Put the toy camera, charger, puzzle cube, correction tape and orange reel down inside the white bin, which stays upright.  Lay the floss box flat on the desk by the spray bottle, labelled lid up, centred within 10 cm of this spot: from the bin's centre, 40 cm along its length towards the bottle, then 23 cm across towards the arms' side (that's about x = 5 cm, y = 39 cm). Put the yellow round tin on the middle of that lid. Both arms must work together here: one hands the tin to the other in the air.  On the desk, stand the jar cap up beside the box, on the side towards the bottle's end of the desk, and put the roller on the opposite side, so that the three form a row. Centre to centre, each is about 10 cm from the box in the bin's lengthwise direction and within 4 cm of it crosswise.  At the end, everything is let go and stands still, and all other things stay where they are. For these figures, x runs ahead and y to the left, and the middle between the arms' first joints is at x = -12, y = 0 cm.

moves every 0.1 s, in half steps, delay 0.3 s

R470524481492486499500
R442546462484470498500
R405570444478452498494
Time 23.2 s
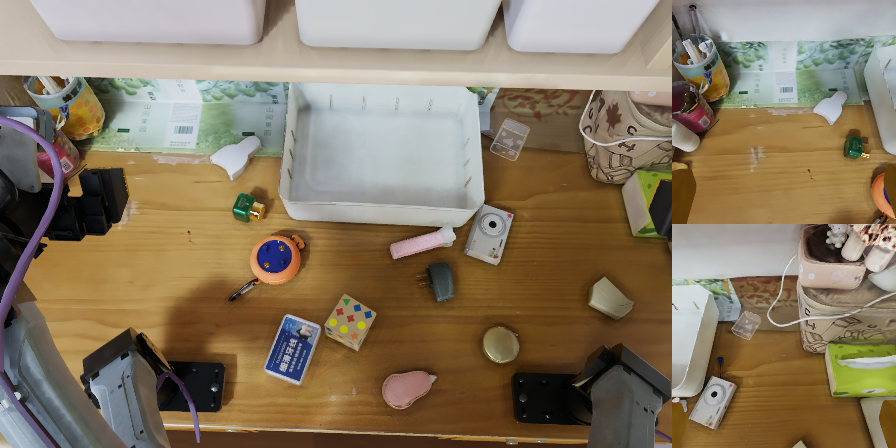C565 R601629322501556583600503497093 L424630327505558581600498495093

R380580433476436499494
R379584431472430497494
R393582430469434493500
R412570438471442489500
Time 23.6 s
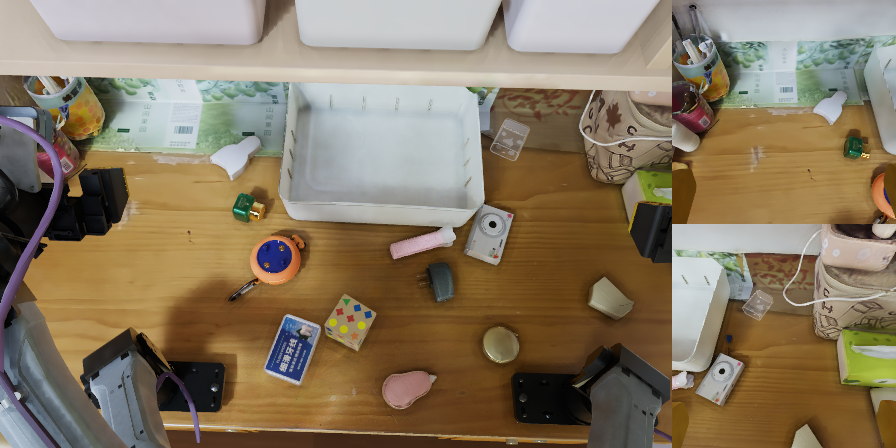C565 R594635318492562578600501509089 L424630327505558581600498495093

R433560449475456487500
R450552459479468488495
R457546467483472488495
R456542475489470487494
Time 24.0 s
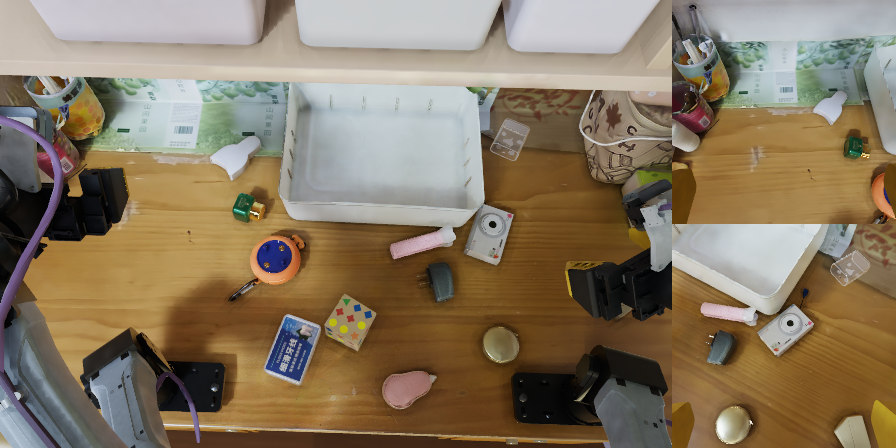C565 R575647309465572559587501550085 L424630327505558581600498495093

R450538479493466487500
R432544477496454483495
R418548475496446481500
R399562467496434477500
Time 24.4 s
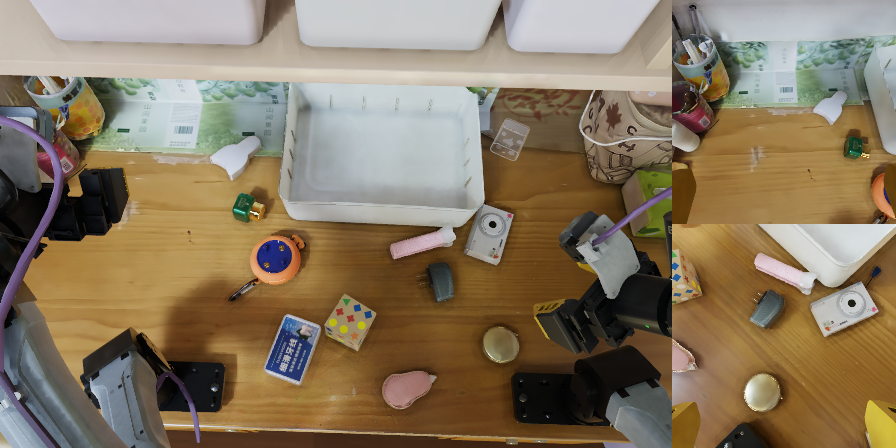C565 R565655300456581539568502573078 L424630327505558581600498495093

R385570462497428474500
R374576453501424474495
R367580448505422474495
R375580449508428479500
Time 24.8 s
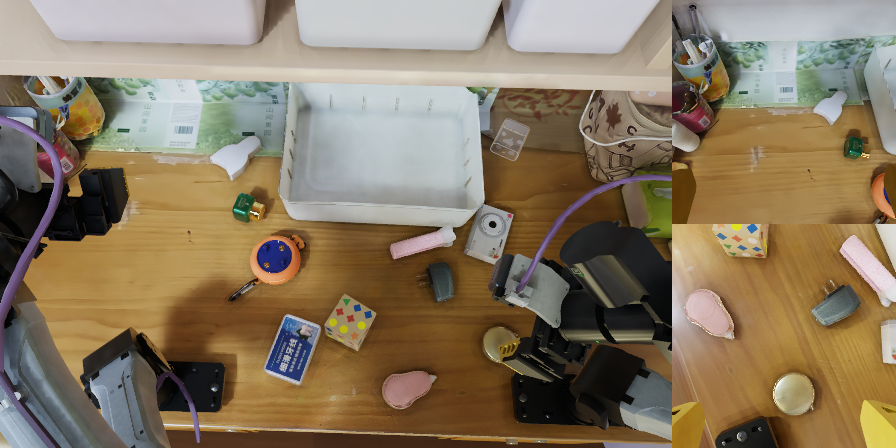C565 R551665292456588515533501594074 L424630327505558581600498495093

R385576450510434481500
R405552462509452489500
R419528469508464497500
R441502488508480505500
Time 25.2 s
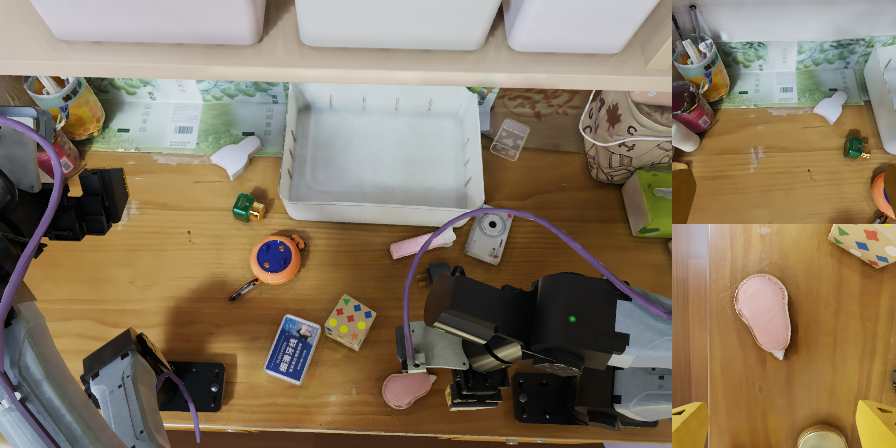C565 R536679282473596495495503600070 L424630327505558581600498495093

R464492498505488507500
R479486506506494505500
R483486504506496505500
R485488504504498502500
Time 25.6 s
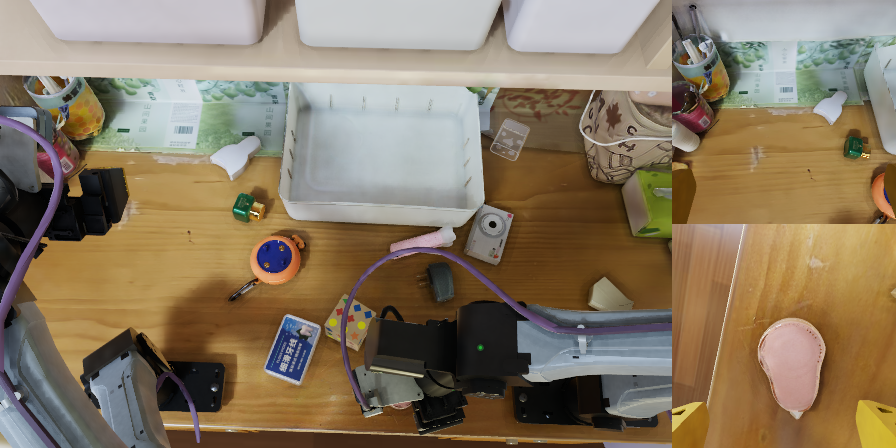C565 R525689275483598492473503596070 L424630327505558581600498495093

R485488504
R490490503
R498496502
R504502500
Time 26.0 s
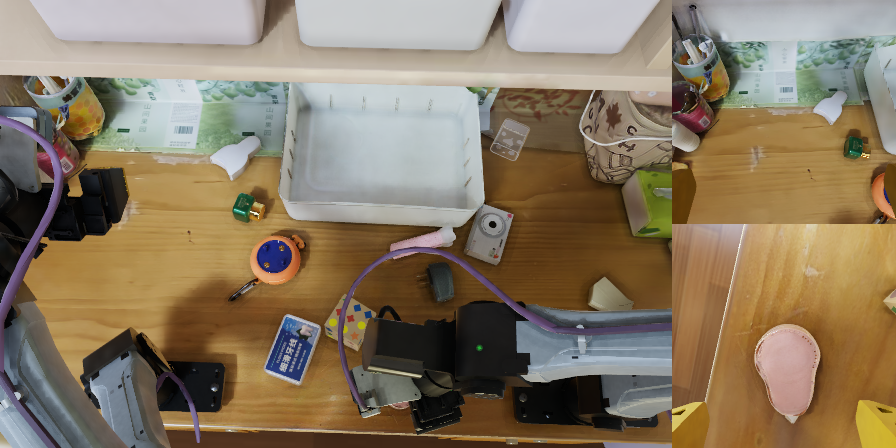C565 R524688275482598493472502596070 L424630327505558581600498495093

R506504499
R506502499
R504500498
hold
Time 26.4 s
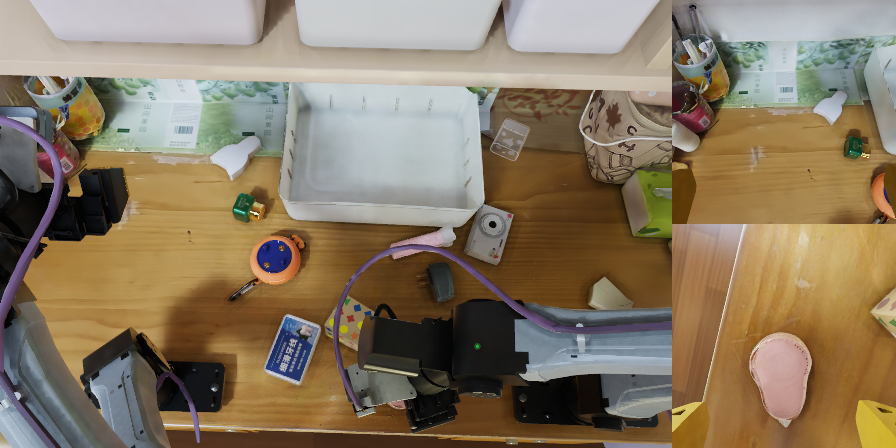C565 R522687276480598494472500596070 L424630327505558581600498495093

hold
R490528501501500506500 L489506507502482500495
R478556502501500512500 L476514514504462502495
R486580501501500508500 L482524518508452501493
R498594500500500502500 L482522520512444499495
R504574498500500500500 L486522523515438494493
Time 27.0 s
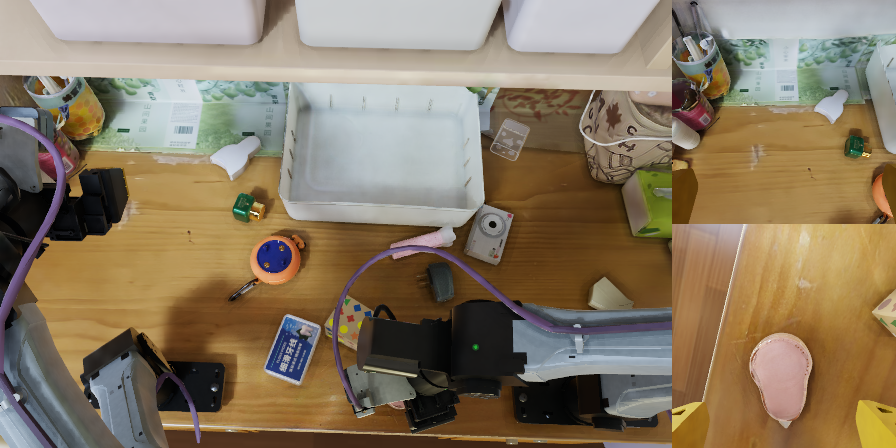C565 R522688276480598494471500596070 L424632327503559581600498497090

R506558499500502500500 L488524523515432490495
R504534498 L511542529505428474493
R504522500 L533558534498424460495
R504516500 L540574542481412454493
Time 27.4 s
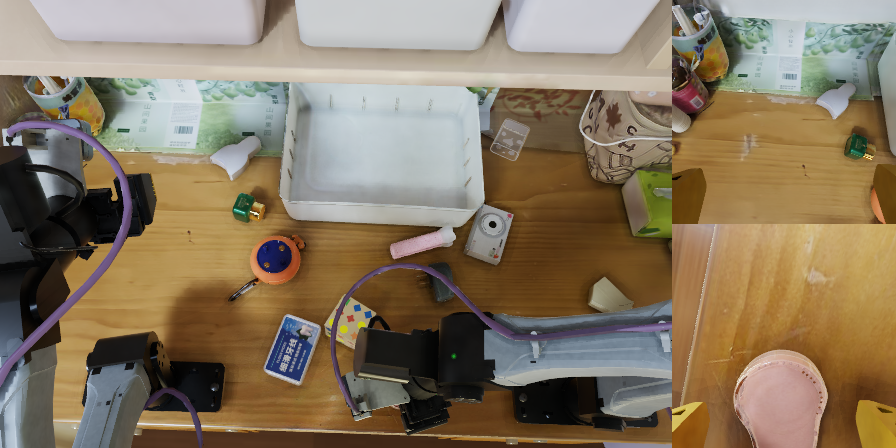C565 R522700276483598494471501596070 L430641329495562578600498508082

R508514501 L538588544467400454495
R510516499 L546590541455400447493
R512516499 L563582535454408437495
R510512499 L573578530455414431493
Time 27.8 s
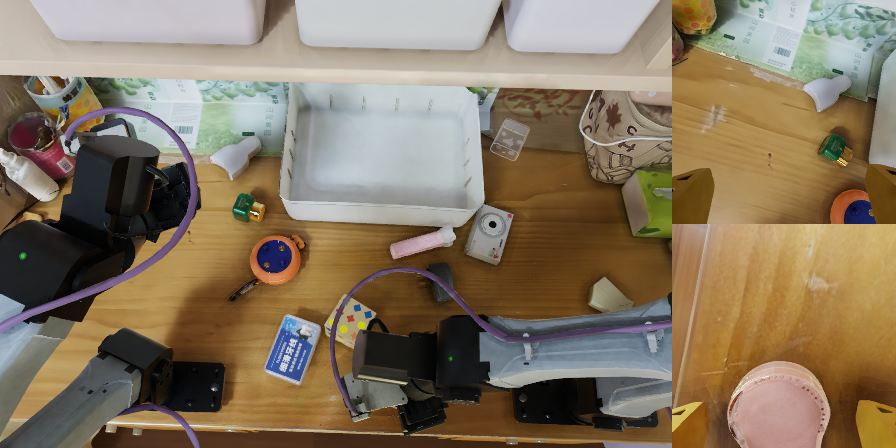C565 R522702275481598494471501596070 L439650332489569571595487527074

R504506500 L580582525451418428495
R498502500500502502460 L574588524444422442500
R500500500500502502460 L570590523441428452500
R502500500500502500480 L560574522451444469500
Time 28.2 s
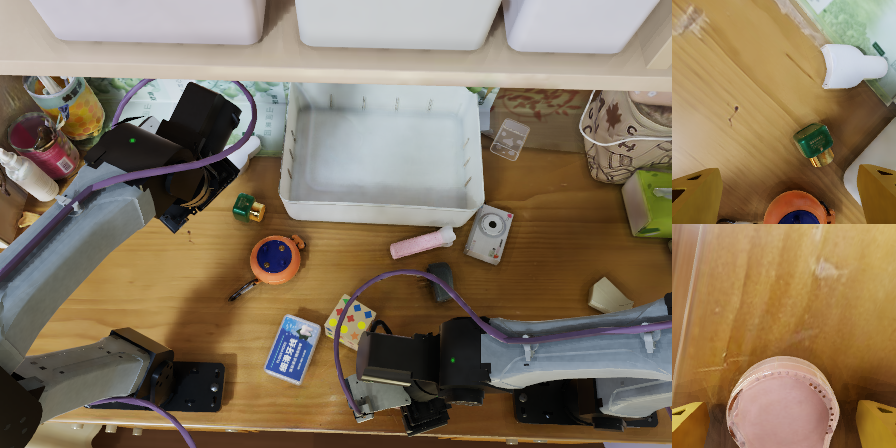C565 R523703275482598494471501596070 L449668341483590541570482569066

R502500500500500500482 L544558517460460480500
R510466499500500502482 L526528503473474489500
R516432498500500504482 L511508493483484494500
R510378497499504526490 L502498484488488497500
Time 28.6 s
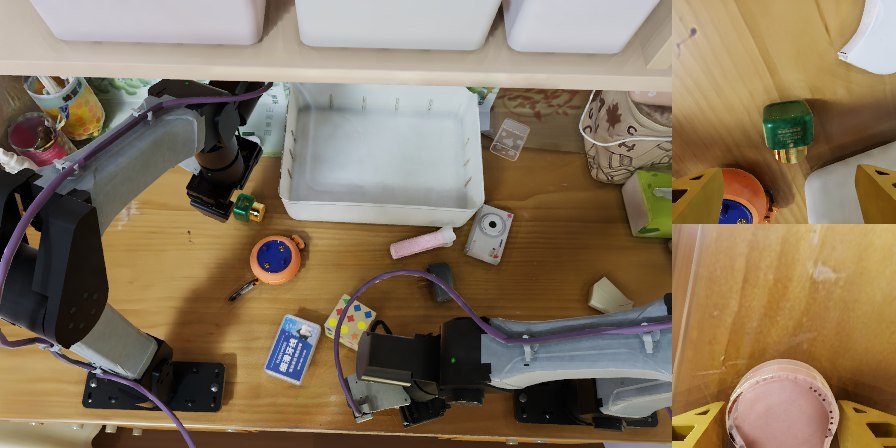C565 R523703275481598494471500596049 L460684348497600509536493593064

R500338498499508548490 L498496484488492499500
R494322521504508561490 L496496483488494501500
R495326544508506561490 L496496483488494501500
R504368591517508548490 L494500485490494501500
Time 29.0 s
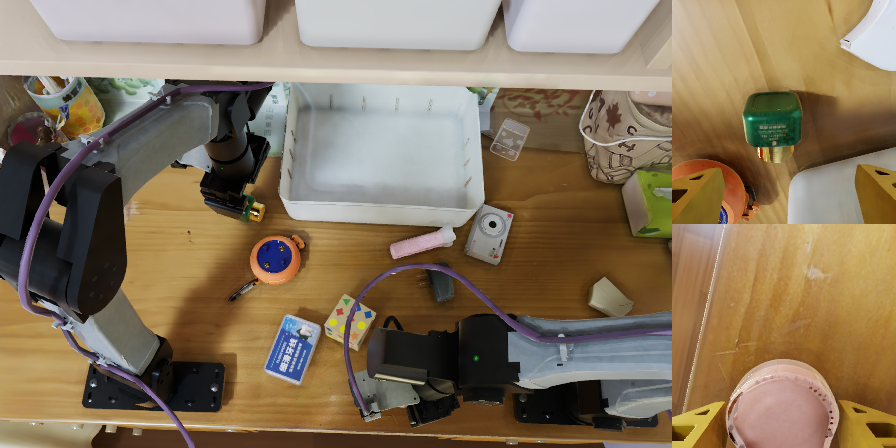C565 R524697275477597494472499596049 L463687350500600504531496595064

R507398623526508539490 L496504485492496501500
R515436644528508521490 L495504489494498501500
R514452650527508509490 L499504492
R506456653526506505490 L498502496
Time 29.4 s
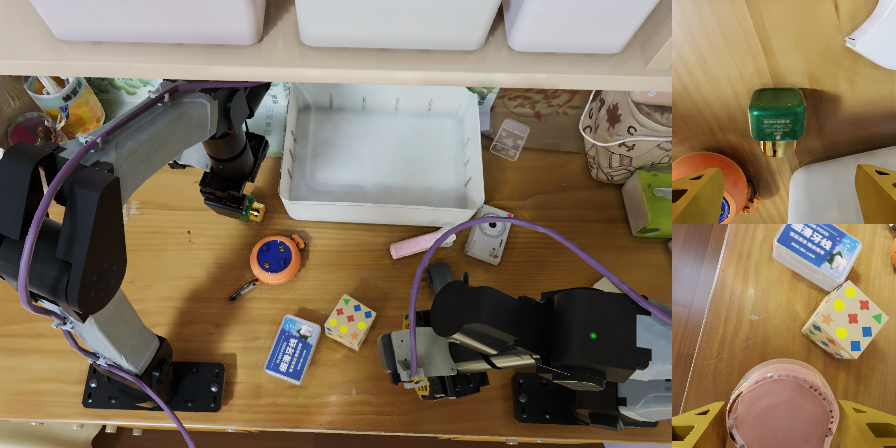C565 R524672286445583505485484598049 L463686349501600502528498596064

R500456657526506503490
R499456661524508503490
R499456665522508504490
R498456669520508504490
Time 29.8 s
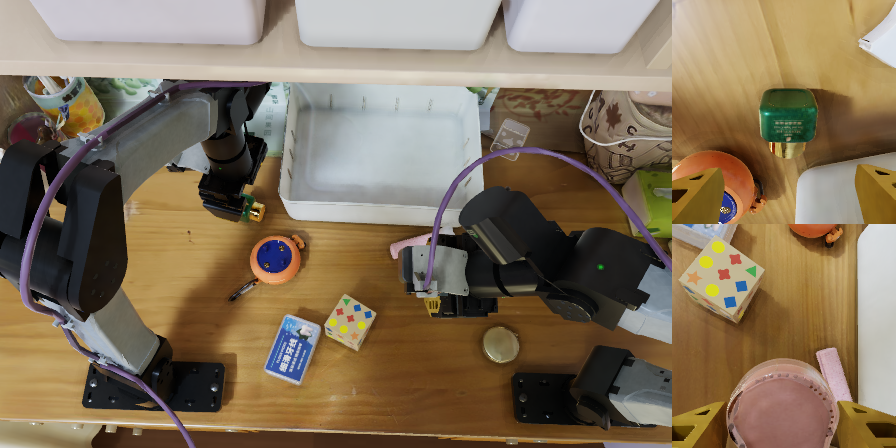C565 R530671312449583522501476597049 L462687348500600499527501596064

R500460671518510504490
R505486657499510494490
R511512646480510484490
R509556608466508480490
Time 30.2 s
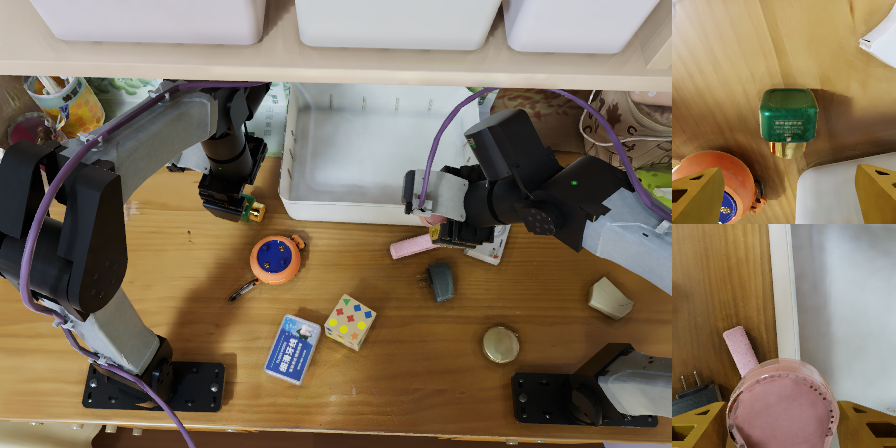C565 R535671337458585531512471595049 L462687348500600499527501596064

R509594563456508477490
R508608517456504477490
R504602504458502479490
R502578504471500485490
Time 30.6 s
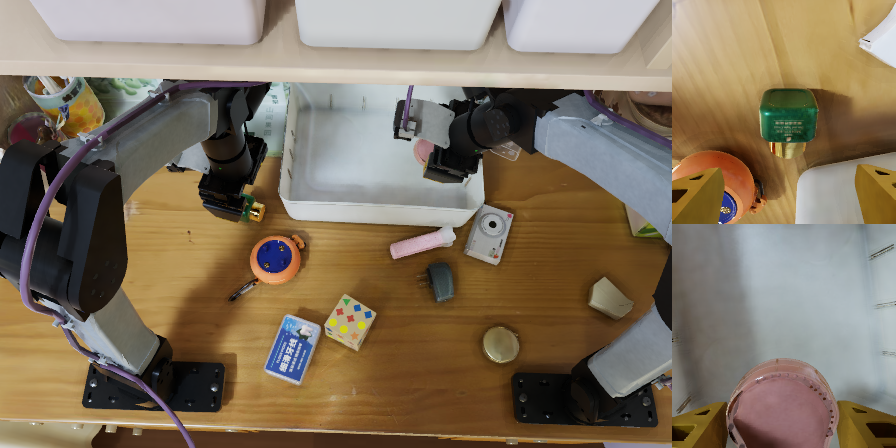C565 R535677362468591527520479596049 L462687348500600499527501596064

R499562506479500490490
R502546500486500495490
R504536498490502497490
R502518502
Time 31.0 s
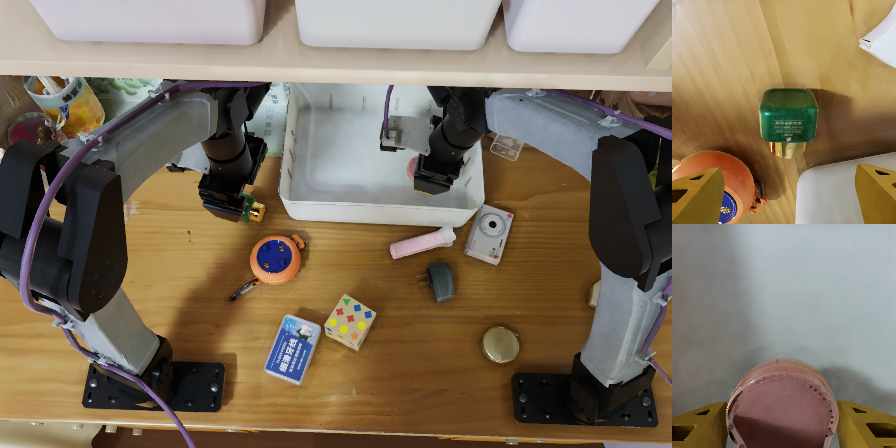C565 R535695364477597510519495598049 L462687348500600499527501596064

R502508502
R502506502
R502506502
R502506500
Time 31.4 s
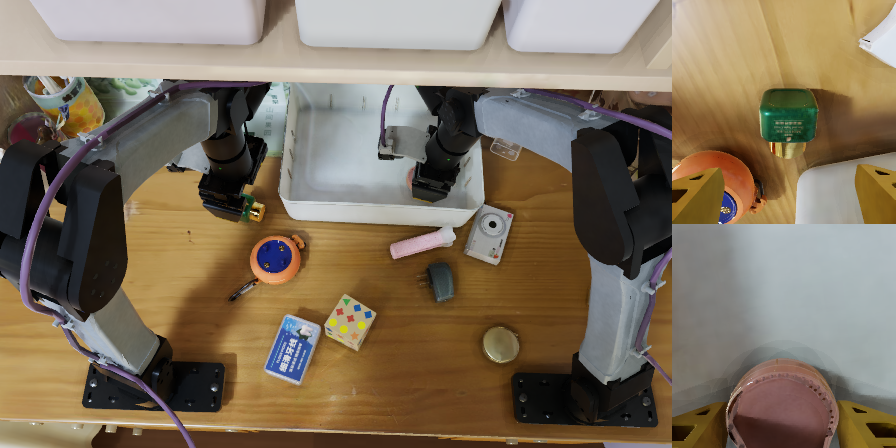C565 R536702363480598504520500598049 L462687348500600499527501596064

R502506500
R502504502
hold
R500496504
R500494504
R497494506
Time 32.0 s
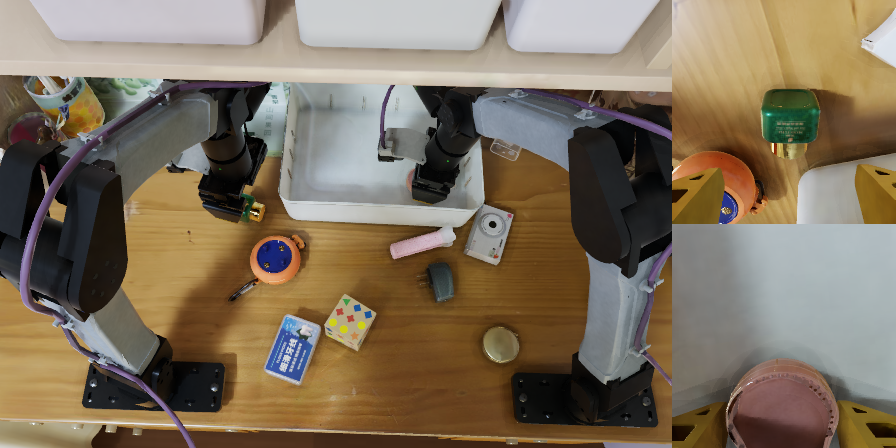C565 R536703362481598503520501598049 L462687348500600499527501596064

R498494504
R496496504
R498498500
hold
hold
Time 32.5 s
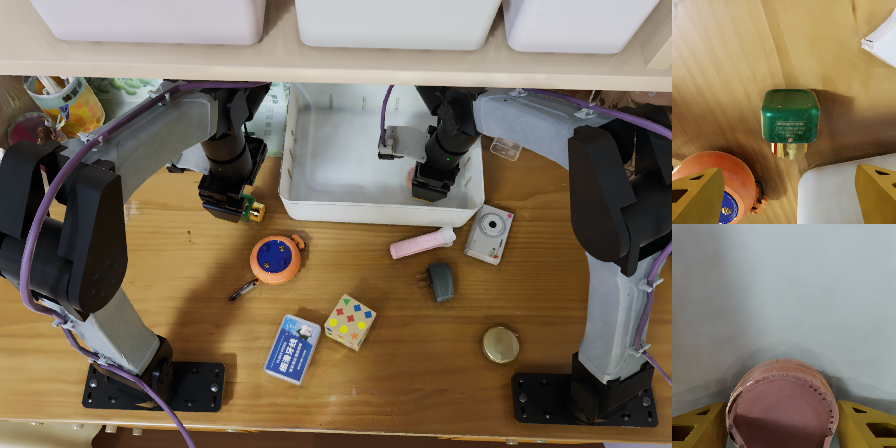C565 R536703363481598504520500598049 L462687348500600499527501596064

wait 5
R500498498500498500519 L507528513504506498500
R500498498500498500519 L512554523508510497500
R500498498500500500514 L508574517506510499500
L507580513502508500500
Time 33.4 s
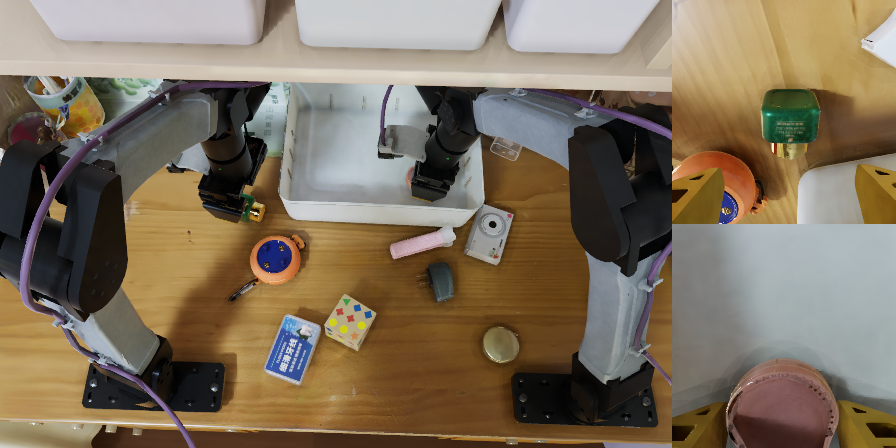C565 R536703363480598504520500598050 L462687348500600499527501596064

R498466498504498502500 L506566505500506500500
R498434498506498505500 L504550502498504500500
R491378507526504521500 L506530505
R484322518550510538500 L506520505
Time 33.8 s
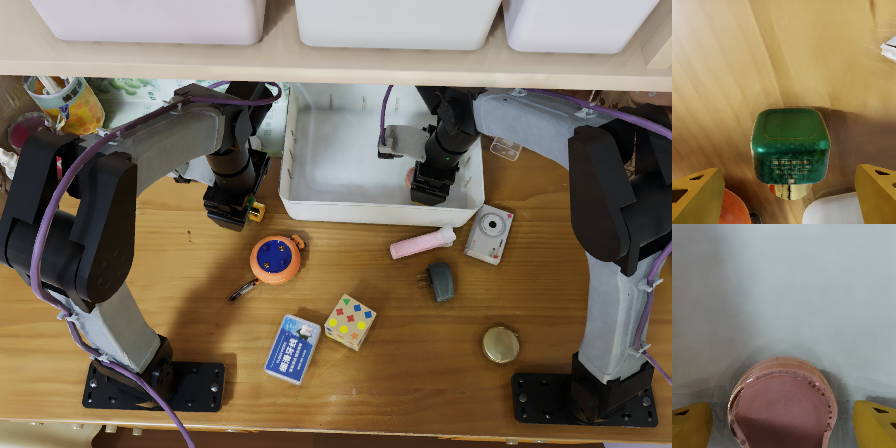C565 R536703363480598504520500598066 L462697347500600500530500596064

R486290501559516550500 L504514504
R488296481558520556500 L502512500
R485366432539524552500 L502512498
R482430389519524548500 L502512498
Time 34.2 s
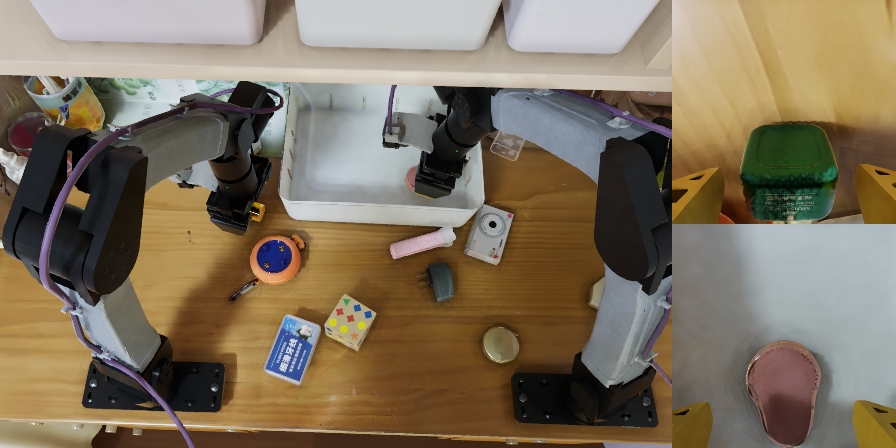C565 R535688363472595514522493597066 L462700348500600500530500595064

R474484367507526547500 L502510498
R460502363505528549500 L502506498
R449514370501532546506 L502502500500502500460
R444520379497538544506 L502500500500502500460
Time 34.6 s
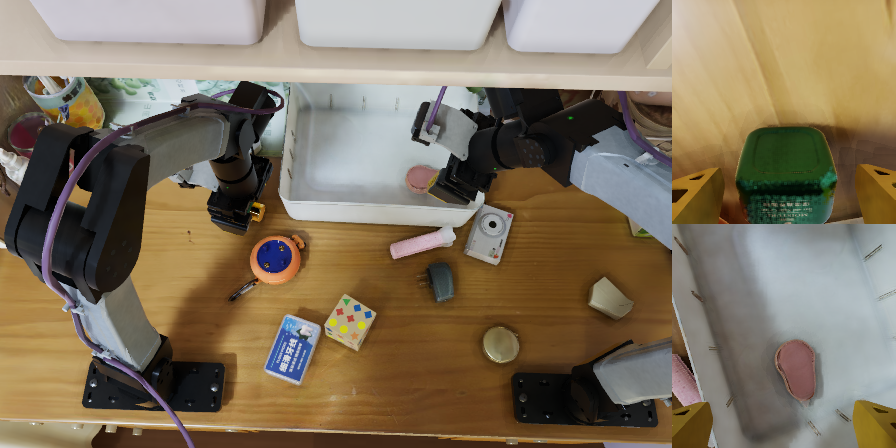C565 R537669353457584533535482592066 L462701348500600500530500595064

R420518401495540532507 L500500500500500500479
R400514417490542519500 L500500500500500500484
R395512431490536501506 L493472493498510502484
R400520435490534485505 L488442485494518501484
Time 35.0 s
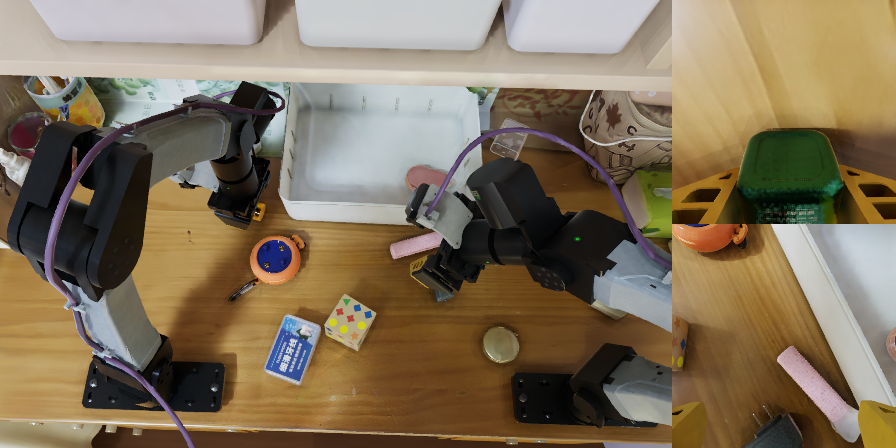C565 R530676324446578531543495590072 L462702348500600499531501595039

R408498458497526488500 L444430476498548502490
R421488469503518490500 L404418474502570498490
R459486492508516497500 L377430467506578499490
R485490508510514499500 L370456452502580500490
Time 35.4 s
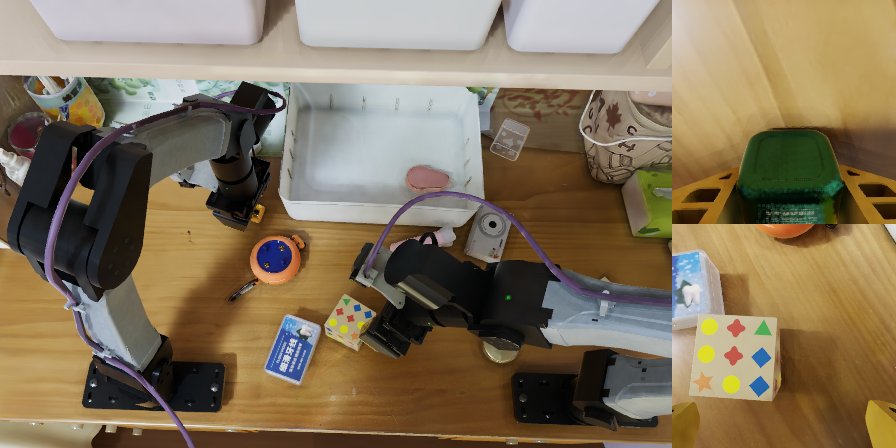C565 R512684302452585523548504588080 L461701347499600497537503593039

R503492514510512501500 L393490450500562504490
R503490514510510501500 L409510462500542504490
R499490514510508503500 L446524478504526502490
R499488514510508503500 L472532499508518501490
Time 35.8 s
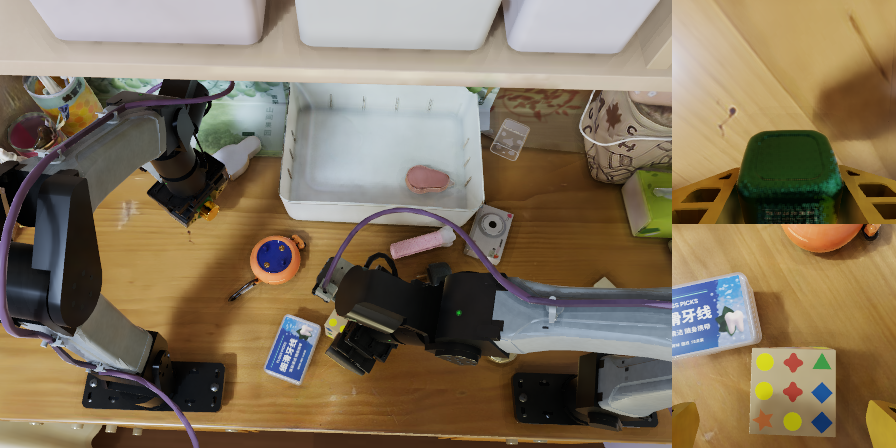C565 R504684298456587523551503586080 L443693344501600501562499578039

R497488512510506503500 L491528507510512501490
R495490508508502503500 L495524508508508501490
R495490506506500505500 L497514508506504501490
R494490503 L497506508
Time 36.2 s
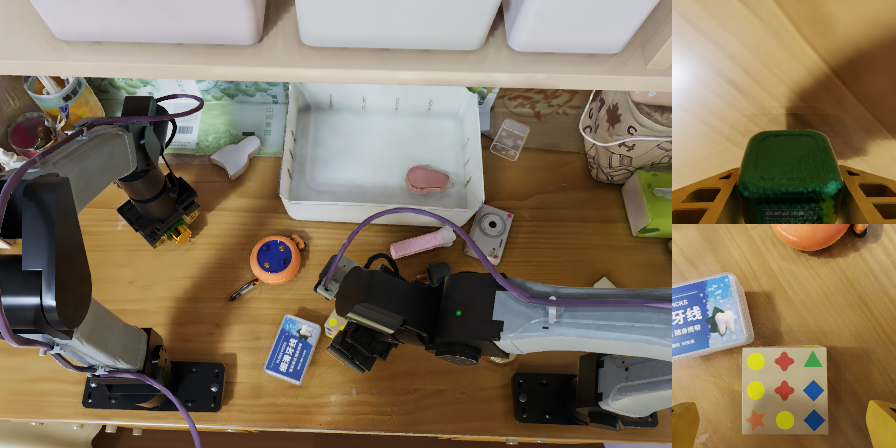C565 R505684299458587526554501584080 L433699337501600496571502570039

R494492501 L497498512
R494492499 L497496510
R494492499 L497496508
R494492499 L497496506
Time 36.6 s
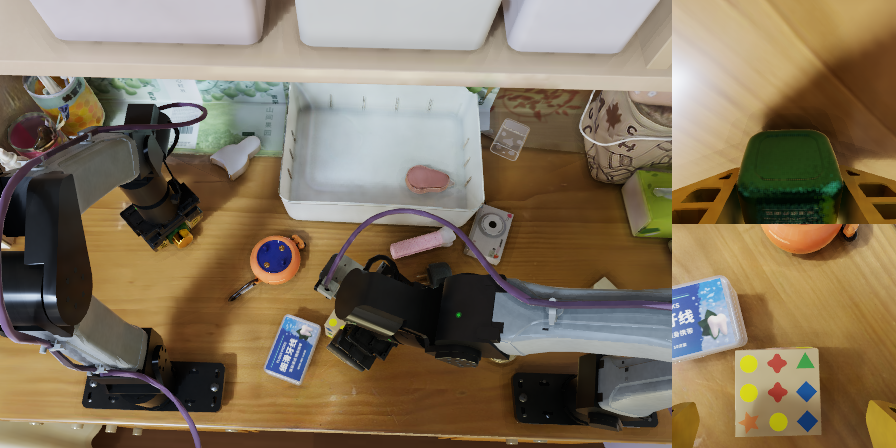C565 R505684300458586528555499584080 L433702337501600497573501568039

R496494500 L497496506502500502518
R498494500 L497496506502500502518
R500498498 L498496504502500500514
L498496504
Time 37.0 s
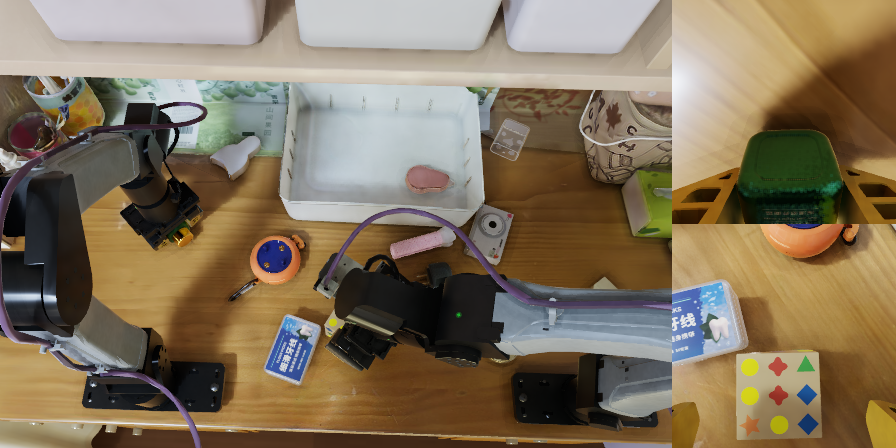C565 R505683300457586529555499584080 L433702338501600498573501568040

R502504498 L500496504
R502506498 L500496504
R502504498 L486492523524494521500
R502504498 L474490539546488541500
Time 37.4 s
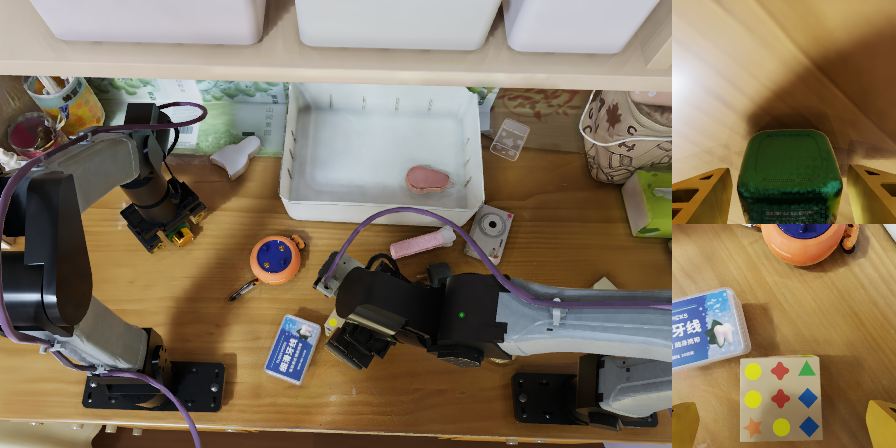C565 R504682300456585529555500584080 L433702338501600498573501568055

R502506498 L470480539568484561500
R502506498 L473468541585482571500
R502504498 L478464538593480574500
R502504498 L480458538597480573500
R502504498 L485464531588482564500
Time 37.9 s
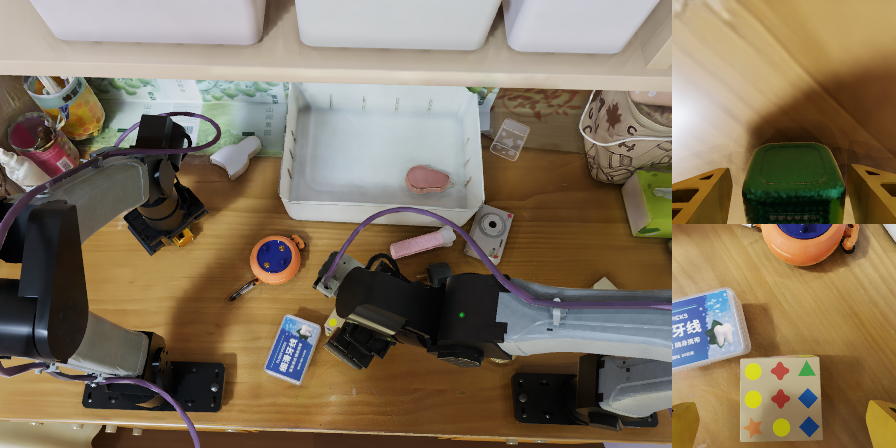C565 R504682300456585529555500584080 L432702338483597516574502567055

R502504498 L490466523581486555500
R502504498 L488478515560490541500
R502504498 L488492503541492532500
R502504498 L487488505530492519500
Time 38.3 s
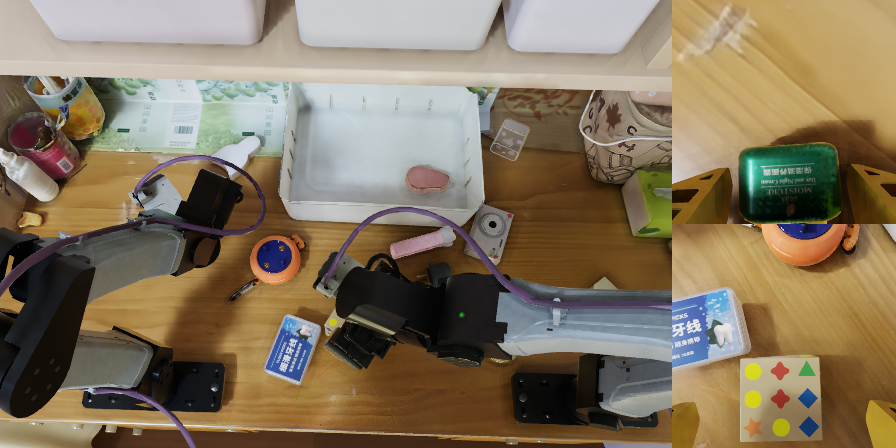C565 R504682300456585529554500584080 L432702339455575548575503566055

R502504498 L491484507523492510500
R502504498 L491482507520492504500
R502504498 L494486503516492504500
R502504498 L494488501512494503500
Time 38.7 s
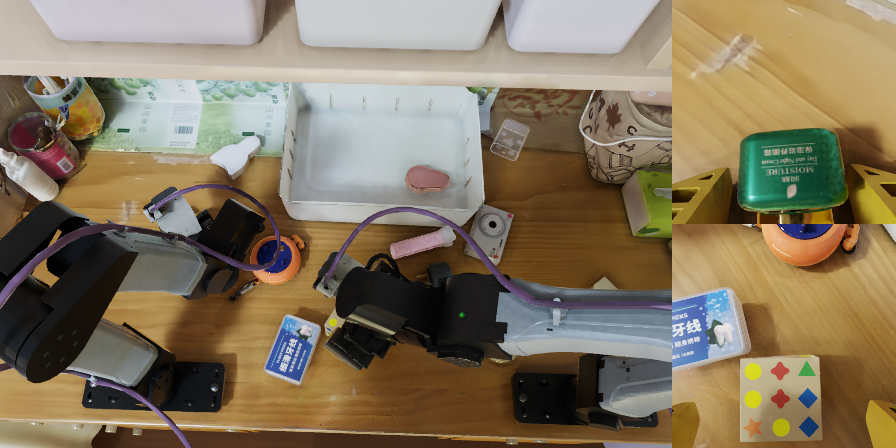C565 R504682300456585529554500584080 L432703339445560558575505566055

L494490499510494503500
L494494499508496503500
L496496498506498503500
hold
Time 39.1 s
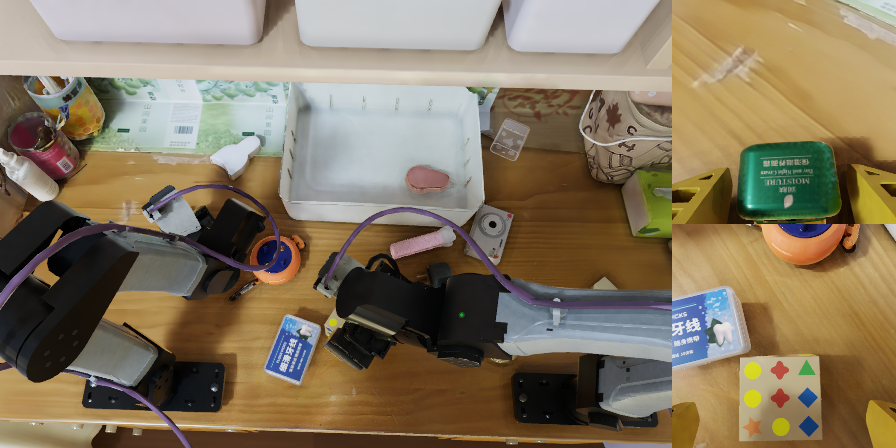C565 R504682300456585529554500584080 L431702340444557560574503567055

hold
hold
hold
hold
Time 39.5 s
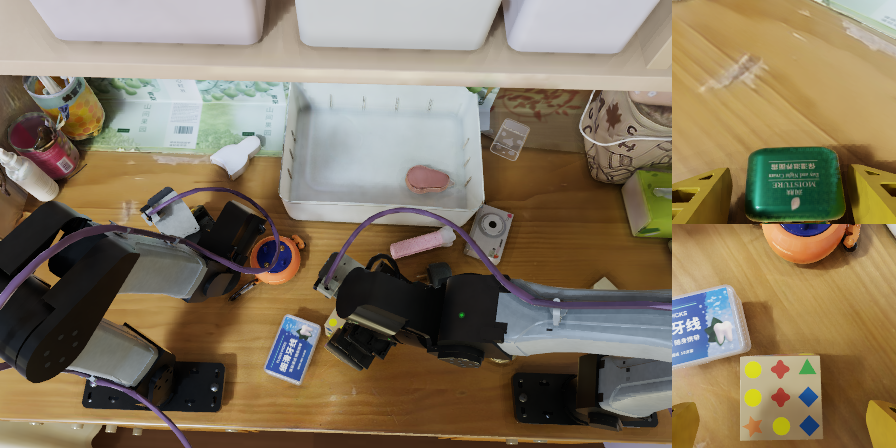C565 R504682300456585529554500584080 L431701340442554561573501568055

L500502500498500500467
L500502500498500500467
L500502500498500500483
L500502500498500500484
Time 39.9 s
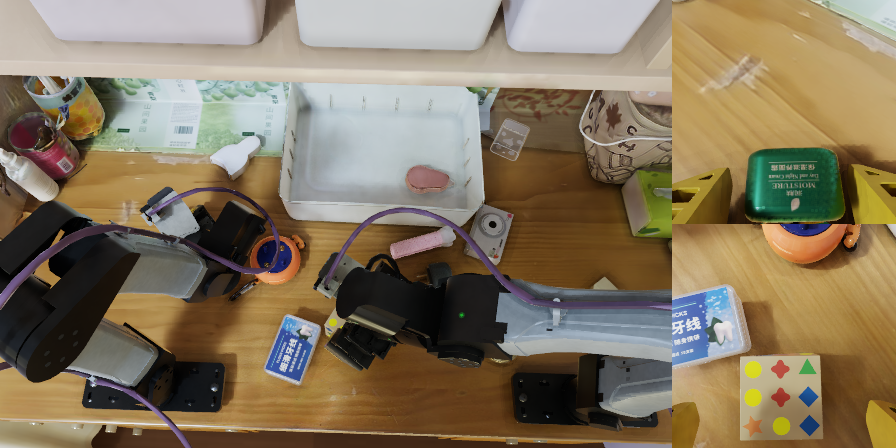C565 R504682300456585529554500584080 L431701340442554561573501568047

L500502500498500500484
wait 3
L503486494488506501490
L505470490479512504490
L507468489465538492490
L507470489454560479490
L496484477445576472490
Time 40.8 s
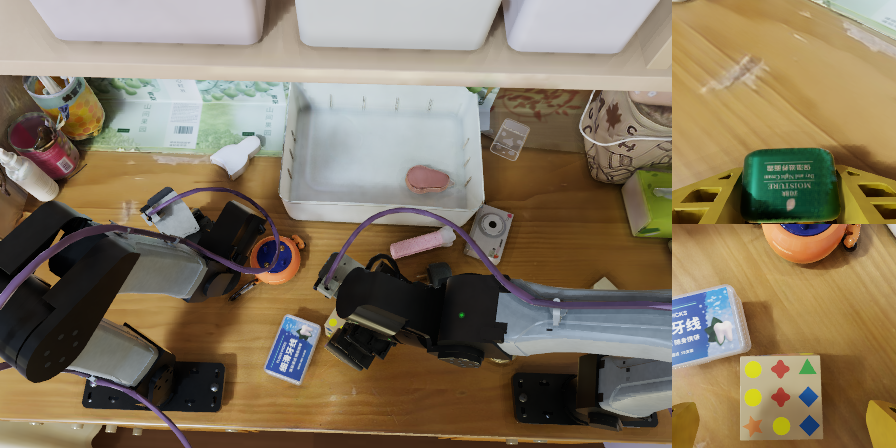C565 R504682300456585529554500584080 L431700339442554561573502568039

L496504461435590471490
L497518453428598474490
L501514456427602472490
L497492468429602472490
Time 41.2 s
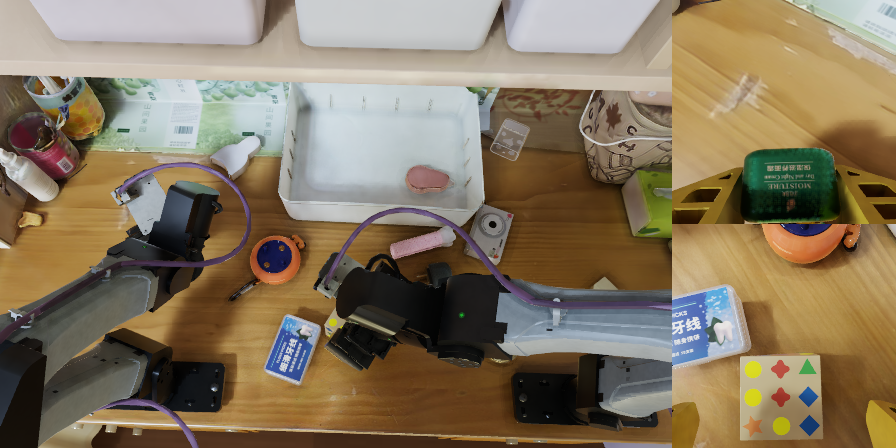C565 R504682300456585529554500584080 L427693339459568561583501555039

L490480477430600475490
L489482475430600480490
L487484466427598482490
L479478468429594490490
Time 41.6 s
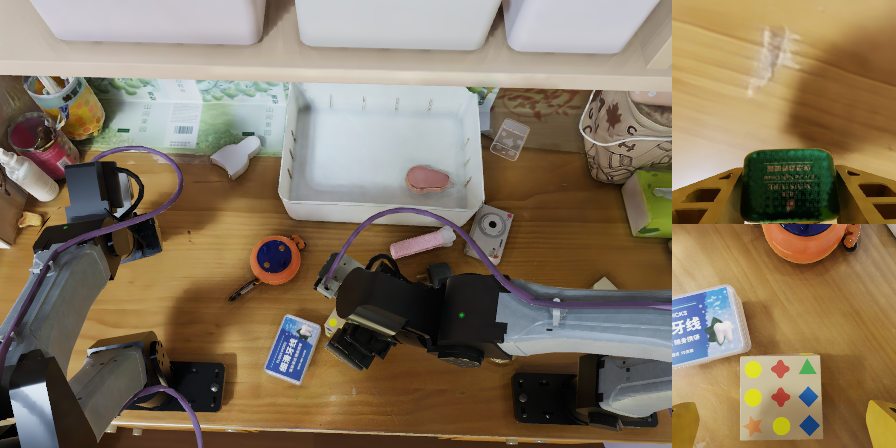C565 R504682300456585528554500584080 L417694332484592537596507525039

L469478469428590498490
L457482469428586513490
L445484470429582523490
L445486470433578529490
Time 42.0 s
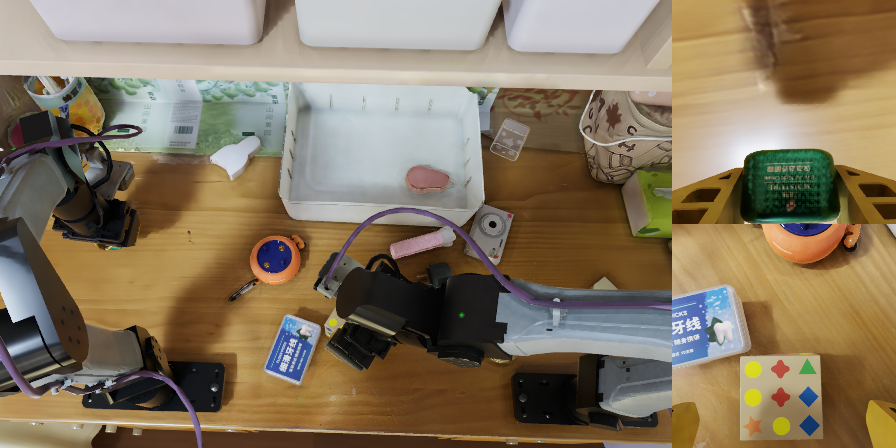C565 R504682300456585529554500584080 L410693332496600504598504482039

L447486470436574531490
L457496473449562529490
L464506482459550524490
L473522485474534515490
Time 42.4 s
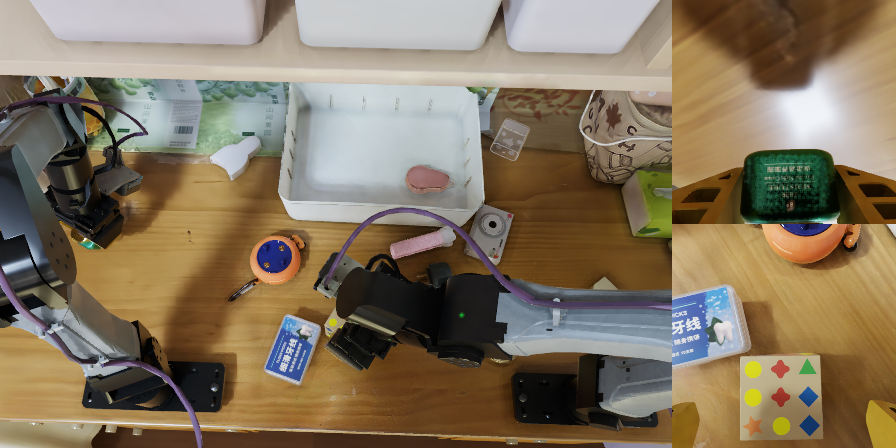C565 R504682300456585528554500584080 L402694332483596479587505451039

L483540488483522508490
L494540485488514503490
L500536484488508499490
L501518488492506499490
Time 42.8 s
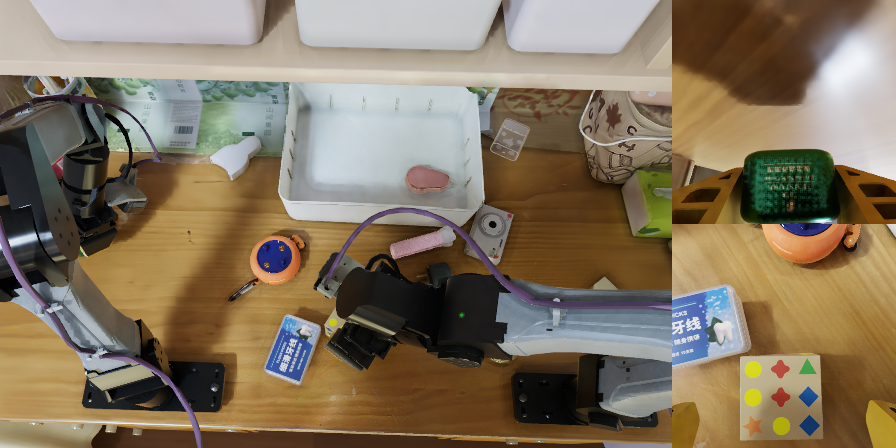C565 R504682300456585528554500584080 L396697330463587467571503429039

L501508490494506497490
L501502490494506497490
L503500490492506497490
L503500488492506497490
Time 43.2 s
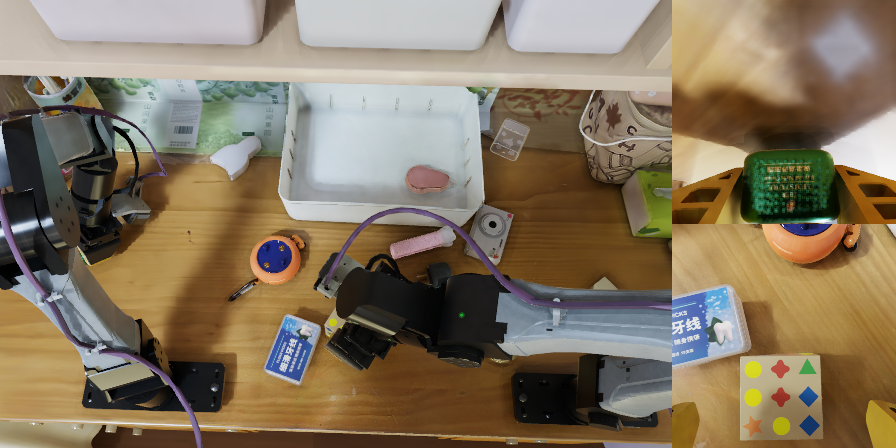C565 R504682300456585528554500584080 L395702329461585465569502428039

L503500486492506497490
L503500486492504497490
L503498490494502497490
L503498494
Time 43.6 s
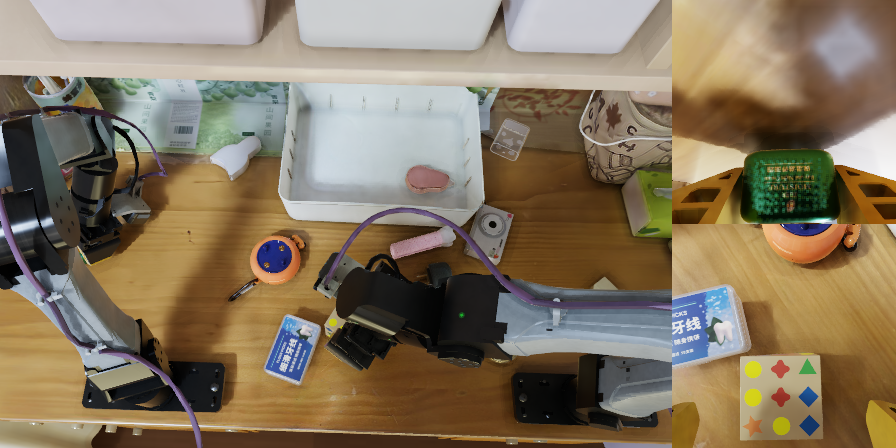C565 R504682300456585528554500584080 L395702329461585465569502427039

L503498494
L503498494
L503498494
L503498494
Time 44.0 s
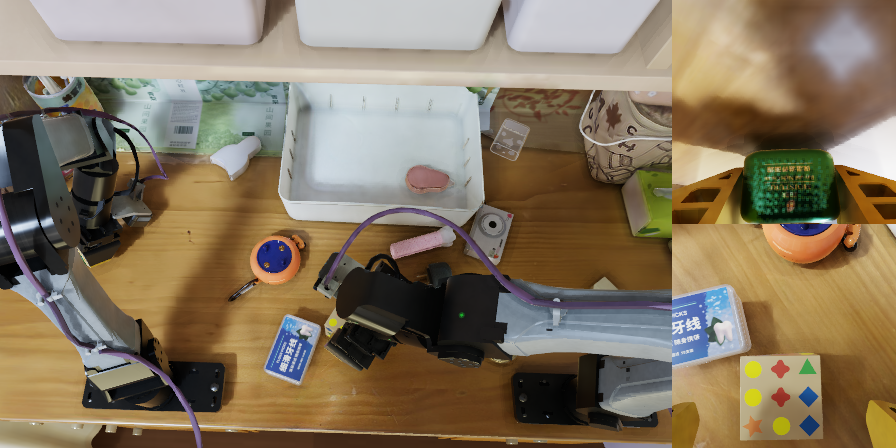C565 R504682300456585528554500584080 L395702328461585465567500426039

L503498494
L502498496
hold
hold
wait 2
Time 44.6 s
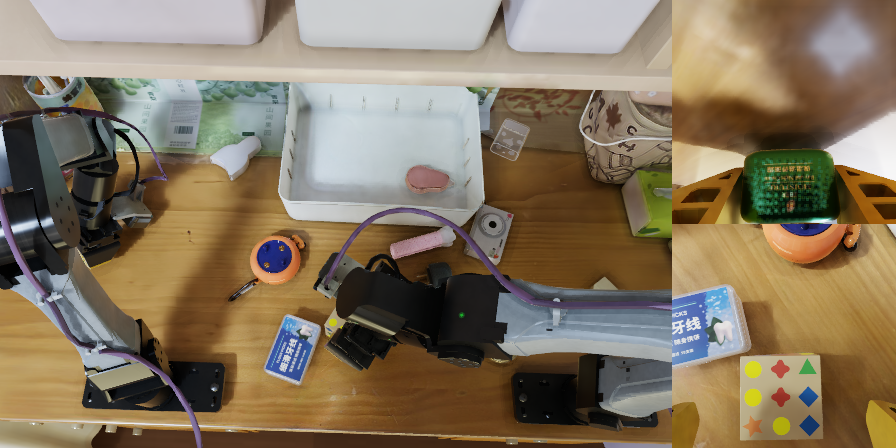C565 R504682300456585528554500584080 L396702327461585464567499426039

hold
R488524503502500504500 L500500502502500500519
R475546505503500510500 L500498502502500500519
R479568504501500508500 L500498502502500500514
R479568504501500508500
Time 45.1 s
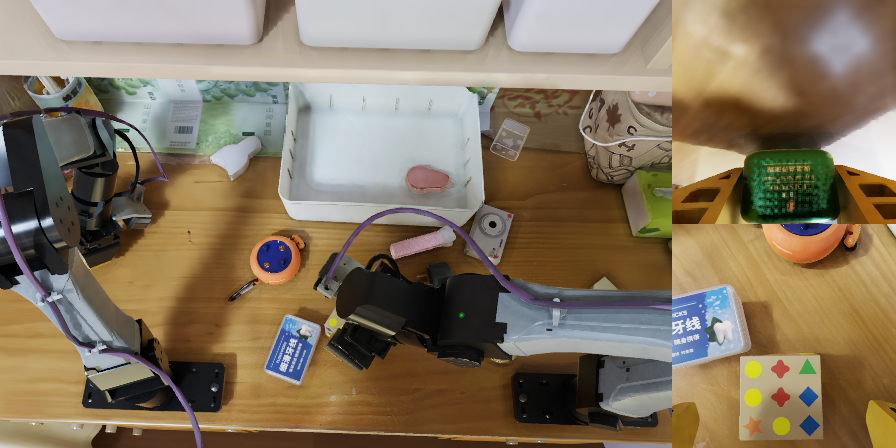C565 R504683300456585528554500584080 L396702327462585463567499426041

R481546504503500510500 L503466488494500499500
R484532502501500510500 L507432477488500497500
R481508504503500510500 L522392484501492490500
R479496504503500510500 L534362502520486486500
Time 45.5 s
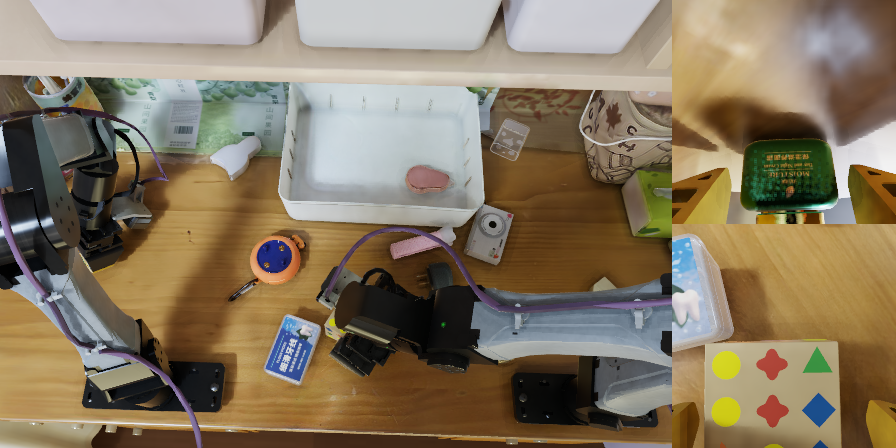C565 R506695299460587528554498584080 L396702327462585463567499426056

R479488504503500510500 L569384493532476479500
R481490504501500508500 L601424476535470470500
R485490504501500508500 L613466462530470467500
R486492503501500508500 L607490459526470467500
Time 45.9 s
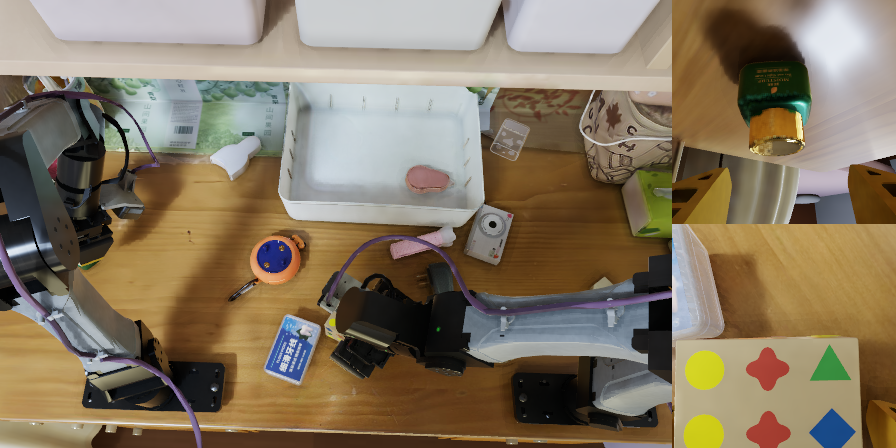C565 R506700299460587528554498584080 L397687326464586464569498427056

R488492503501500506461 L600502464528468467500
R492494503502500504461 L597504474531466469500
R496496502500500502480 L596506484535466470500
R496496502500502502485 L597506492539464470500
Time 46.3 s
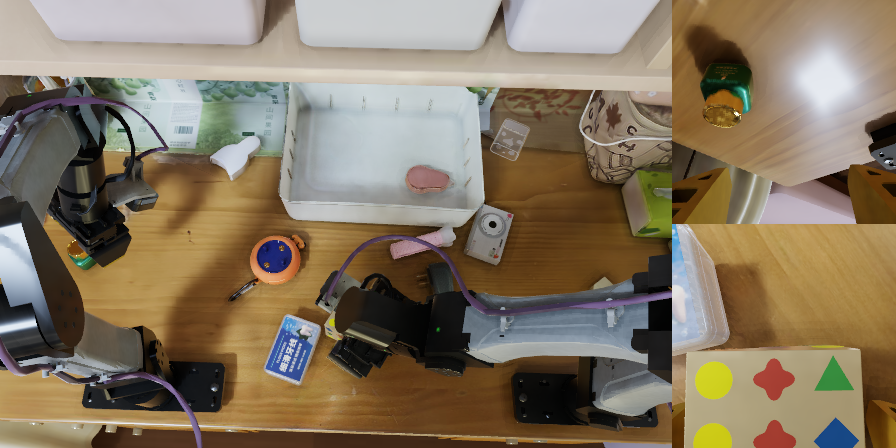C565 R505700300458586528554499584071 L411680321477594474575501434056

R506470499500500498485 L597506500541462470500
R514444497500500496485 L595506512545462471500
R509394495503492506490 L594506526549462471508
R496344496508484521490 L591506536549462473508
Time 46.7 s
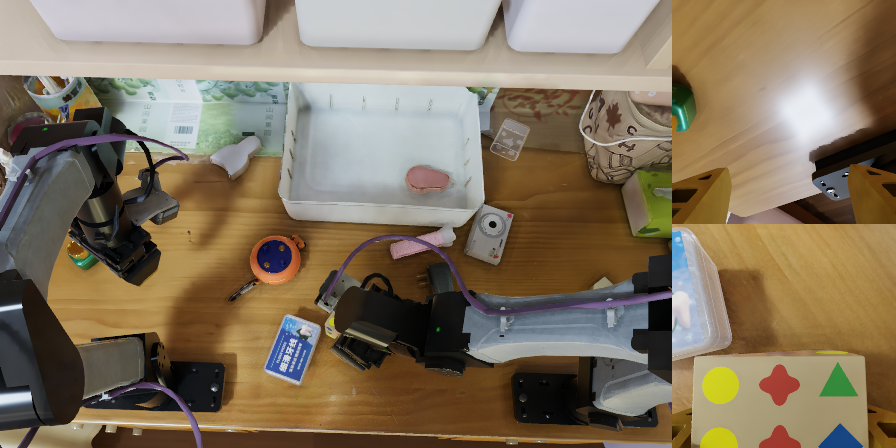C565 R505699300457586528554499584056 L424681315489598484582500443056

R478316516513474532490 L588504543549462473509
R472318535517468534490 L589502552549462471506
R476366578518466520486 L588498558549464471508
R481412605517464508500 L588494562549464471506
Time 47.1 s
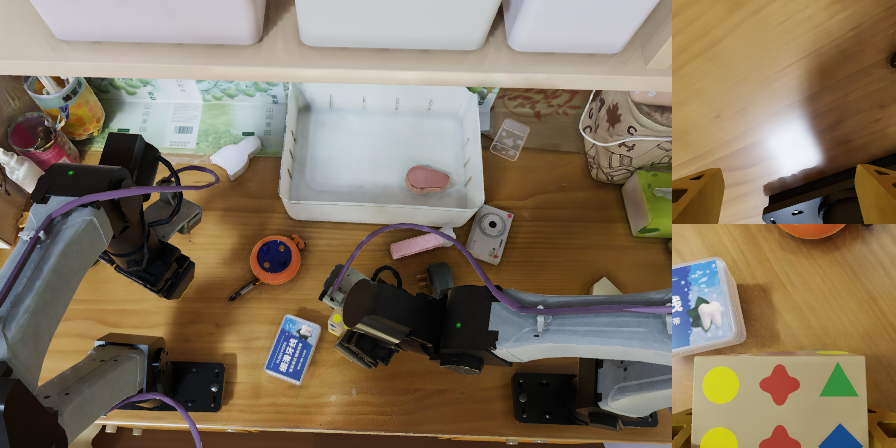C565 R506690299455585528552500585056 L434682312496600498588502452064

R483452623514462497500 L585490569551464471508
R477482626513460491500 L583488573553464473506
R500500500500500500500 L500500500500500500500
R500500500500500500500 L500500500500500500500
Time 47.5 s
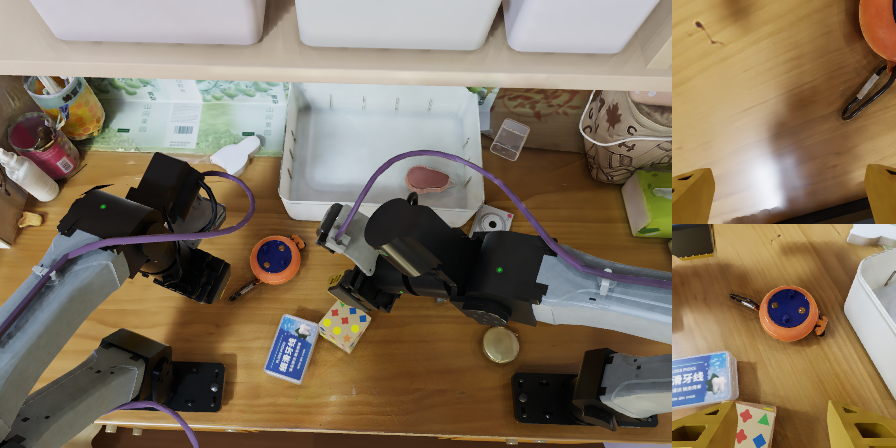C565 R500665315437572529542500591041 L447684314503599515592503462075

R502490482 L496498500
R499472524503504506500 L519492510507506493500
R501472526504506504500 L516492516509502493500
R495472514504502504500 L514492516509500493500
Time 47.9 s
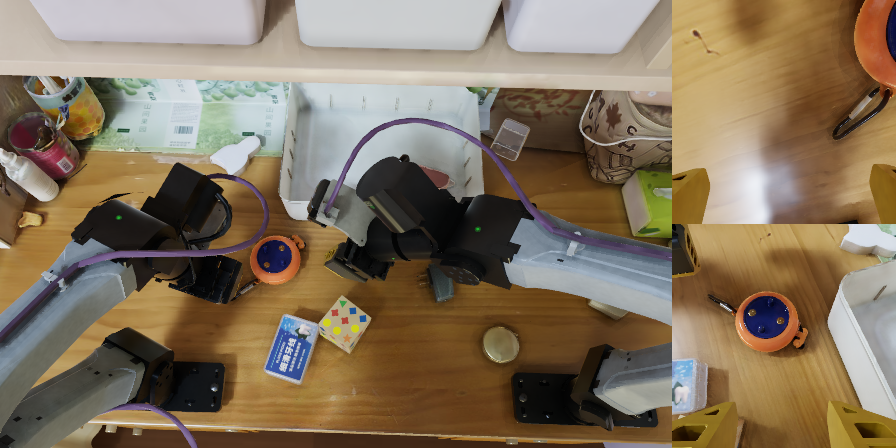C565 R498668321438574526536497593041 L449686315501598519595505468079

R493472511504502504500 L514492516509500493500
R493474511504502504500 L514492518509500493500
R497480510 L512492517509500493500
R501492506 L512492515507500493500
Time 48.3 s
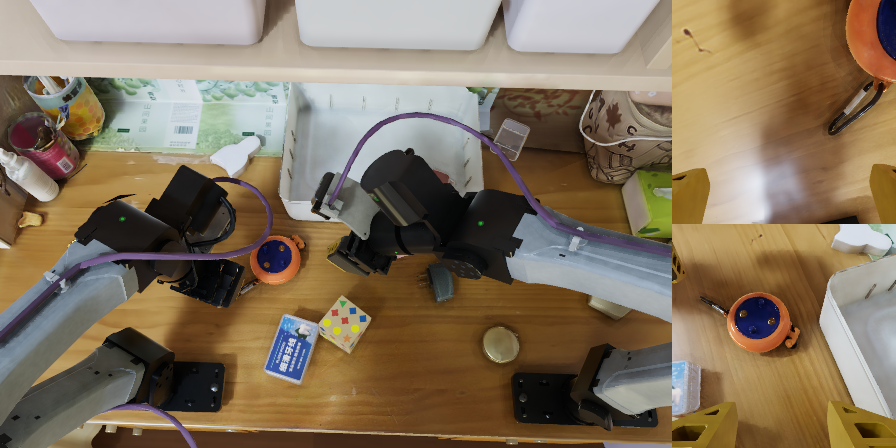C565 R499667323438574527538498593041 L450686314501598518593506465079

R504498502 L511492513507500493500
R504500500 L511492513507500493500
L509494513507498495500
L507494509504500496500
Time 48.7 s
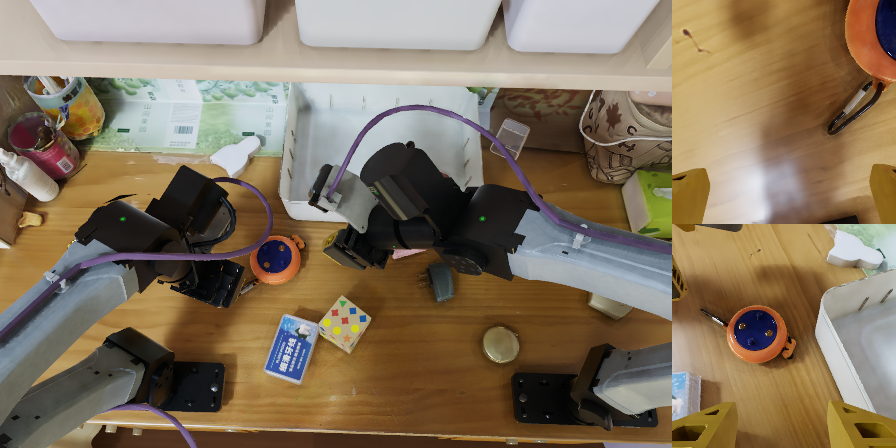C565 R498665324437572528538497592041 L450686314501598518593505465079

L505496507
L504496502
L502496502
hold
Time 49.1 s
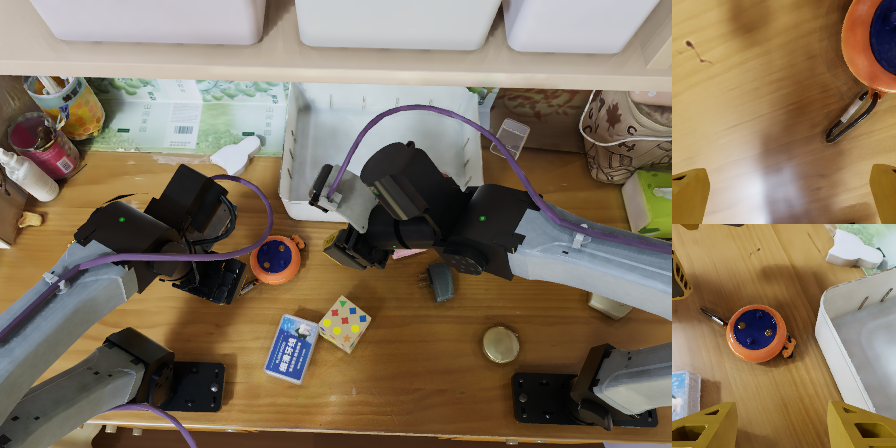C565 R498665324437572528538497592041 L450685315502598521594505465079

hold
hold
hold
hold
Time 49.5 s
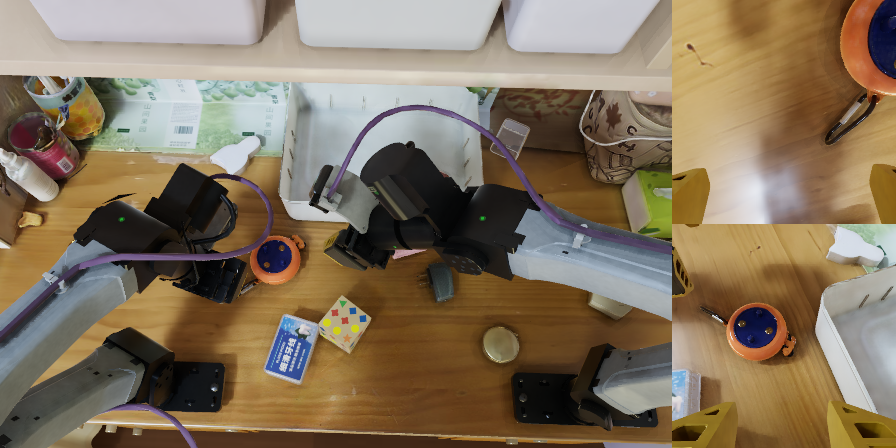C565 R498665324437573528538497592041 L451685315503598521594505465079

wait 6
R507512487498514498512
R517528472494526495512
R529556435489542487519
R541584398482548478513
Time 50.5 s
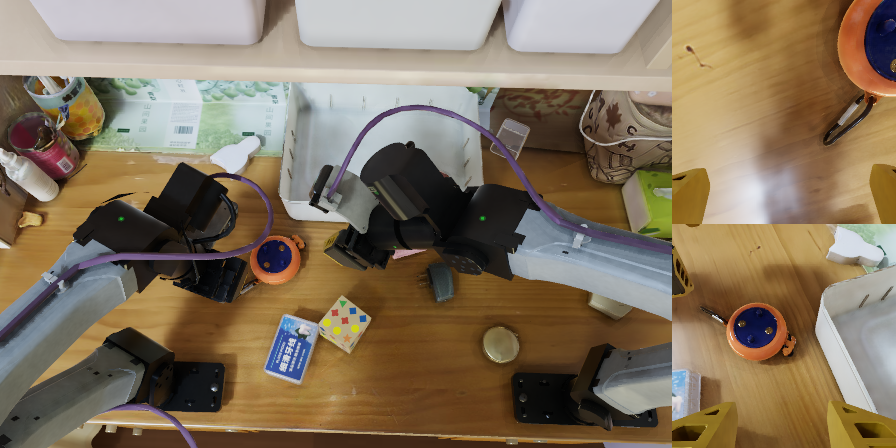C565 R498665324437573528539497592043 L451685316503598522594504465079

R540592386478546476520
R541592396478542478513
R540578424486532480509
R538574442490522481500
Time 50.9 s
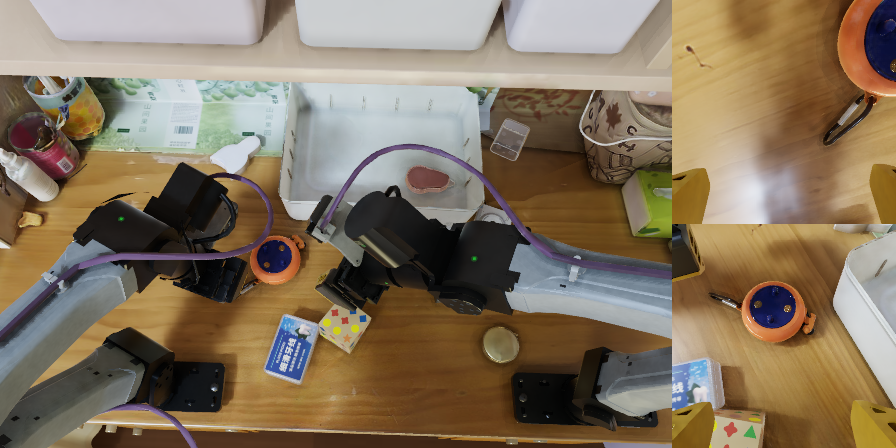C565 R499671312445577532550499587068 L451685316503598522594504465079

R535562470496516481500
R534552487498512484500
R532548497500510484500
R530546499500506484500
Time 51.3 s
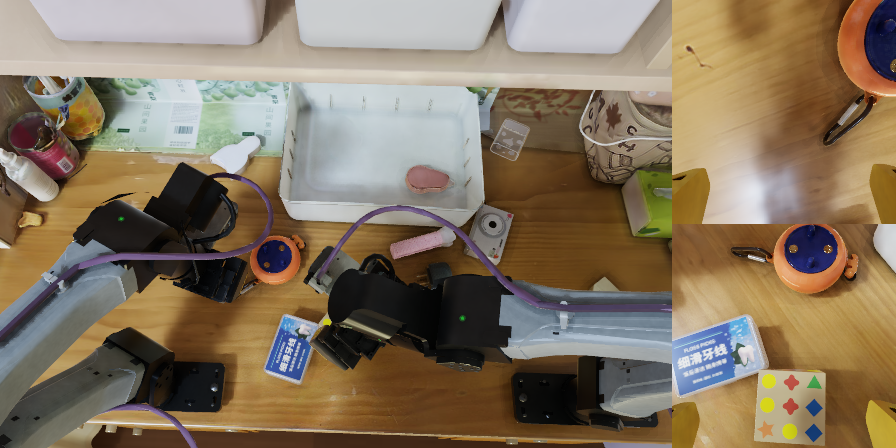C565 R500676299451582531558504581080 L451685316503598522594504465079

R530546497500504484500
R530546497500504484500
R526540497499504486500
R514524497501502490500
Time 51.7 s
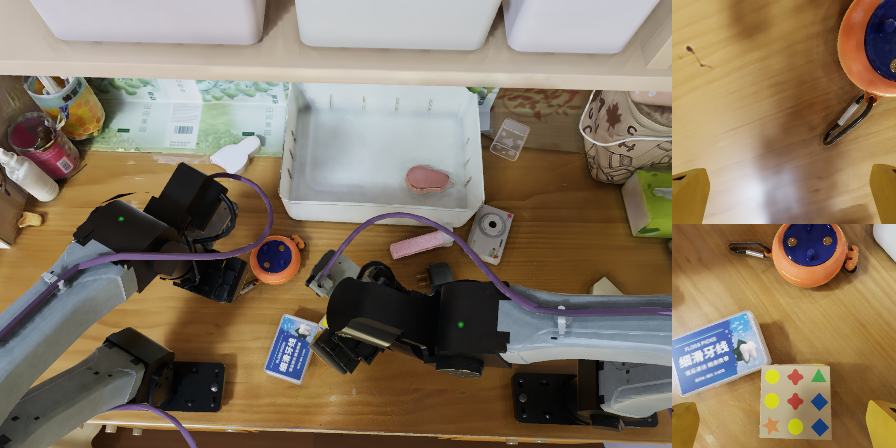C565 R500677298452582532560504580080 L451685316503598522594504465079

R504508498
hold
hold
hold
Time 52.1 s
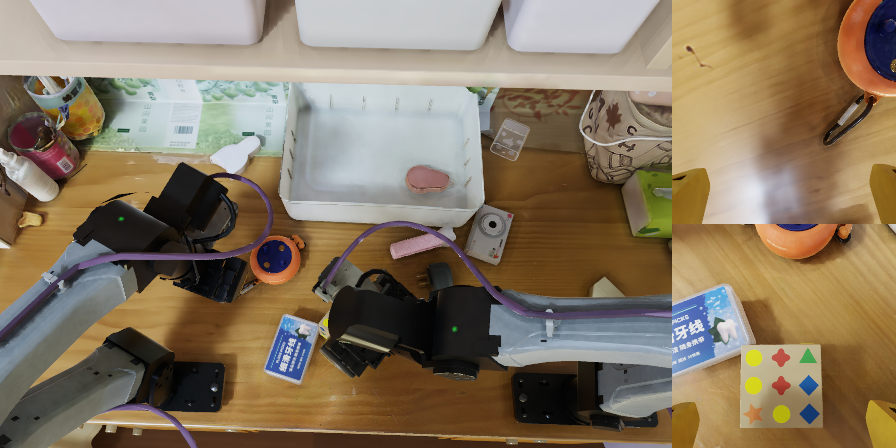C565 R504683298459585533562500578080 L451685316503598522594504465079

R488522501501500506500 L493482491
R478546502501502512500 L484462480498500500500
R480568502501502510500 L476456475500502500500
R480570502501500510500 L469462471498504500500
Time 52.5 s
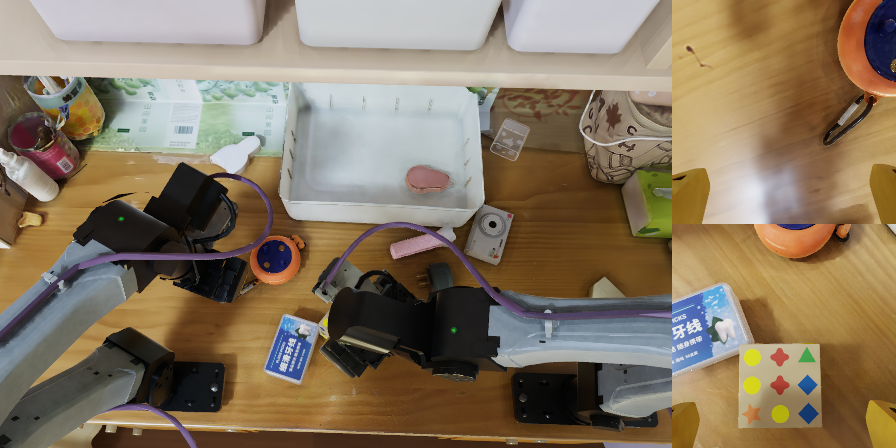C565 R504683298459585533562499578080 L451685316503598522594504465079

R480548502501500510500 L456480461496506502500
R482532502501500510500 L450488457496508500500
R477510504503500512500 L450492457498508500500
R477498504503500512500 L456496459500510498500
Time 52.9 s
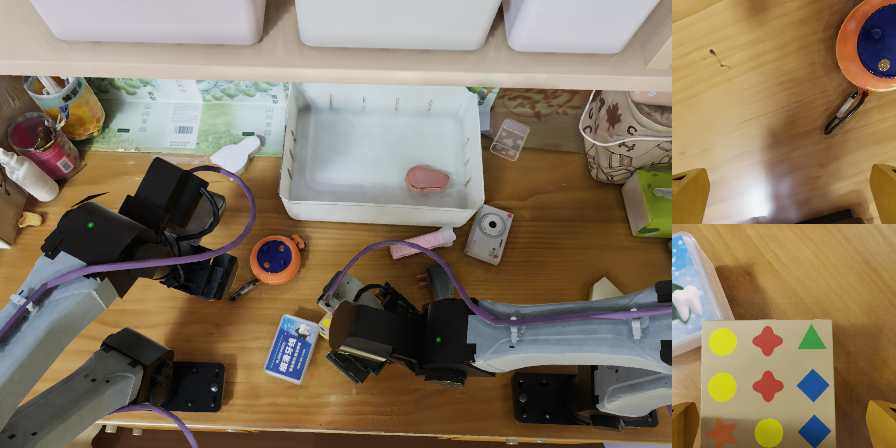C565 R506696297464587533563497578080 L448677315506596526594504466079

R477492504501500512500 L466504462498512498500
R480490502501500510500 L471510467496512498500
R484492502501500508500 L479514470496512498505
R484492502501500508500 L483516472496510498505
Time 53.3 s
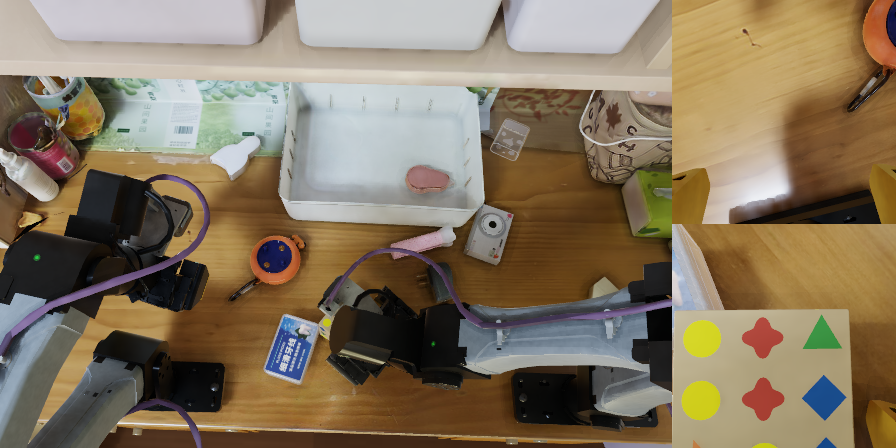C565 R506700297463587533563497578080 L440674311506595531595504469079

R486494503501500508461 L489516475496506498500
R490496501501500506461 L490518479496502498500
R494498499500500502480 L498520484496498496500
R498500500500500502485 L503520490497494494500
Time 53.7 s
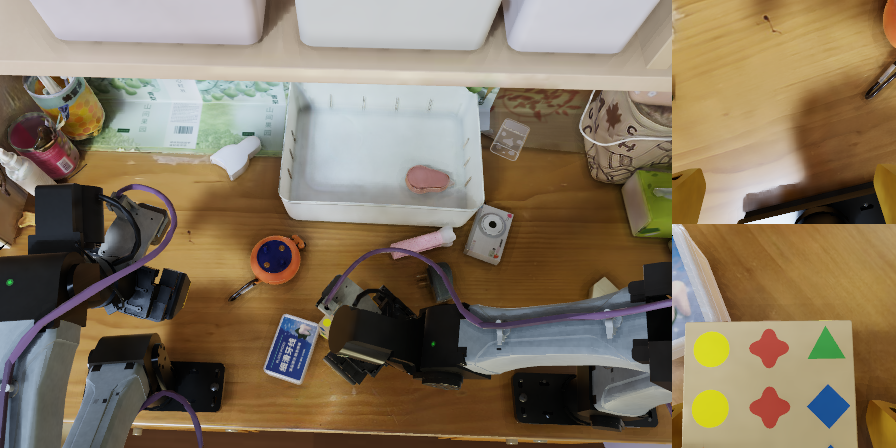C565 R505699298461586533563498578071 L434672308506594534596505471083

R506470499500498498485 L516520498497494494500
R514442497500496496485 L524520505499492494500
R509390495503486506490 L531518509501490494500
R493340491508474521490 L524516517502484496500
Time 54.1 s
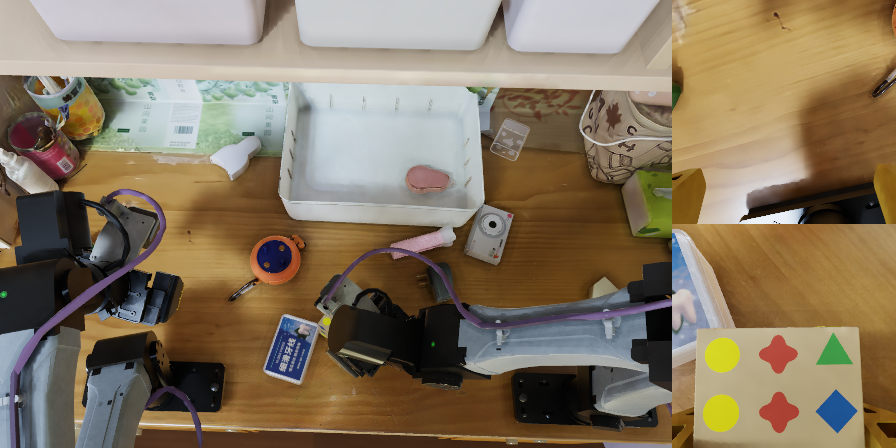C565 R504699298460585533563499578056 L432672307505593536596505474083

R474312513513460532490 L519514526506480499505
R468316533515450532490 L519512532508478501505
R474364576516446520490 L524512541510478499500
R477404604519442510490 L527510547512476499500
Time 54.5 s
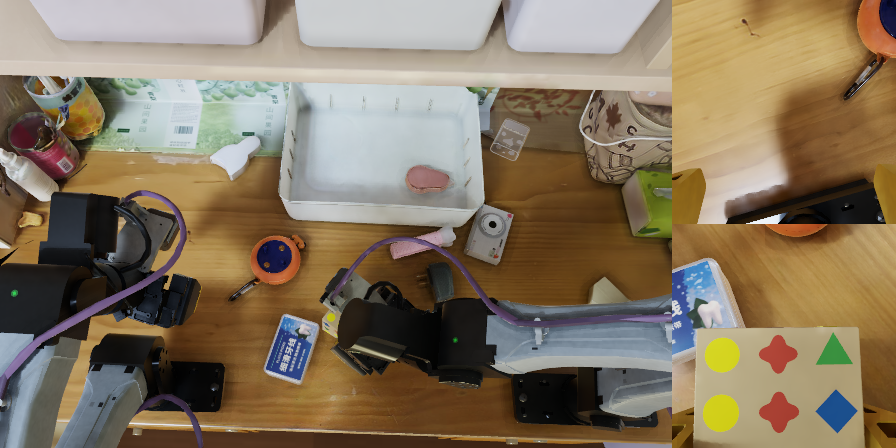C565 R505686297454582533559500581056 L439673307511593535595500470084

R479442618518440500490 L544510559515472496500
R473466620517436496490 L559508567519472494500
R469482617513434493490 L584506579523472492500
R472484616511434493490 L601504589527472489500
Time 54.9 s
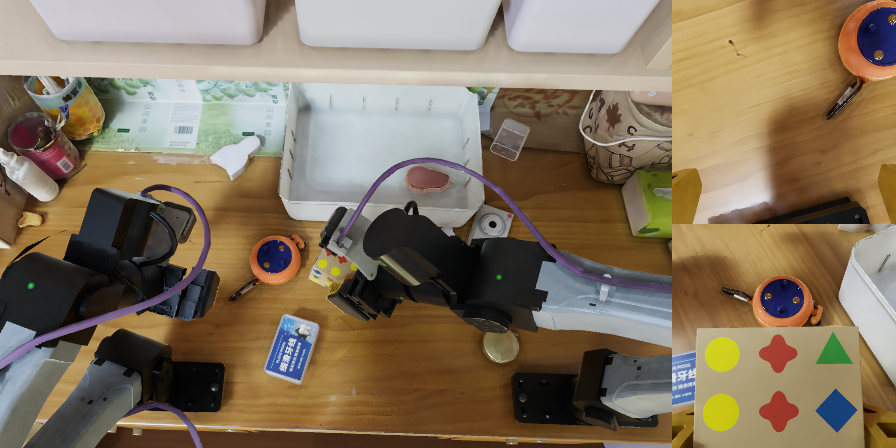C565 R501667314440573532546499589056 L445672310512592538596499471088

R474482616509436495490 L617516593529476489505
R476484614507438495490 L627520596532478485505
R481502607499444492490 L594534576527482489500
R482522599493448489490 L563544555523484492500
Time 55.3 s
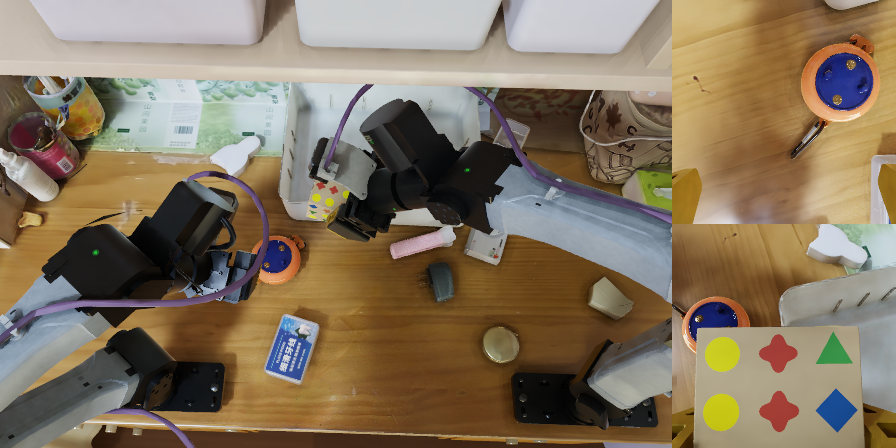C565 R499668340440576524528492596056 L459675317512591540596499473089

R487556565487456489490 L526534537519486494500
R492584535481462488490 L506536521514488497500
R498594498475470487490 L496526516510490501500
R497586486475476491490 L497516514510492501500
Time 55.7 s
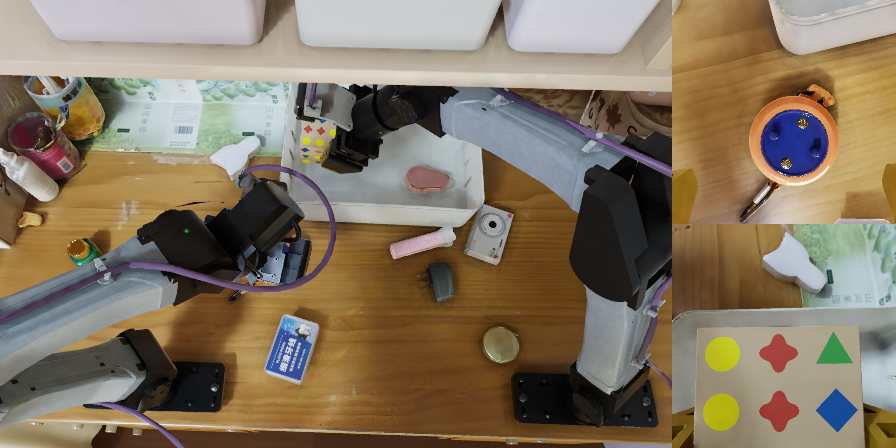C565 R494671365441579516509487599056 L473682324512588545597500475092

R498566482482482498490 L497512514510492501500
R493546487488486503490 L495512512508492503500
R495530487489488507490 L493514509508492503500
R496528485491490507490 L493514509508494505500
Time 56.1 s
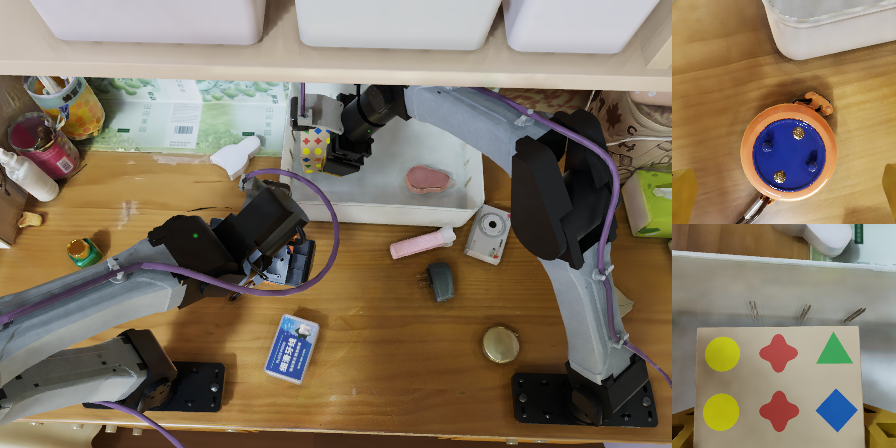C565 R494690369449586503498495600056 L474684325512587547597499477092

R495518487491490509490 L493512507506494503500
R496508485491490509490 L495506506504496502500
R495502487491490509490 L498502504
R495500487491492509490
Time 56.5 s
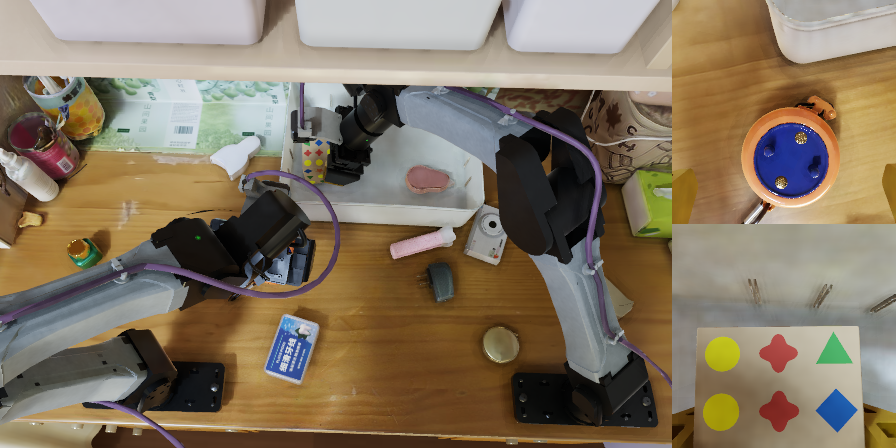C565 R494697368451587500497498600056 L474685326511587549598500479092

R495500487491492509490
R495500487491492509490
R497498488493492507490
R499498492493494505490
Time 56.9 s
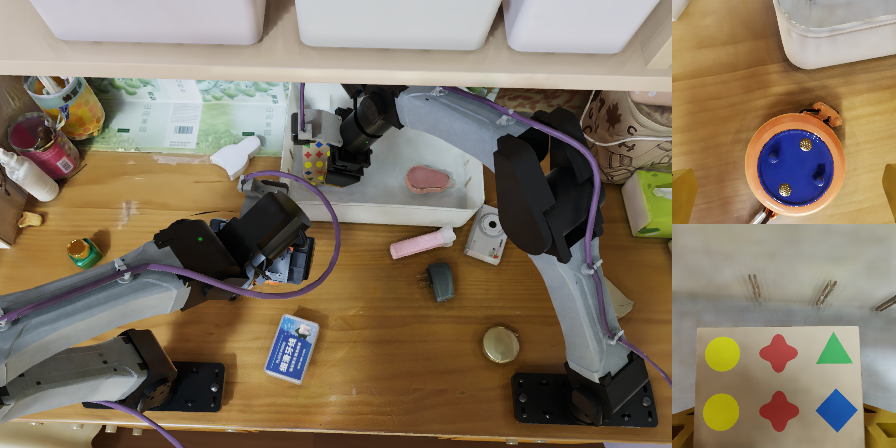C565 R494697368451587500496498600056 L474685327510586551598501480092

R499496492496498504490
R501498494
R501498494
R502498496
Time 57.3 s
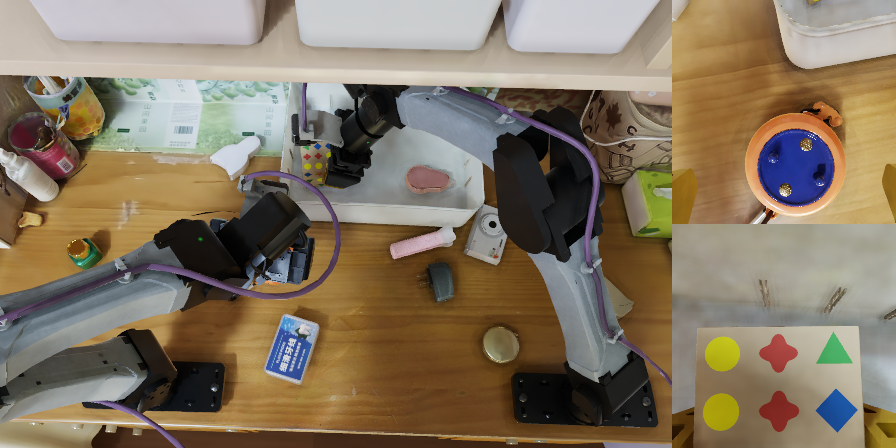C565 R494698368448585497493500600056 L474685327510586551598501480092

R502500496
hold
hold
hold
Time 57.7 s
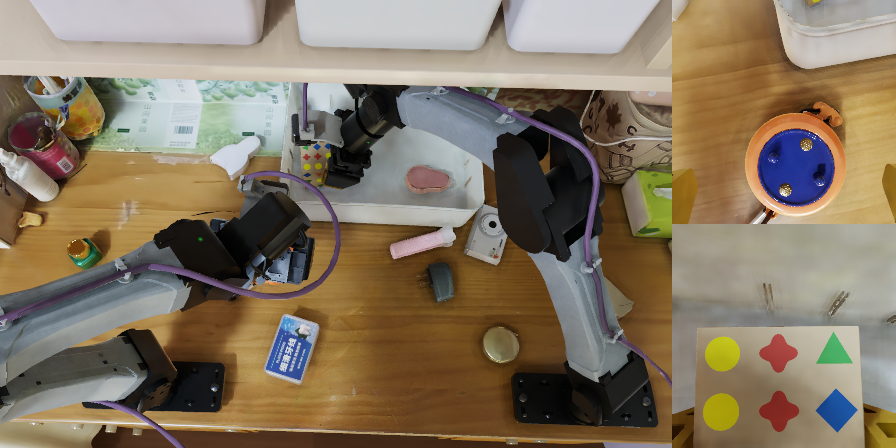C565 R493698367447585495493501600056 L474685327509586551598501480092

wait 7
R500496502500500500519 L512520503502500496500
R500496502500500500519 L523538508507500491500
R500496502500500500514 L523554508507500491500
R498494504 L525552513507498489500
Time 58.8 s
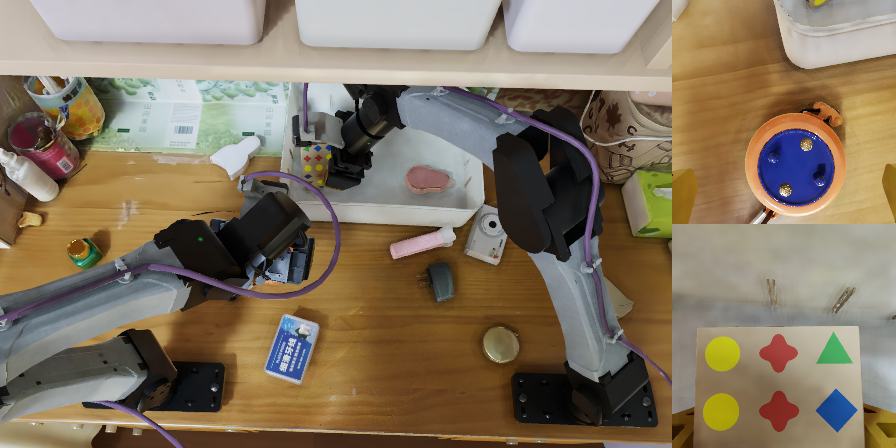C565 R494698367448585495493501600058 L474686327509586551598501480092

R504468498498502498500 L522538516509498489500
R509440493492506495500 L520530516509496489500
R508386499498522498500 L517520514507496491500
R507342507504538500500 L511516511505496492500
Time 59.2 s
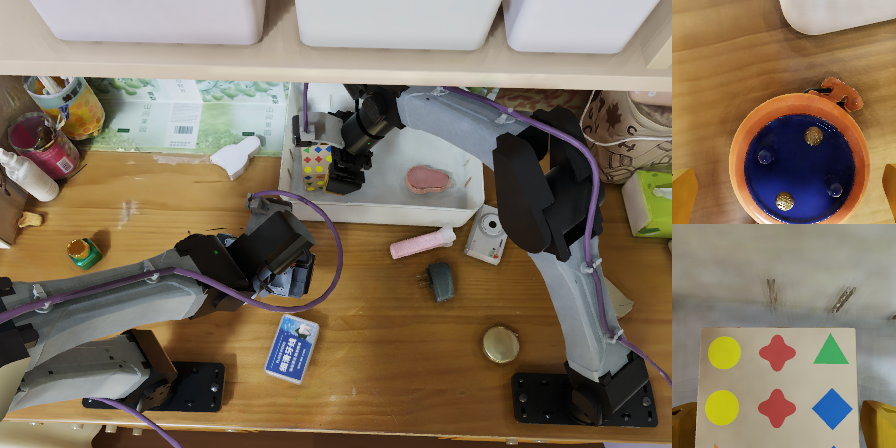C565 R494698366448585495493502600074 L473697325508587548598503479092

R525332493512556505500 L511504513507496493500
R540332482519568508500 L509498511507496493500
R564378450517578508500 L511492513507496493500
R570422443515584506500 L511492511505496492500
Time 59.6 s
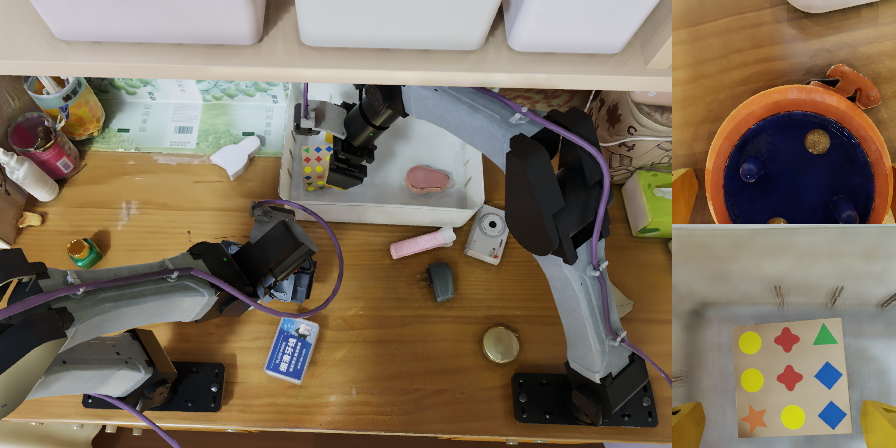C565 R496688365450587496504507600074 L473702324508587548598503479092

R588466433512596503500 L509492511505498494500
R600482430510608501500 L509492511505498494500
R608482425514616503492 L507494509505498494500
R608474427521620506492 L505496509
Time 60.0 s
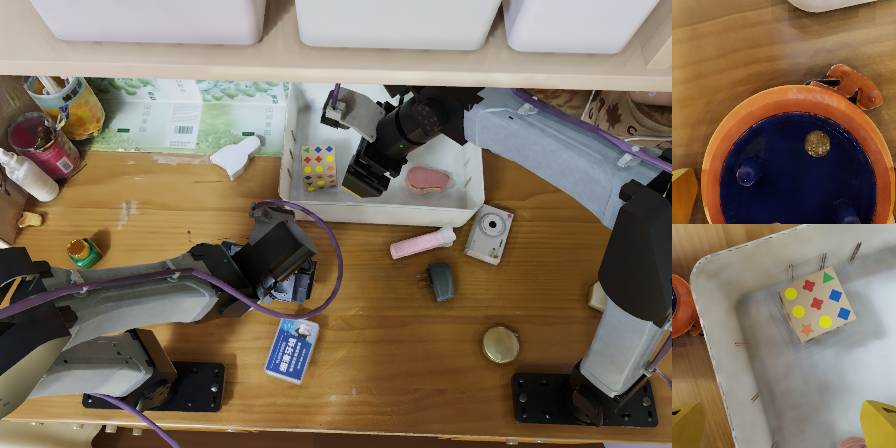C565 R508671351453587515538505593074 L474702325508587549598502479092

R602488430525616511491 L501496506502498498470
R598508432525614513495 L500498504502498500470
R587542439521598510492 L498500500500498500484
R578562446515582508494 L498500500500500500484
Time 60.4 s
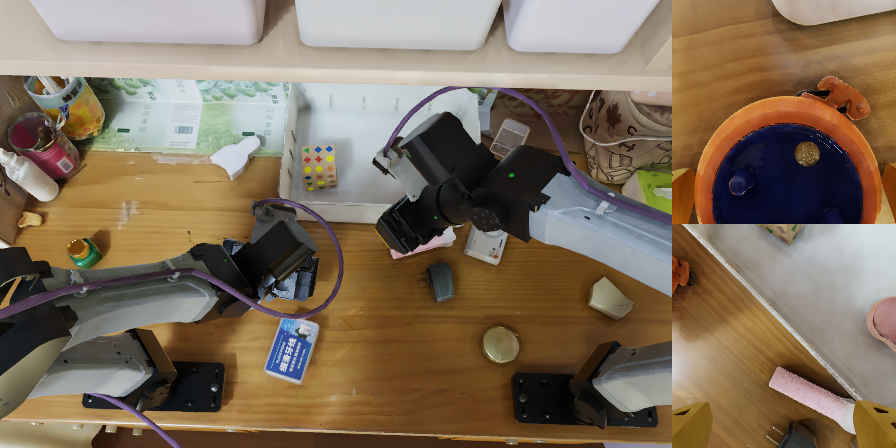C565 R525672331470589533577502564065 L475702326510586550598500479086

R566562463514558501500 L488472495500498504484
R549548477514540499500 L479444490499500508490
R526518499516526502500 L485392492512504497490
R511496513518518504500 L500348504528510483490
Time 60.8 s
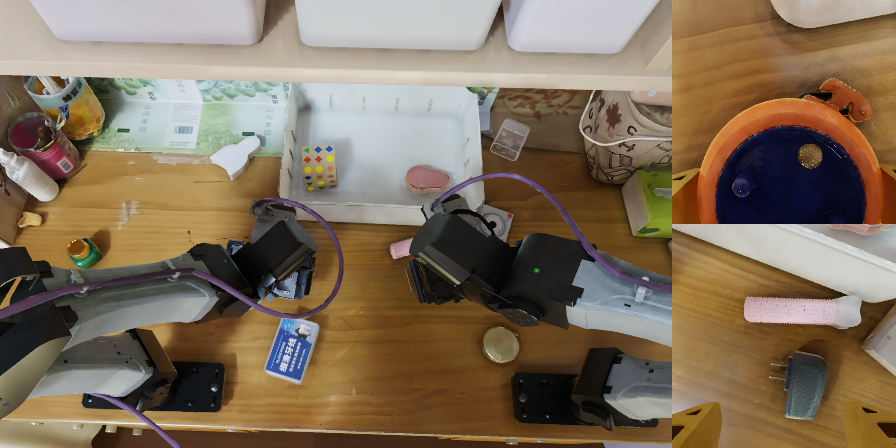C565 R537682315485588545595500530057 L475702326510586550598500480079

R504486523517512506500 L511324511537518476490
R502486520518508504500 L519322514539524478490
R502486520516506504500 L539342546538528486490
R502486520516504504500 L560358577535528488490
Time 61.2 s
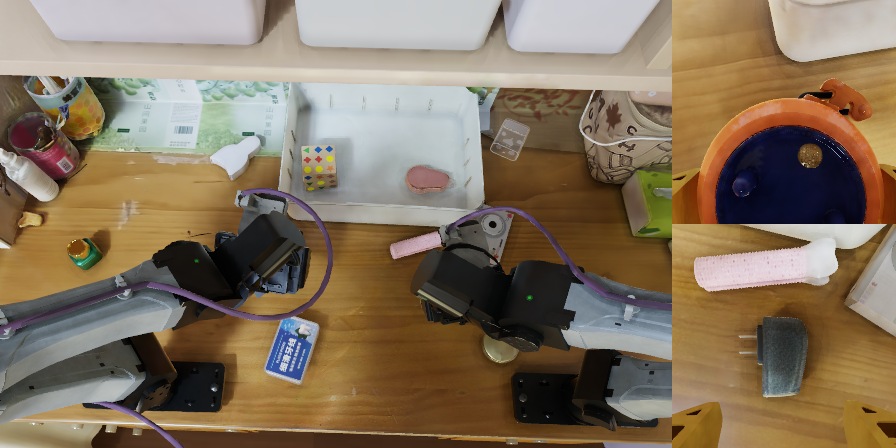C565 R542688311492589546598499519056 L475686326518580557598493479079

R500488516514504503500 L577398609527528495490
R499490512510502501500 L597424629523532496490
R499494508506502501500 L606444636518534498490
R500498504 L608450636518536498490
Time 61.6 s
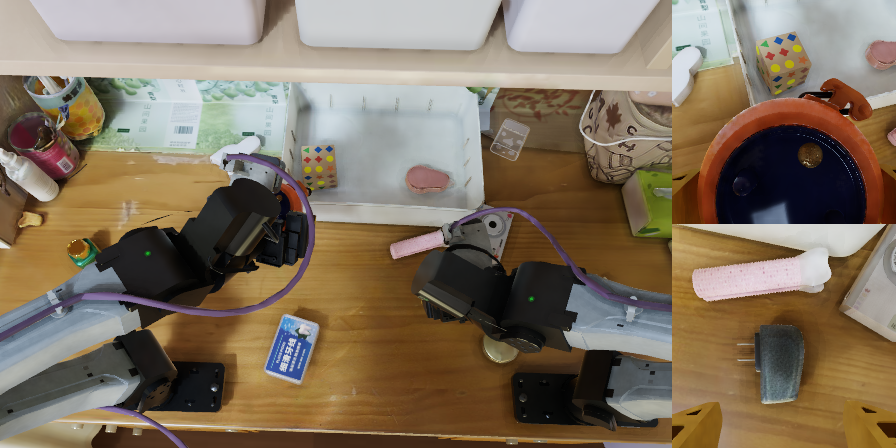C565 R542687313492587549599499517056 L479665334529568568595489470079

L610444638521536494490
L610446640521536494490
L606462638517536496490
L605476634512534497490
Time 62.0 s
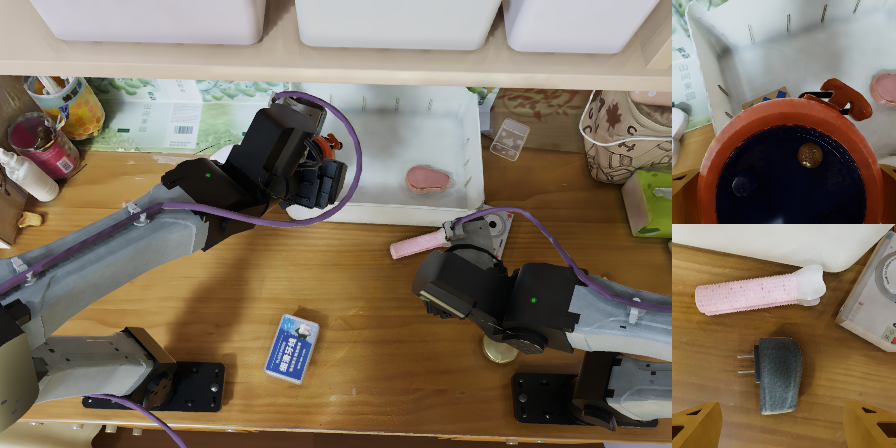C565 R542686314492585552599499516056 L490666354529570565593496462079

L590514614502532504490
L576550595491532509490
L551584554482528514490
L526606521474526517490
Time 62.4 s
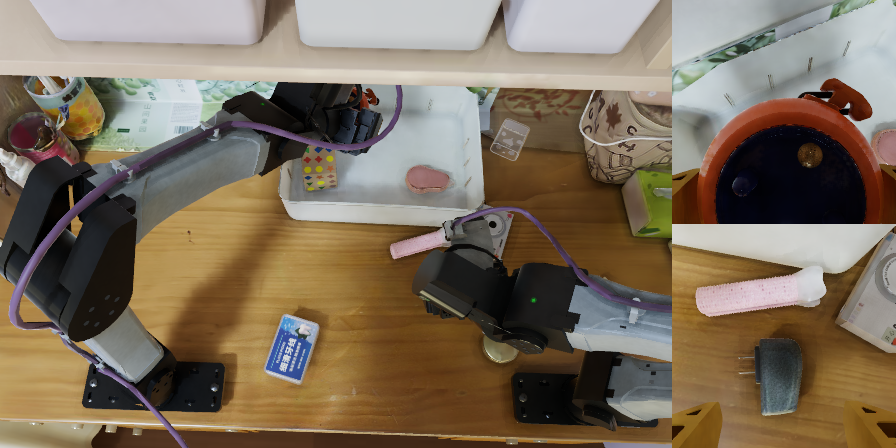C565 R542686314492585553599499516056 L504668376534571562588499453079

L514602499474522517490
L516586502476518514490
L519564506485514506490
L519550508490512501490
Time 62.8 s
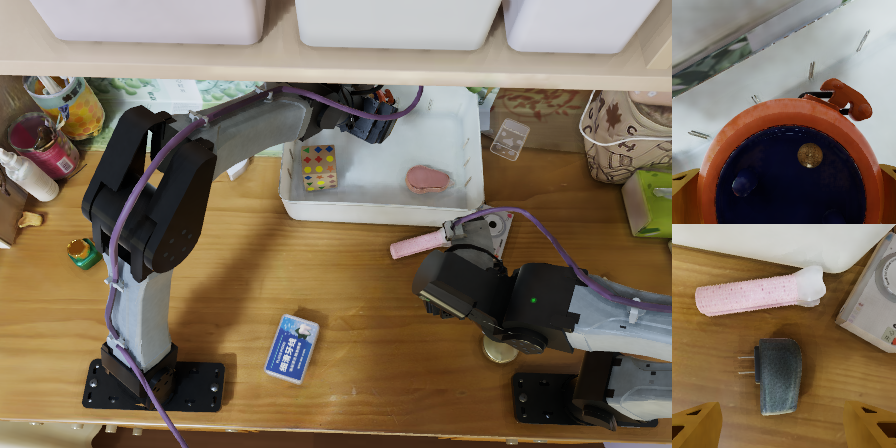C565 R542686314492585553599499516056 L510684386532579552584502446079

L514540503492512499490
L514532503496510498490
L517512506499510494490
L517500508501510492490
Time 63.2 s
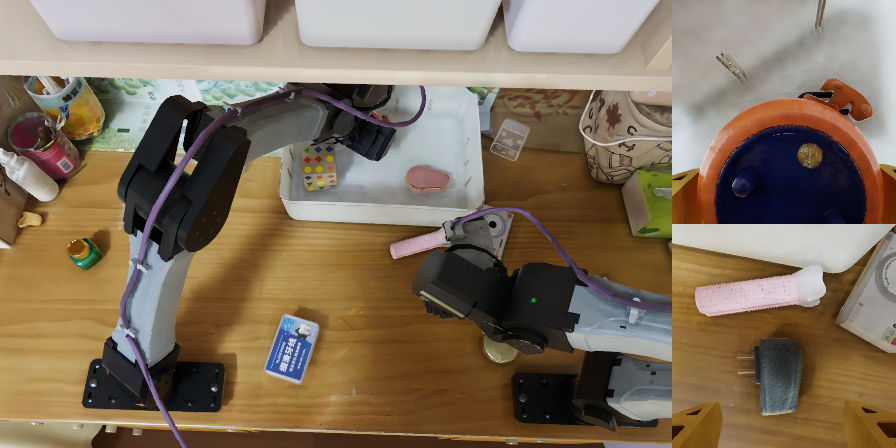C565 R542686314492585553599499516056 L509698385527586543583502444079

L517498508501510492490
L517498508501510492490
L517498508501510494490
L517498508501510494490
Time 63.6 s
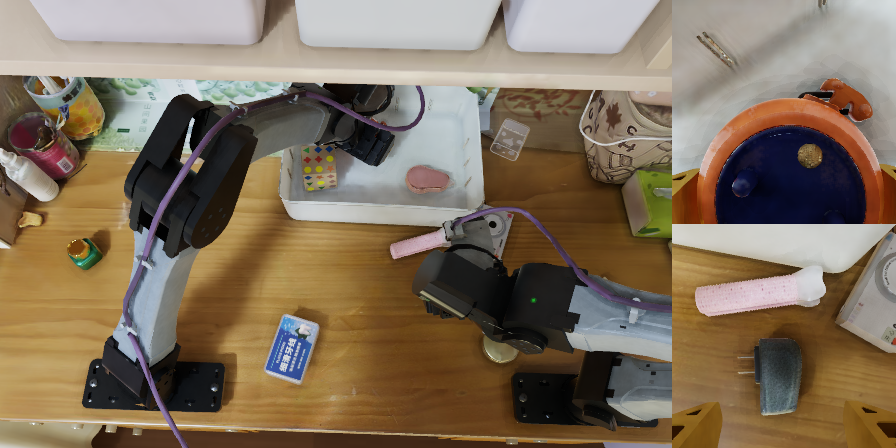C565 R542686314492585553599499516056 L509701385526587542583502444079

L515498506501508494490
L512498505500506496490
L508498501
L506498501
hold
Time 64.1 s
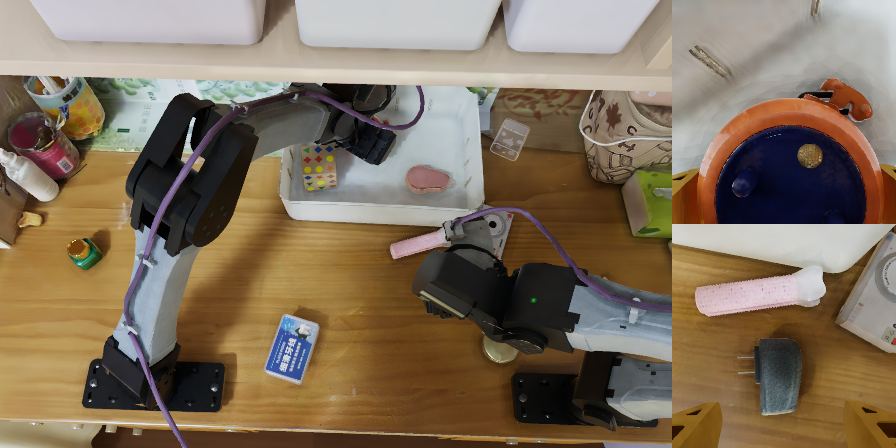C565 R542686314492585553599499516056 L511701386529587541581501442079

hold
hold
hold
R487526507504498504500 L500498500500500500515
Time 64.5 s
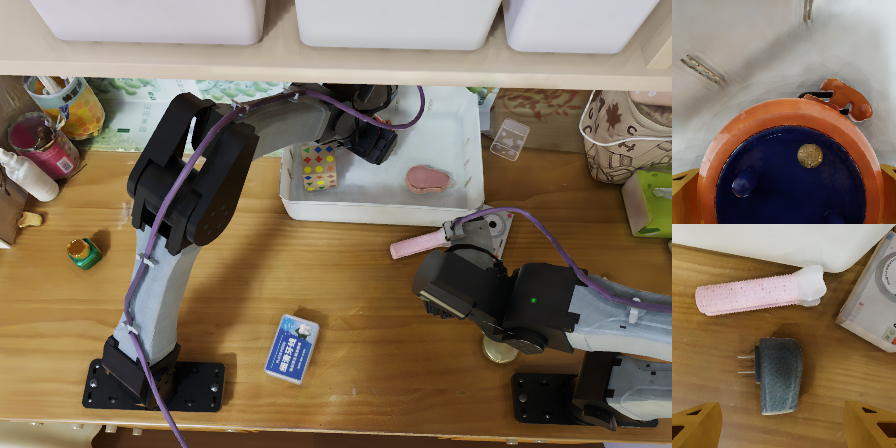C565 R542686314492585552599499516056 L511701386530586541580500440079

R473550511507496511500 L500498500500500500515
R477572510505496509500 L500498500500500500512
R479578510503496506500
R485560506502496504500 L498468498502500500500
R489546505502496500500 L498434498502500498500
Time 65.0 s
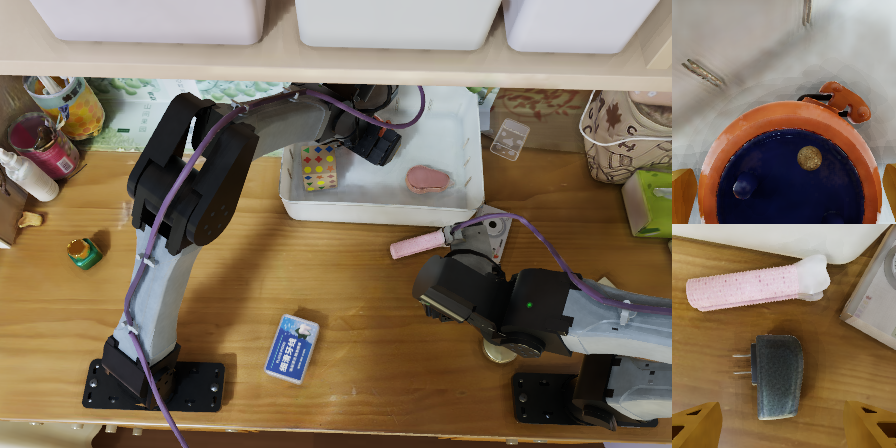C565 R542689314492585553599500516056 L512701386530586541580500440092

R487522507 L502378502519504490500
R487510507 L502326502534510483500
R489502507 L495304491542514480500
R491502505 L488310481544516481500
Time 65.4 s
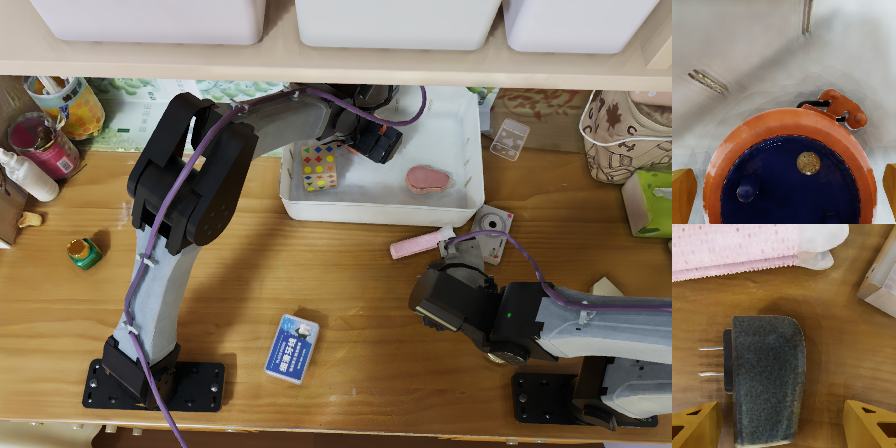C565 R543701313493586551599499516056 L512700387531586541580500440092

R495502506 L474354463542514484500
R495504506 L461396450537514488500
R498504504500496498460 L447436430533514491500
R498502502500498498460 L440448423533516491500
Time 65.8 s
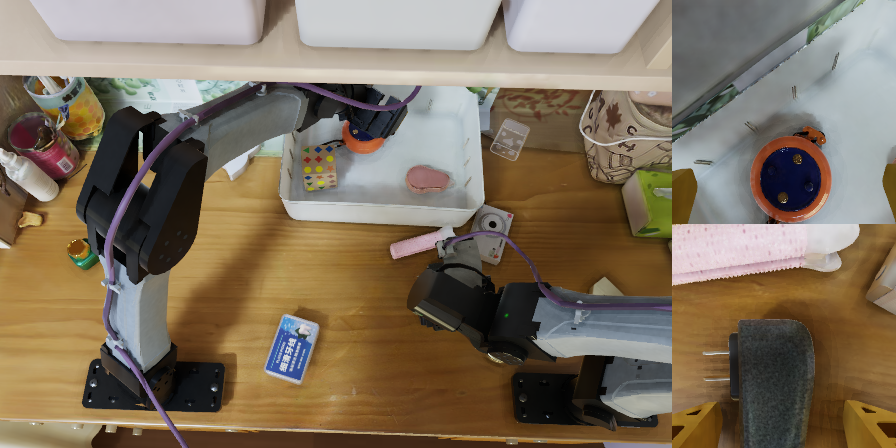C565 R542702314491585552599500516056 L512672386542573555576504436092

R500500502500498500479 L435462415533518493500
R500500500500498500486 L435470409530518497500
R517474494497500492486 L427484392530522501500
R534450485492502483486 L419496377528526503500
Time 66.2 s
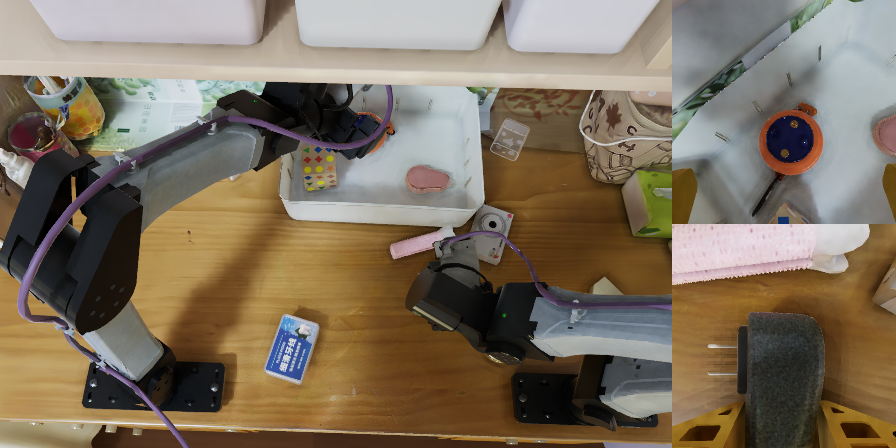C565 R542703314491585552598499518030 L503667374547565559572511431092

R530400487494504485490 L408510366526528505495
R517356494497504492490 L406518361523528507495
R495338524500504502490 L422516367524524503487
R489340547502504504490 L433522370522520498489
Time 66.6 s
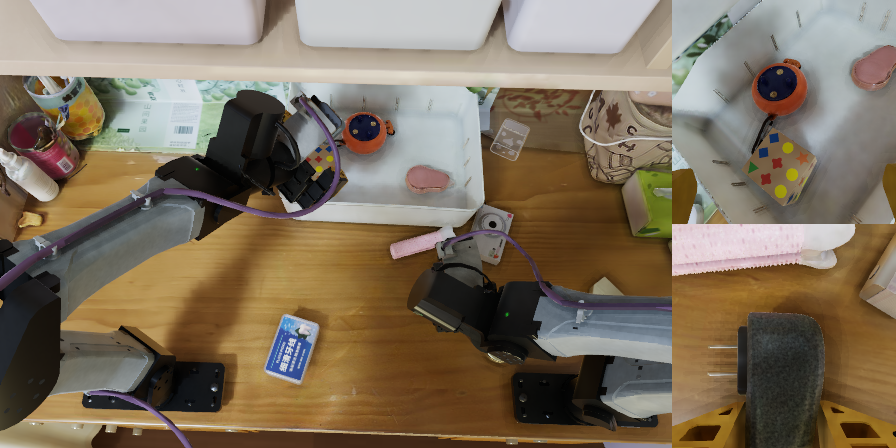C565 R544700313494586550598495519030 L490668355552561560564519425092

R497382586500506500490 L498528401519516494484
R502418611498506498490 L554534429513512489489
R508462630495508493490 L605554457498514502484
R502482637494508495490 L614558484491508509489
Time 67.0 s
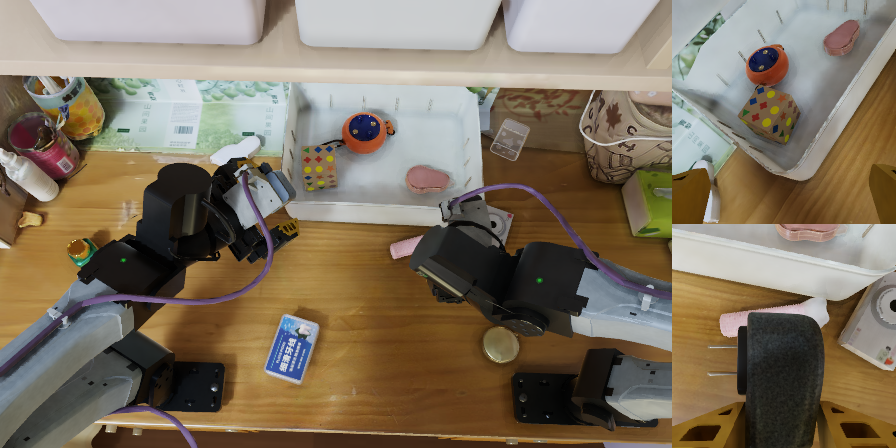C565 R539675320490584554599501516030 L478667336560548564557531424075

R493484642498508500490 L622546509491502513484
R484478649502508504490 L639516521497502512489
R479474657507508509490 L646490524501502508487
R479474665509510511490 L643492517499502512492
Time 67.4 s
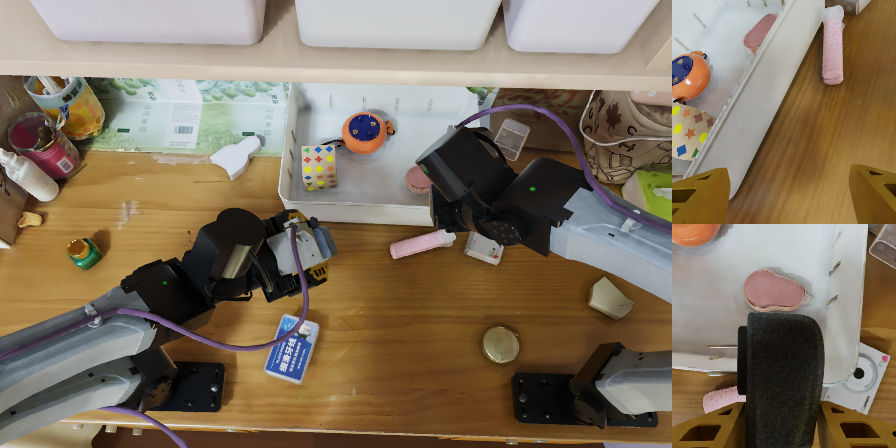C565 R542671341500586551600496506030 L494682324565559547538529412055

R479496663513512511490 L613498514499500512500
R477516658515512512490 L586504509497498512500
R479552618513510511490 L534508504497494510500
R481572586513508511490 L502510502497492510500
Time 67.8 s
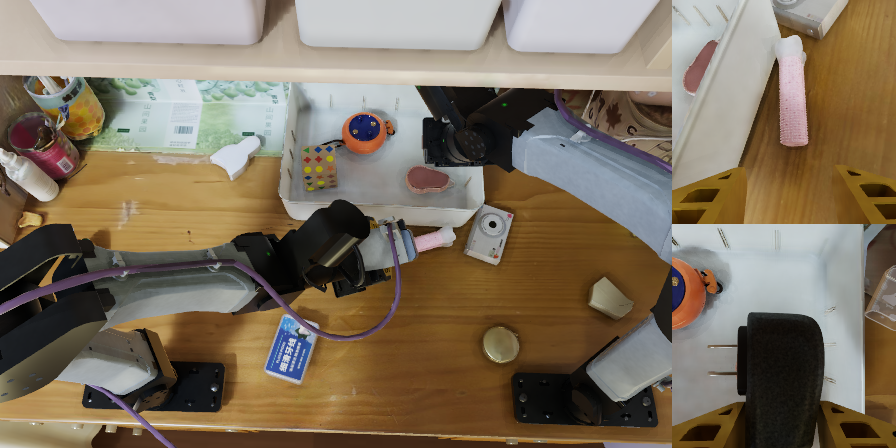C565 R542672362504587550600496499030 L517685325563567539527529408040

R483576550511506511490 L484510500497490508500
R487580531509504509490 L484508500497490508500
R492578515505504507490 L486506503499490506500
R495572512505504507490 L486504503499490506500
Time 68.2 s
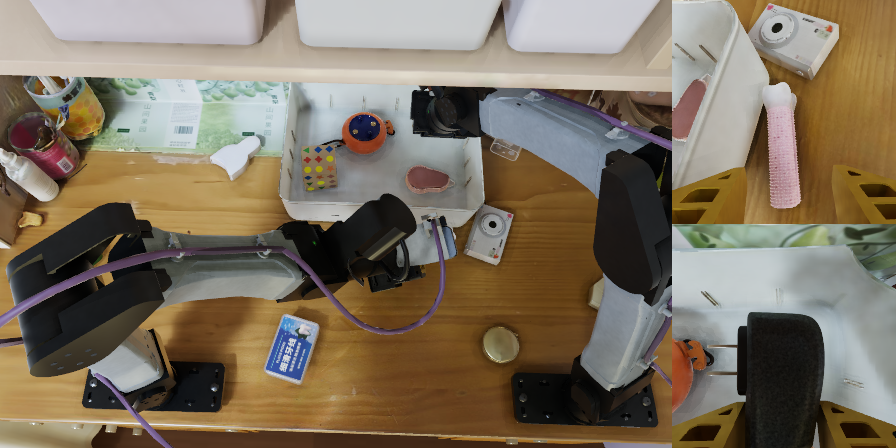C565 R540682381507586551600497492030 L529684326563568537523529407040

R497556510503504506490 L490502501500492504500
R497542508504504504490 L492500499
R495522510504504504490 L496498500
R497510510504504504490 L498496500
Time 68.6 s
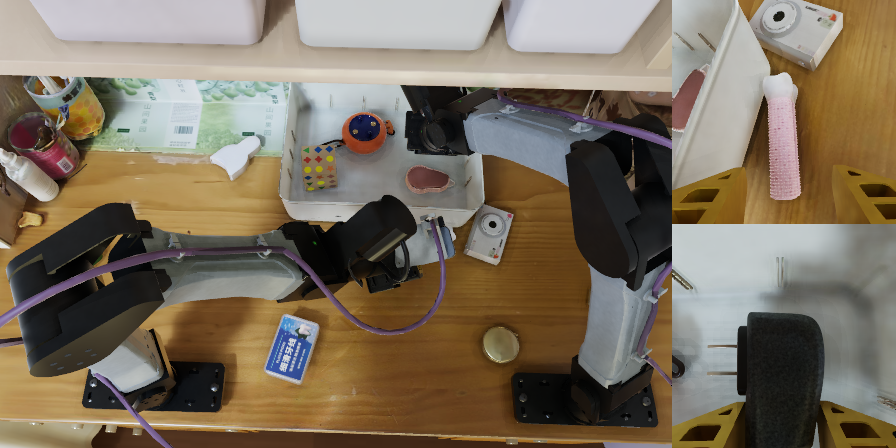C565 R540697381507586551600497492030 L528686326560570538525529407040

R497504508504504504490 L500494500
R497504508502504504490 L500494500
R497504506 L502494498
R500504504 L502494498
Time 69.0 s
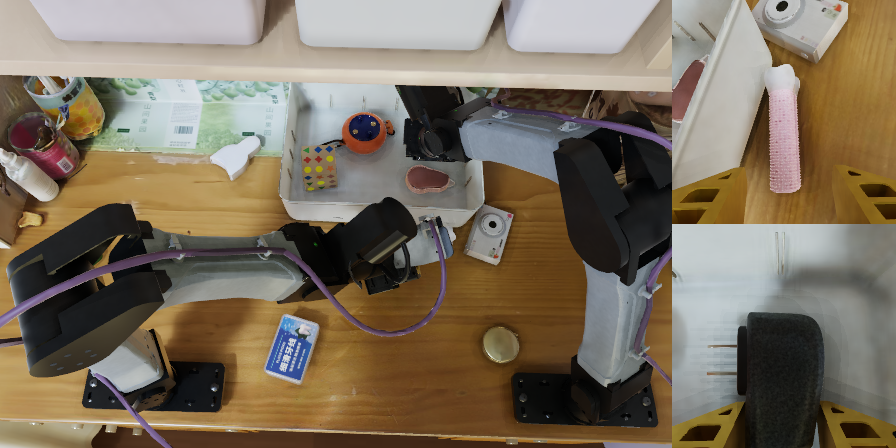C565 R540701382507586551600497492030 L527686326558571539527529408040

R499504506 L502494500
R497500506 L500494500
R500500504 L500494500
R500498504 L500496500
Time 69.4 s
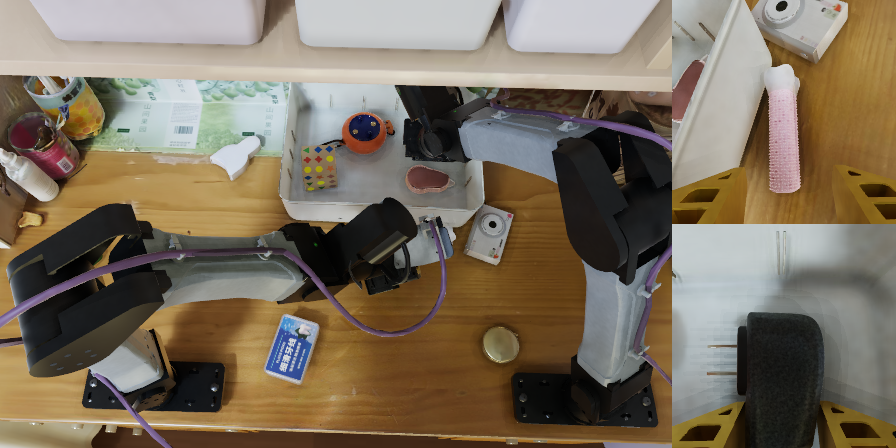C565 R540702382507586551600497492030 L527686326558571539526529408040

R500496504 L500496500
R500496504
R498496502
R498496502
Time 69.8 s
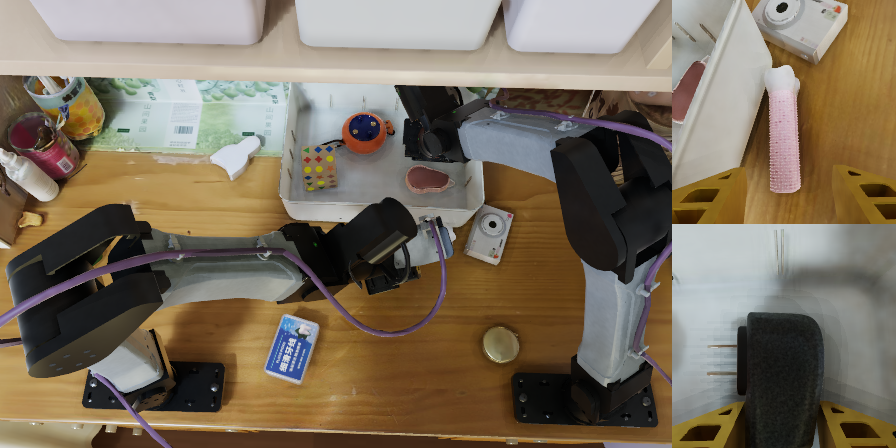C565 R540702382507585551600498491030 L527686326559571539527529408040

R498496502
R498496502
R498496502
R498496502
R498496502
R498496502
R498496502
R498496502
R498496502
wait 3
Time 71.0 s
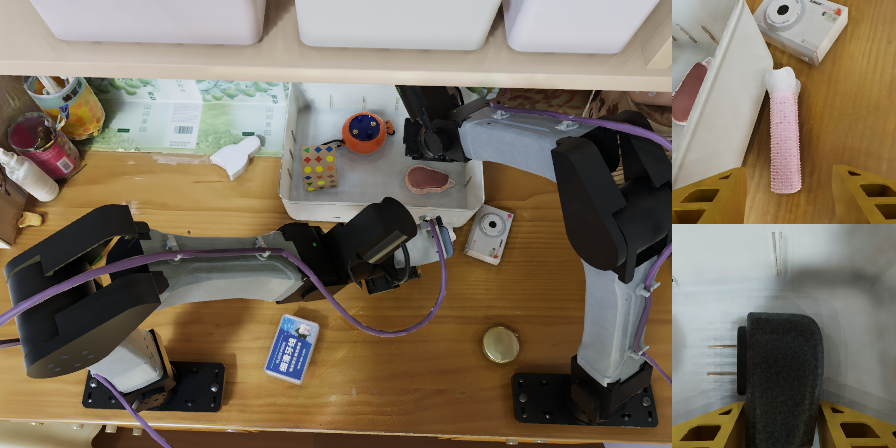C565 R540702382506585552600499490030 L527685326559571539527529408040

hold
R500500500500498500519 L507518511502500496500
R500500500500498500519 L514534522505500492500
R500500498500498500514 L511556525505500492500
L505580529
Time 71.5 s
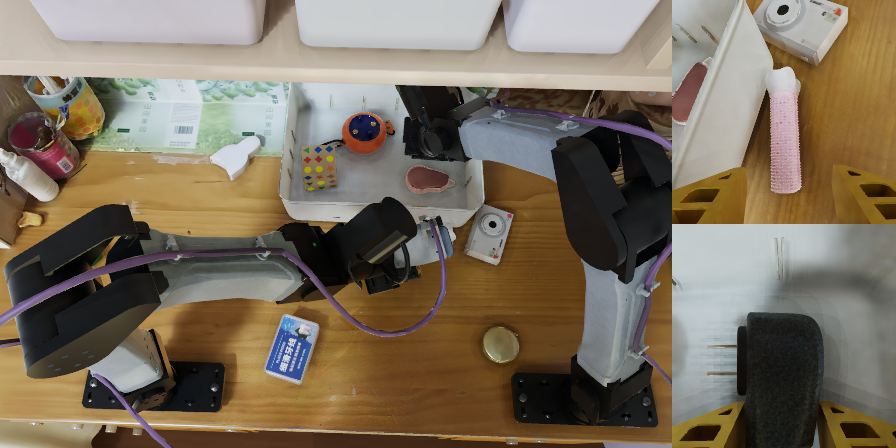C565 R540702382506585552600499490030 L527685326559571539527529408040

R502470496 L498582522500500500500
R507438493500500498500 L500570518498502500500
R504382496512500503500 L503552510498502500500
R502330502525502509500 L501546506
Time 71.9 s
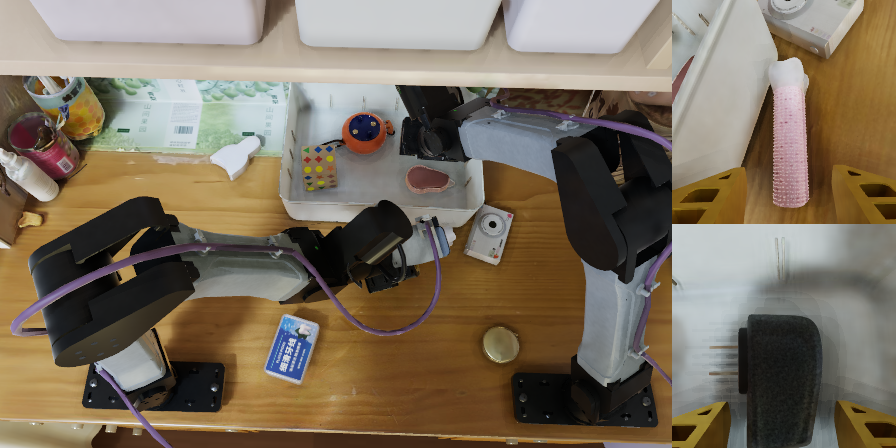C565 R540702382506585552600499490048 L527693329559569541529530409040

R511314489533502510500 L500538500
R521326476535504510500 L500532500
R542374446528506503500 L500526500
R559426418520506498500 L500524498
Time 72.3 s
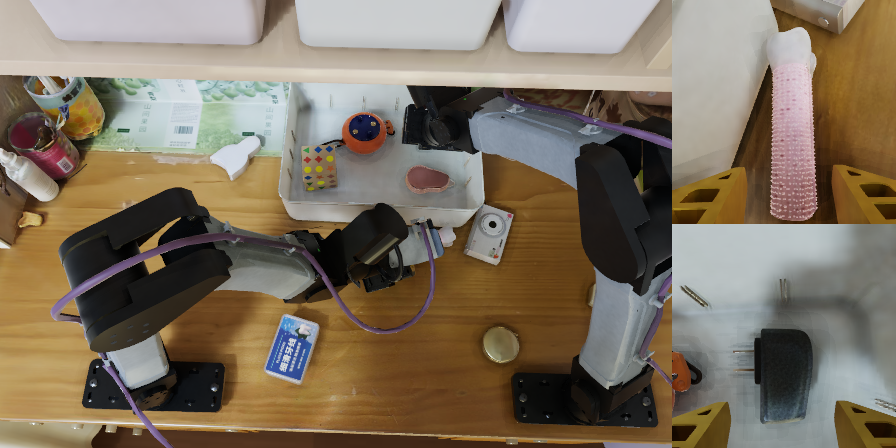C565 R540693383504584554600501490048 L527698331558570542529530409040

R569472395513506493500 L500526498496504502500
R572486391515506496500 L498526496496504504500
R581492380517508496500 L498524496496504504470
R588496373519510496500 L498512498498502502470
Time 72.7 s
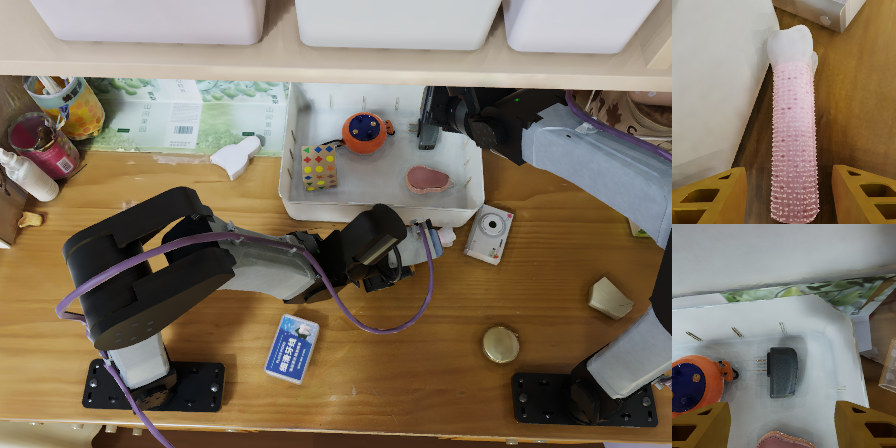C565 R544668376499573568599510490048 L527699331559569542529530409040

R597508361517510492500 L500504498498502500485
R602520354513512489500 L500502500500500500487
R608530351507514487509 L490482483495498508487
R615538347502516484509 L482462464492498515487
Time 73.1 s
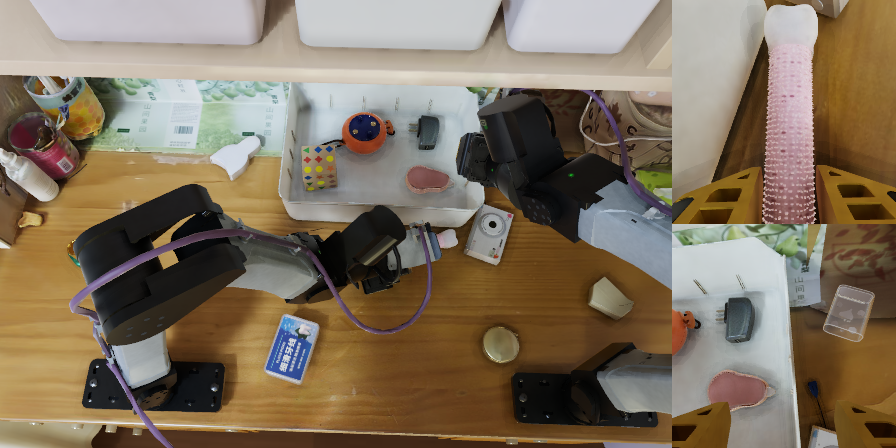C565 R557669355501570571599509490048 L527702331559570540528529408023

R598538368503518490512 L480414462492496517490
R580538386507518495508 L483366468494494515490
R543560416495512489512 L477332490499482506490
R518582442484506482508 L458328502502470502490
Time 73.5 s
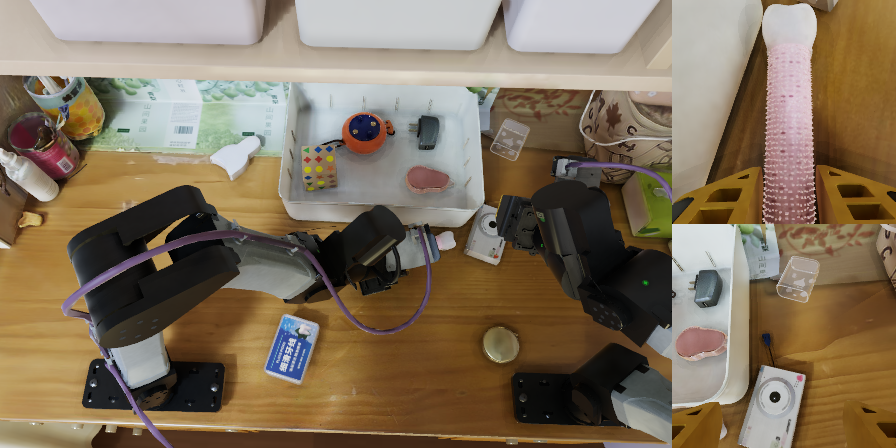C565 R570669333503563577599511488058 L525701329557573538525528407023

R480580498481508486511 L396378499502448504490
R451564545488510495507 L352420492499432506490
R443550564492512495508 L314460486499418508490
R441538566494510497505 L297488485499408510490
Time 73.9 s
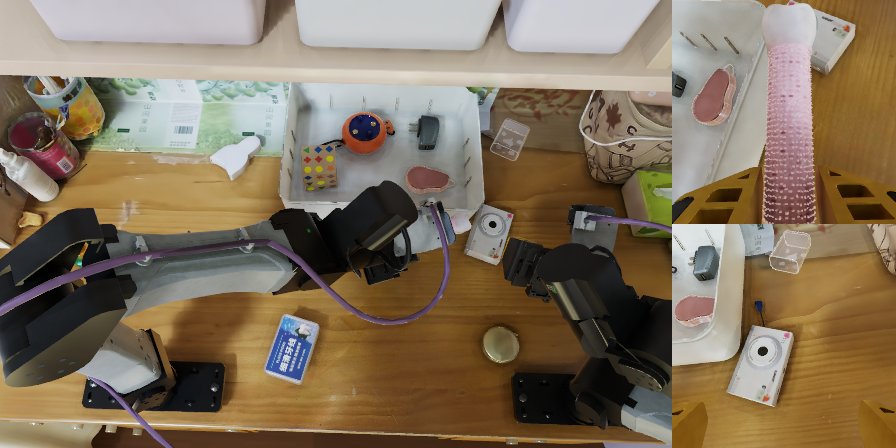C565 R571674321500564577599511490073 L525676327558571541531528409023

R450514555500508502500 L291502482499402512490
R457498548504506504500 L289502482501398512490
R475492530505506507500 L289498482503396510490
R490494515506504505500 L287494479507396509490
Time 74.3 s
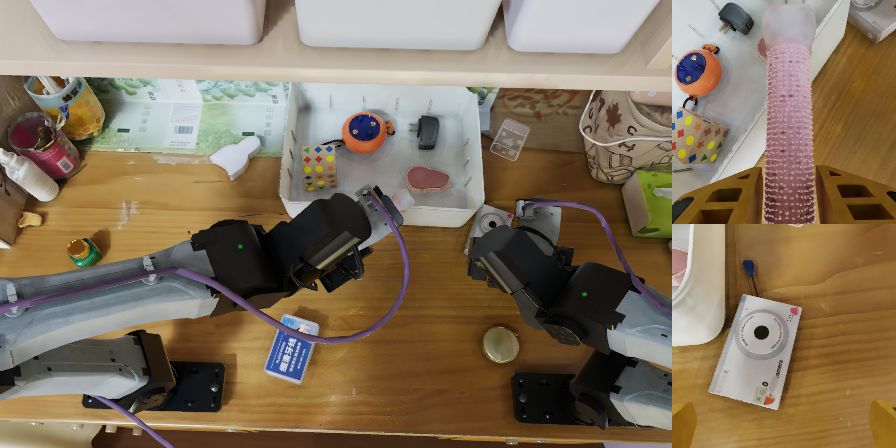C565 R565686326512573568599496487082 L506667325545570555555527421023

R499494508504504504500 L299496483508400503490
R502496504504504504500 L309498484510404499490
R504496504504504502500 L323526485510408499490
R504496504 L331554486510412503490
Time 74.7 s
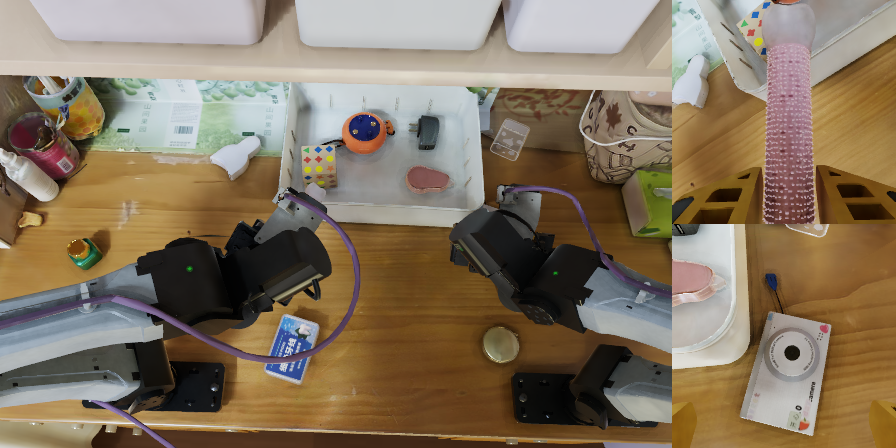C565 R560686331512573567599497486083 L478668321513573568586525456023

R504496502 L378586493510424505490
R504498502 L427600502512436501490
R504498500 L465594508514456501490
R504498500 L482588514516468502490
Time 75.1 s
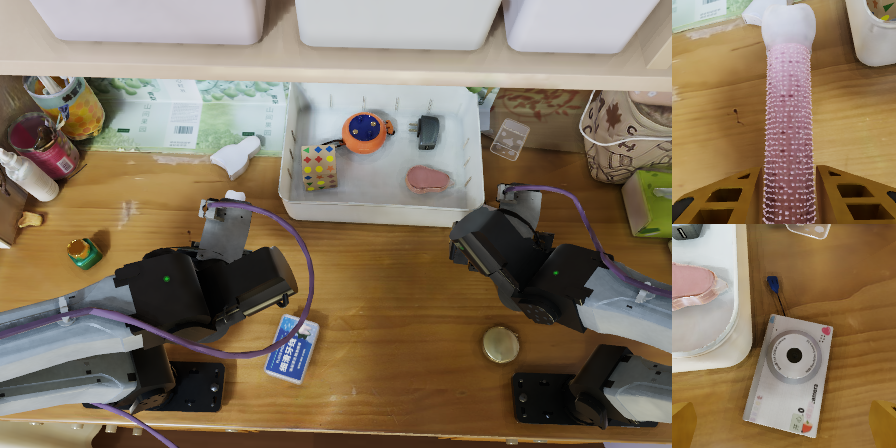C565 R559686332511573568599498485083 L457676319487574566598521495023

R504498500 L490560515520480498490
R504498500 L492542515521488496490
R504498500 L487524513518492502490
R504498500 L479516510515496510490
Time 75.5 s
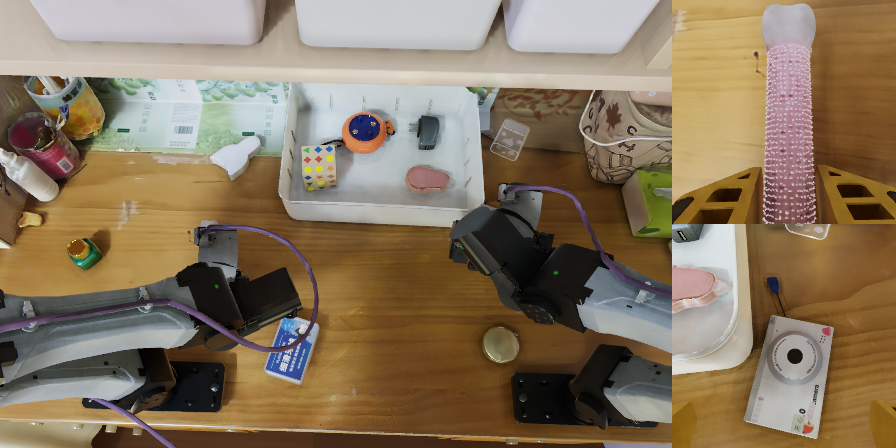C565 R559686332511573568599499485083 L450696317469575559595529514023

R504498500 L479502508513496509490
L478498502509496509490
L476498497503496508490
L476498495503496508490
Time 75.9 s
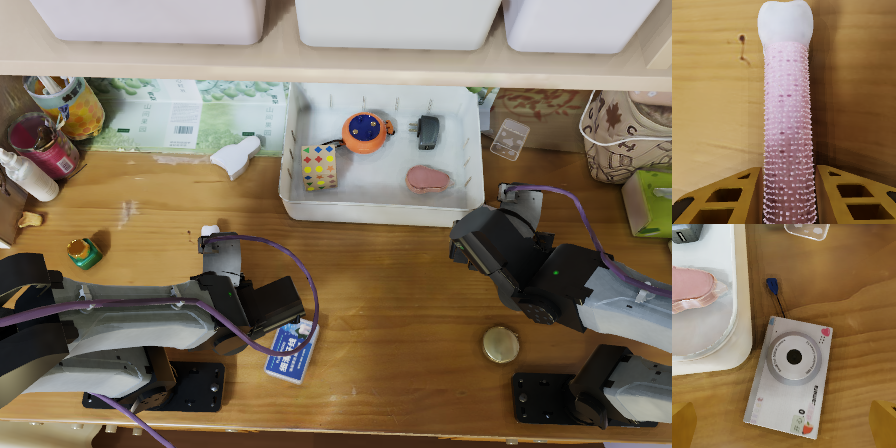C565 R560686332512572568599499484083 L450702318468572561595527517023

L477498493501496508490
L477498493501496508490
L477498493501496508490
L477498493501496508490
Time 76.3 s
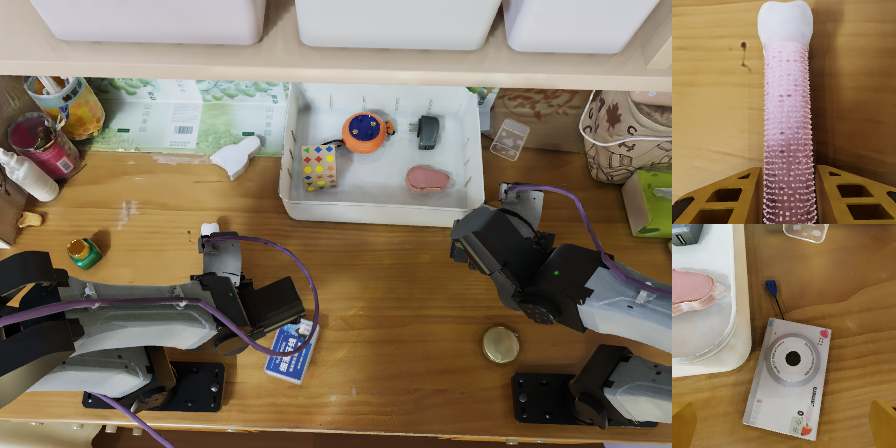C565 R560686332512572568599499484083 L450702319468571562595527518023

L477498493501496508490
L477498493501496508490
L477498493501496508490
L477498493501496508490
L477498493501496508490
L477498493501496508490
L477498493501496508490
L477498493501496508490
L477498493501496508490
L477498493501496508490
R508506497500520502495 L477498493501496508519
R515510494502540502495 L477498493501496508519
R509516495498542500492 L477496493501496508513
R496514498496536498494 L480494496503498508500
R485526506504524504500 L467464490498498518500
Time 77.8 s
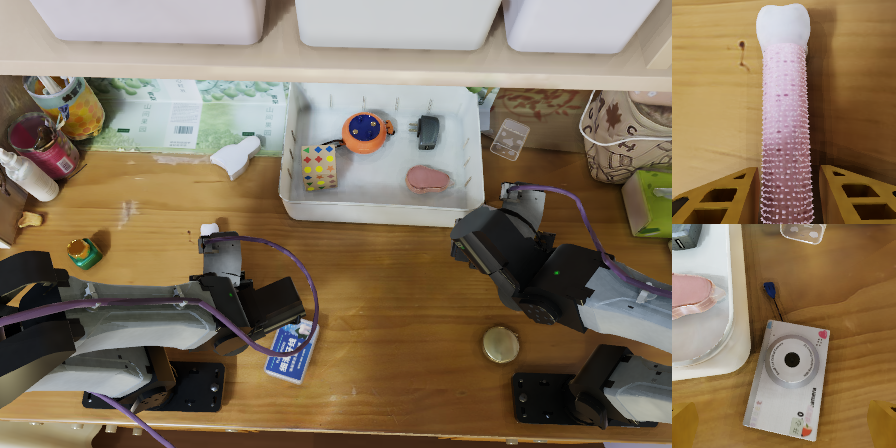C565 R561686332514572568598500480080 L450702319468571562595526518033

R481546512507514507500 L454436483493500527500
R489564507506508505500 L506418460479510506500
R494574499502504500500 L570410443468518481500
R501564494498502498500 L619432406443540468511
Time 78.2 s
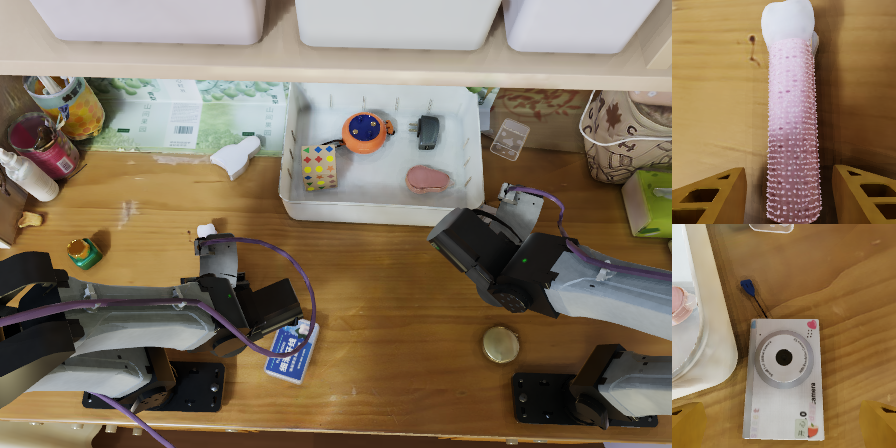C565 R560689333524572565593501464073 L447702317465571561594529519040

R503550492498500496500 L628458377423556470511
R501530494 L622480372420558473528
R501520494 L627486381426558474523
R501514494 L604490408445546484522
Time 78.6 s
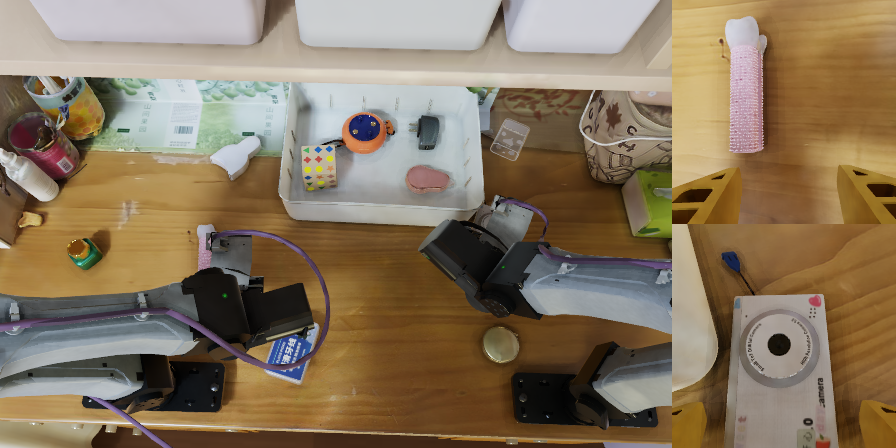C565 R560699333527572564592500462073 L458690312479580557598521507045

R503514492 L586494429463538490511
R503514492 L561492456479526490506
R505512492 L547488475487516489500
R502508496498500498466 L538484486493512487500
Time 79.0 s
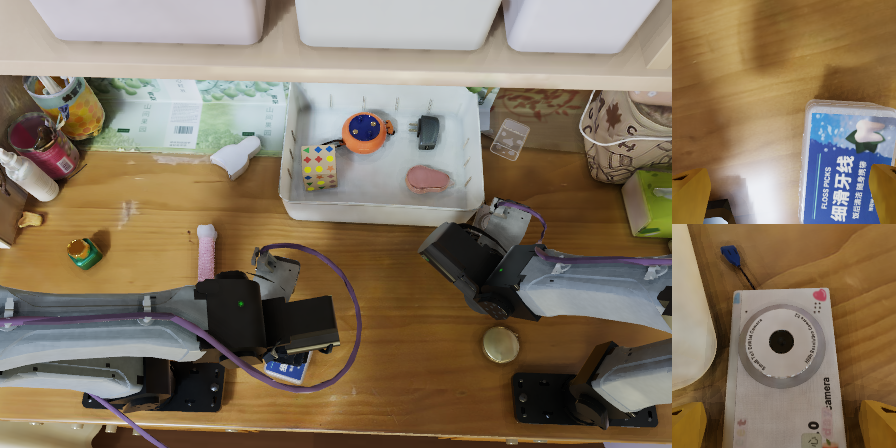C565 R560701333526572565592501462073 L476689294500597526597507476081

R502504498498500498466 L535482492495510487500
R502502498500500498482 L535482494497510488500
R500502498498500500482 L535482494497510488500
R500502498498500500482 L529484495499508490500
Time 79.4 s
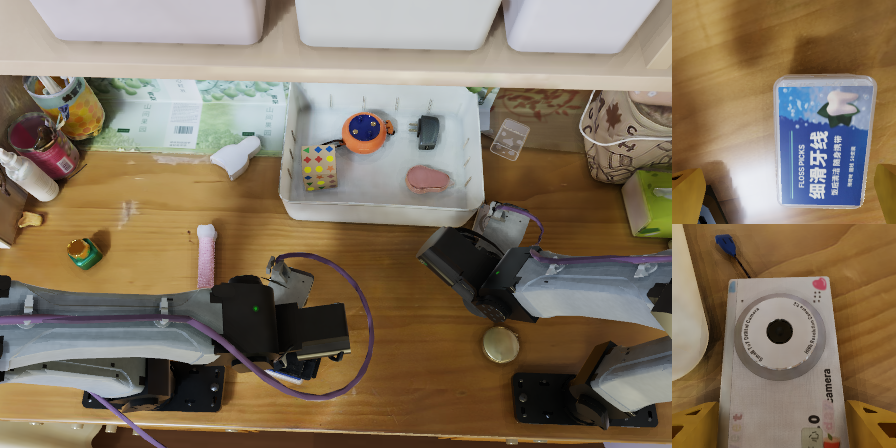C565 R560702332527572564592499462057 L478690291500598520596505472083

L519492496499506494500
L508496499
R515466492506500501490
R528432487514502501490
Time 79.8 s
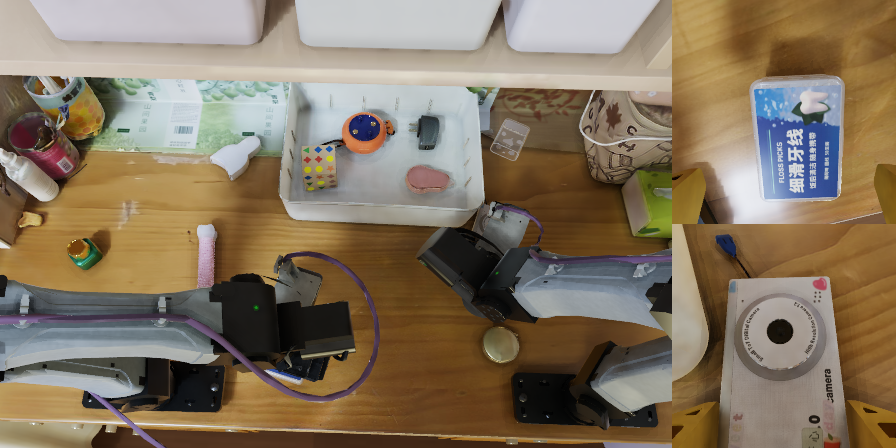C565 R560702332527572564592499462057 L482688290505598519595501468083

R517390492537484510490
R504362500555466514490
R496362502564450507490
R487364509566442499490
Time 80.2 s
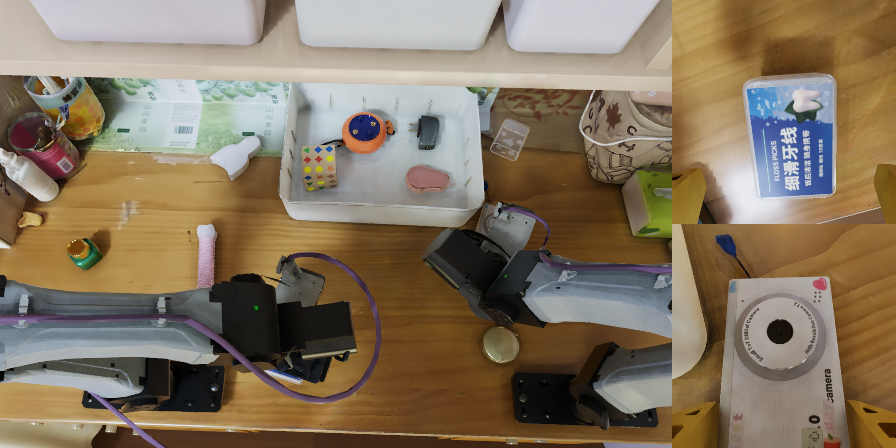C565 R561698331524570567593504463057 L482688290506598518594500467083

R466354515573432496490
R450340515579422496490
R420336530575412492490
R399336542572404487490
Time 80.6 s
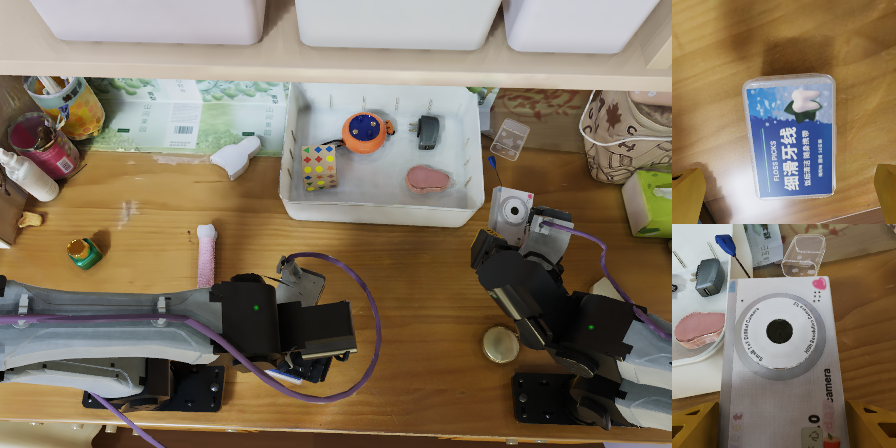C565 R563683329505552585597518484057 L482688290506598518594500467083

R377368555561400474490
R363382560559394470490
R353392563557388470490
R352390569561384472490
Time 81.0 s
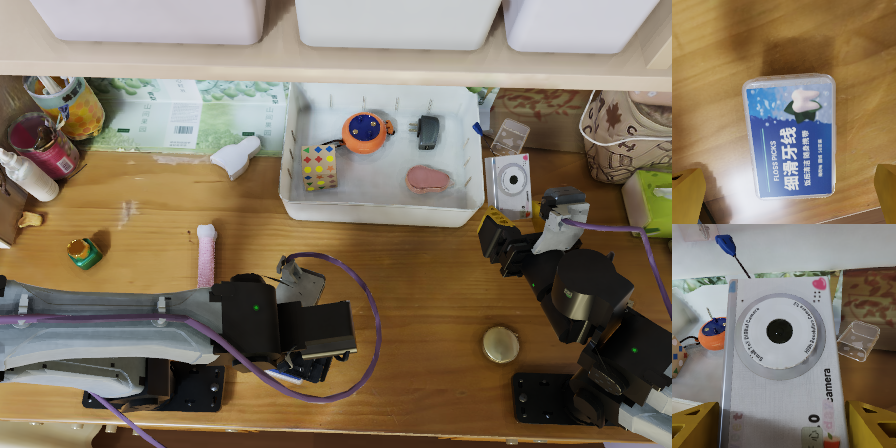C565 R559667335475527593597512523057 L482688290506598518594500467083

R353398575565382473490
R357406581569380475490
R374444573557386474490
R395482559541394472490
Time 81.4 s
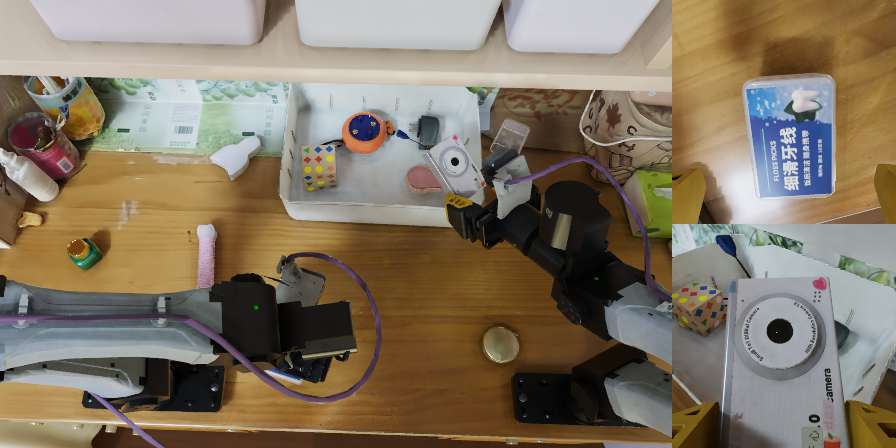C565 R546672346448538576581496558057 L482688290506598518594500467083

R431514525519408470490
R458536498501420468490
R482546476487430470490
R493548469479436472490
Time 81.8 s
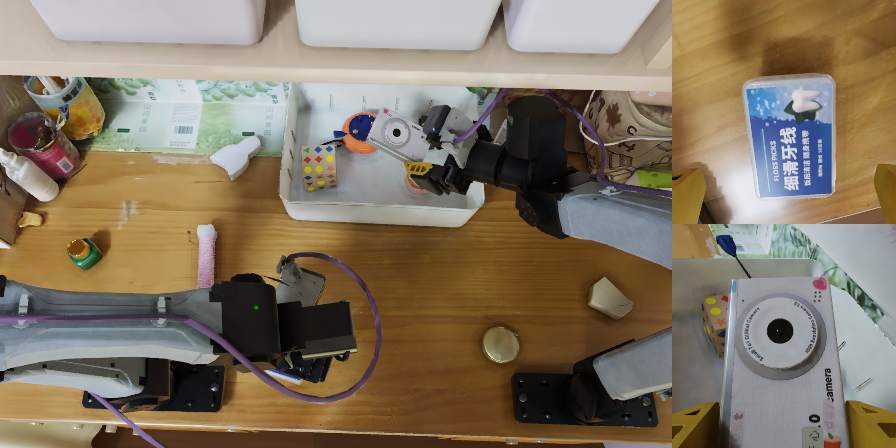C565 R528672362423541549543475587057 L482688290506598518594500467083

R497544470472444477490
R497540472468450483490
R492536483469462489490
R488534499471472491490
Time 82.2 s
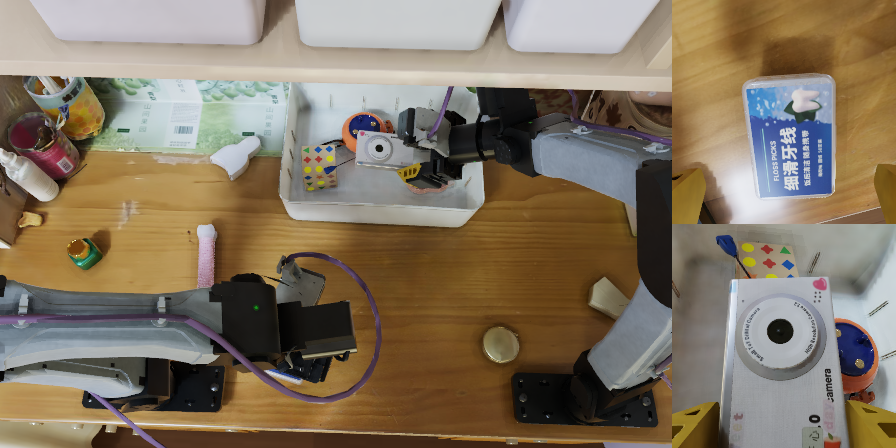C565 R524684365424562519505477597057 L482688290506598518594500467083

R488534499474480497490
R486534497478486500490
R491528489485490504490
R491522489491492507490
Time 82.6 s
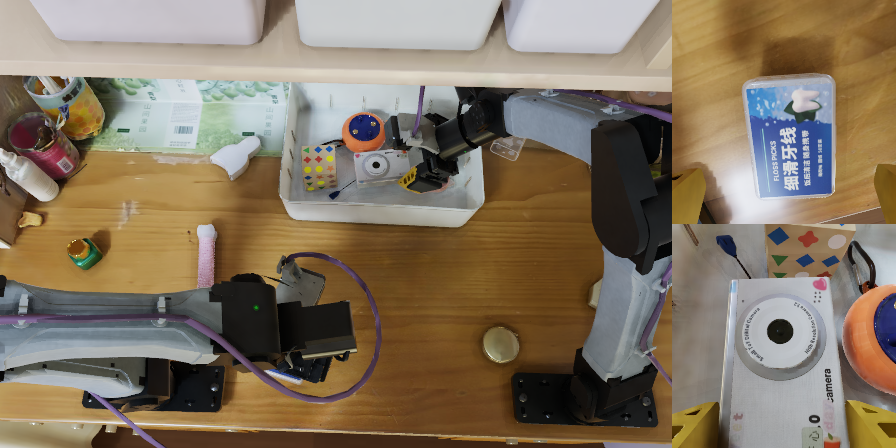C565 R524695366432573498489493599057 L482688290506598518594500467083

R491504493495492512490
R490500495497492510490
R490500495497492510490
R490500495497494510490
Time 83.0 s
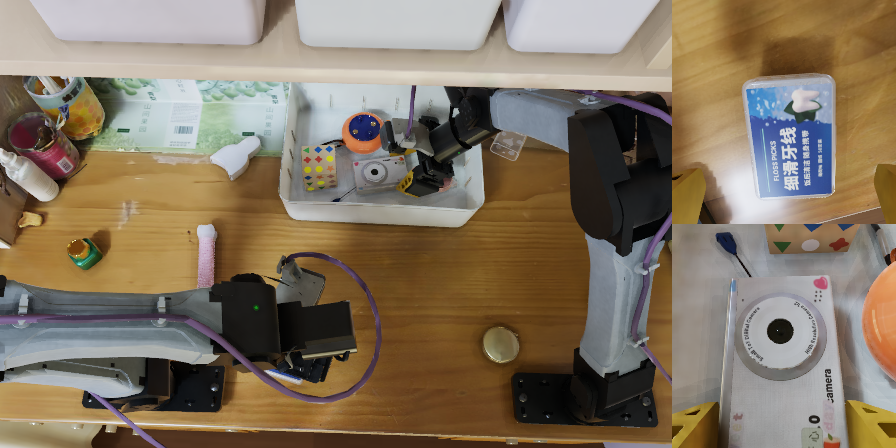C565 R524701366434575492487500599057 L482688290506598518594500467083

R490500495497494510490
R490500495497494510490
R492498497499494508490
R494496497499496506490
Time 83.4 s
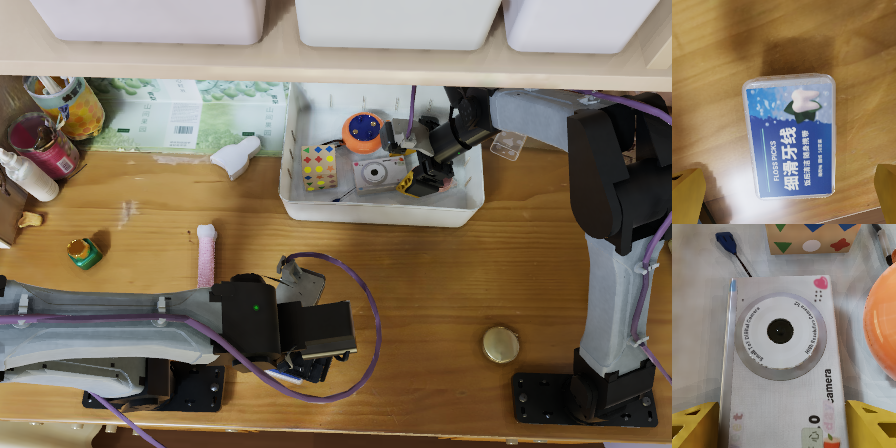C565 R524701366434575491487500599057 L482688290506598518594500467083

R496496498
R496496498
hold
hold
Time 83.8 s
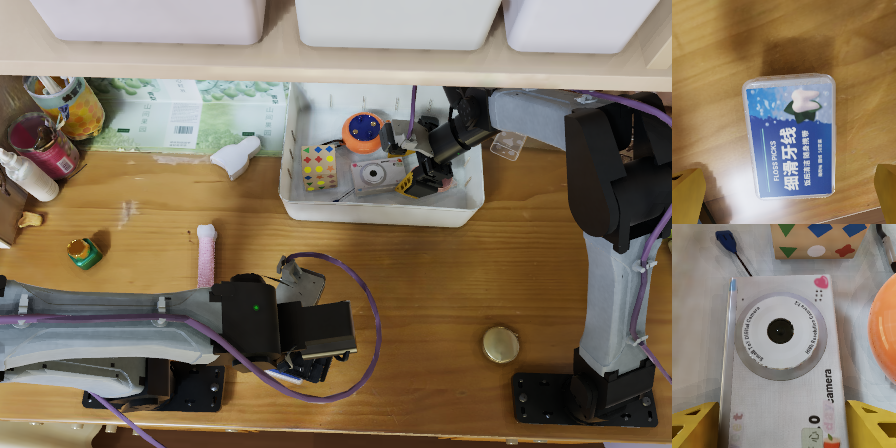C565 R524702365432573489485500599057 L482688290506598518594500467083

R498498500498500502514 L514526499502496496500
R498496500498500502512 L528552501501492490500
R498496500500500500509 L520572500501490492500
R498486502 L502584498502492498500
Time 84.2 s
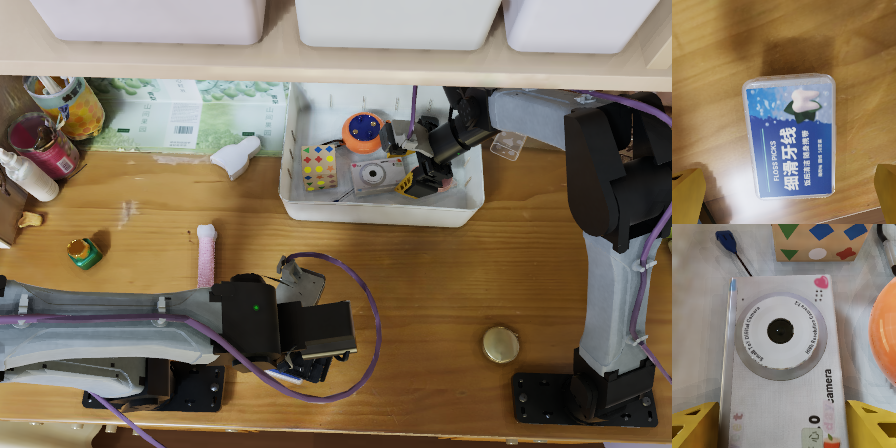C565 R523702365432572489484500599058 L482688290506598518594500467083

R498452504506500505500 L490568497502494502500
R498422504508500505500 L486552499502496504500
R499372512524510505500 L488532501
R501324524542522504500 L488520501
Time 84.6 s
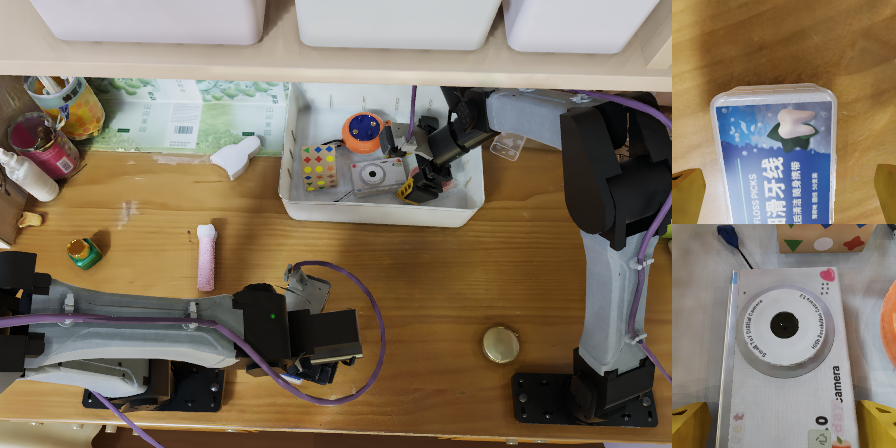C565 R524704365432572488484502599068 L484697290506598518595500469083

R519302508551534495500 L486516501
R537318488550544487500 L484516500
R572386445531550471500 L482516500
R603446416516558459500 L480516500501496506500
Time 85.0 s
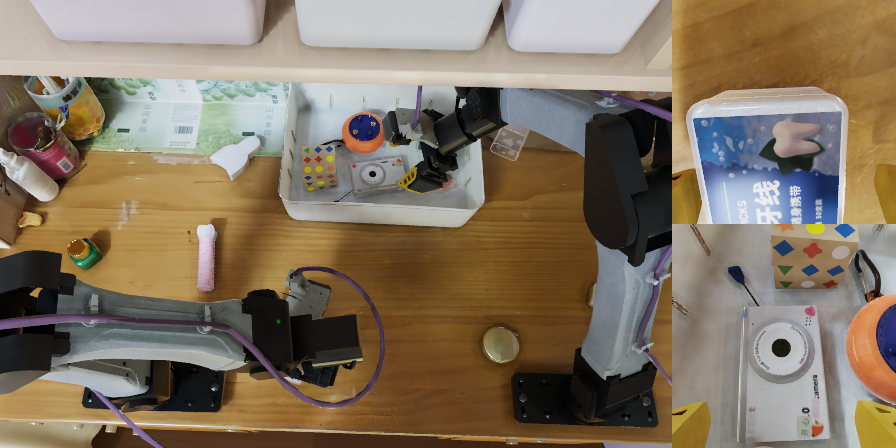C565 R524693365431572493486497599068 L485701290507598518595499469083

R628498395501564448500 L482512500502498504460
R639522384492568441500 L490506501502498502460
R642532378486570440500 L496502502502500500480
R646534375482570438500 L496500502502500500486
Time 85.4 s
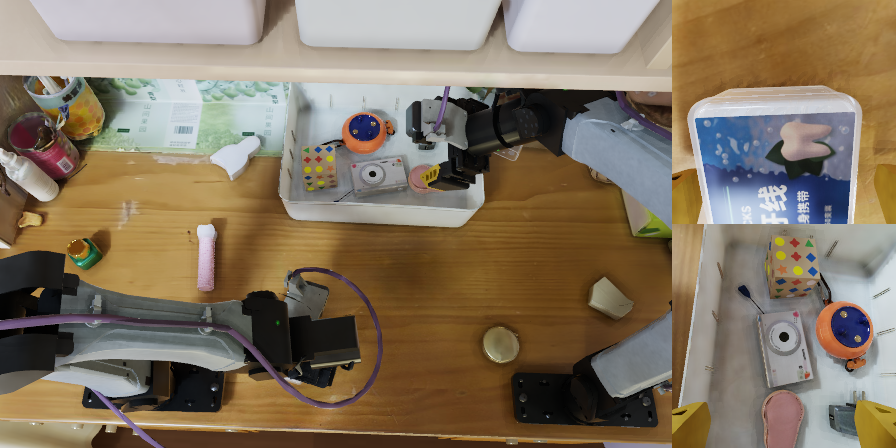C565 R533668354440578520504478597068 L484702290506598518595500470074

R641538366476570439500 L478470502501504508486
R636538359472568441500 L460442502499508514486
R610546355462564440505 L429426525499508512490
R590552353452562437505 L406418548497508506490
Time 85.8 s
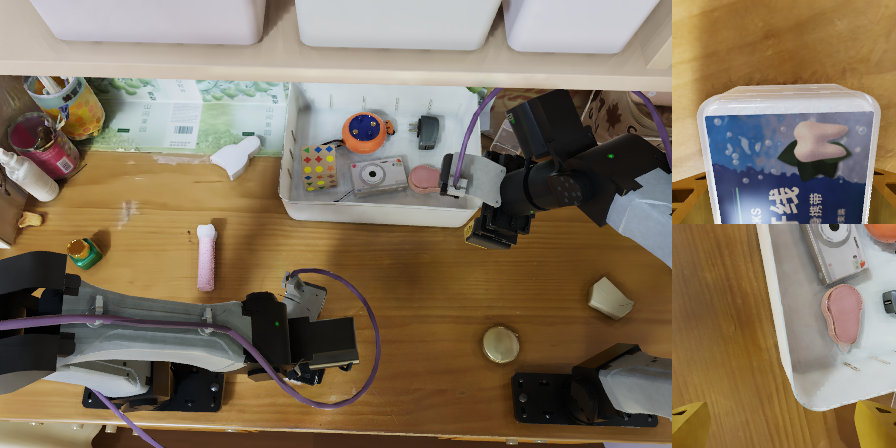C565 R550671333469592525524482595068 L483702290505598518596501471059

R549560364448552436505 L386436568498504504490
R524568372446544436500 L372460565495508506490
R513562401460530441500 L374484551493510509490
R514546425475518451500 L387492538489514509490
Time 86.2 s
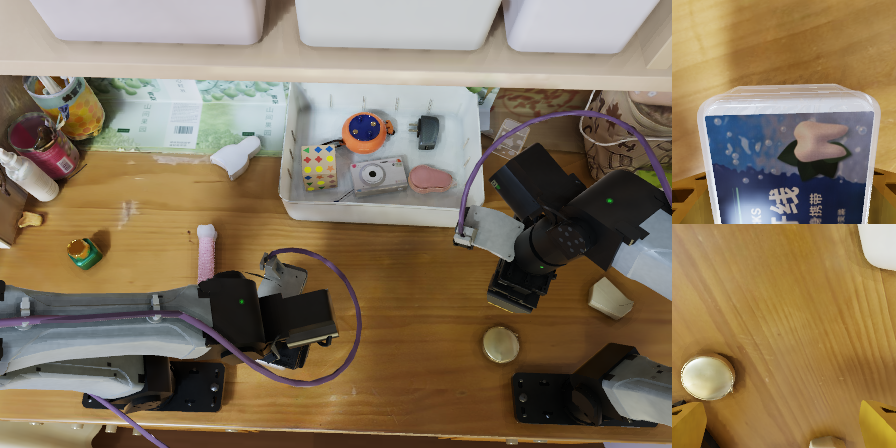C565 R559676314493599512540492592073 L477695294506598519596500472059

R519524456489514469500 L406490534490518503490
R525510474496512479500 L418488538492518499490
R528502487501512486500 L419486544496518496490
R529500489501508486500 L420484552499518494490
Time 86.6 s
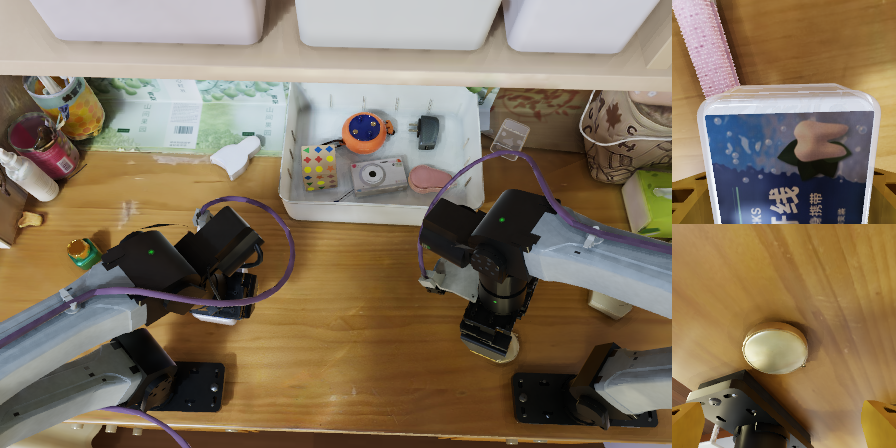C565 R557686297522596484547503588075 L455689310501597524599502486059

R531500489501506486500 L416486568503514492490
R531500491501506486500 L417488586511512493490
R527500493501504488500 L428500595517510492490
R521498496501502492500 L438514596523508492490
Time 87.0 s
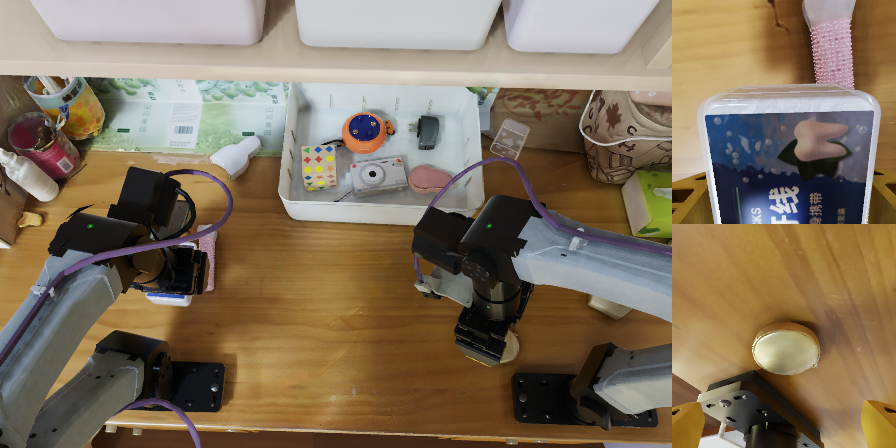C565 R557687295524596483550503586075 L436690315497598518600504495059

R512498501 L466526577523510492490
R508498505 L486534559523512494490
R504498504 L504534535517512492490
R502498504 L512534515507510491490
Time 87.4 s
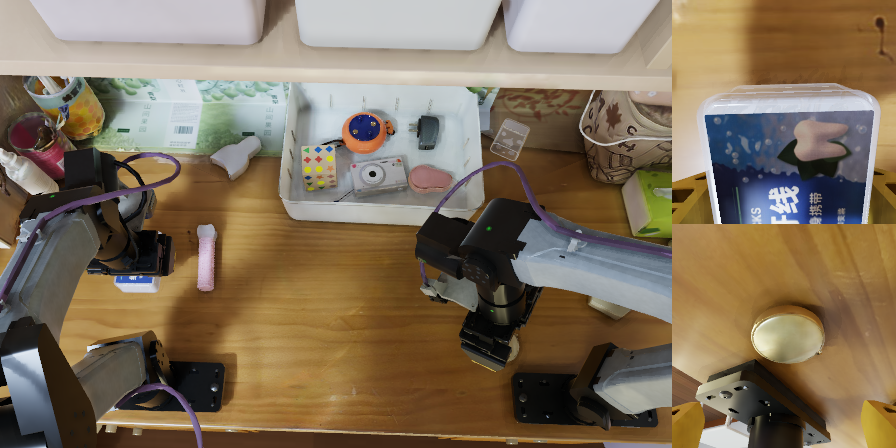C565 R559687293528594480553503585075 L423695322496599513600504500059

L512516517507508491490
L510502523511508491490
L510500519509508491490
L510500515507508491490
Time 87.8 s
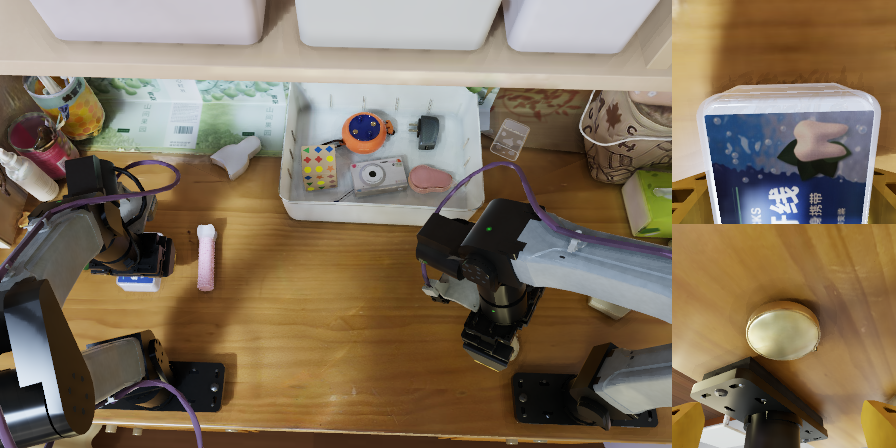C565 R560687294529594481552501585075 L421702324497599514600504499059

L511500513507508491490
L511500513507506491490
L511498511505506490490
L509498507503504492490
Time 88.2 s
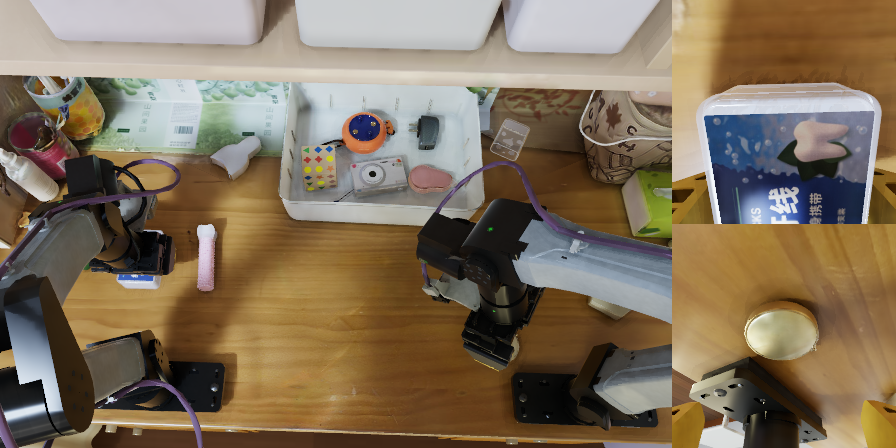C565 R560687294529594482552501585075 L421702325496599516600504498059

L508498505503502494490
L506498505
L506498505
L506498505
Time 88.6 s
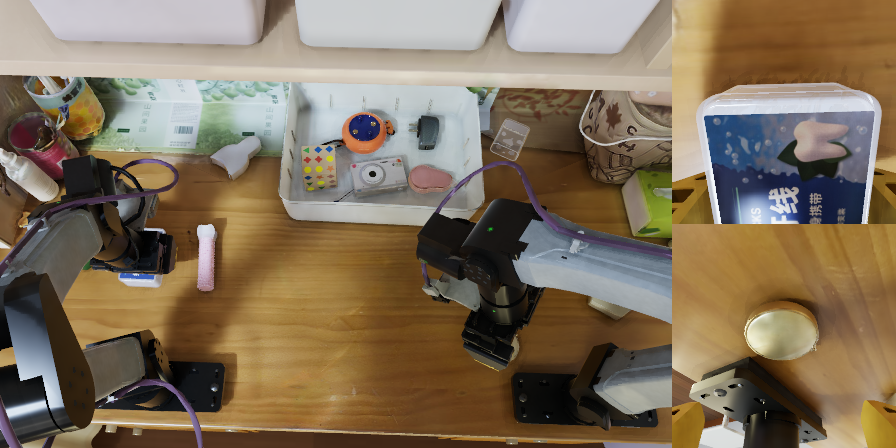C565 R560687294529594482552501585075 L422702326499598518600501496059

L504498504
hold
hold
hold
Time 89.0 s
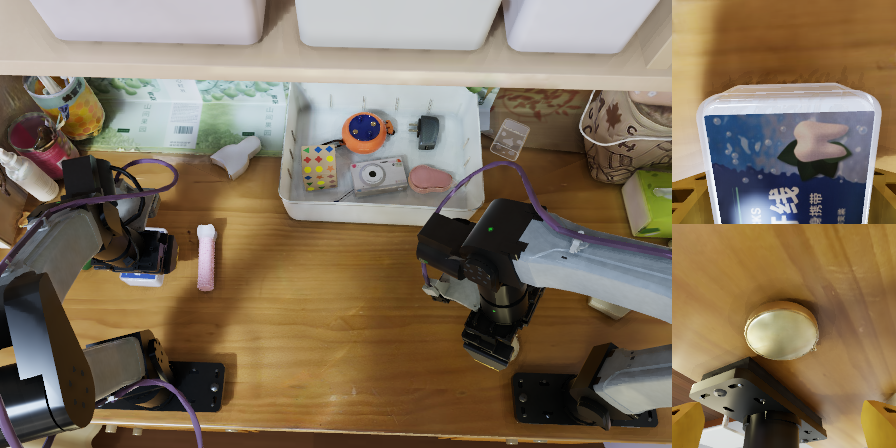C565 R560687294529594482552501585075 L422702326501598519600500495059

hold
L498498502
R491534507504500504500 L498496502500500502519
R485568512507500509500 L498496502500500502519
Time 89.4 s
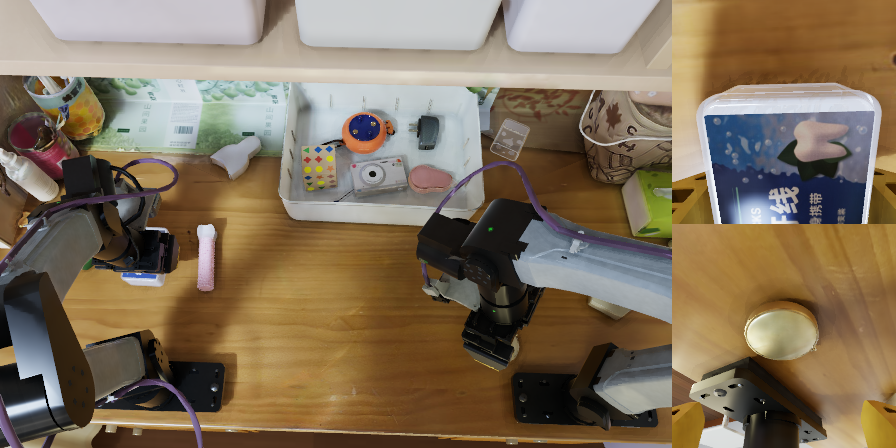C565 R560687294529594482552501585075 L423702326502598519600499495059

R487588511507500509500 L496496502500500502514
R485594512505500507500 L496496502
R485576512504500504500 L500468482492494499500
R489560511502500502500 L504438464482488498500
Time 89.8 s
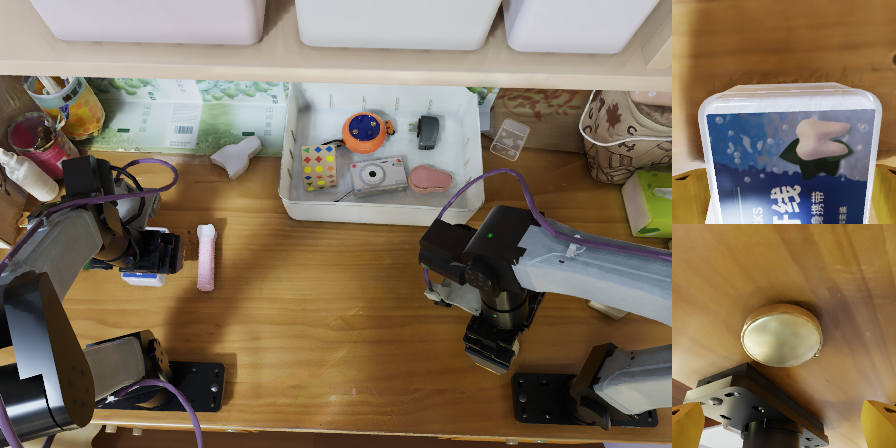C565 R561690293529594482552501585075 L423702326502598519600499495076

R487538513 L537410452478480500500
R487526511 L569400439474476503500
R489518511 L596428426468478503500
R491516509 L597456420463476504500
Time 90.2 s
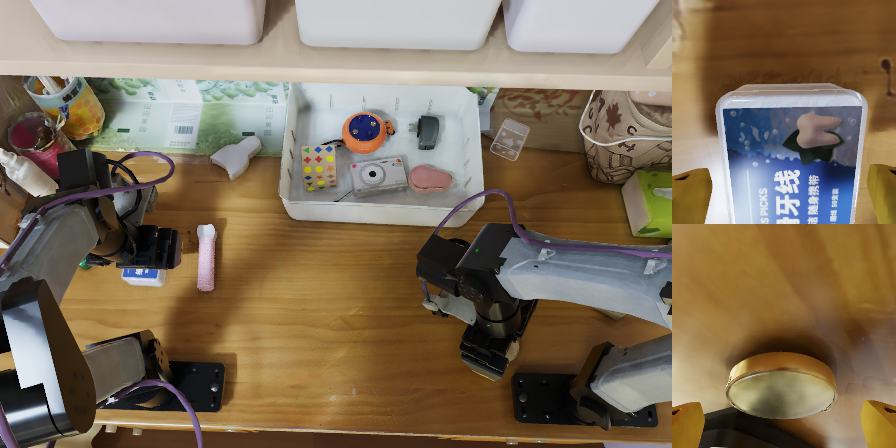C565 R562701292530593481552501585075 L423697327502598519600498497076

R493516507 L576478424463476506500
R493516505 L561482436469480509500
R495512506 L539486450475482511500
R496508504 L528488459479486512500
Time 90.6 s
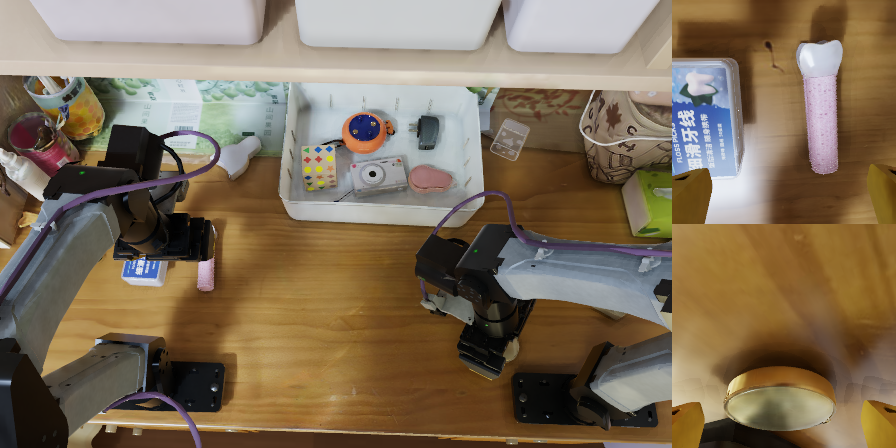C565 R562702293529594481552501585075 L439686324505599513600495498076

R498504504502498500461 L522488462479486510500
R500502502500500500461 L520488464481488510500
R500500500500500500480 L522488464481488508500
R500500500500500500483 L522488462481490508500
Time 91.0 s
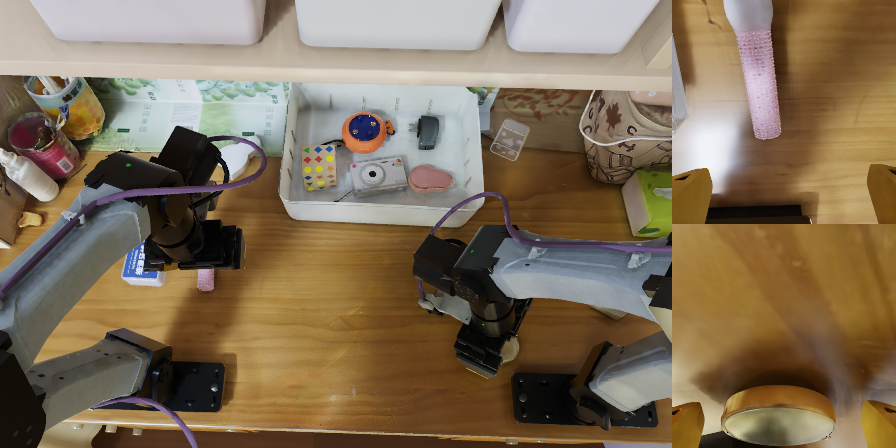C565 R561703293528594482552501585065 L451684317505600501600495502076

R507468495496494496483 L524488462479490508500
R513436489495490491483 L526486461477490506500
R479422490495456489490 L528486461477490506500
R438416495497424494490 L528486459477490506500
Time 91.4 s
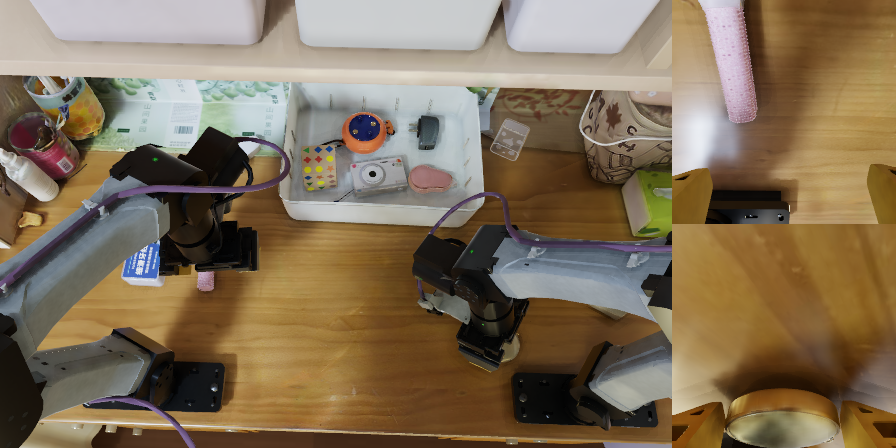C565 R561703293528594482552501585054 L457682315503600496600497505076

R414434493497402494490 L527486459477492506500
R422454492496398485490 L525486458477492506500
R439468490498396480490 L525486458477490506500
R440468494500396480490 L527486457475490505500
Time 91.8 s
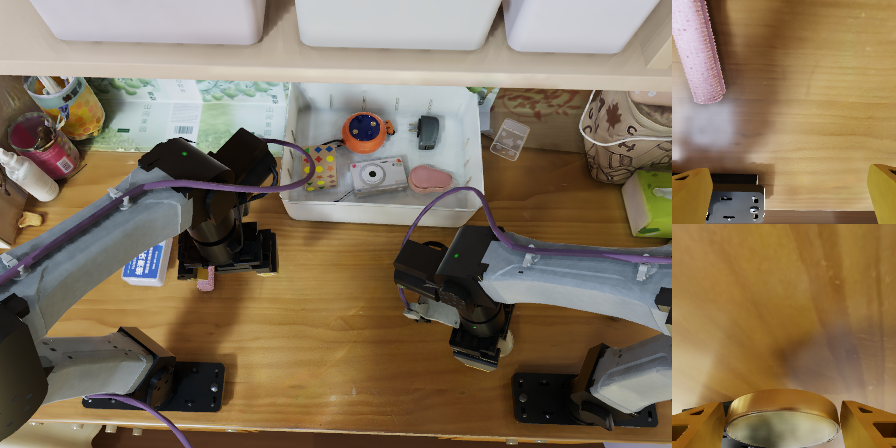C565 R554696293532594490530500596054 L464681313504599490600497507076

R438466497502394482490 L539482450471486505505
R436466499504392482490 L554480443467484505505
R434468499506392483490 L575474434463484506505
R430468499508390483490 L586472429459482506500
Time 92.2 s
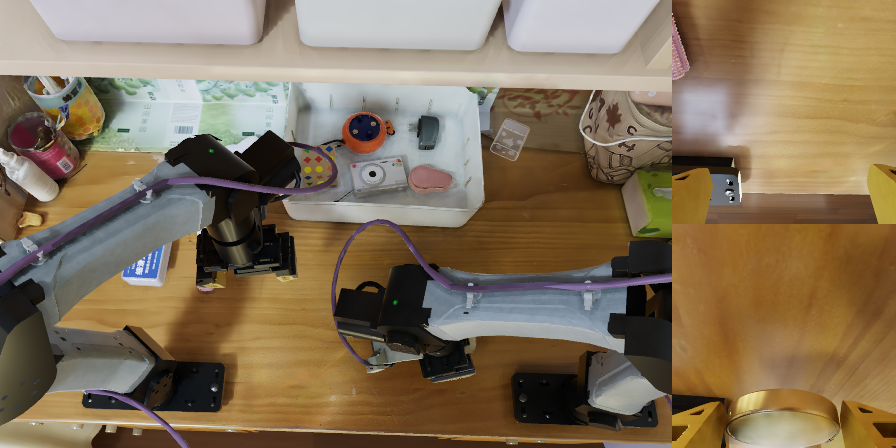C565 R540693291537592509476500597054 L471680310505598484599496510077

R424470498510390485490 L594470427461484506500
R416470497511390489490 L594470427463486508500
R404472496513390493490 L571476439471490509500
R392472493512390497490 L545482451477494510500
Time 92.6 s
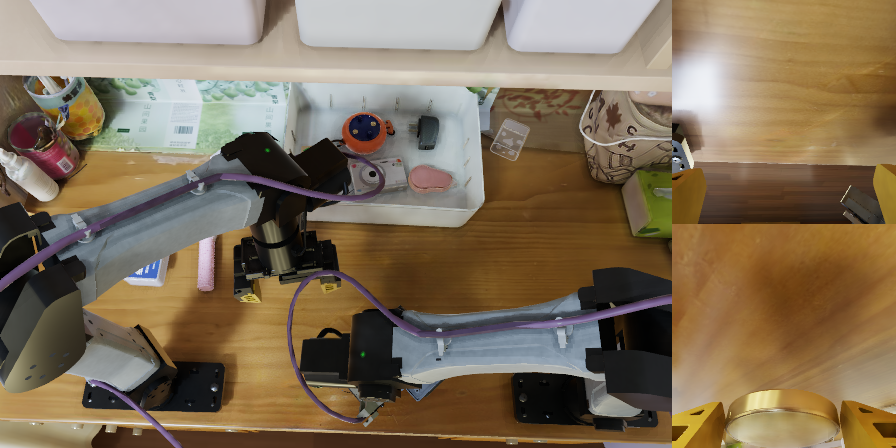C565 R529691290531590530429501570054 L486677304509595472599495514083

R387472488512396501490 L510488465483494512500
R385472486512402503490 L493490475487496513500
R401472486509424507490 L482494478489496513500
R415472487507444509490 L480494480489498513500
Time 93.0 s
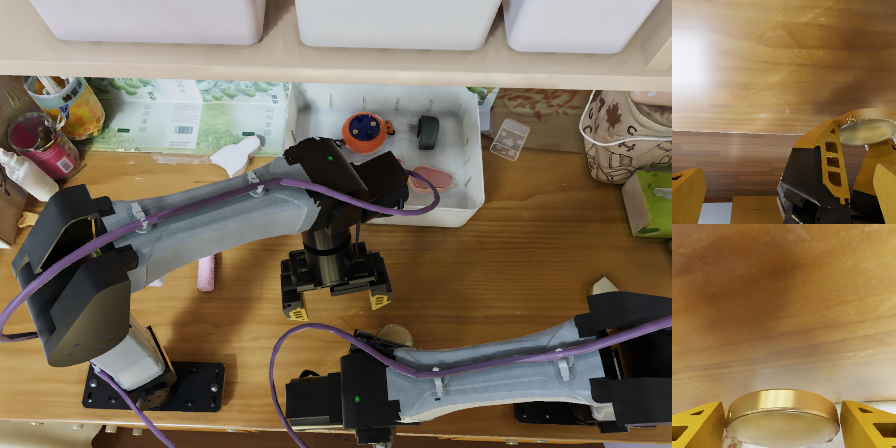C565 R517689288515588546403504524054 L501674297512592463598494516083

R437472491505466509490 L480496480491500513500
R452474493505480511490 L478496480491500513500
R462476494505490511490 L480496482491500511500
R470480495503494510490 L485496486493500509500
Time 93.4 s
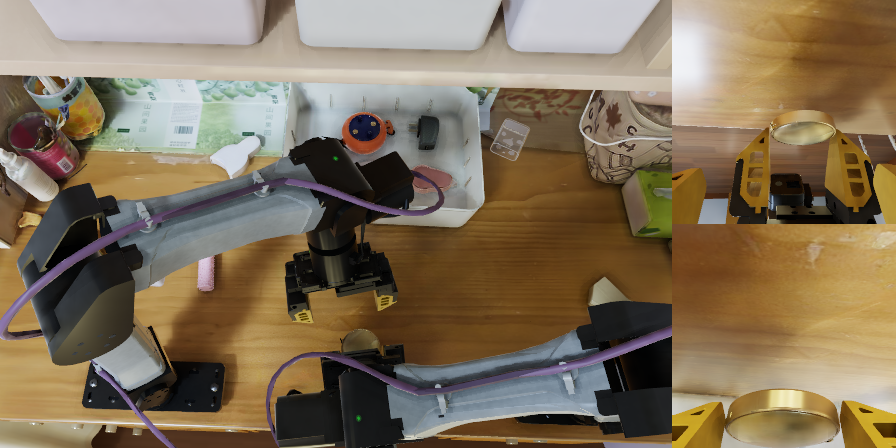C565 R507688287498587550401505488054 L502674297512592462598495518083

R472480495503496510490 L491498493495500506500
R472480495503496510490 L494500497
R476482495503498508490 L498500498
R484488496501498506490
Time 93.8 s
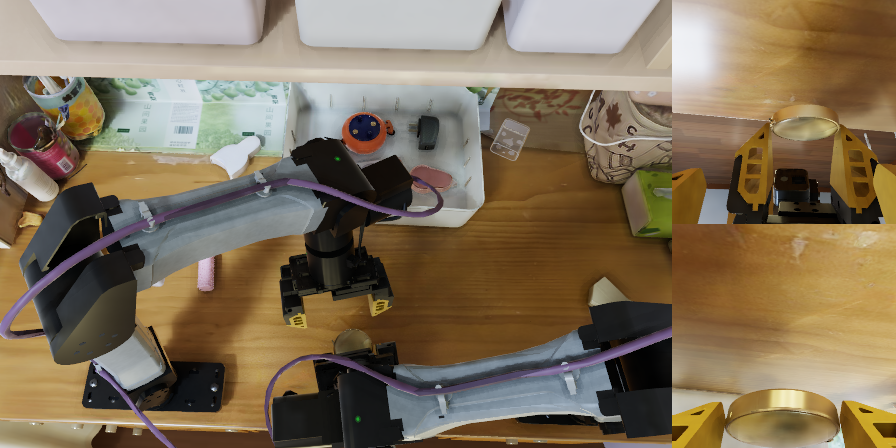C565 R505688286495586550402505483054 L500673295508591459598500518083

R492494499
hold
hold
hold
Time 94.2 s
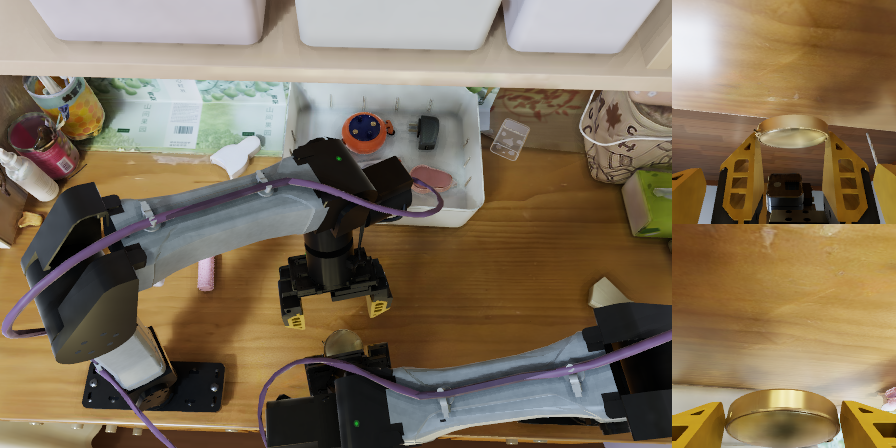C565 R502685286491585551402501481054 L500673294507590458598501518083

L513522493502498496500
L526542485503496492500
L522558478503496494500
L518562478503496494500
L513550487503498494500
L511540491503498494500
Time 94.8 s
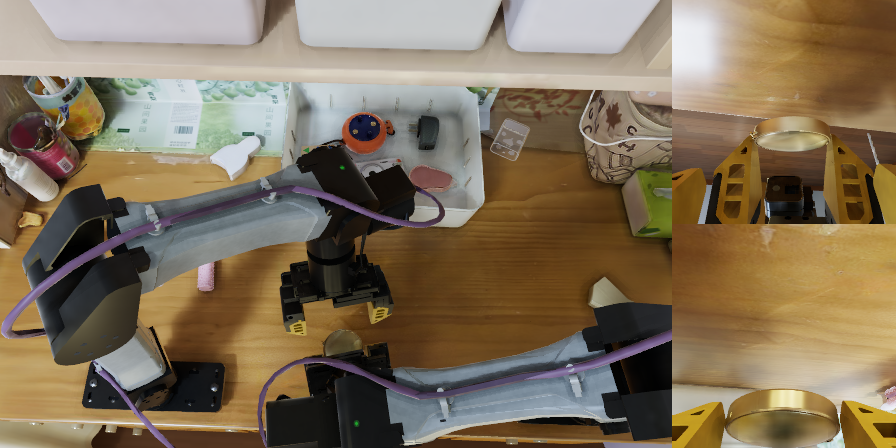C565 R502685286491585551402501481054 L500676292506590457598502518083

L512526499503498494500
L510520503
L510514505
L508514503
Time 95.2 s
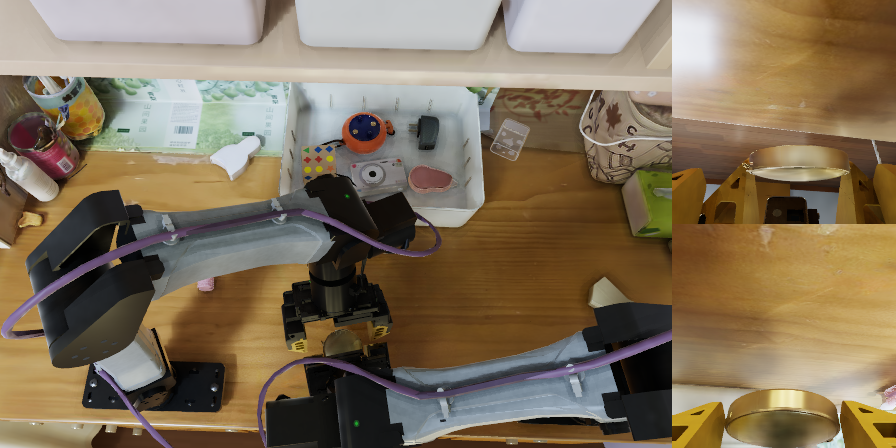C565 R502685286491585551402501481054 L500682288505590457598503518083

L506514503
L506514503
L506512503500500496460
L506506503500500496460
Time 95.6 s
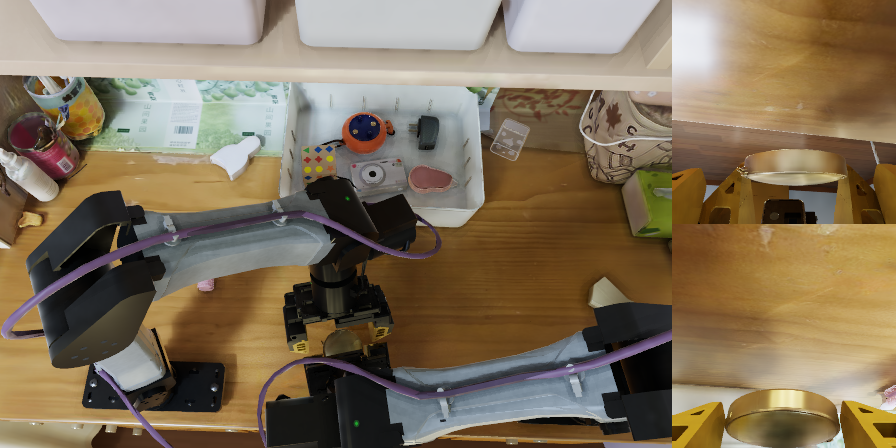C565 R502685286491585551402501481054 L501683288506590457598502519083

L504504502500500498473
L502504502500500500483
L502502502500500500483
L502502502500500500483
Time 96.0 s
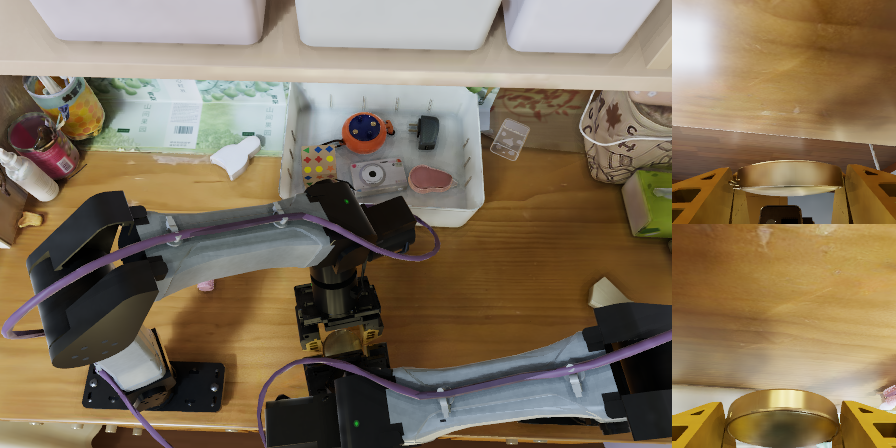C565 R502685286491585551402501481054 L501684288508590457598501519054

hold
hold
hold
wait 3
R502500502502500500525
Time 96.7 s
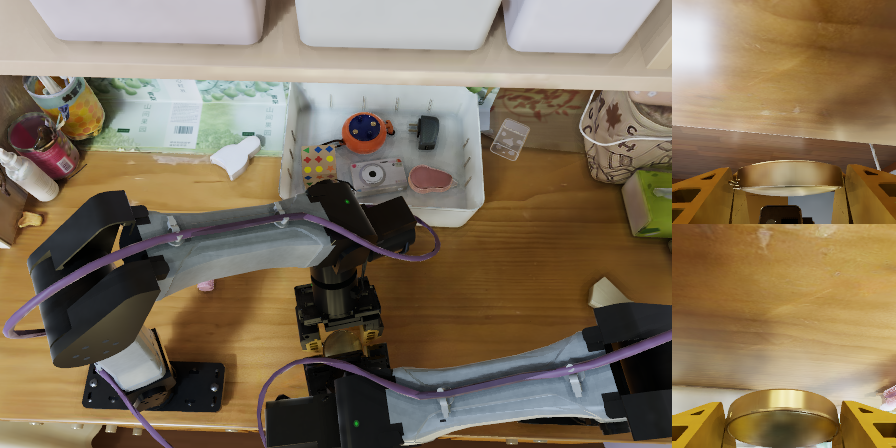C565 R502685286491586551402501481054 L501684288508590457598501519054

R502498502502500500525
R502500500500500500517
L496494500
R517502458498506498500 L494492499
R533502419500510498500 L494492499
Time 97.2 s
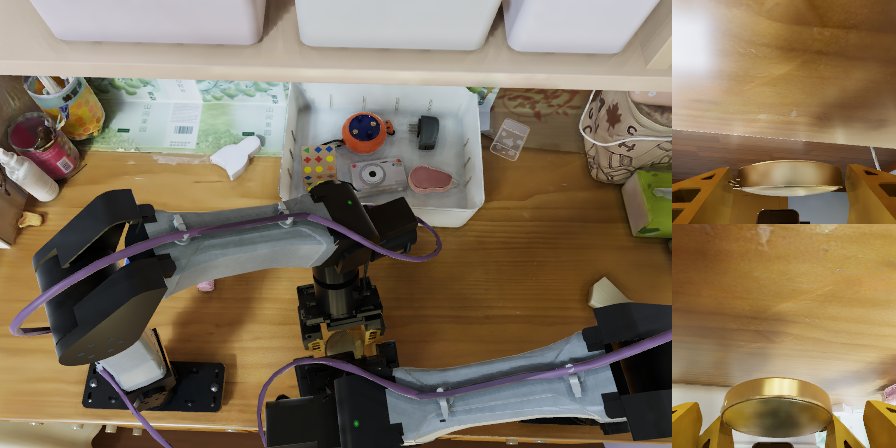C565 R502685286491585552402501481077 L502685289508590457598500519054

R537494399500508496500 L463492510498484500490
R536490405501508494500 L433490523496468500490
R527486432498510496500 L391488541494440497490
R520486446498508498500 L374482551493420493490
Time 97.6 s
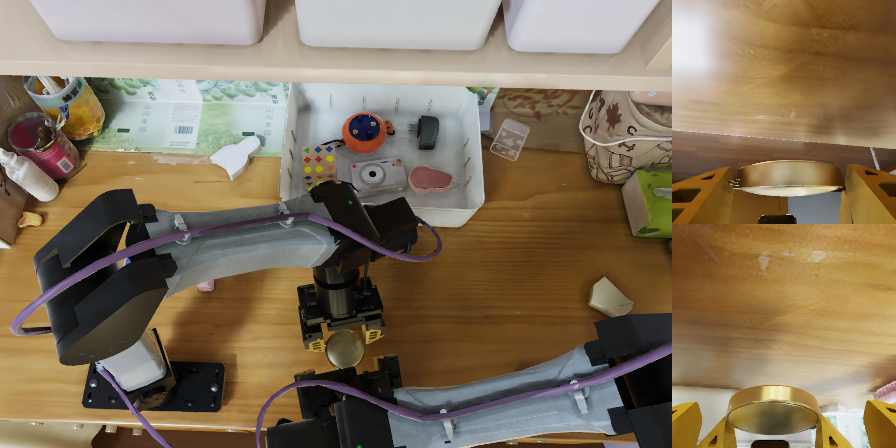C565 R502685281490585552402500481077 L502685289508590457598500519054

R521494468498508496500 L368482550491408489490
R522502484499508494500 L374484547489404489490
R521508496499508492500 L385488540489406489490
R518510500499508492500 L390490531487410487490
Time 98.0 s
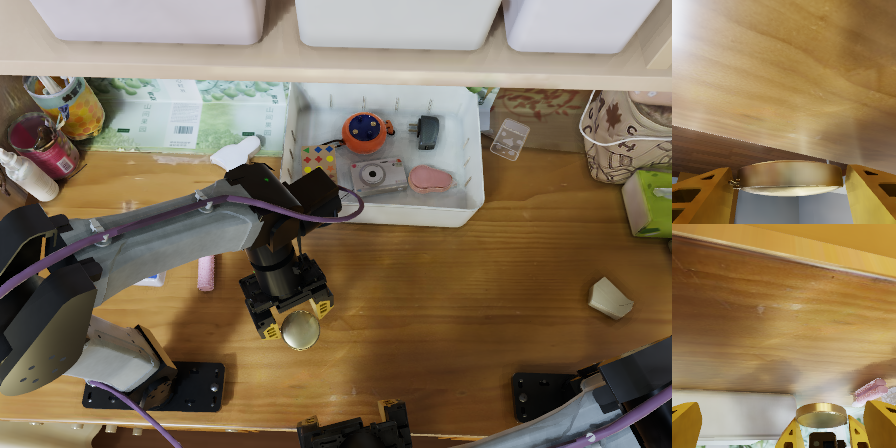C565 R503682266487585551402498478077 L486685295518589459589502545054

R516508498499506494500 L395490527490416485490
R514508497499506494500 L399490527492418483490
R510504497 L396488533496418481490
R506504497 L394488537498414482490
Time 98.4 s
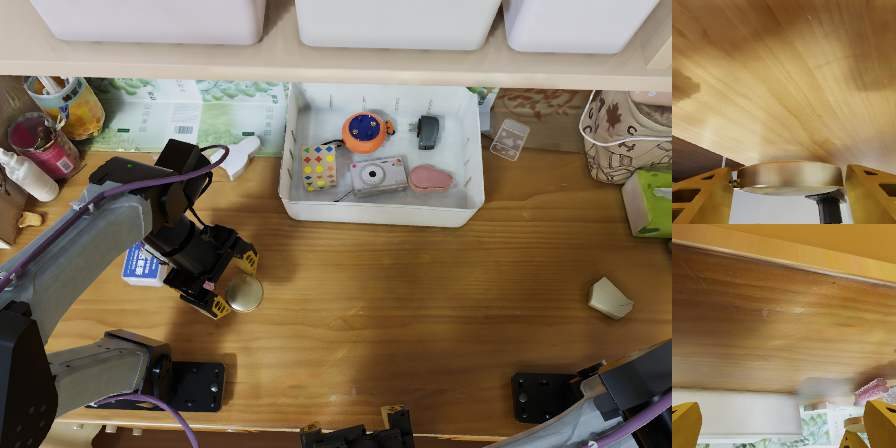C565 R504681265488585552402499480077 L462684309545587481542499591054

R502502496 L387490540502416482490
L384492548504420482490
L390500555509436487490
L393506565515448496490
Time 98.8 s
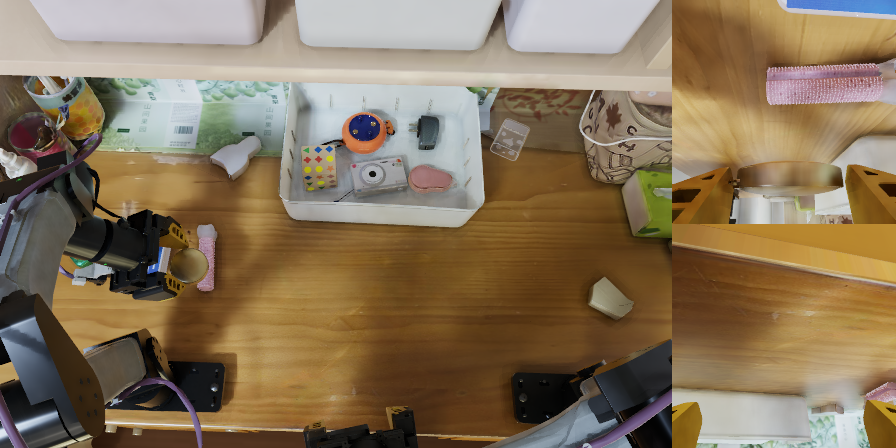C565 R506682265491585552402501482077 L441684317553585508487499599054

L424526552514468499490
L451542541512480501490
L479542524508490497490
L501540508505494492490
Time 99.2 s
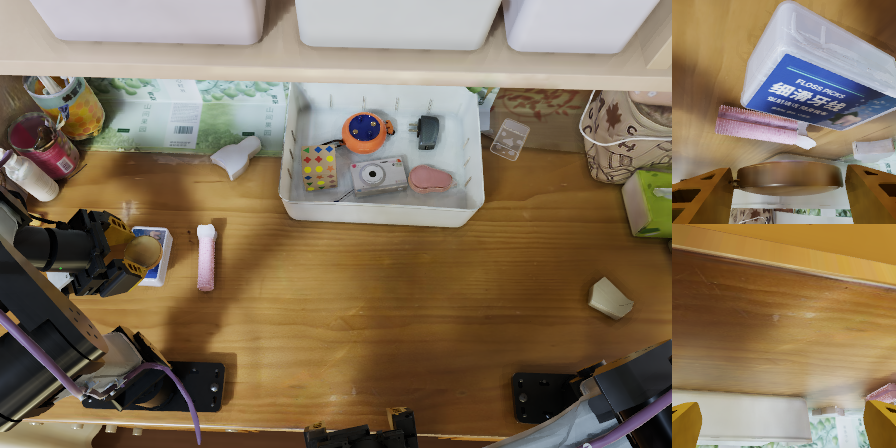C565 R506682264492585552402501482077 L424686323551582526452502588054

L506524503503496492490
L504510504505498494490
L501502508506498497490
L503500506504498496490
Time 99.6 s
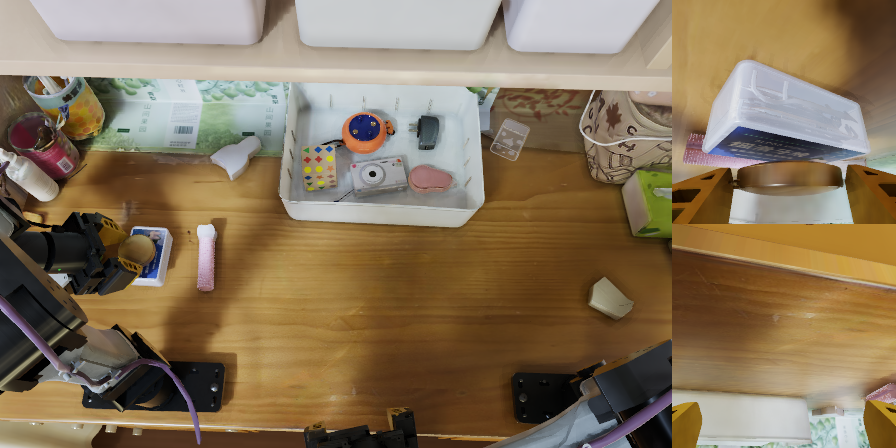C565 R506682264492585552402501482077 L420693325550581529448501585054

L504500504505498494490
L506500505503498494490
L506500503
L504500500
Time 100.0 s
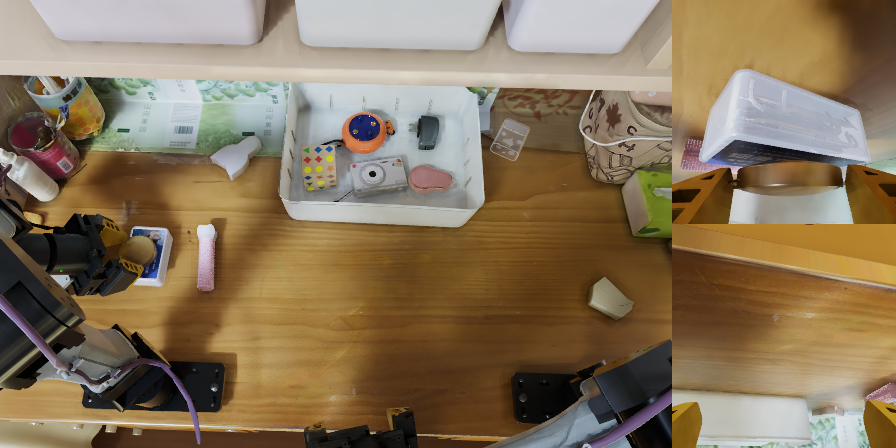C565 R506682264492585552402501482077 L420694325550581530448500585054

hold
hold
hold
L500500500500500500519
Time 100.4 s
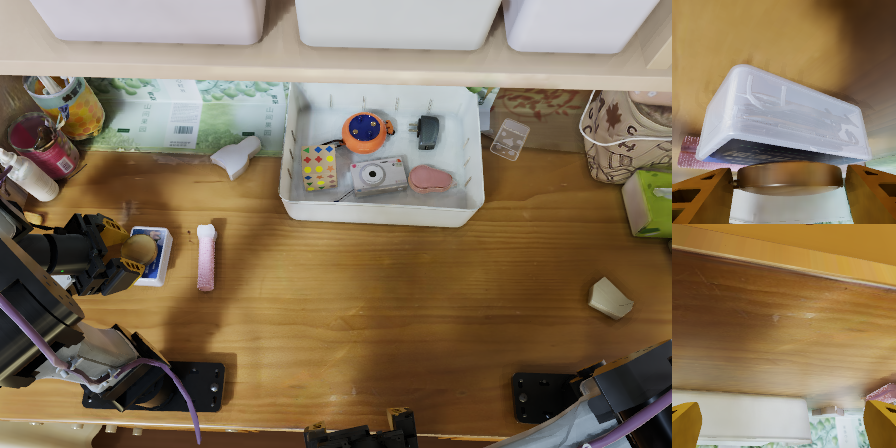C565 R506682264492585552402501482077 L420694326551580531447501585054

L500500500500500500519
L500500500500500500515
hold
L509472489494500495500
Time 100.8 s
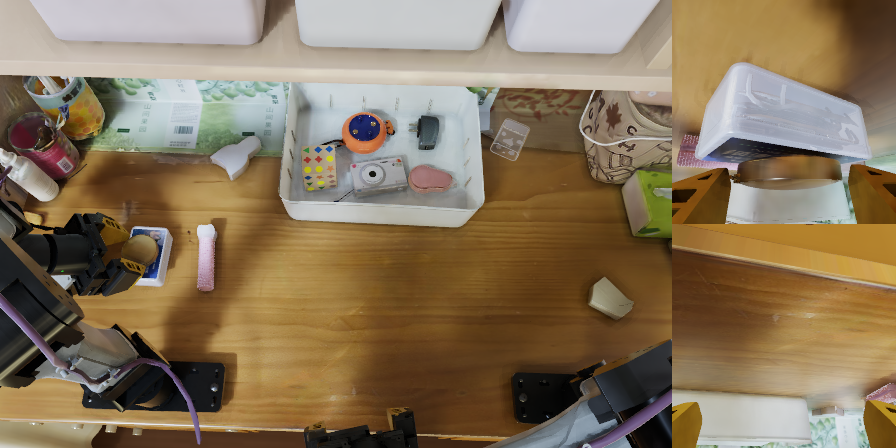C565 R506682264492585552402501482077 L421693326551580532447501585057

L518442480489500491500
L516404484491500493509
L507374493496500498509
L498384500502500502517
L500408498502500502513
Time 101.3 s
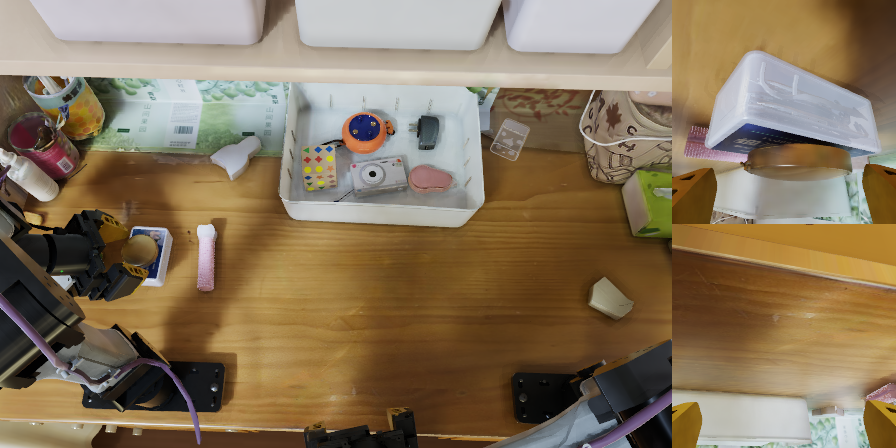C565 R506682264492585552402501482077 L422692325553579530447503585071

L507444491498500500507
L509464489
L509474491
L507478495
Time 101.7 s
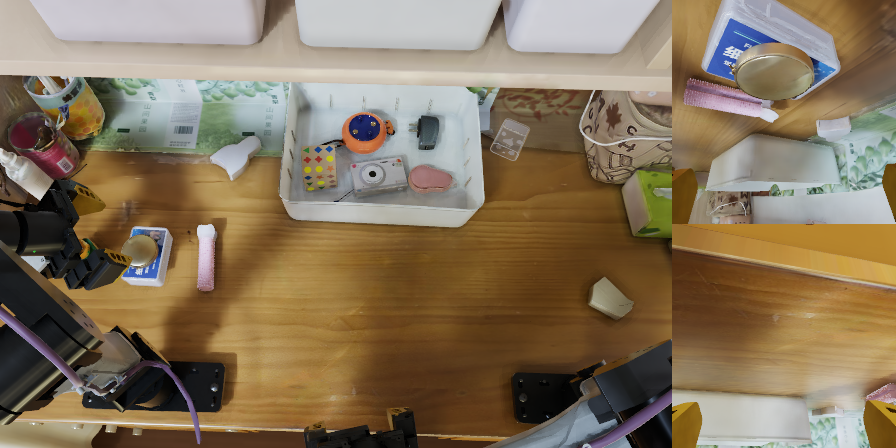C565 R506682264492585552402501482077 L419677327550580533447499585092

L504478496
L502482496
L502488496
L502496498
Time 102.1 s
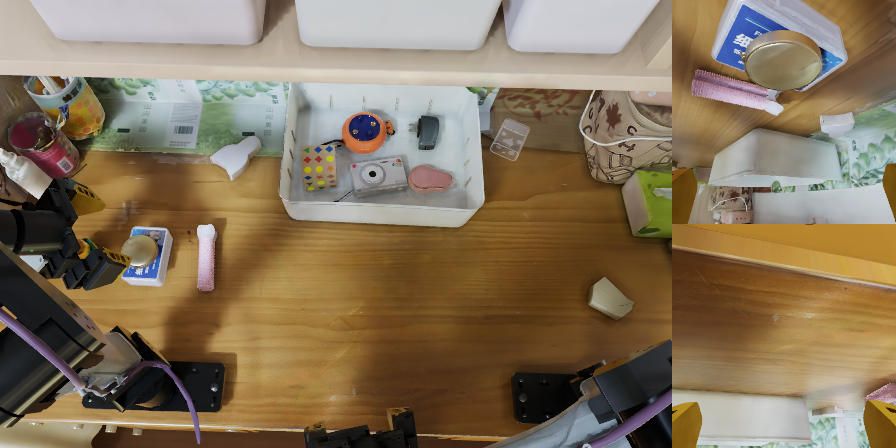C565 R506682264492585552402501482077 L420674326551580532447500585092

hold
hold
hold
hold
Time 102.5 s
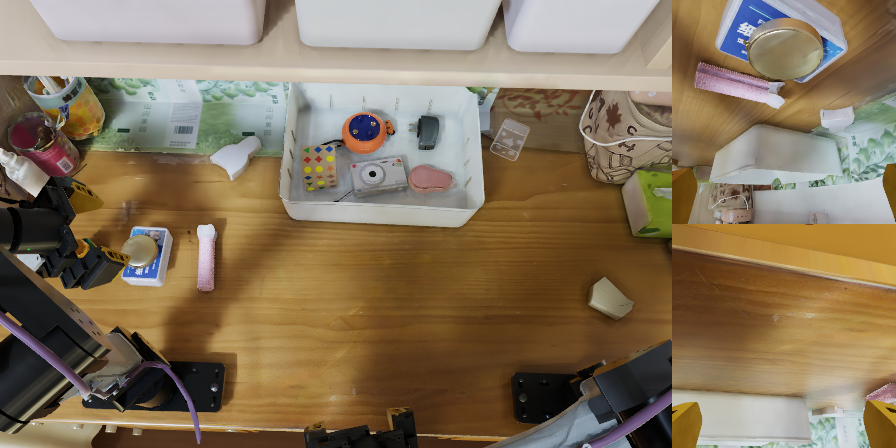C565 R506682264492585552402501482077 L421672326551580532447500584092

hold
hold
hold
hold
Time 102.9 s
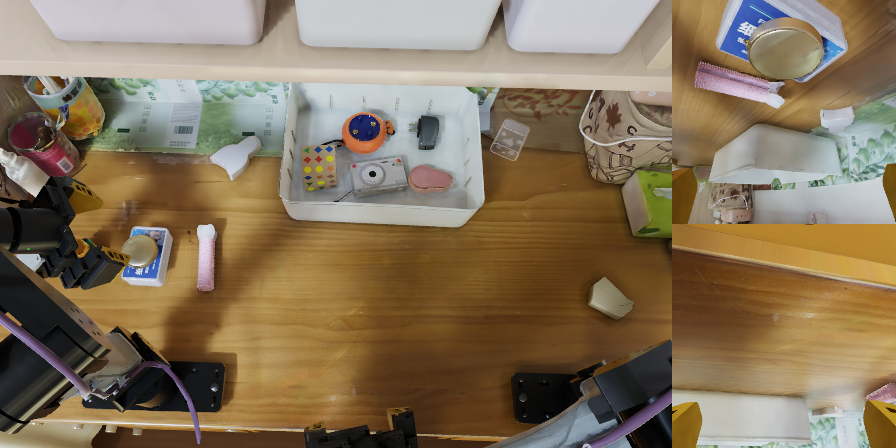C565 R506682264492585552402501482077 L420672326551580532446500584092

hold
hold
hold
hold
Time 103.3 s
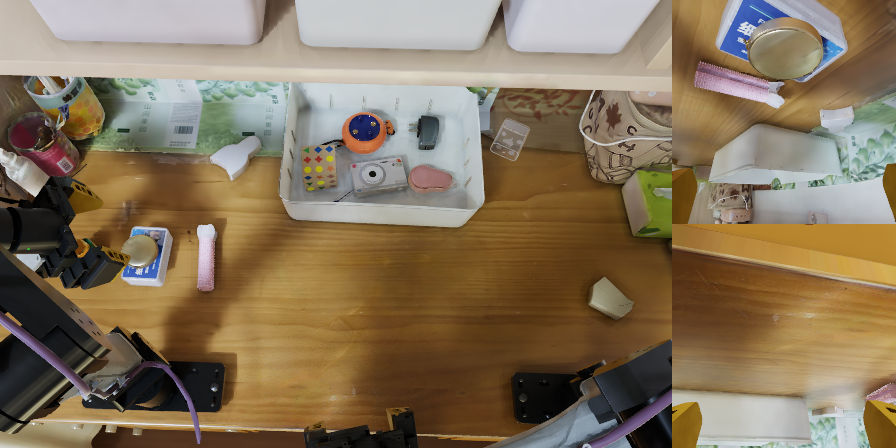C565 R506682264492585552402501482077 L420672326551580532446500584092

hold
hold
hold
hold
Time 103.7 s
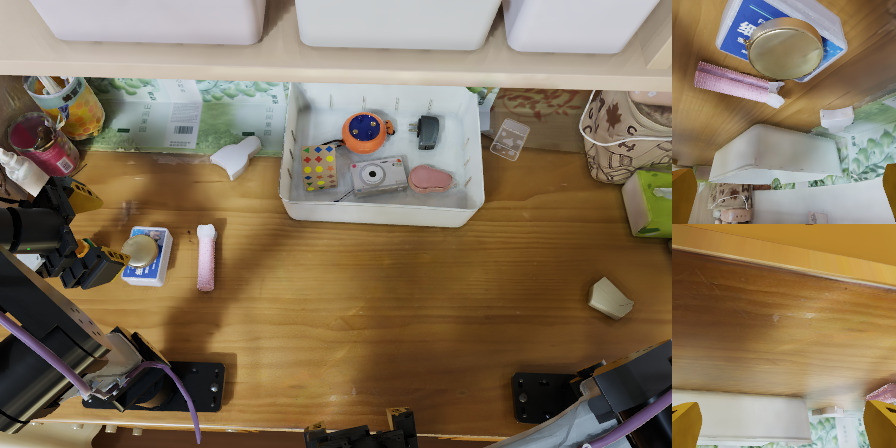C565 R506682264492585552402501482077 L420672326551580532446500584092

done
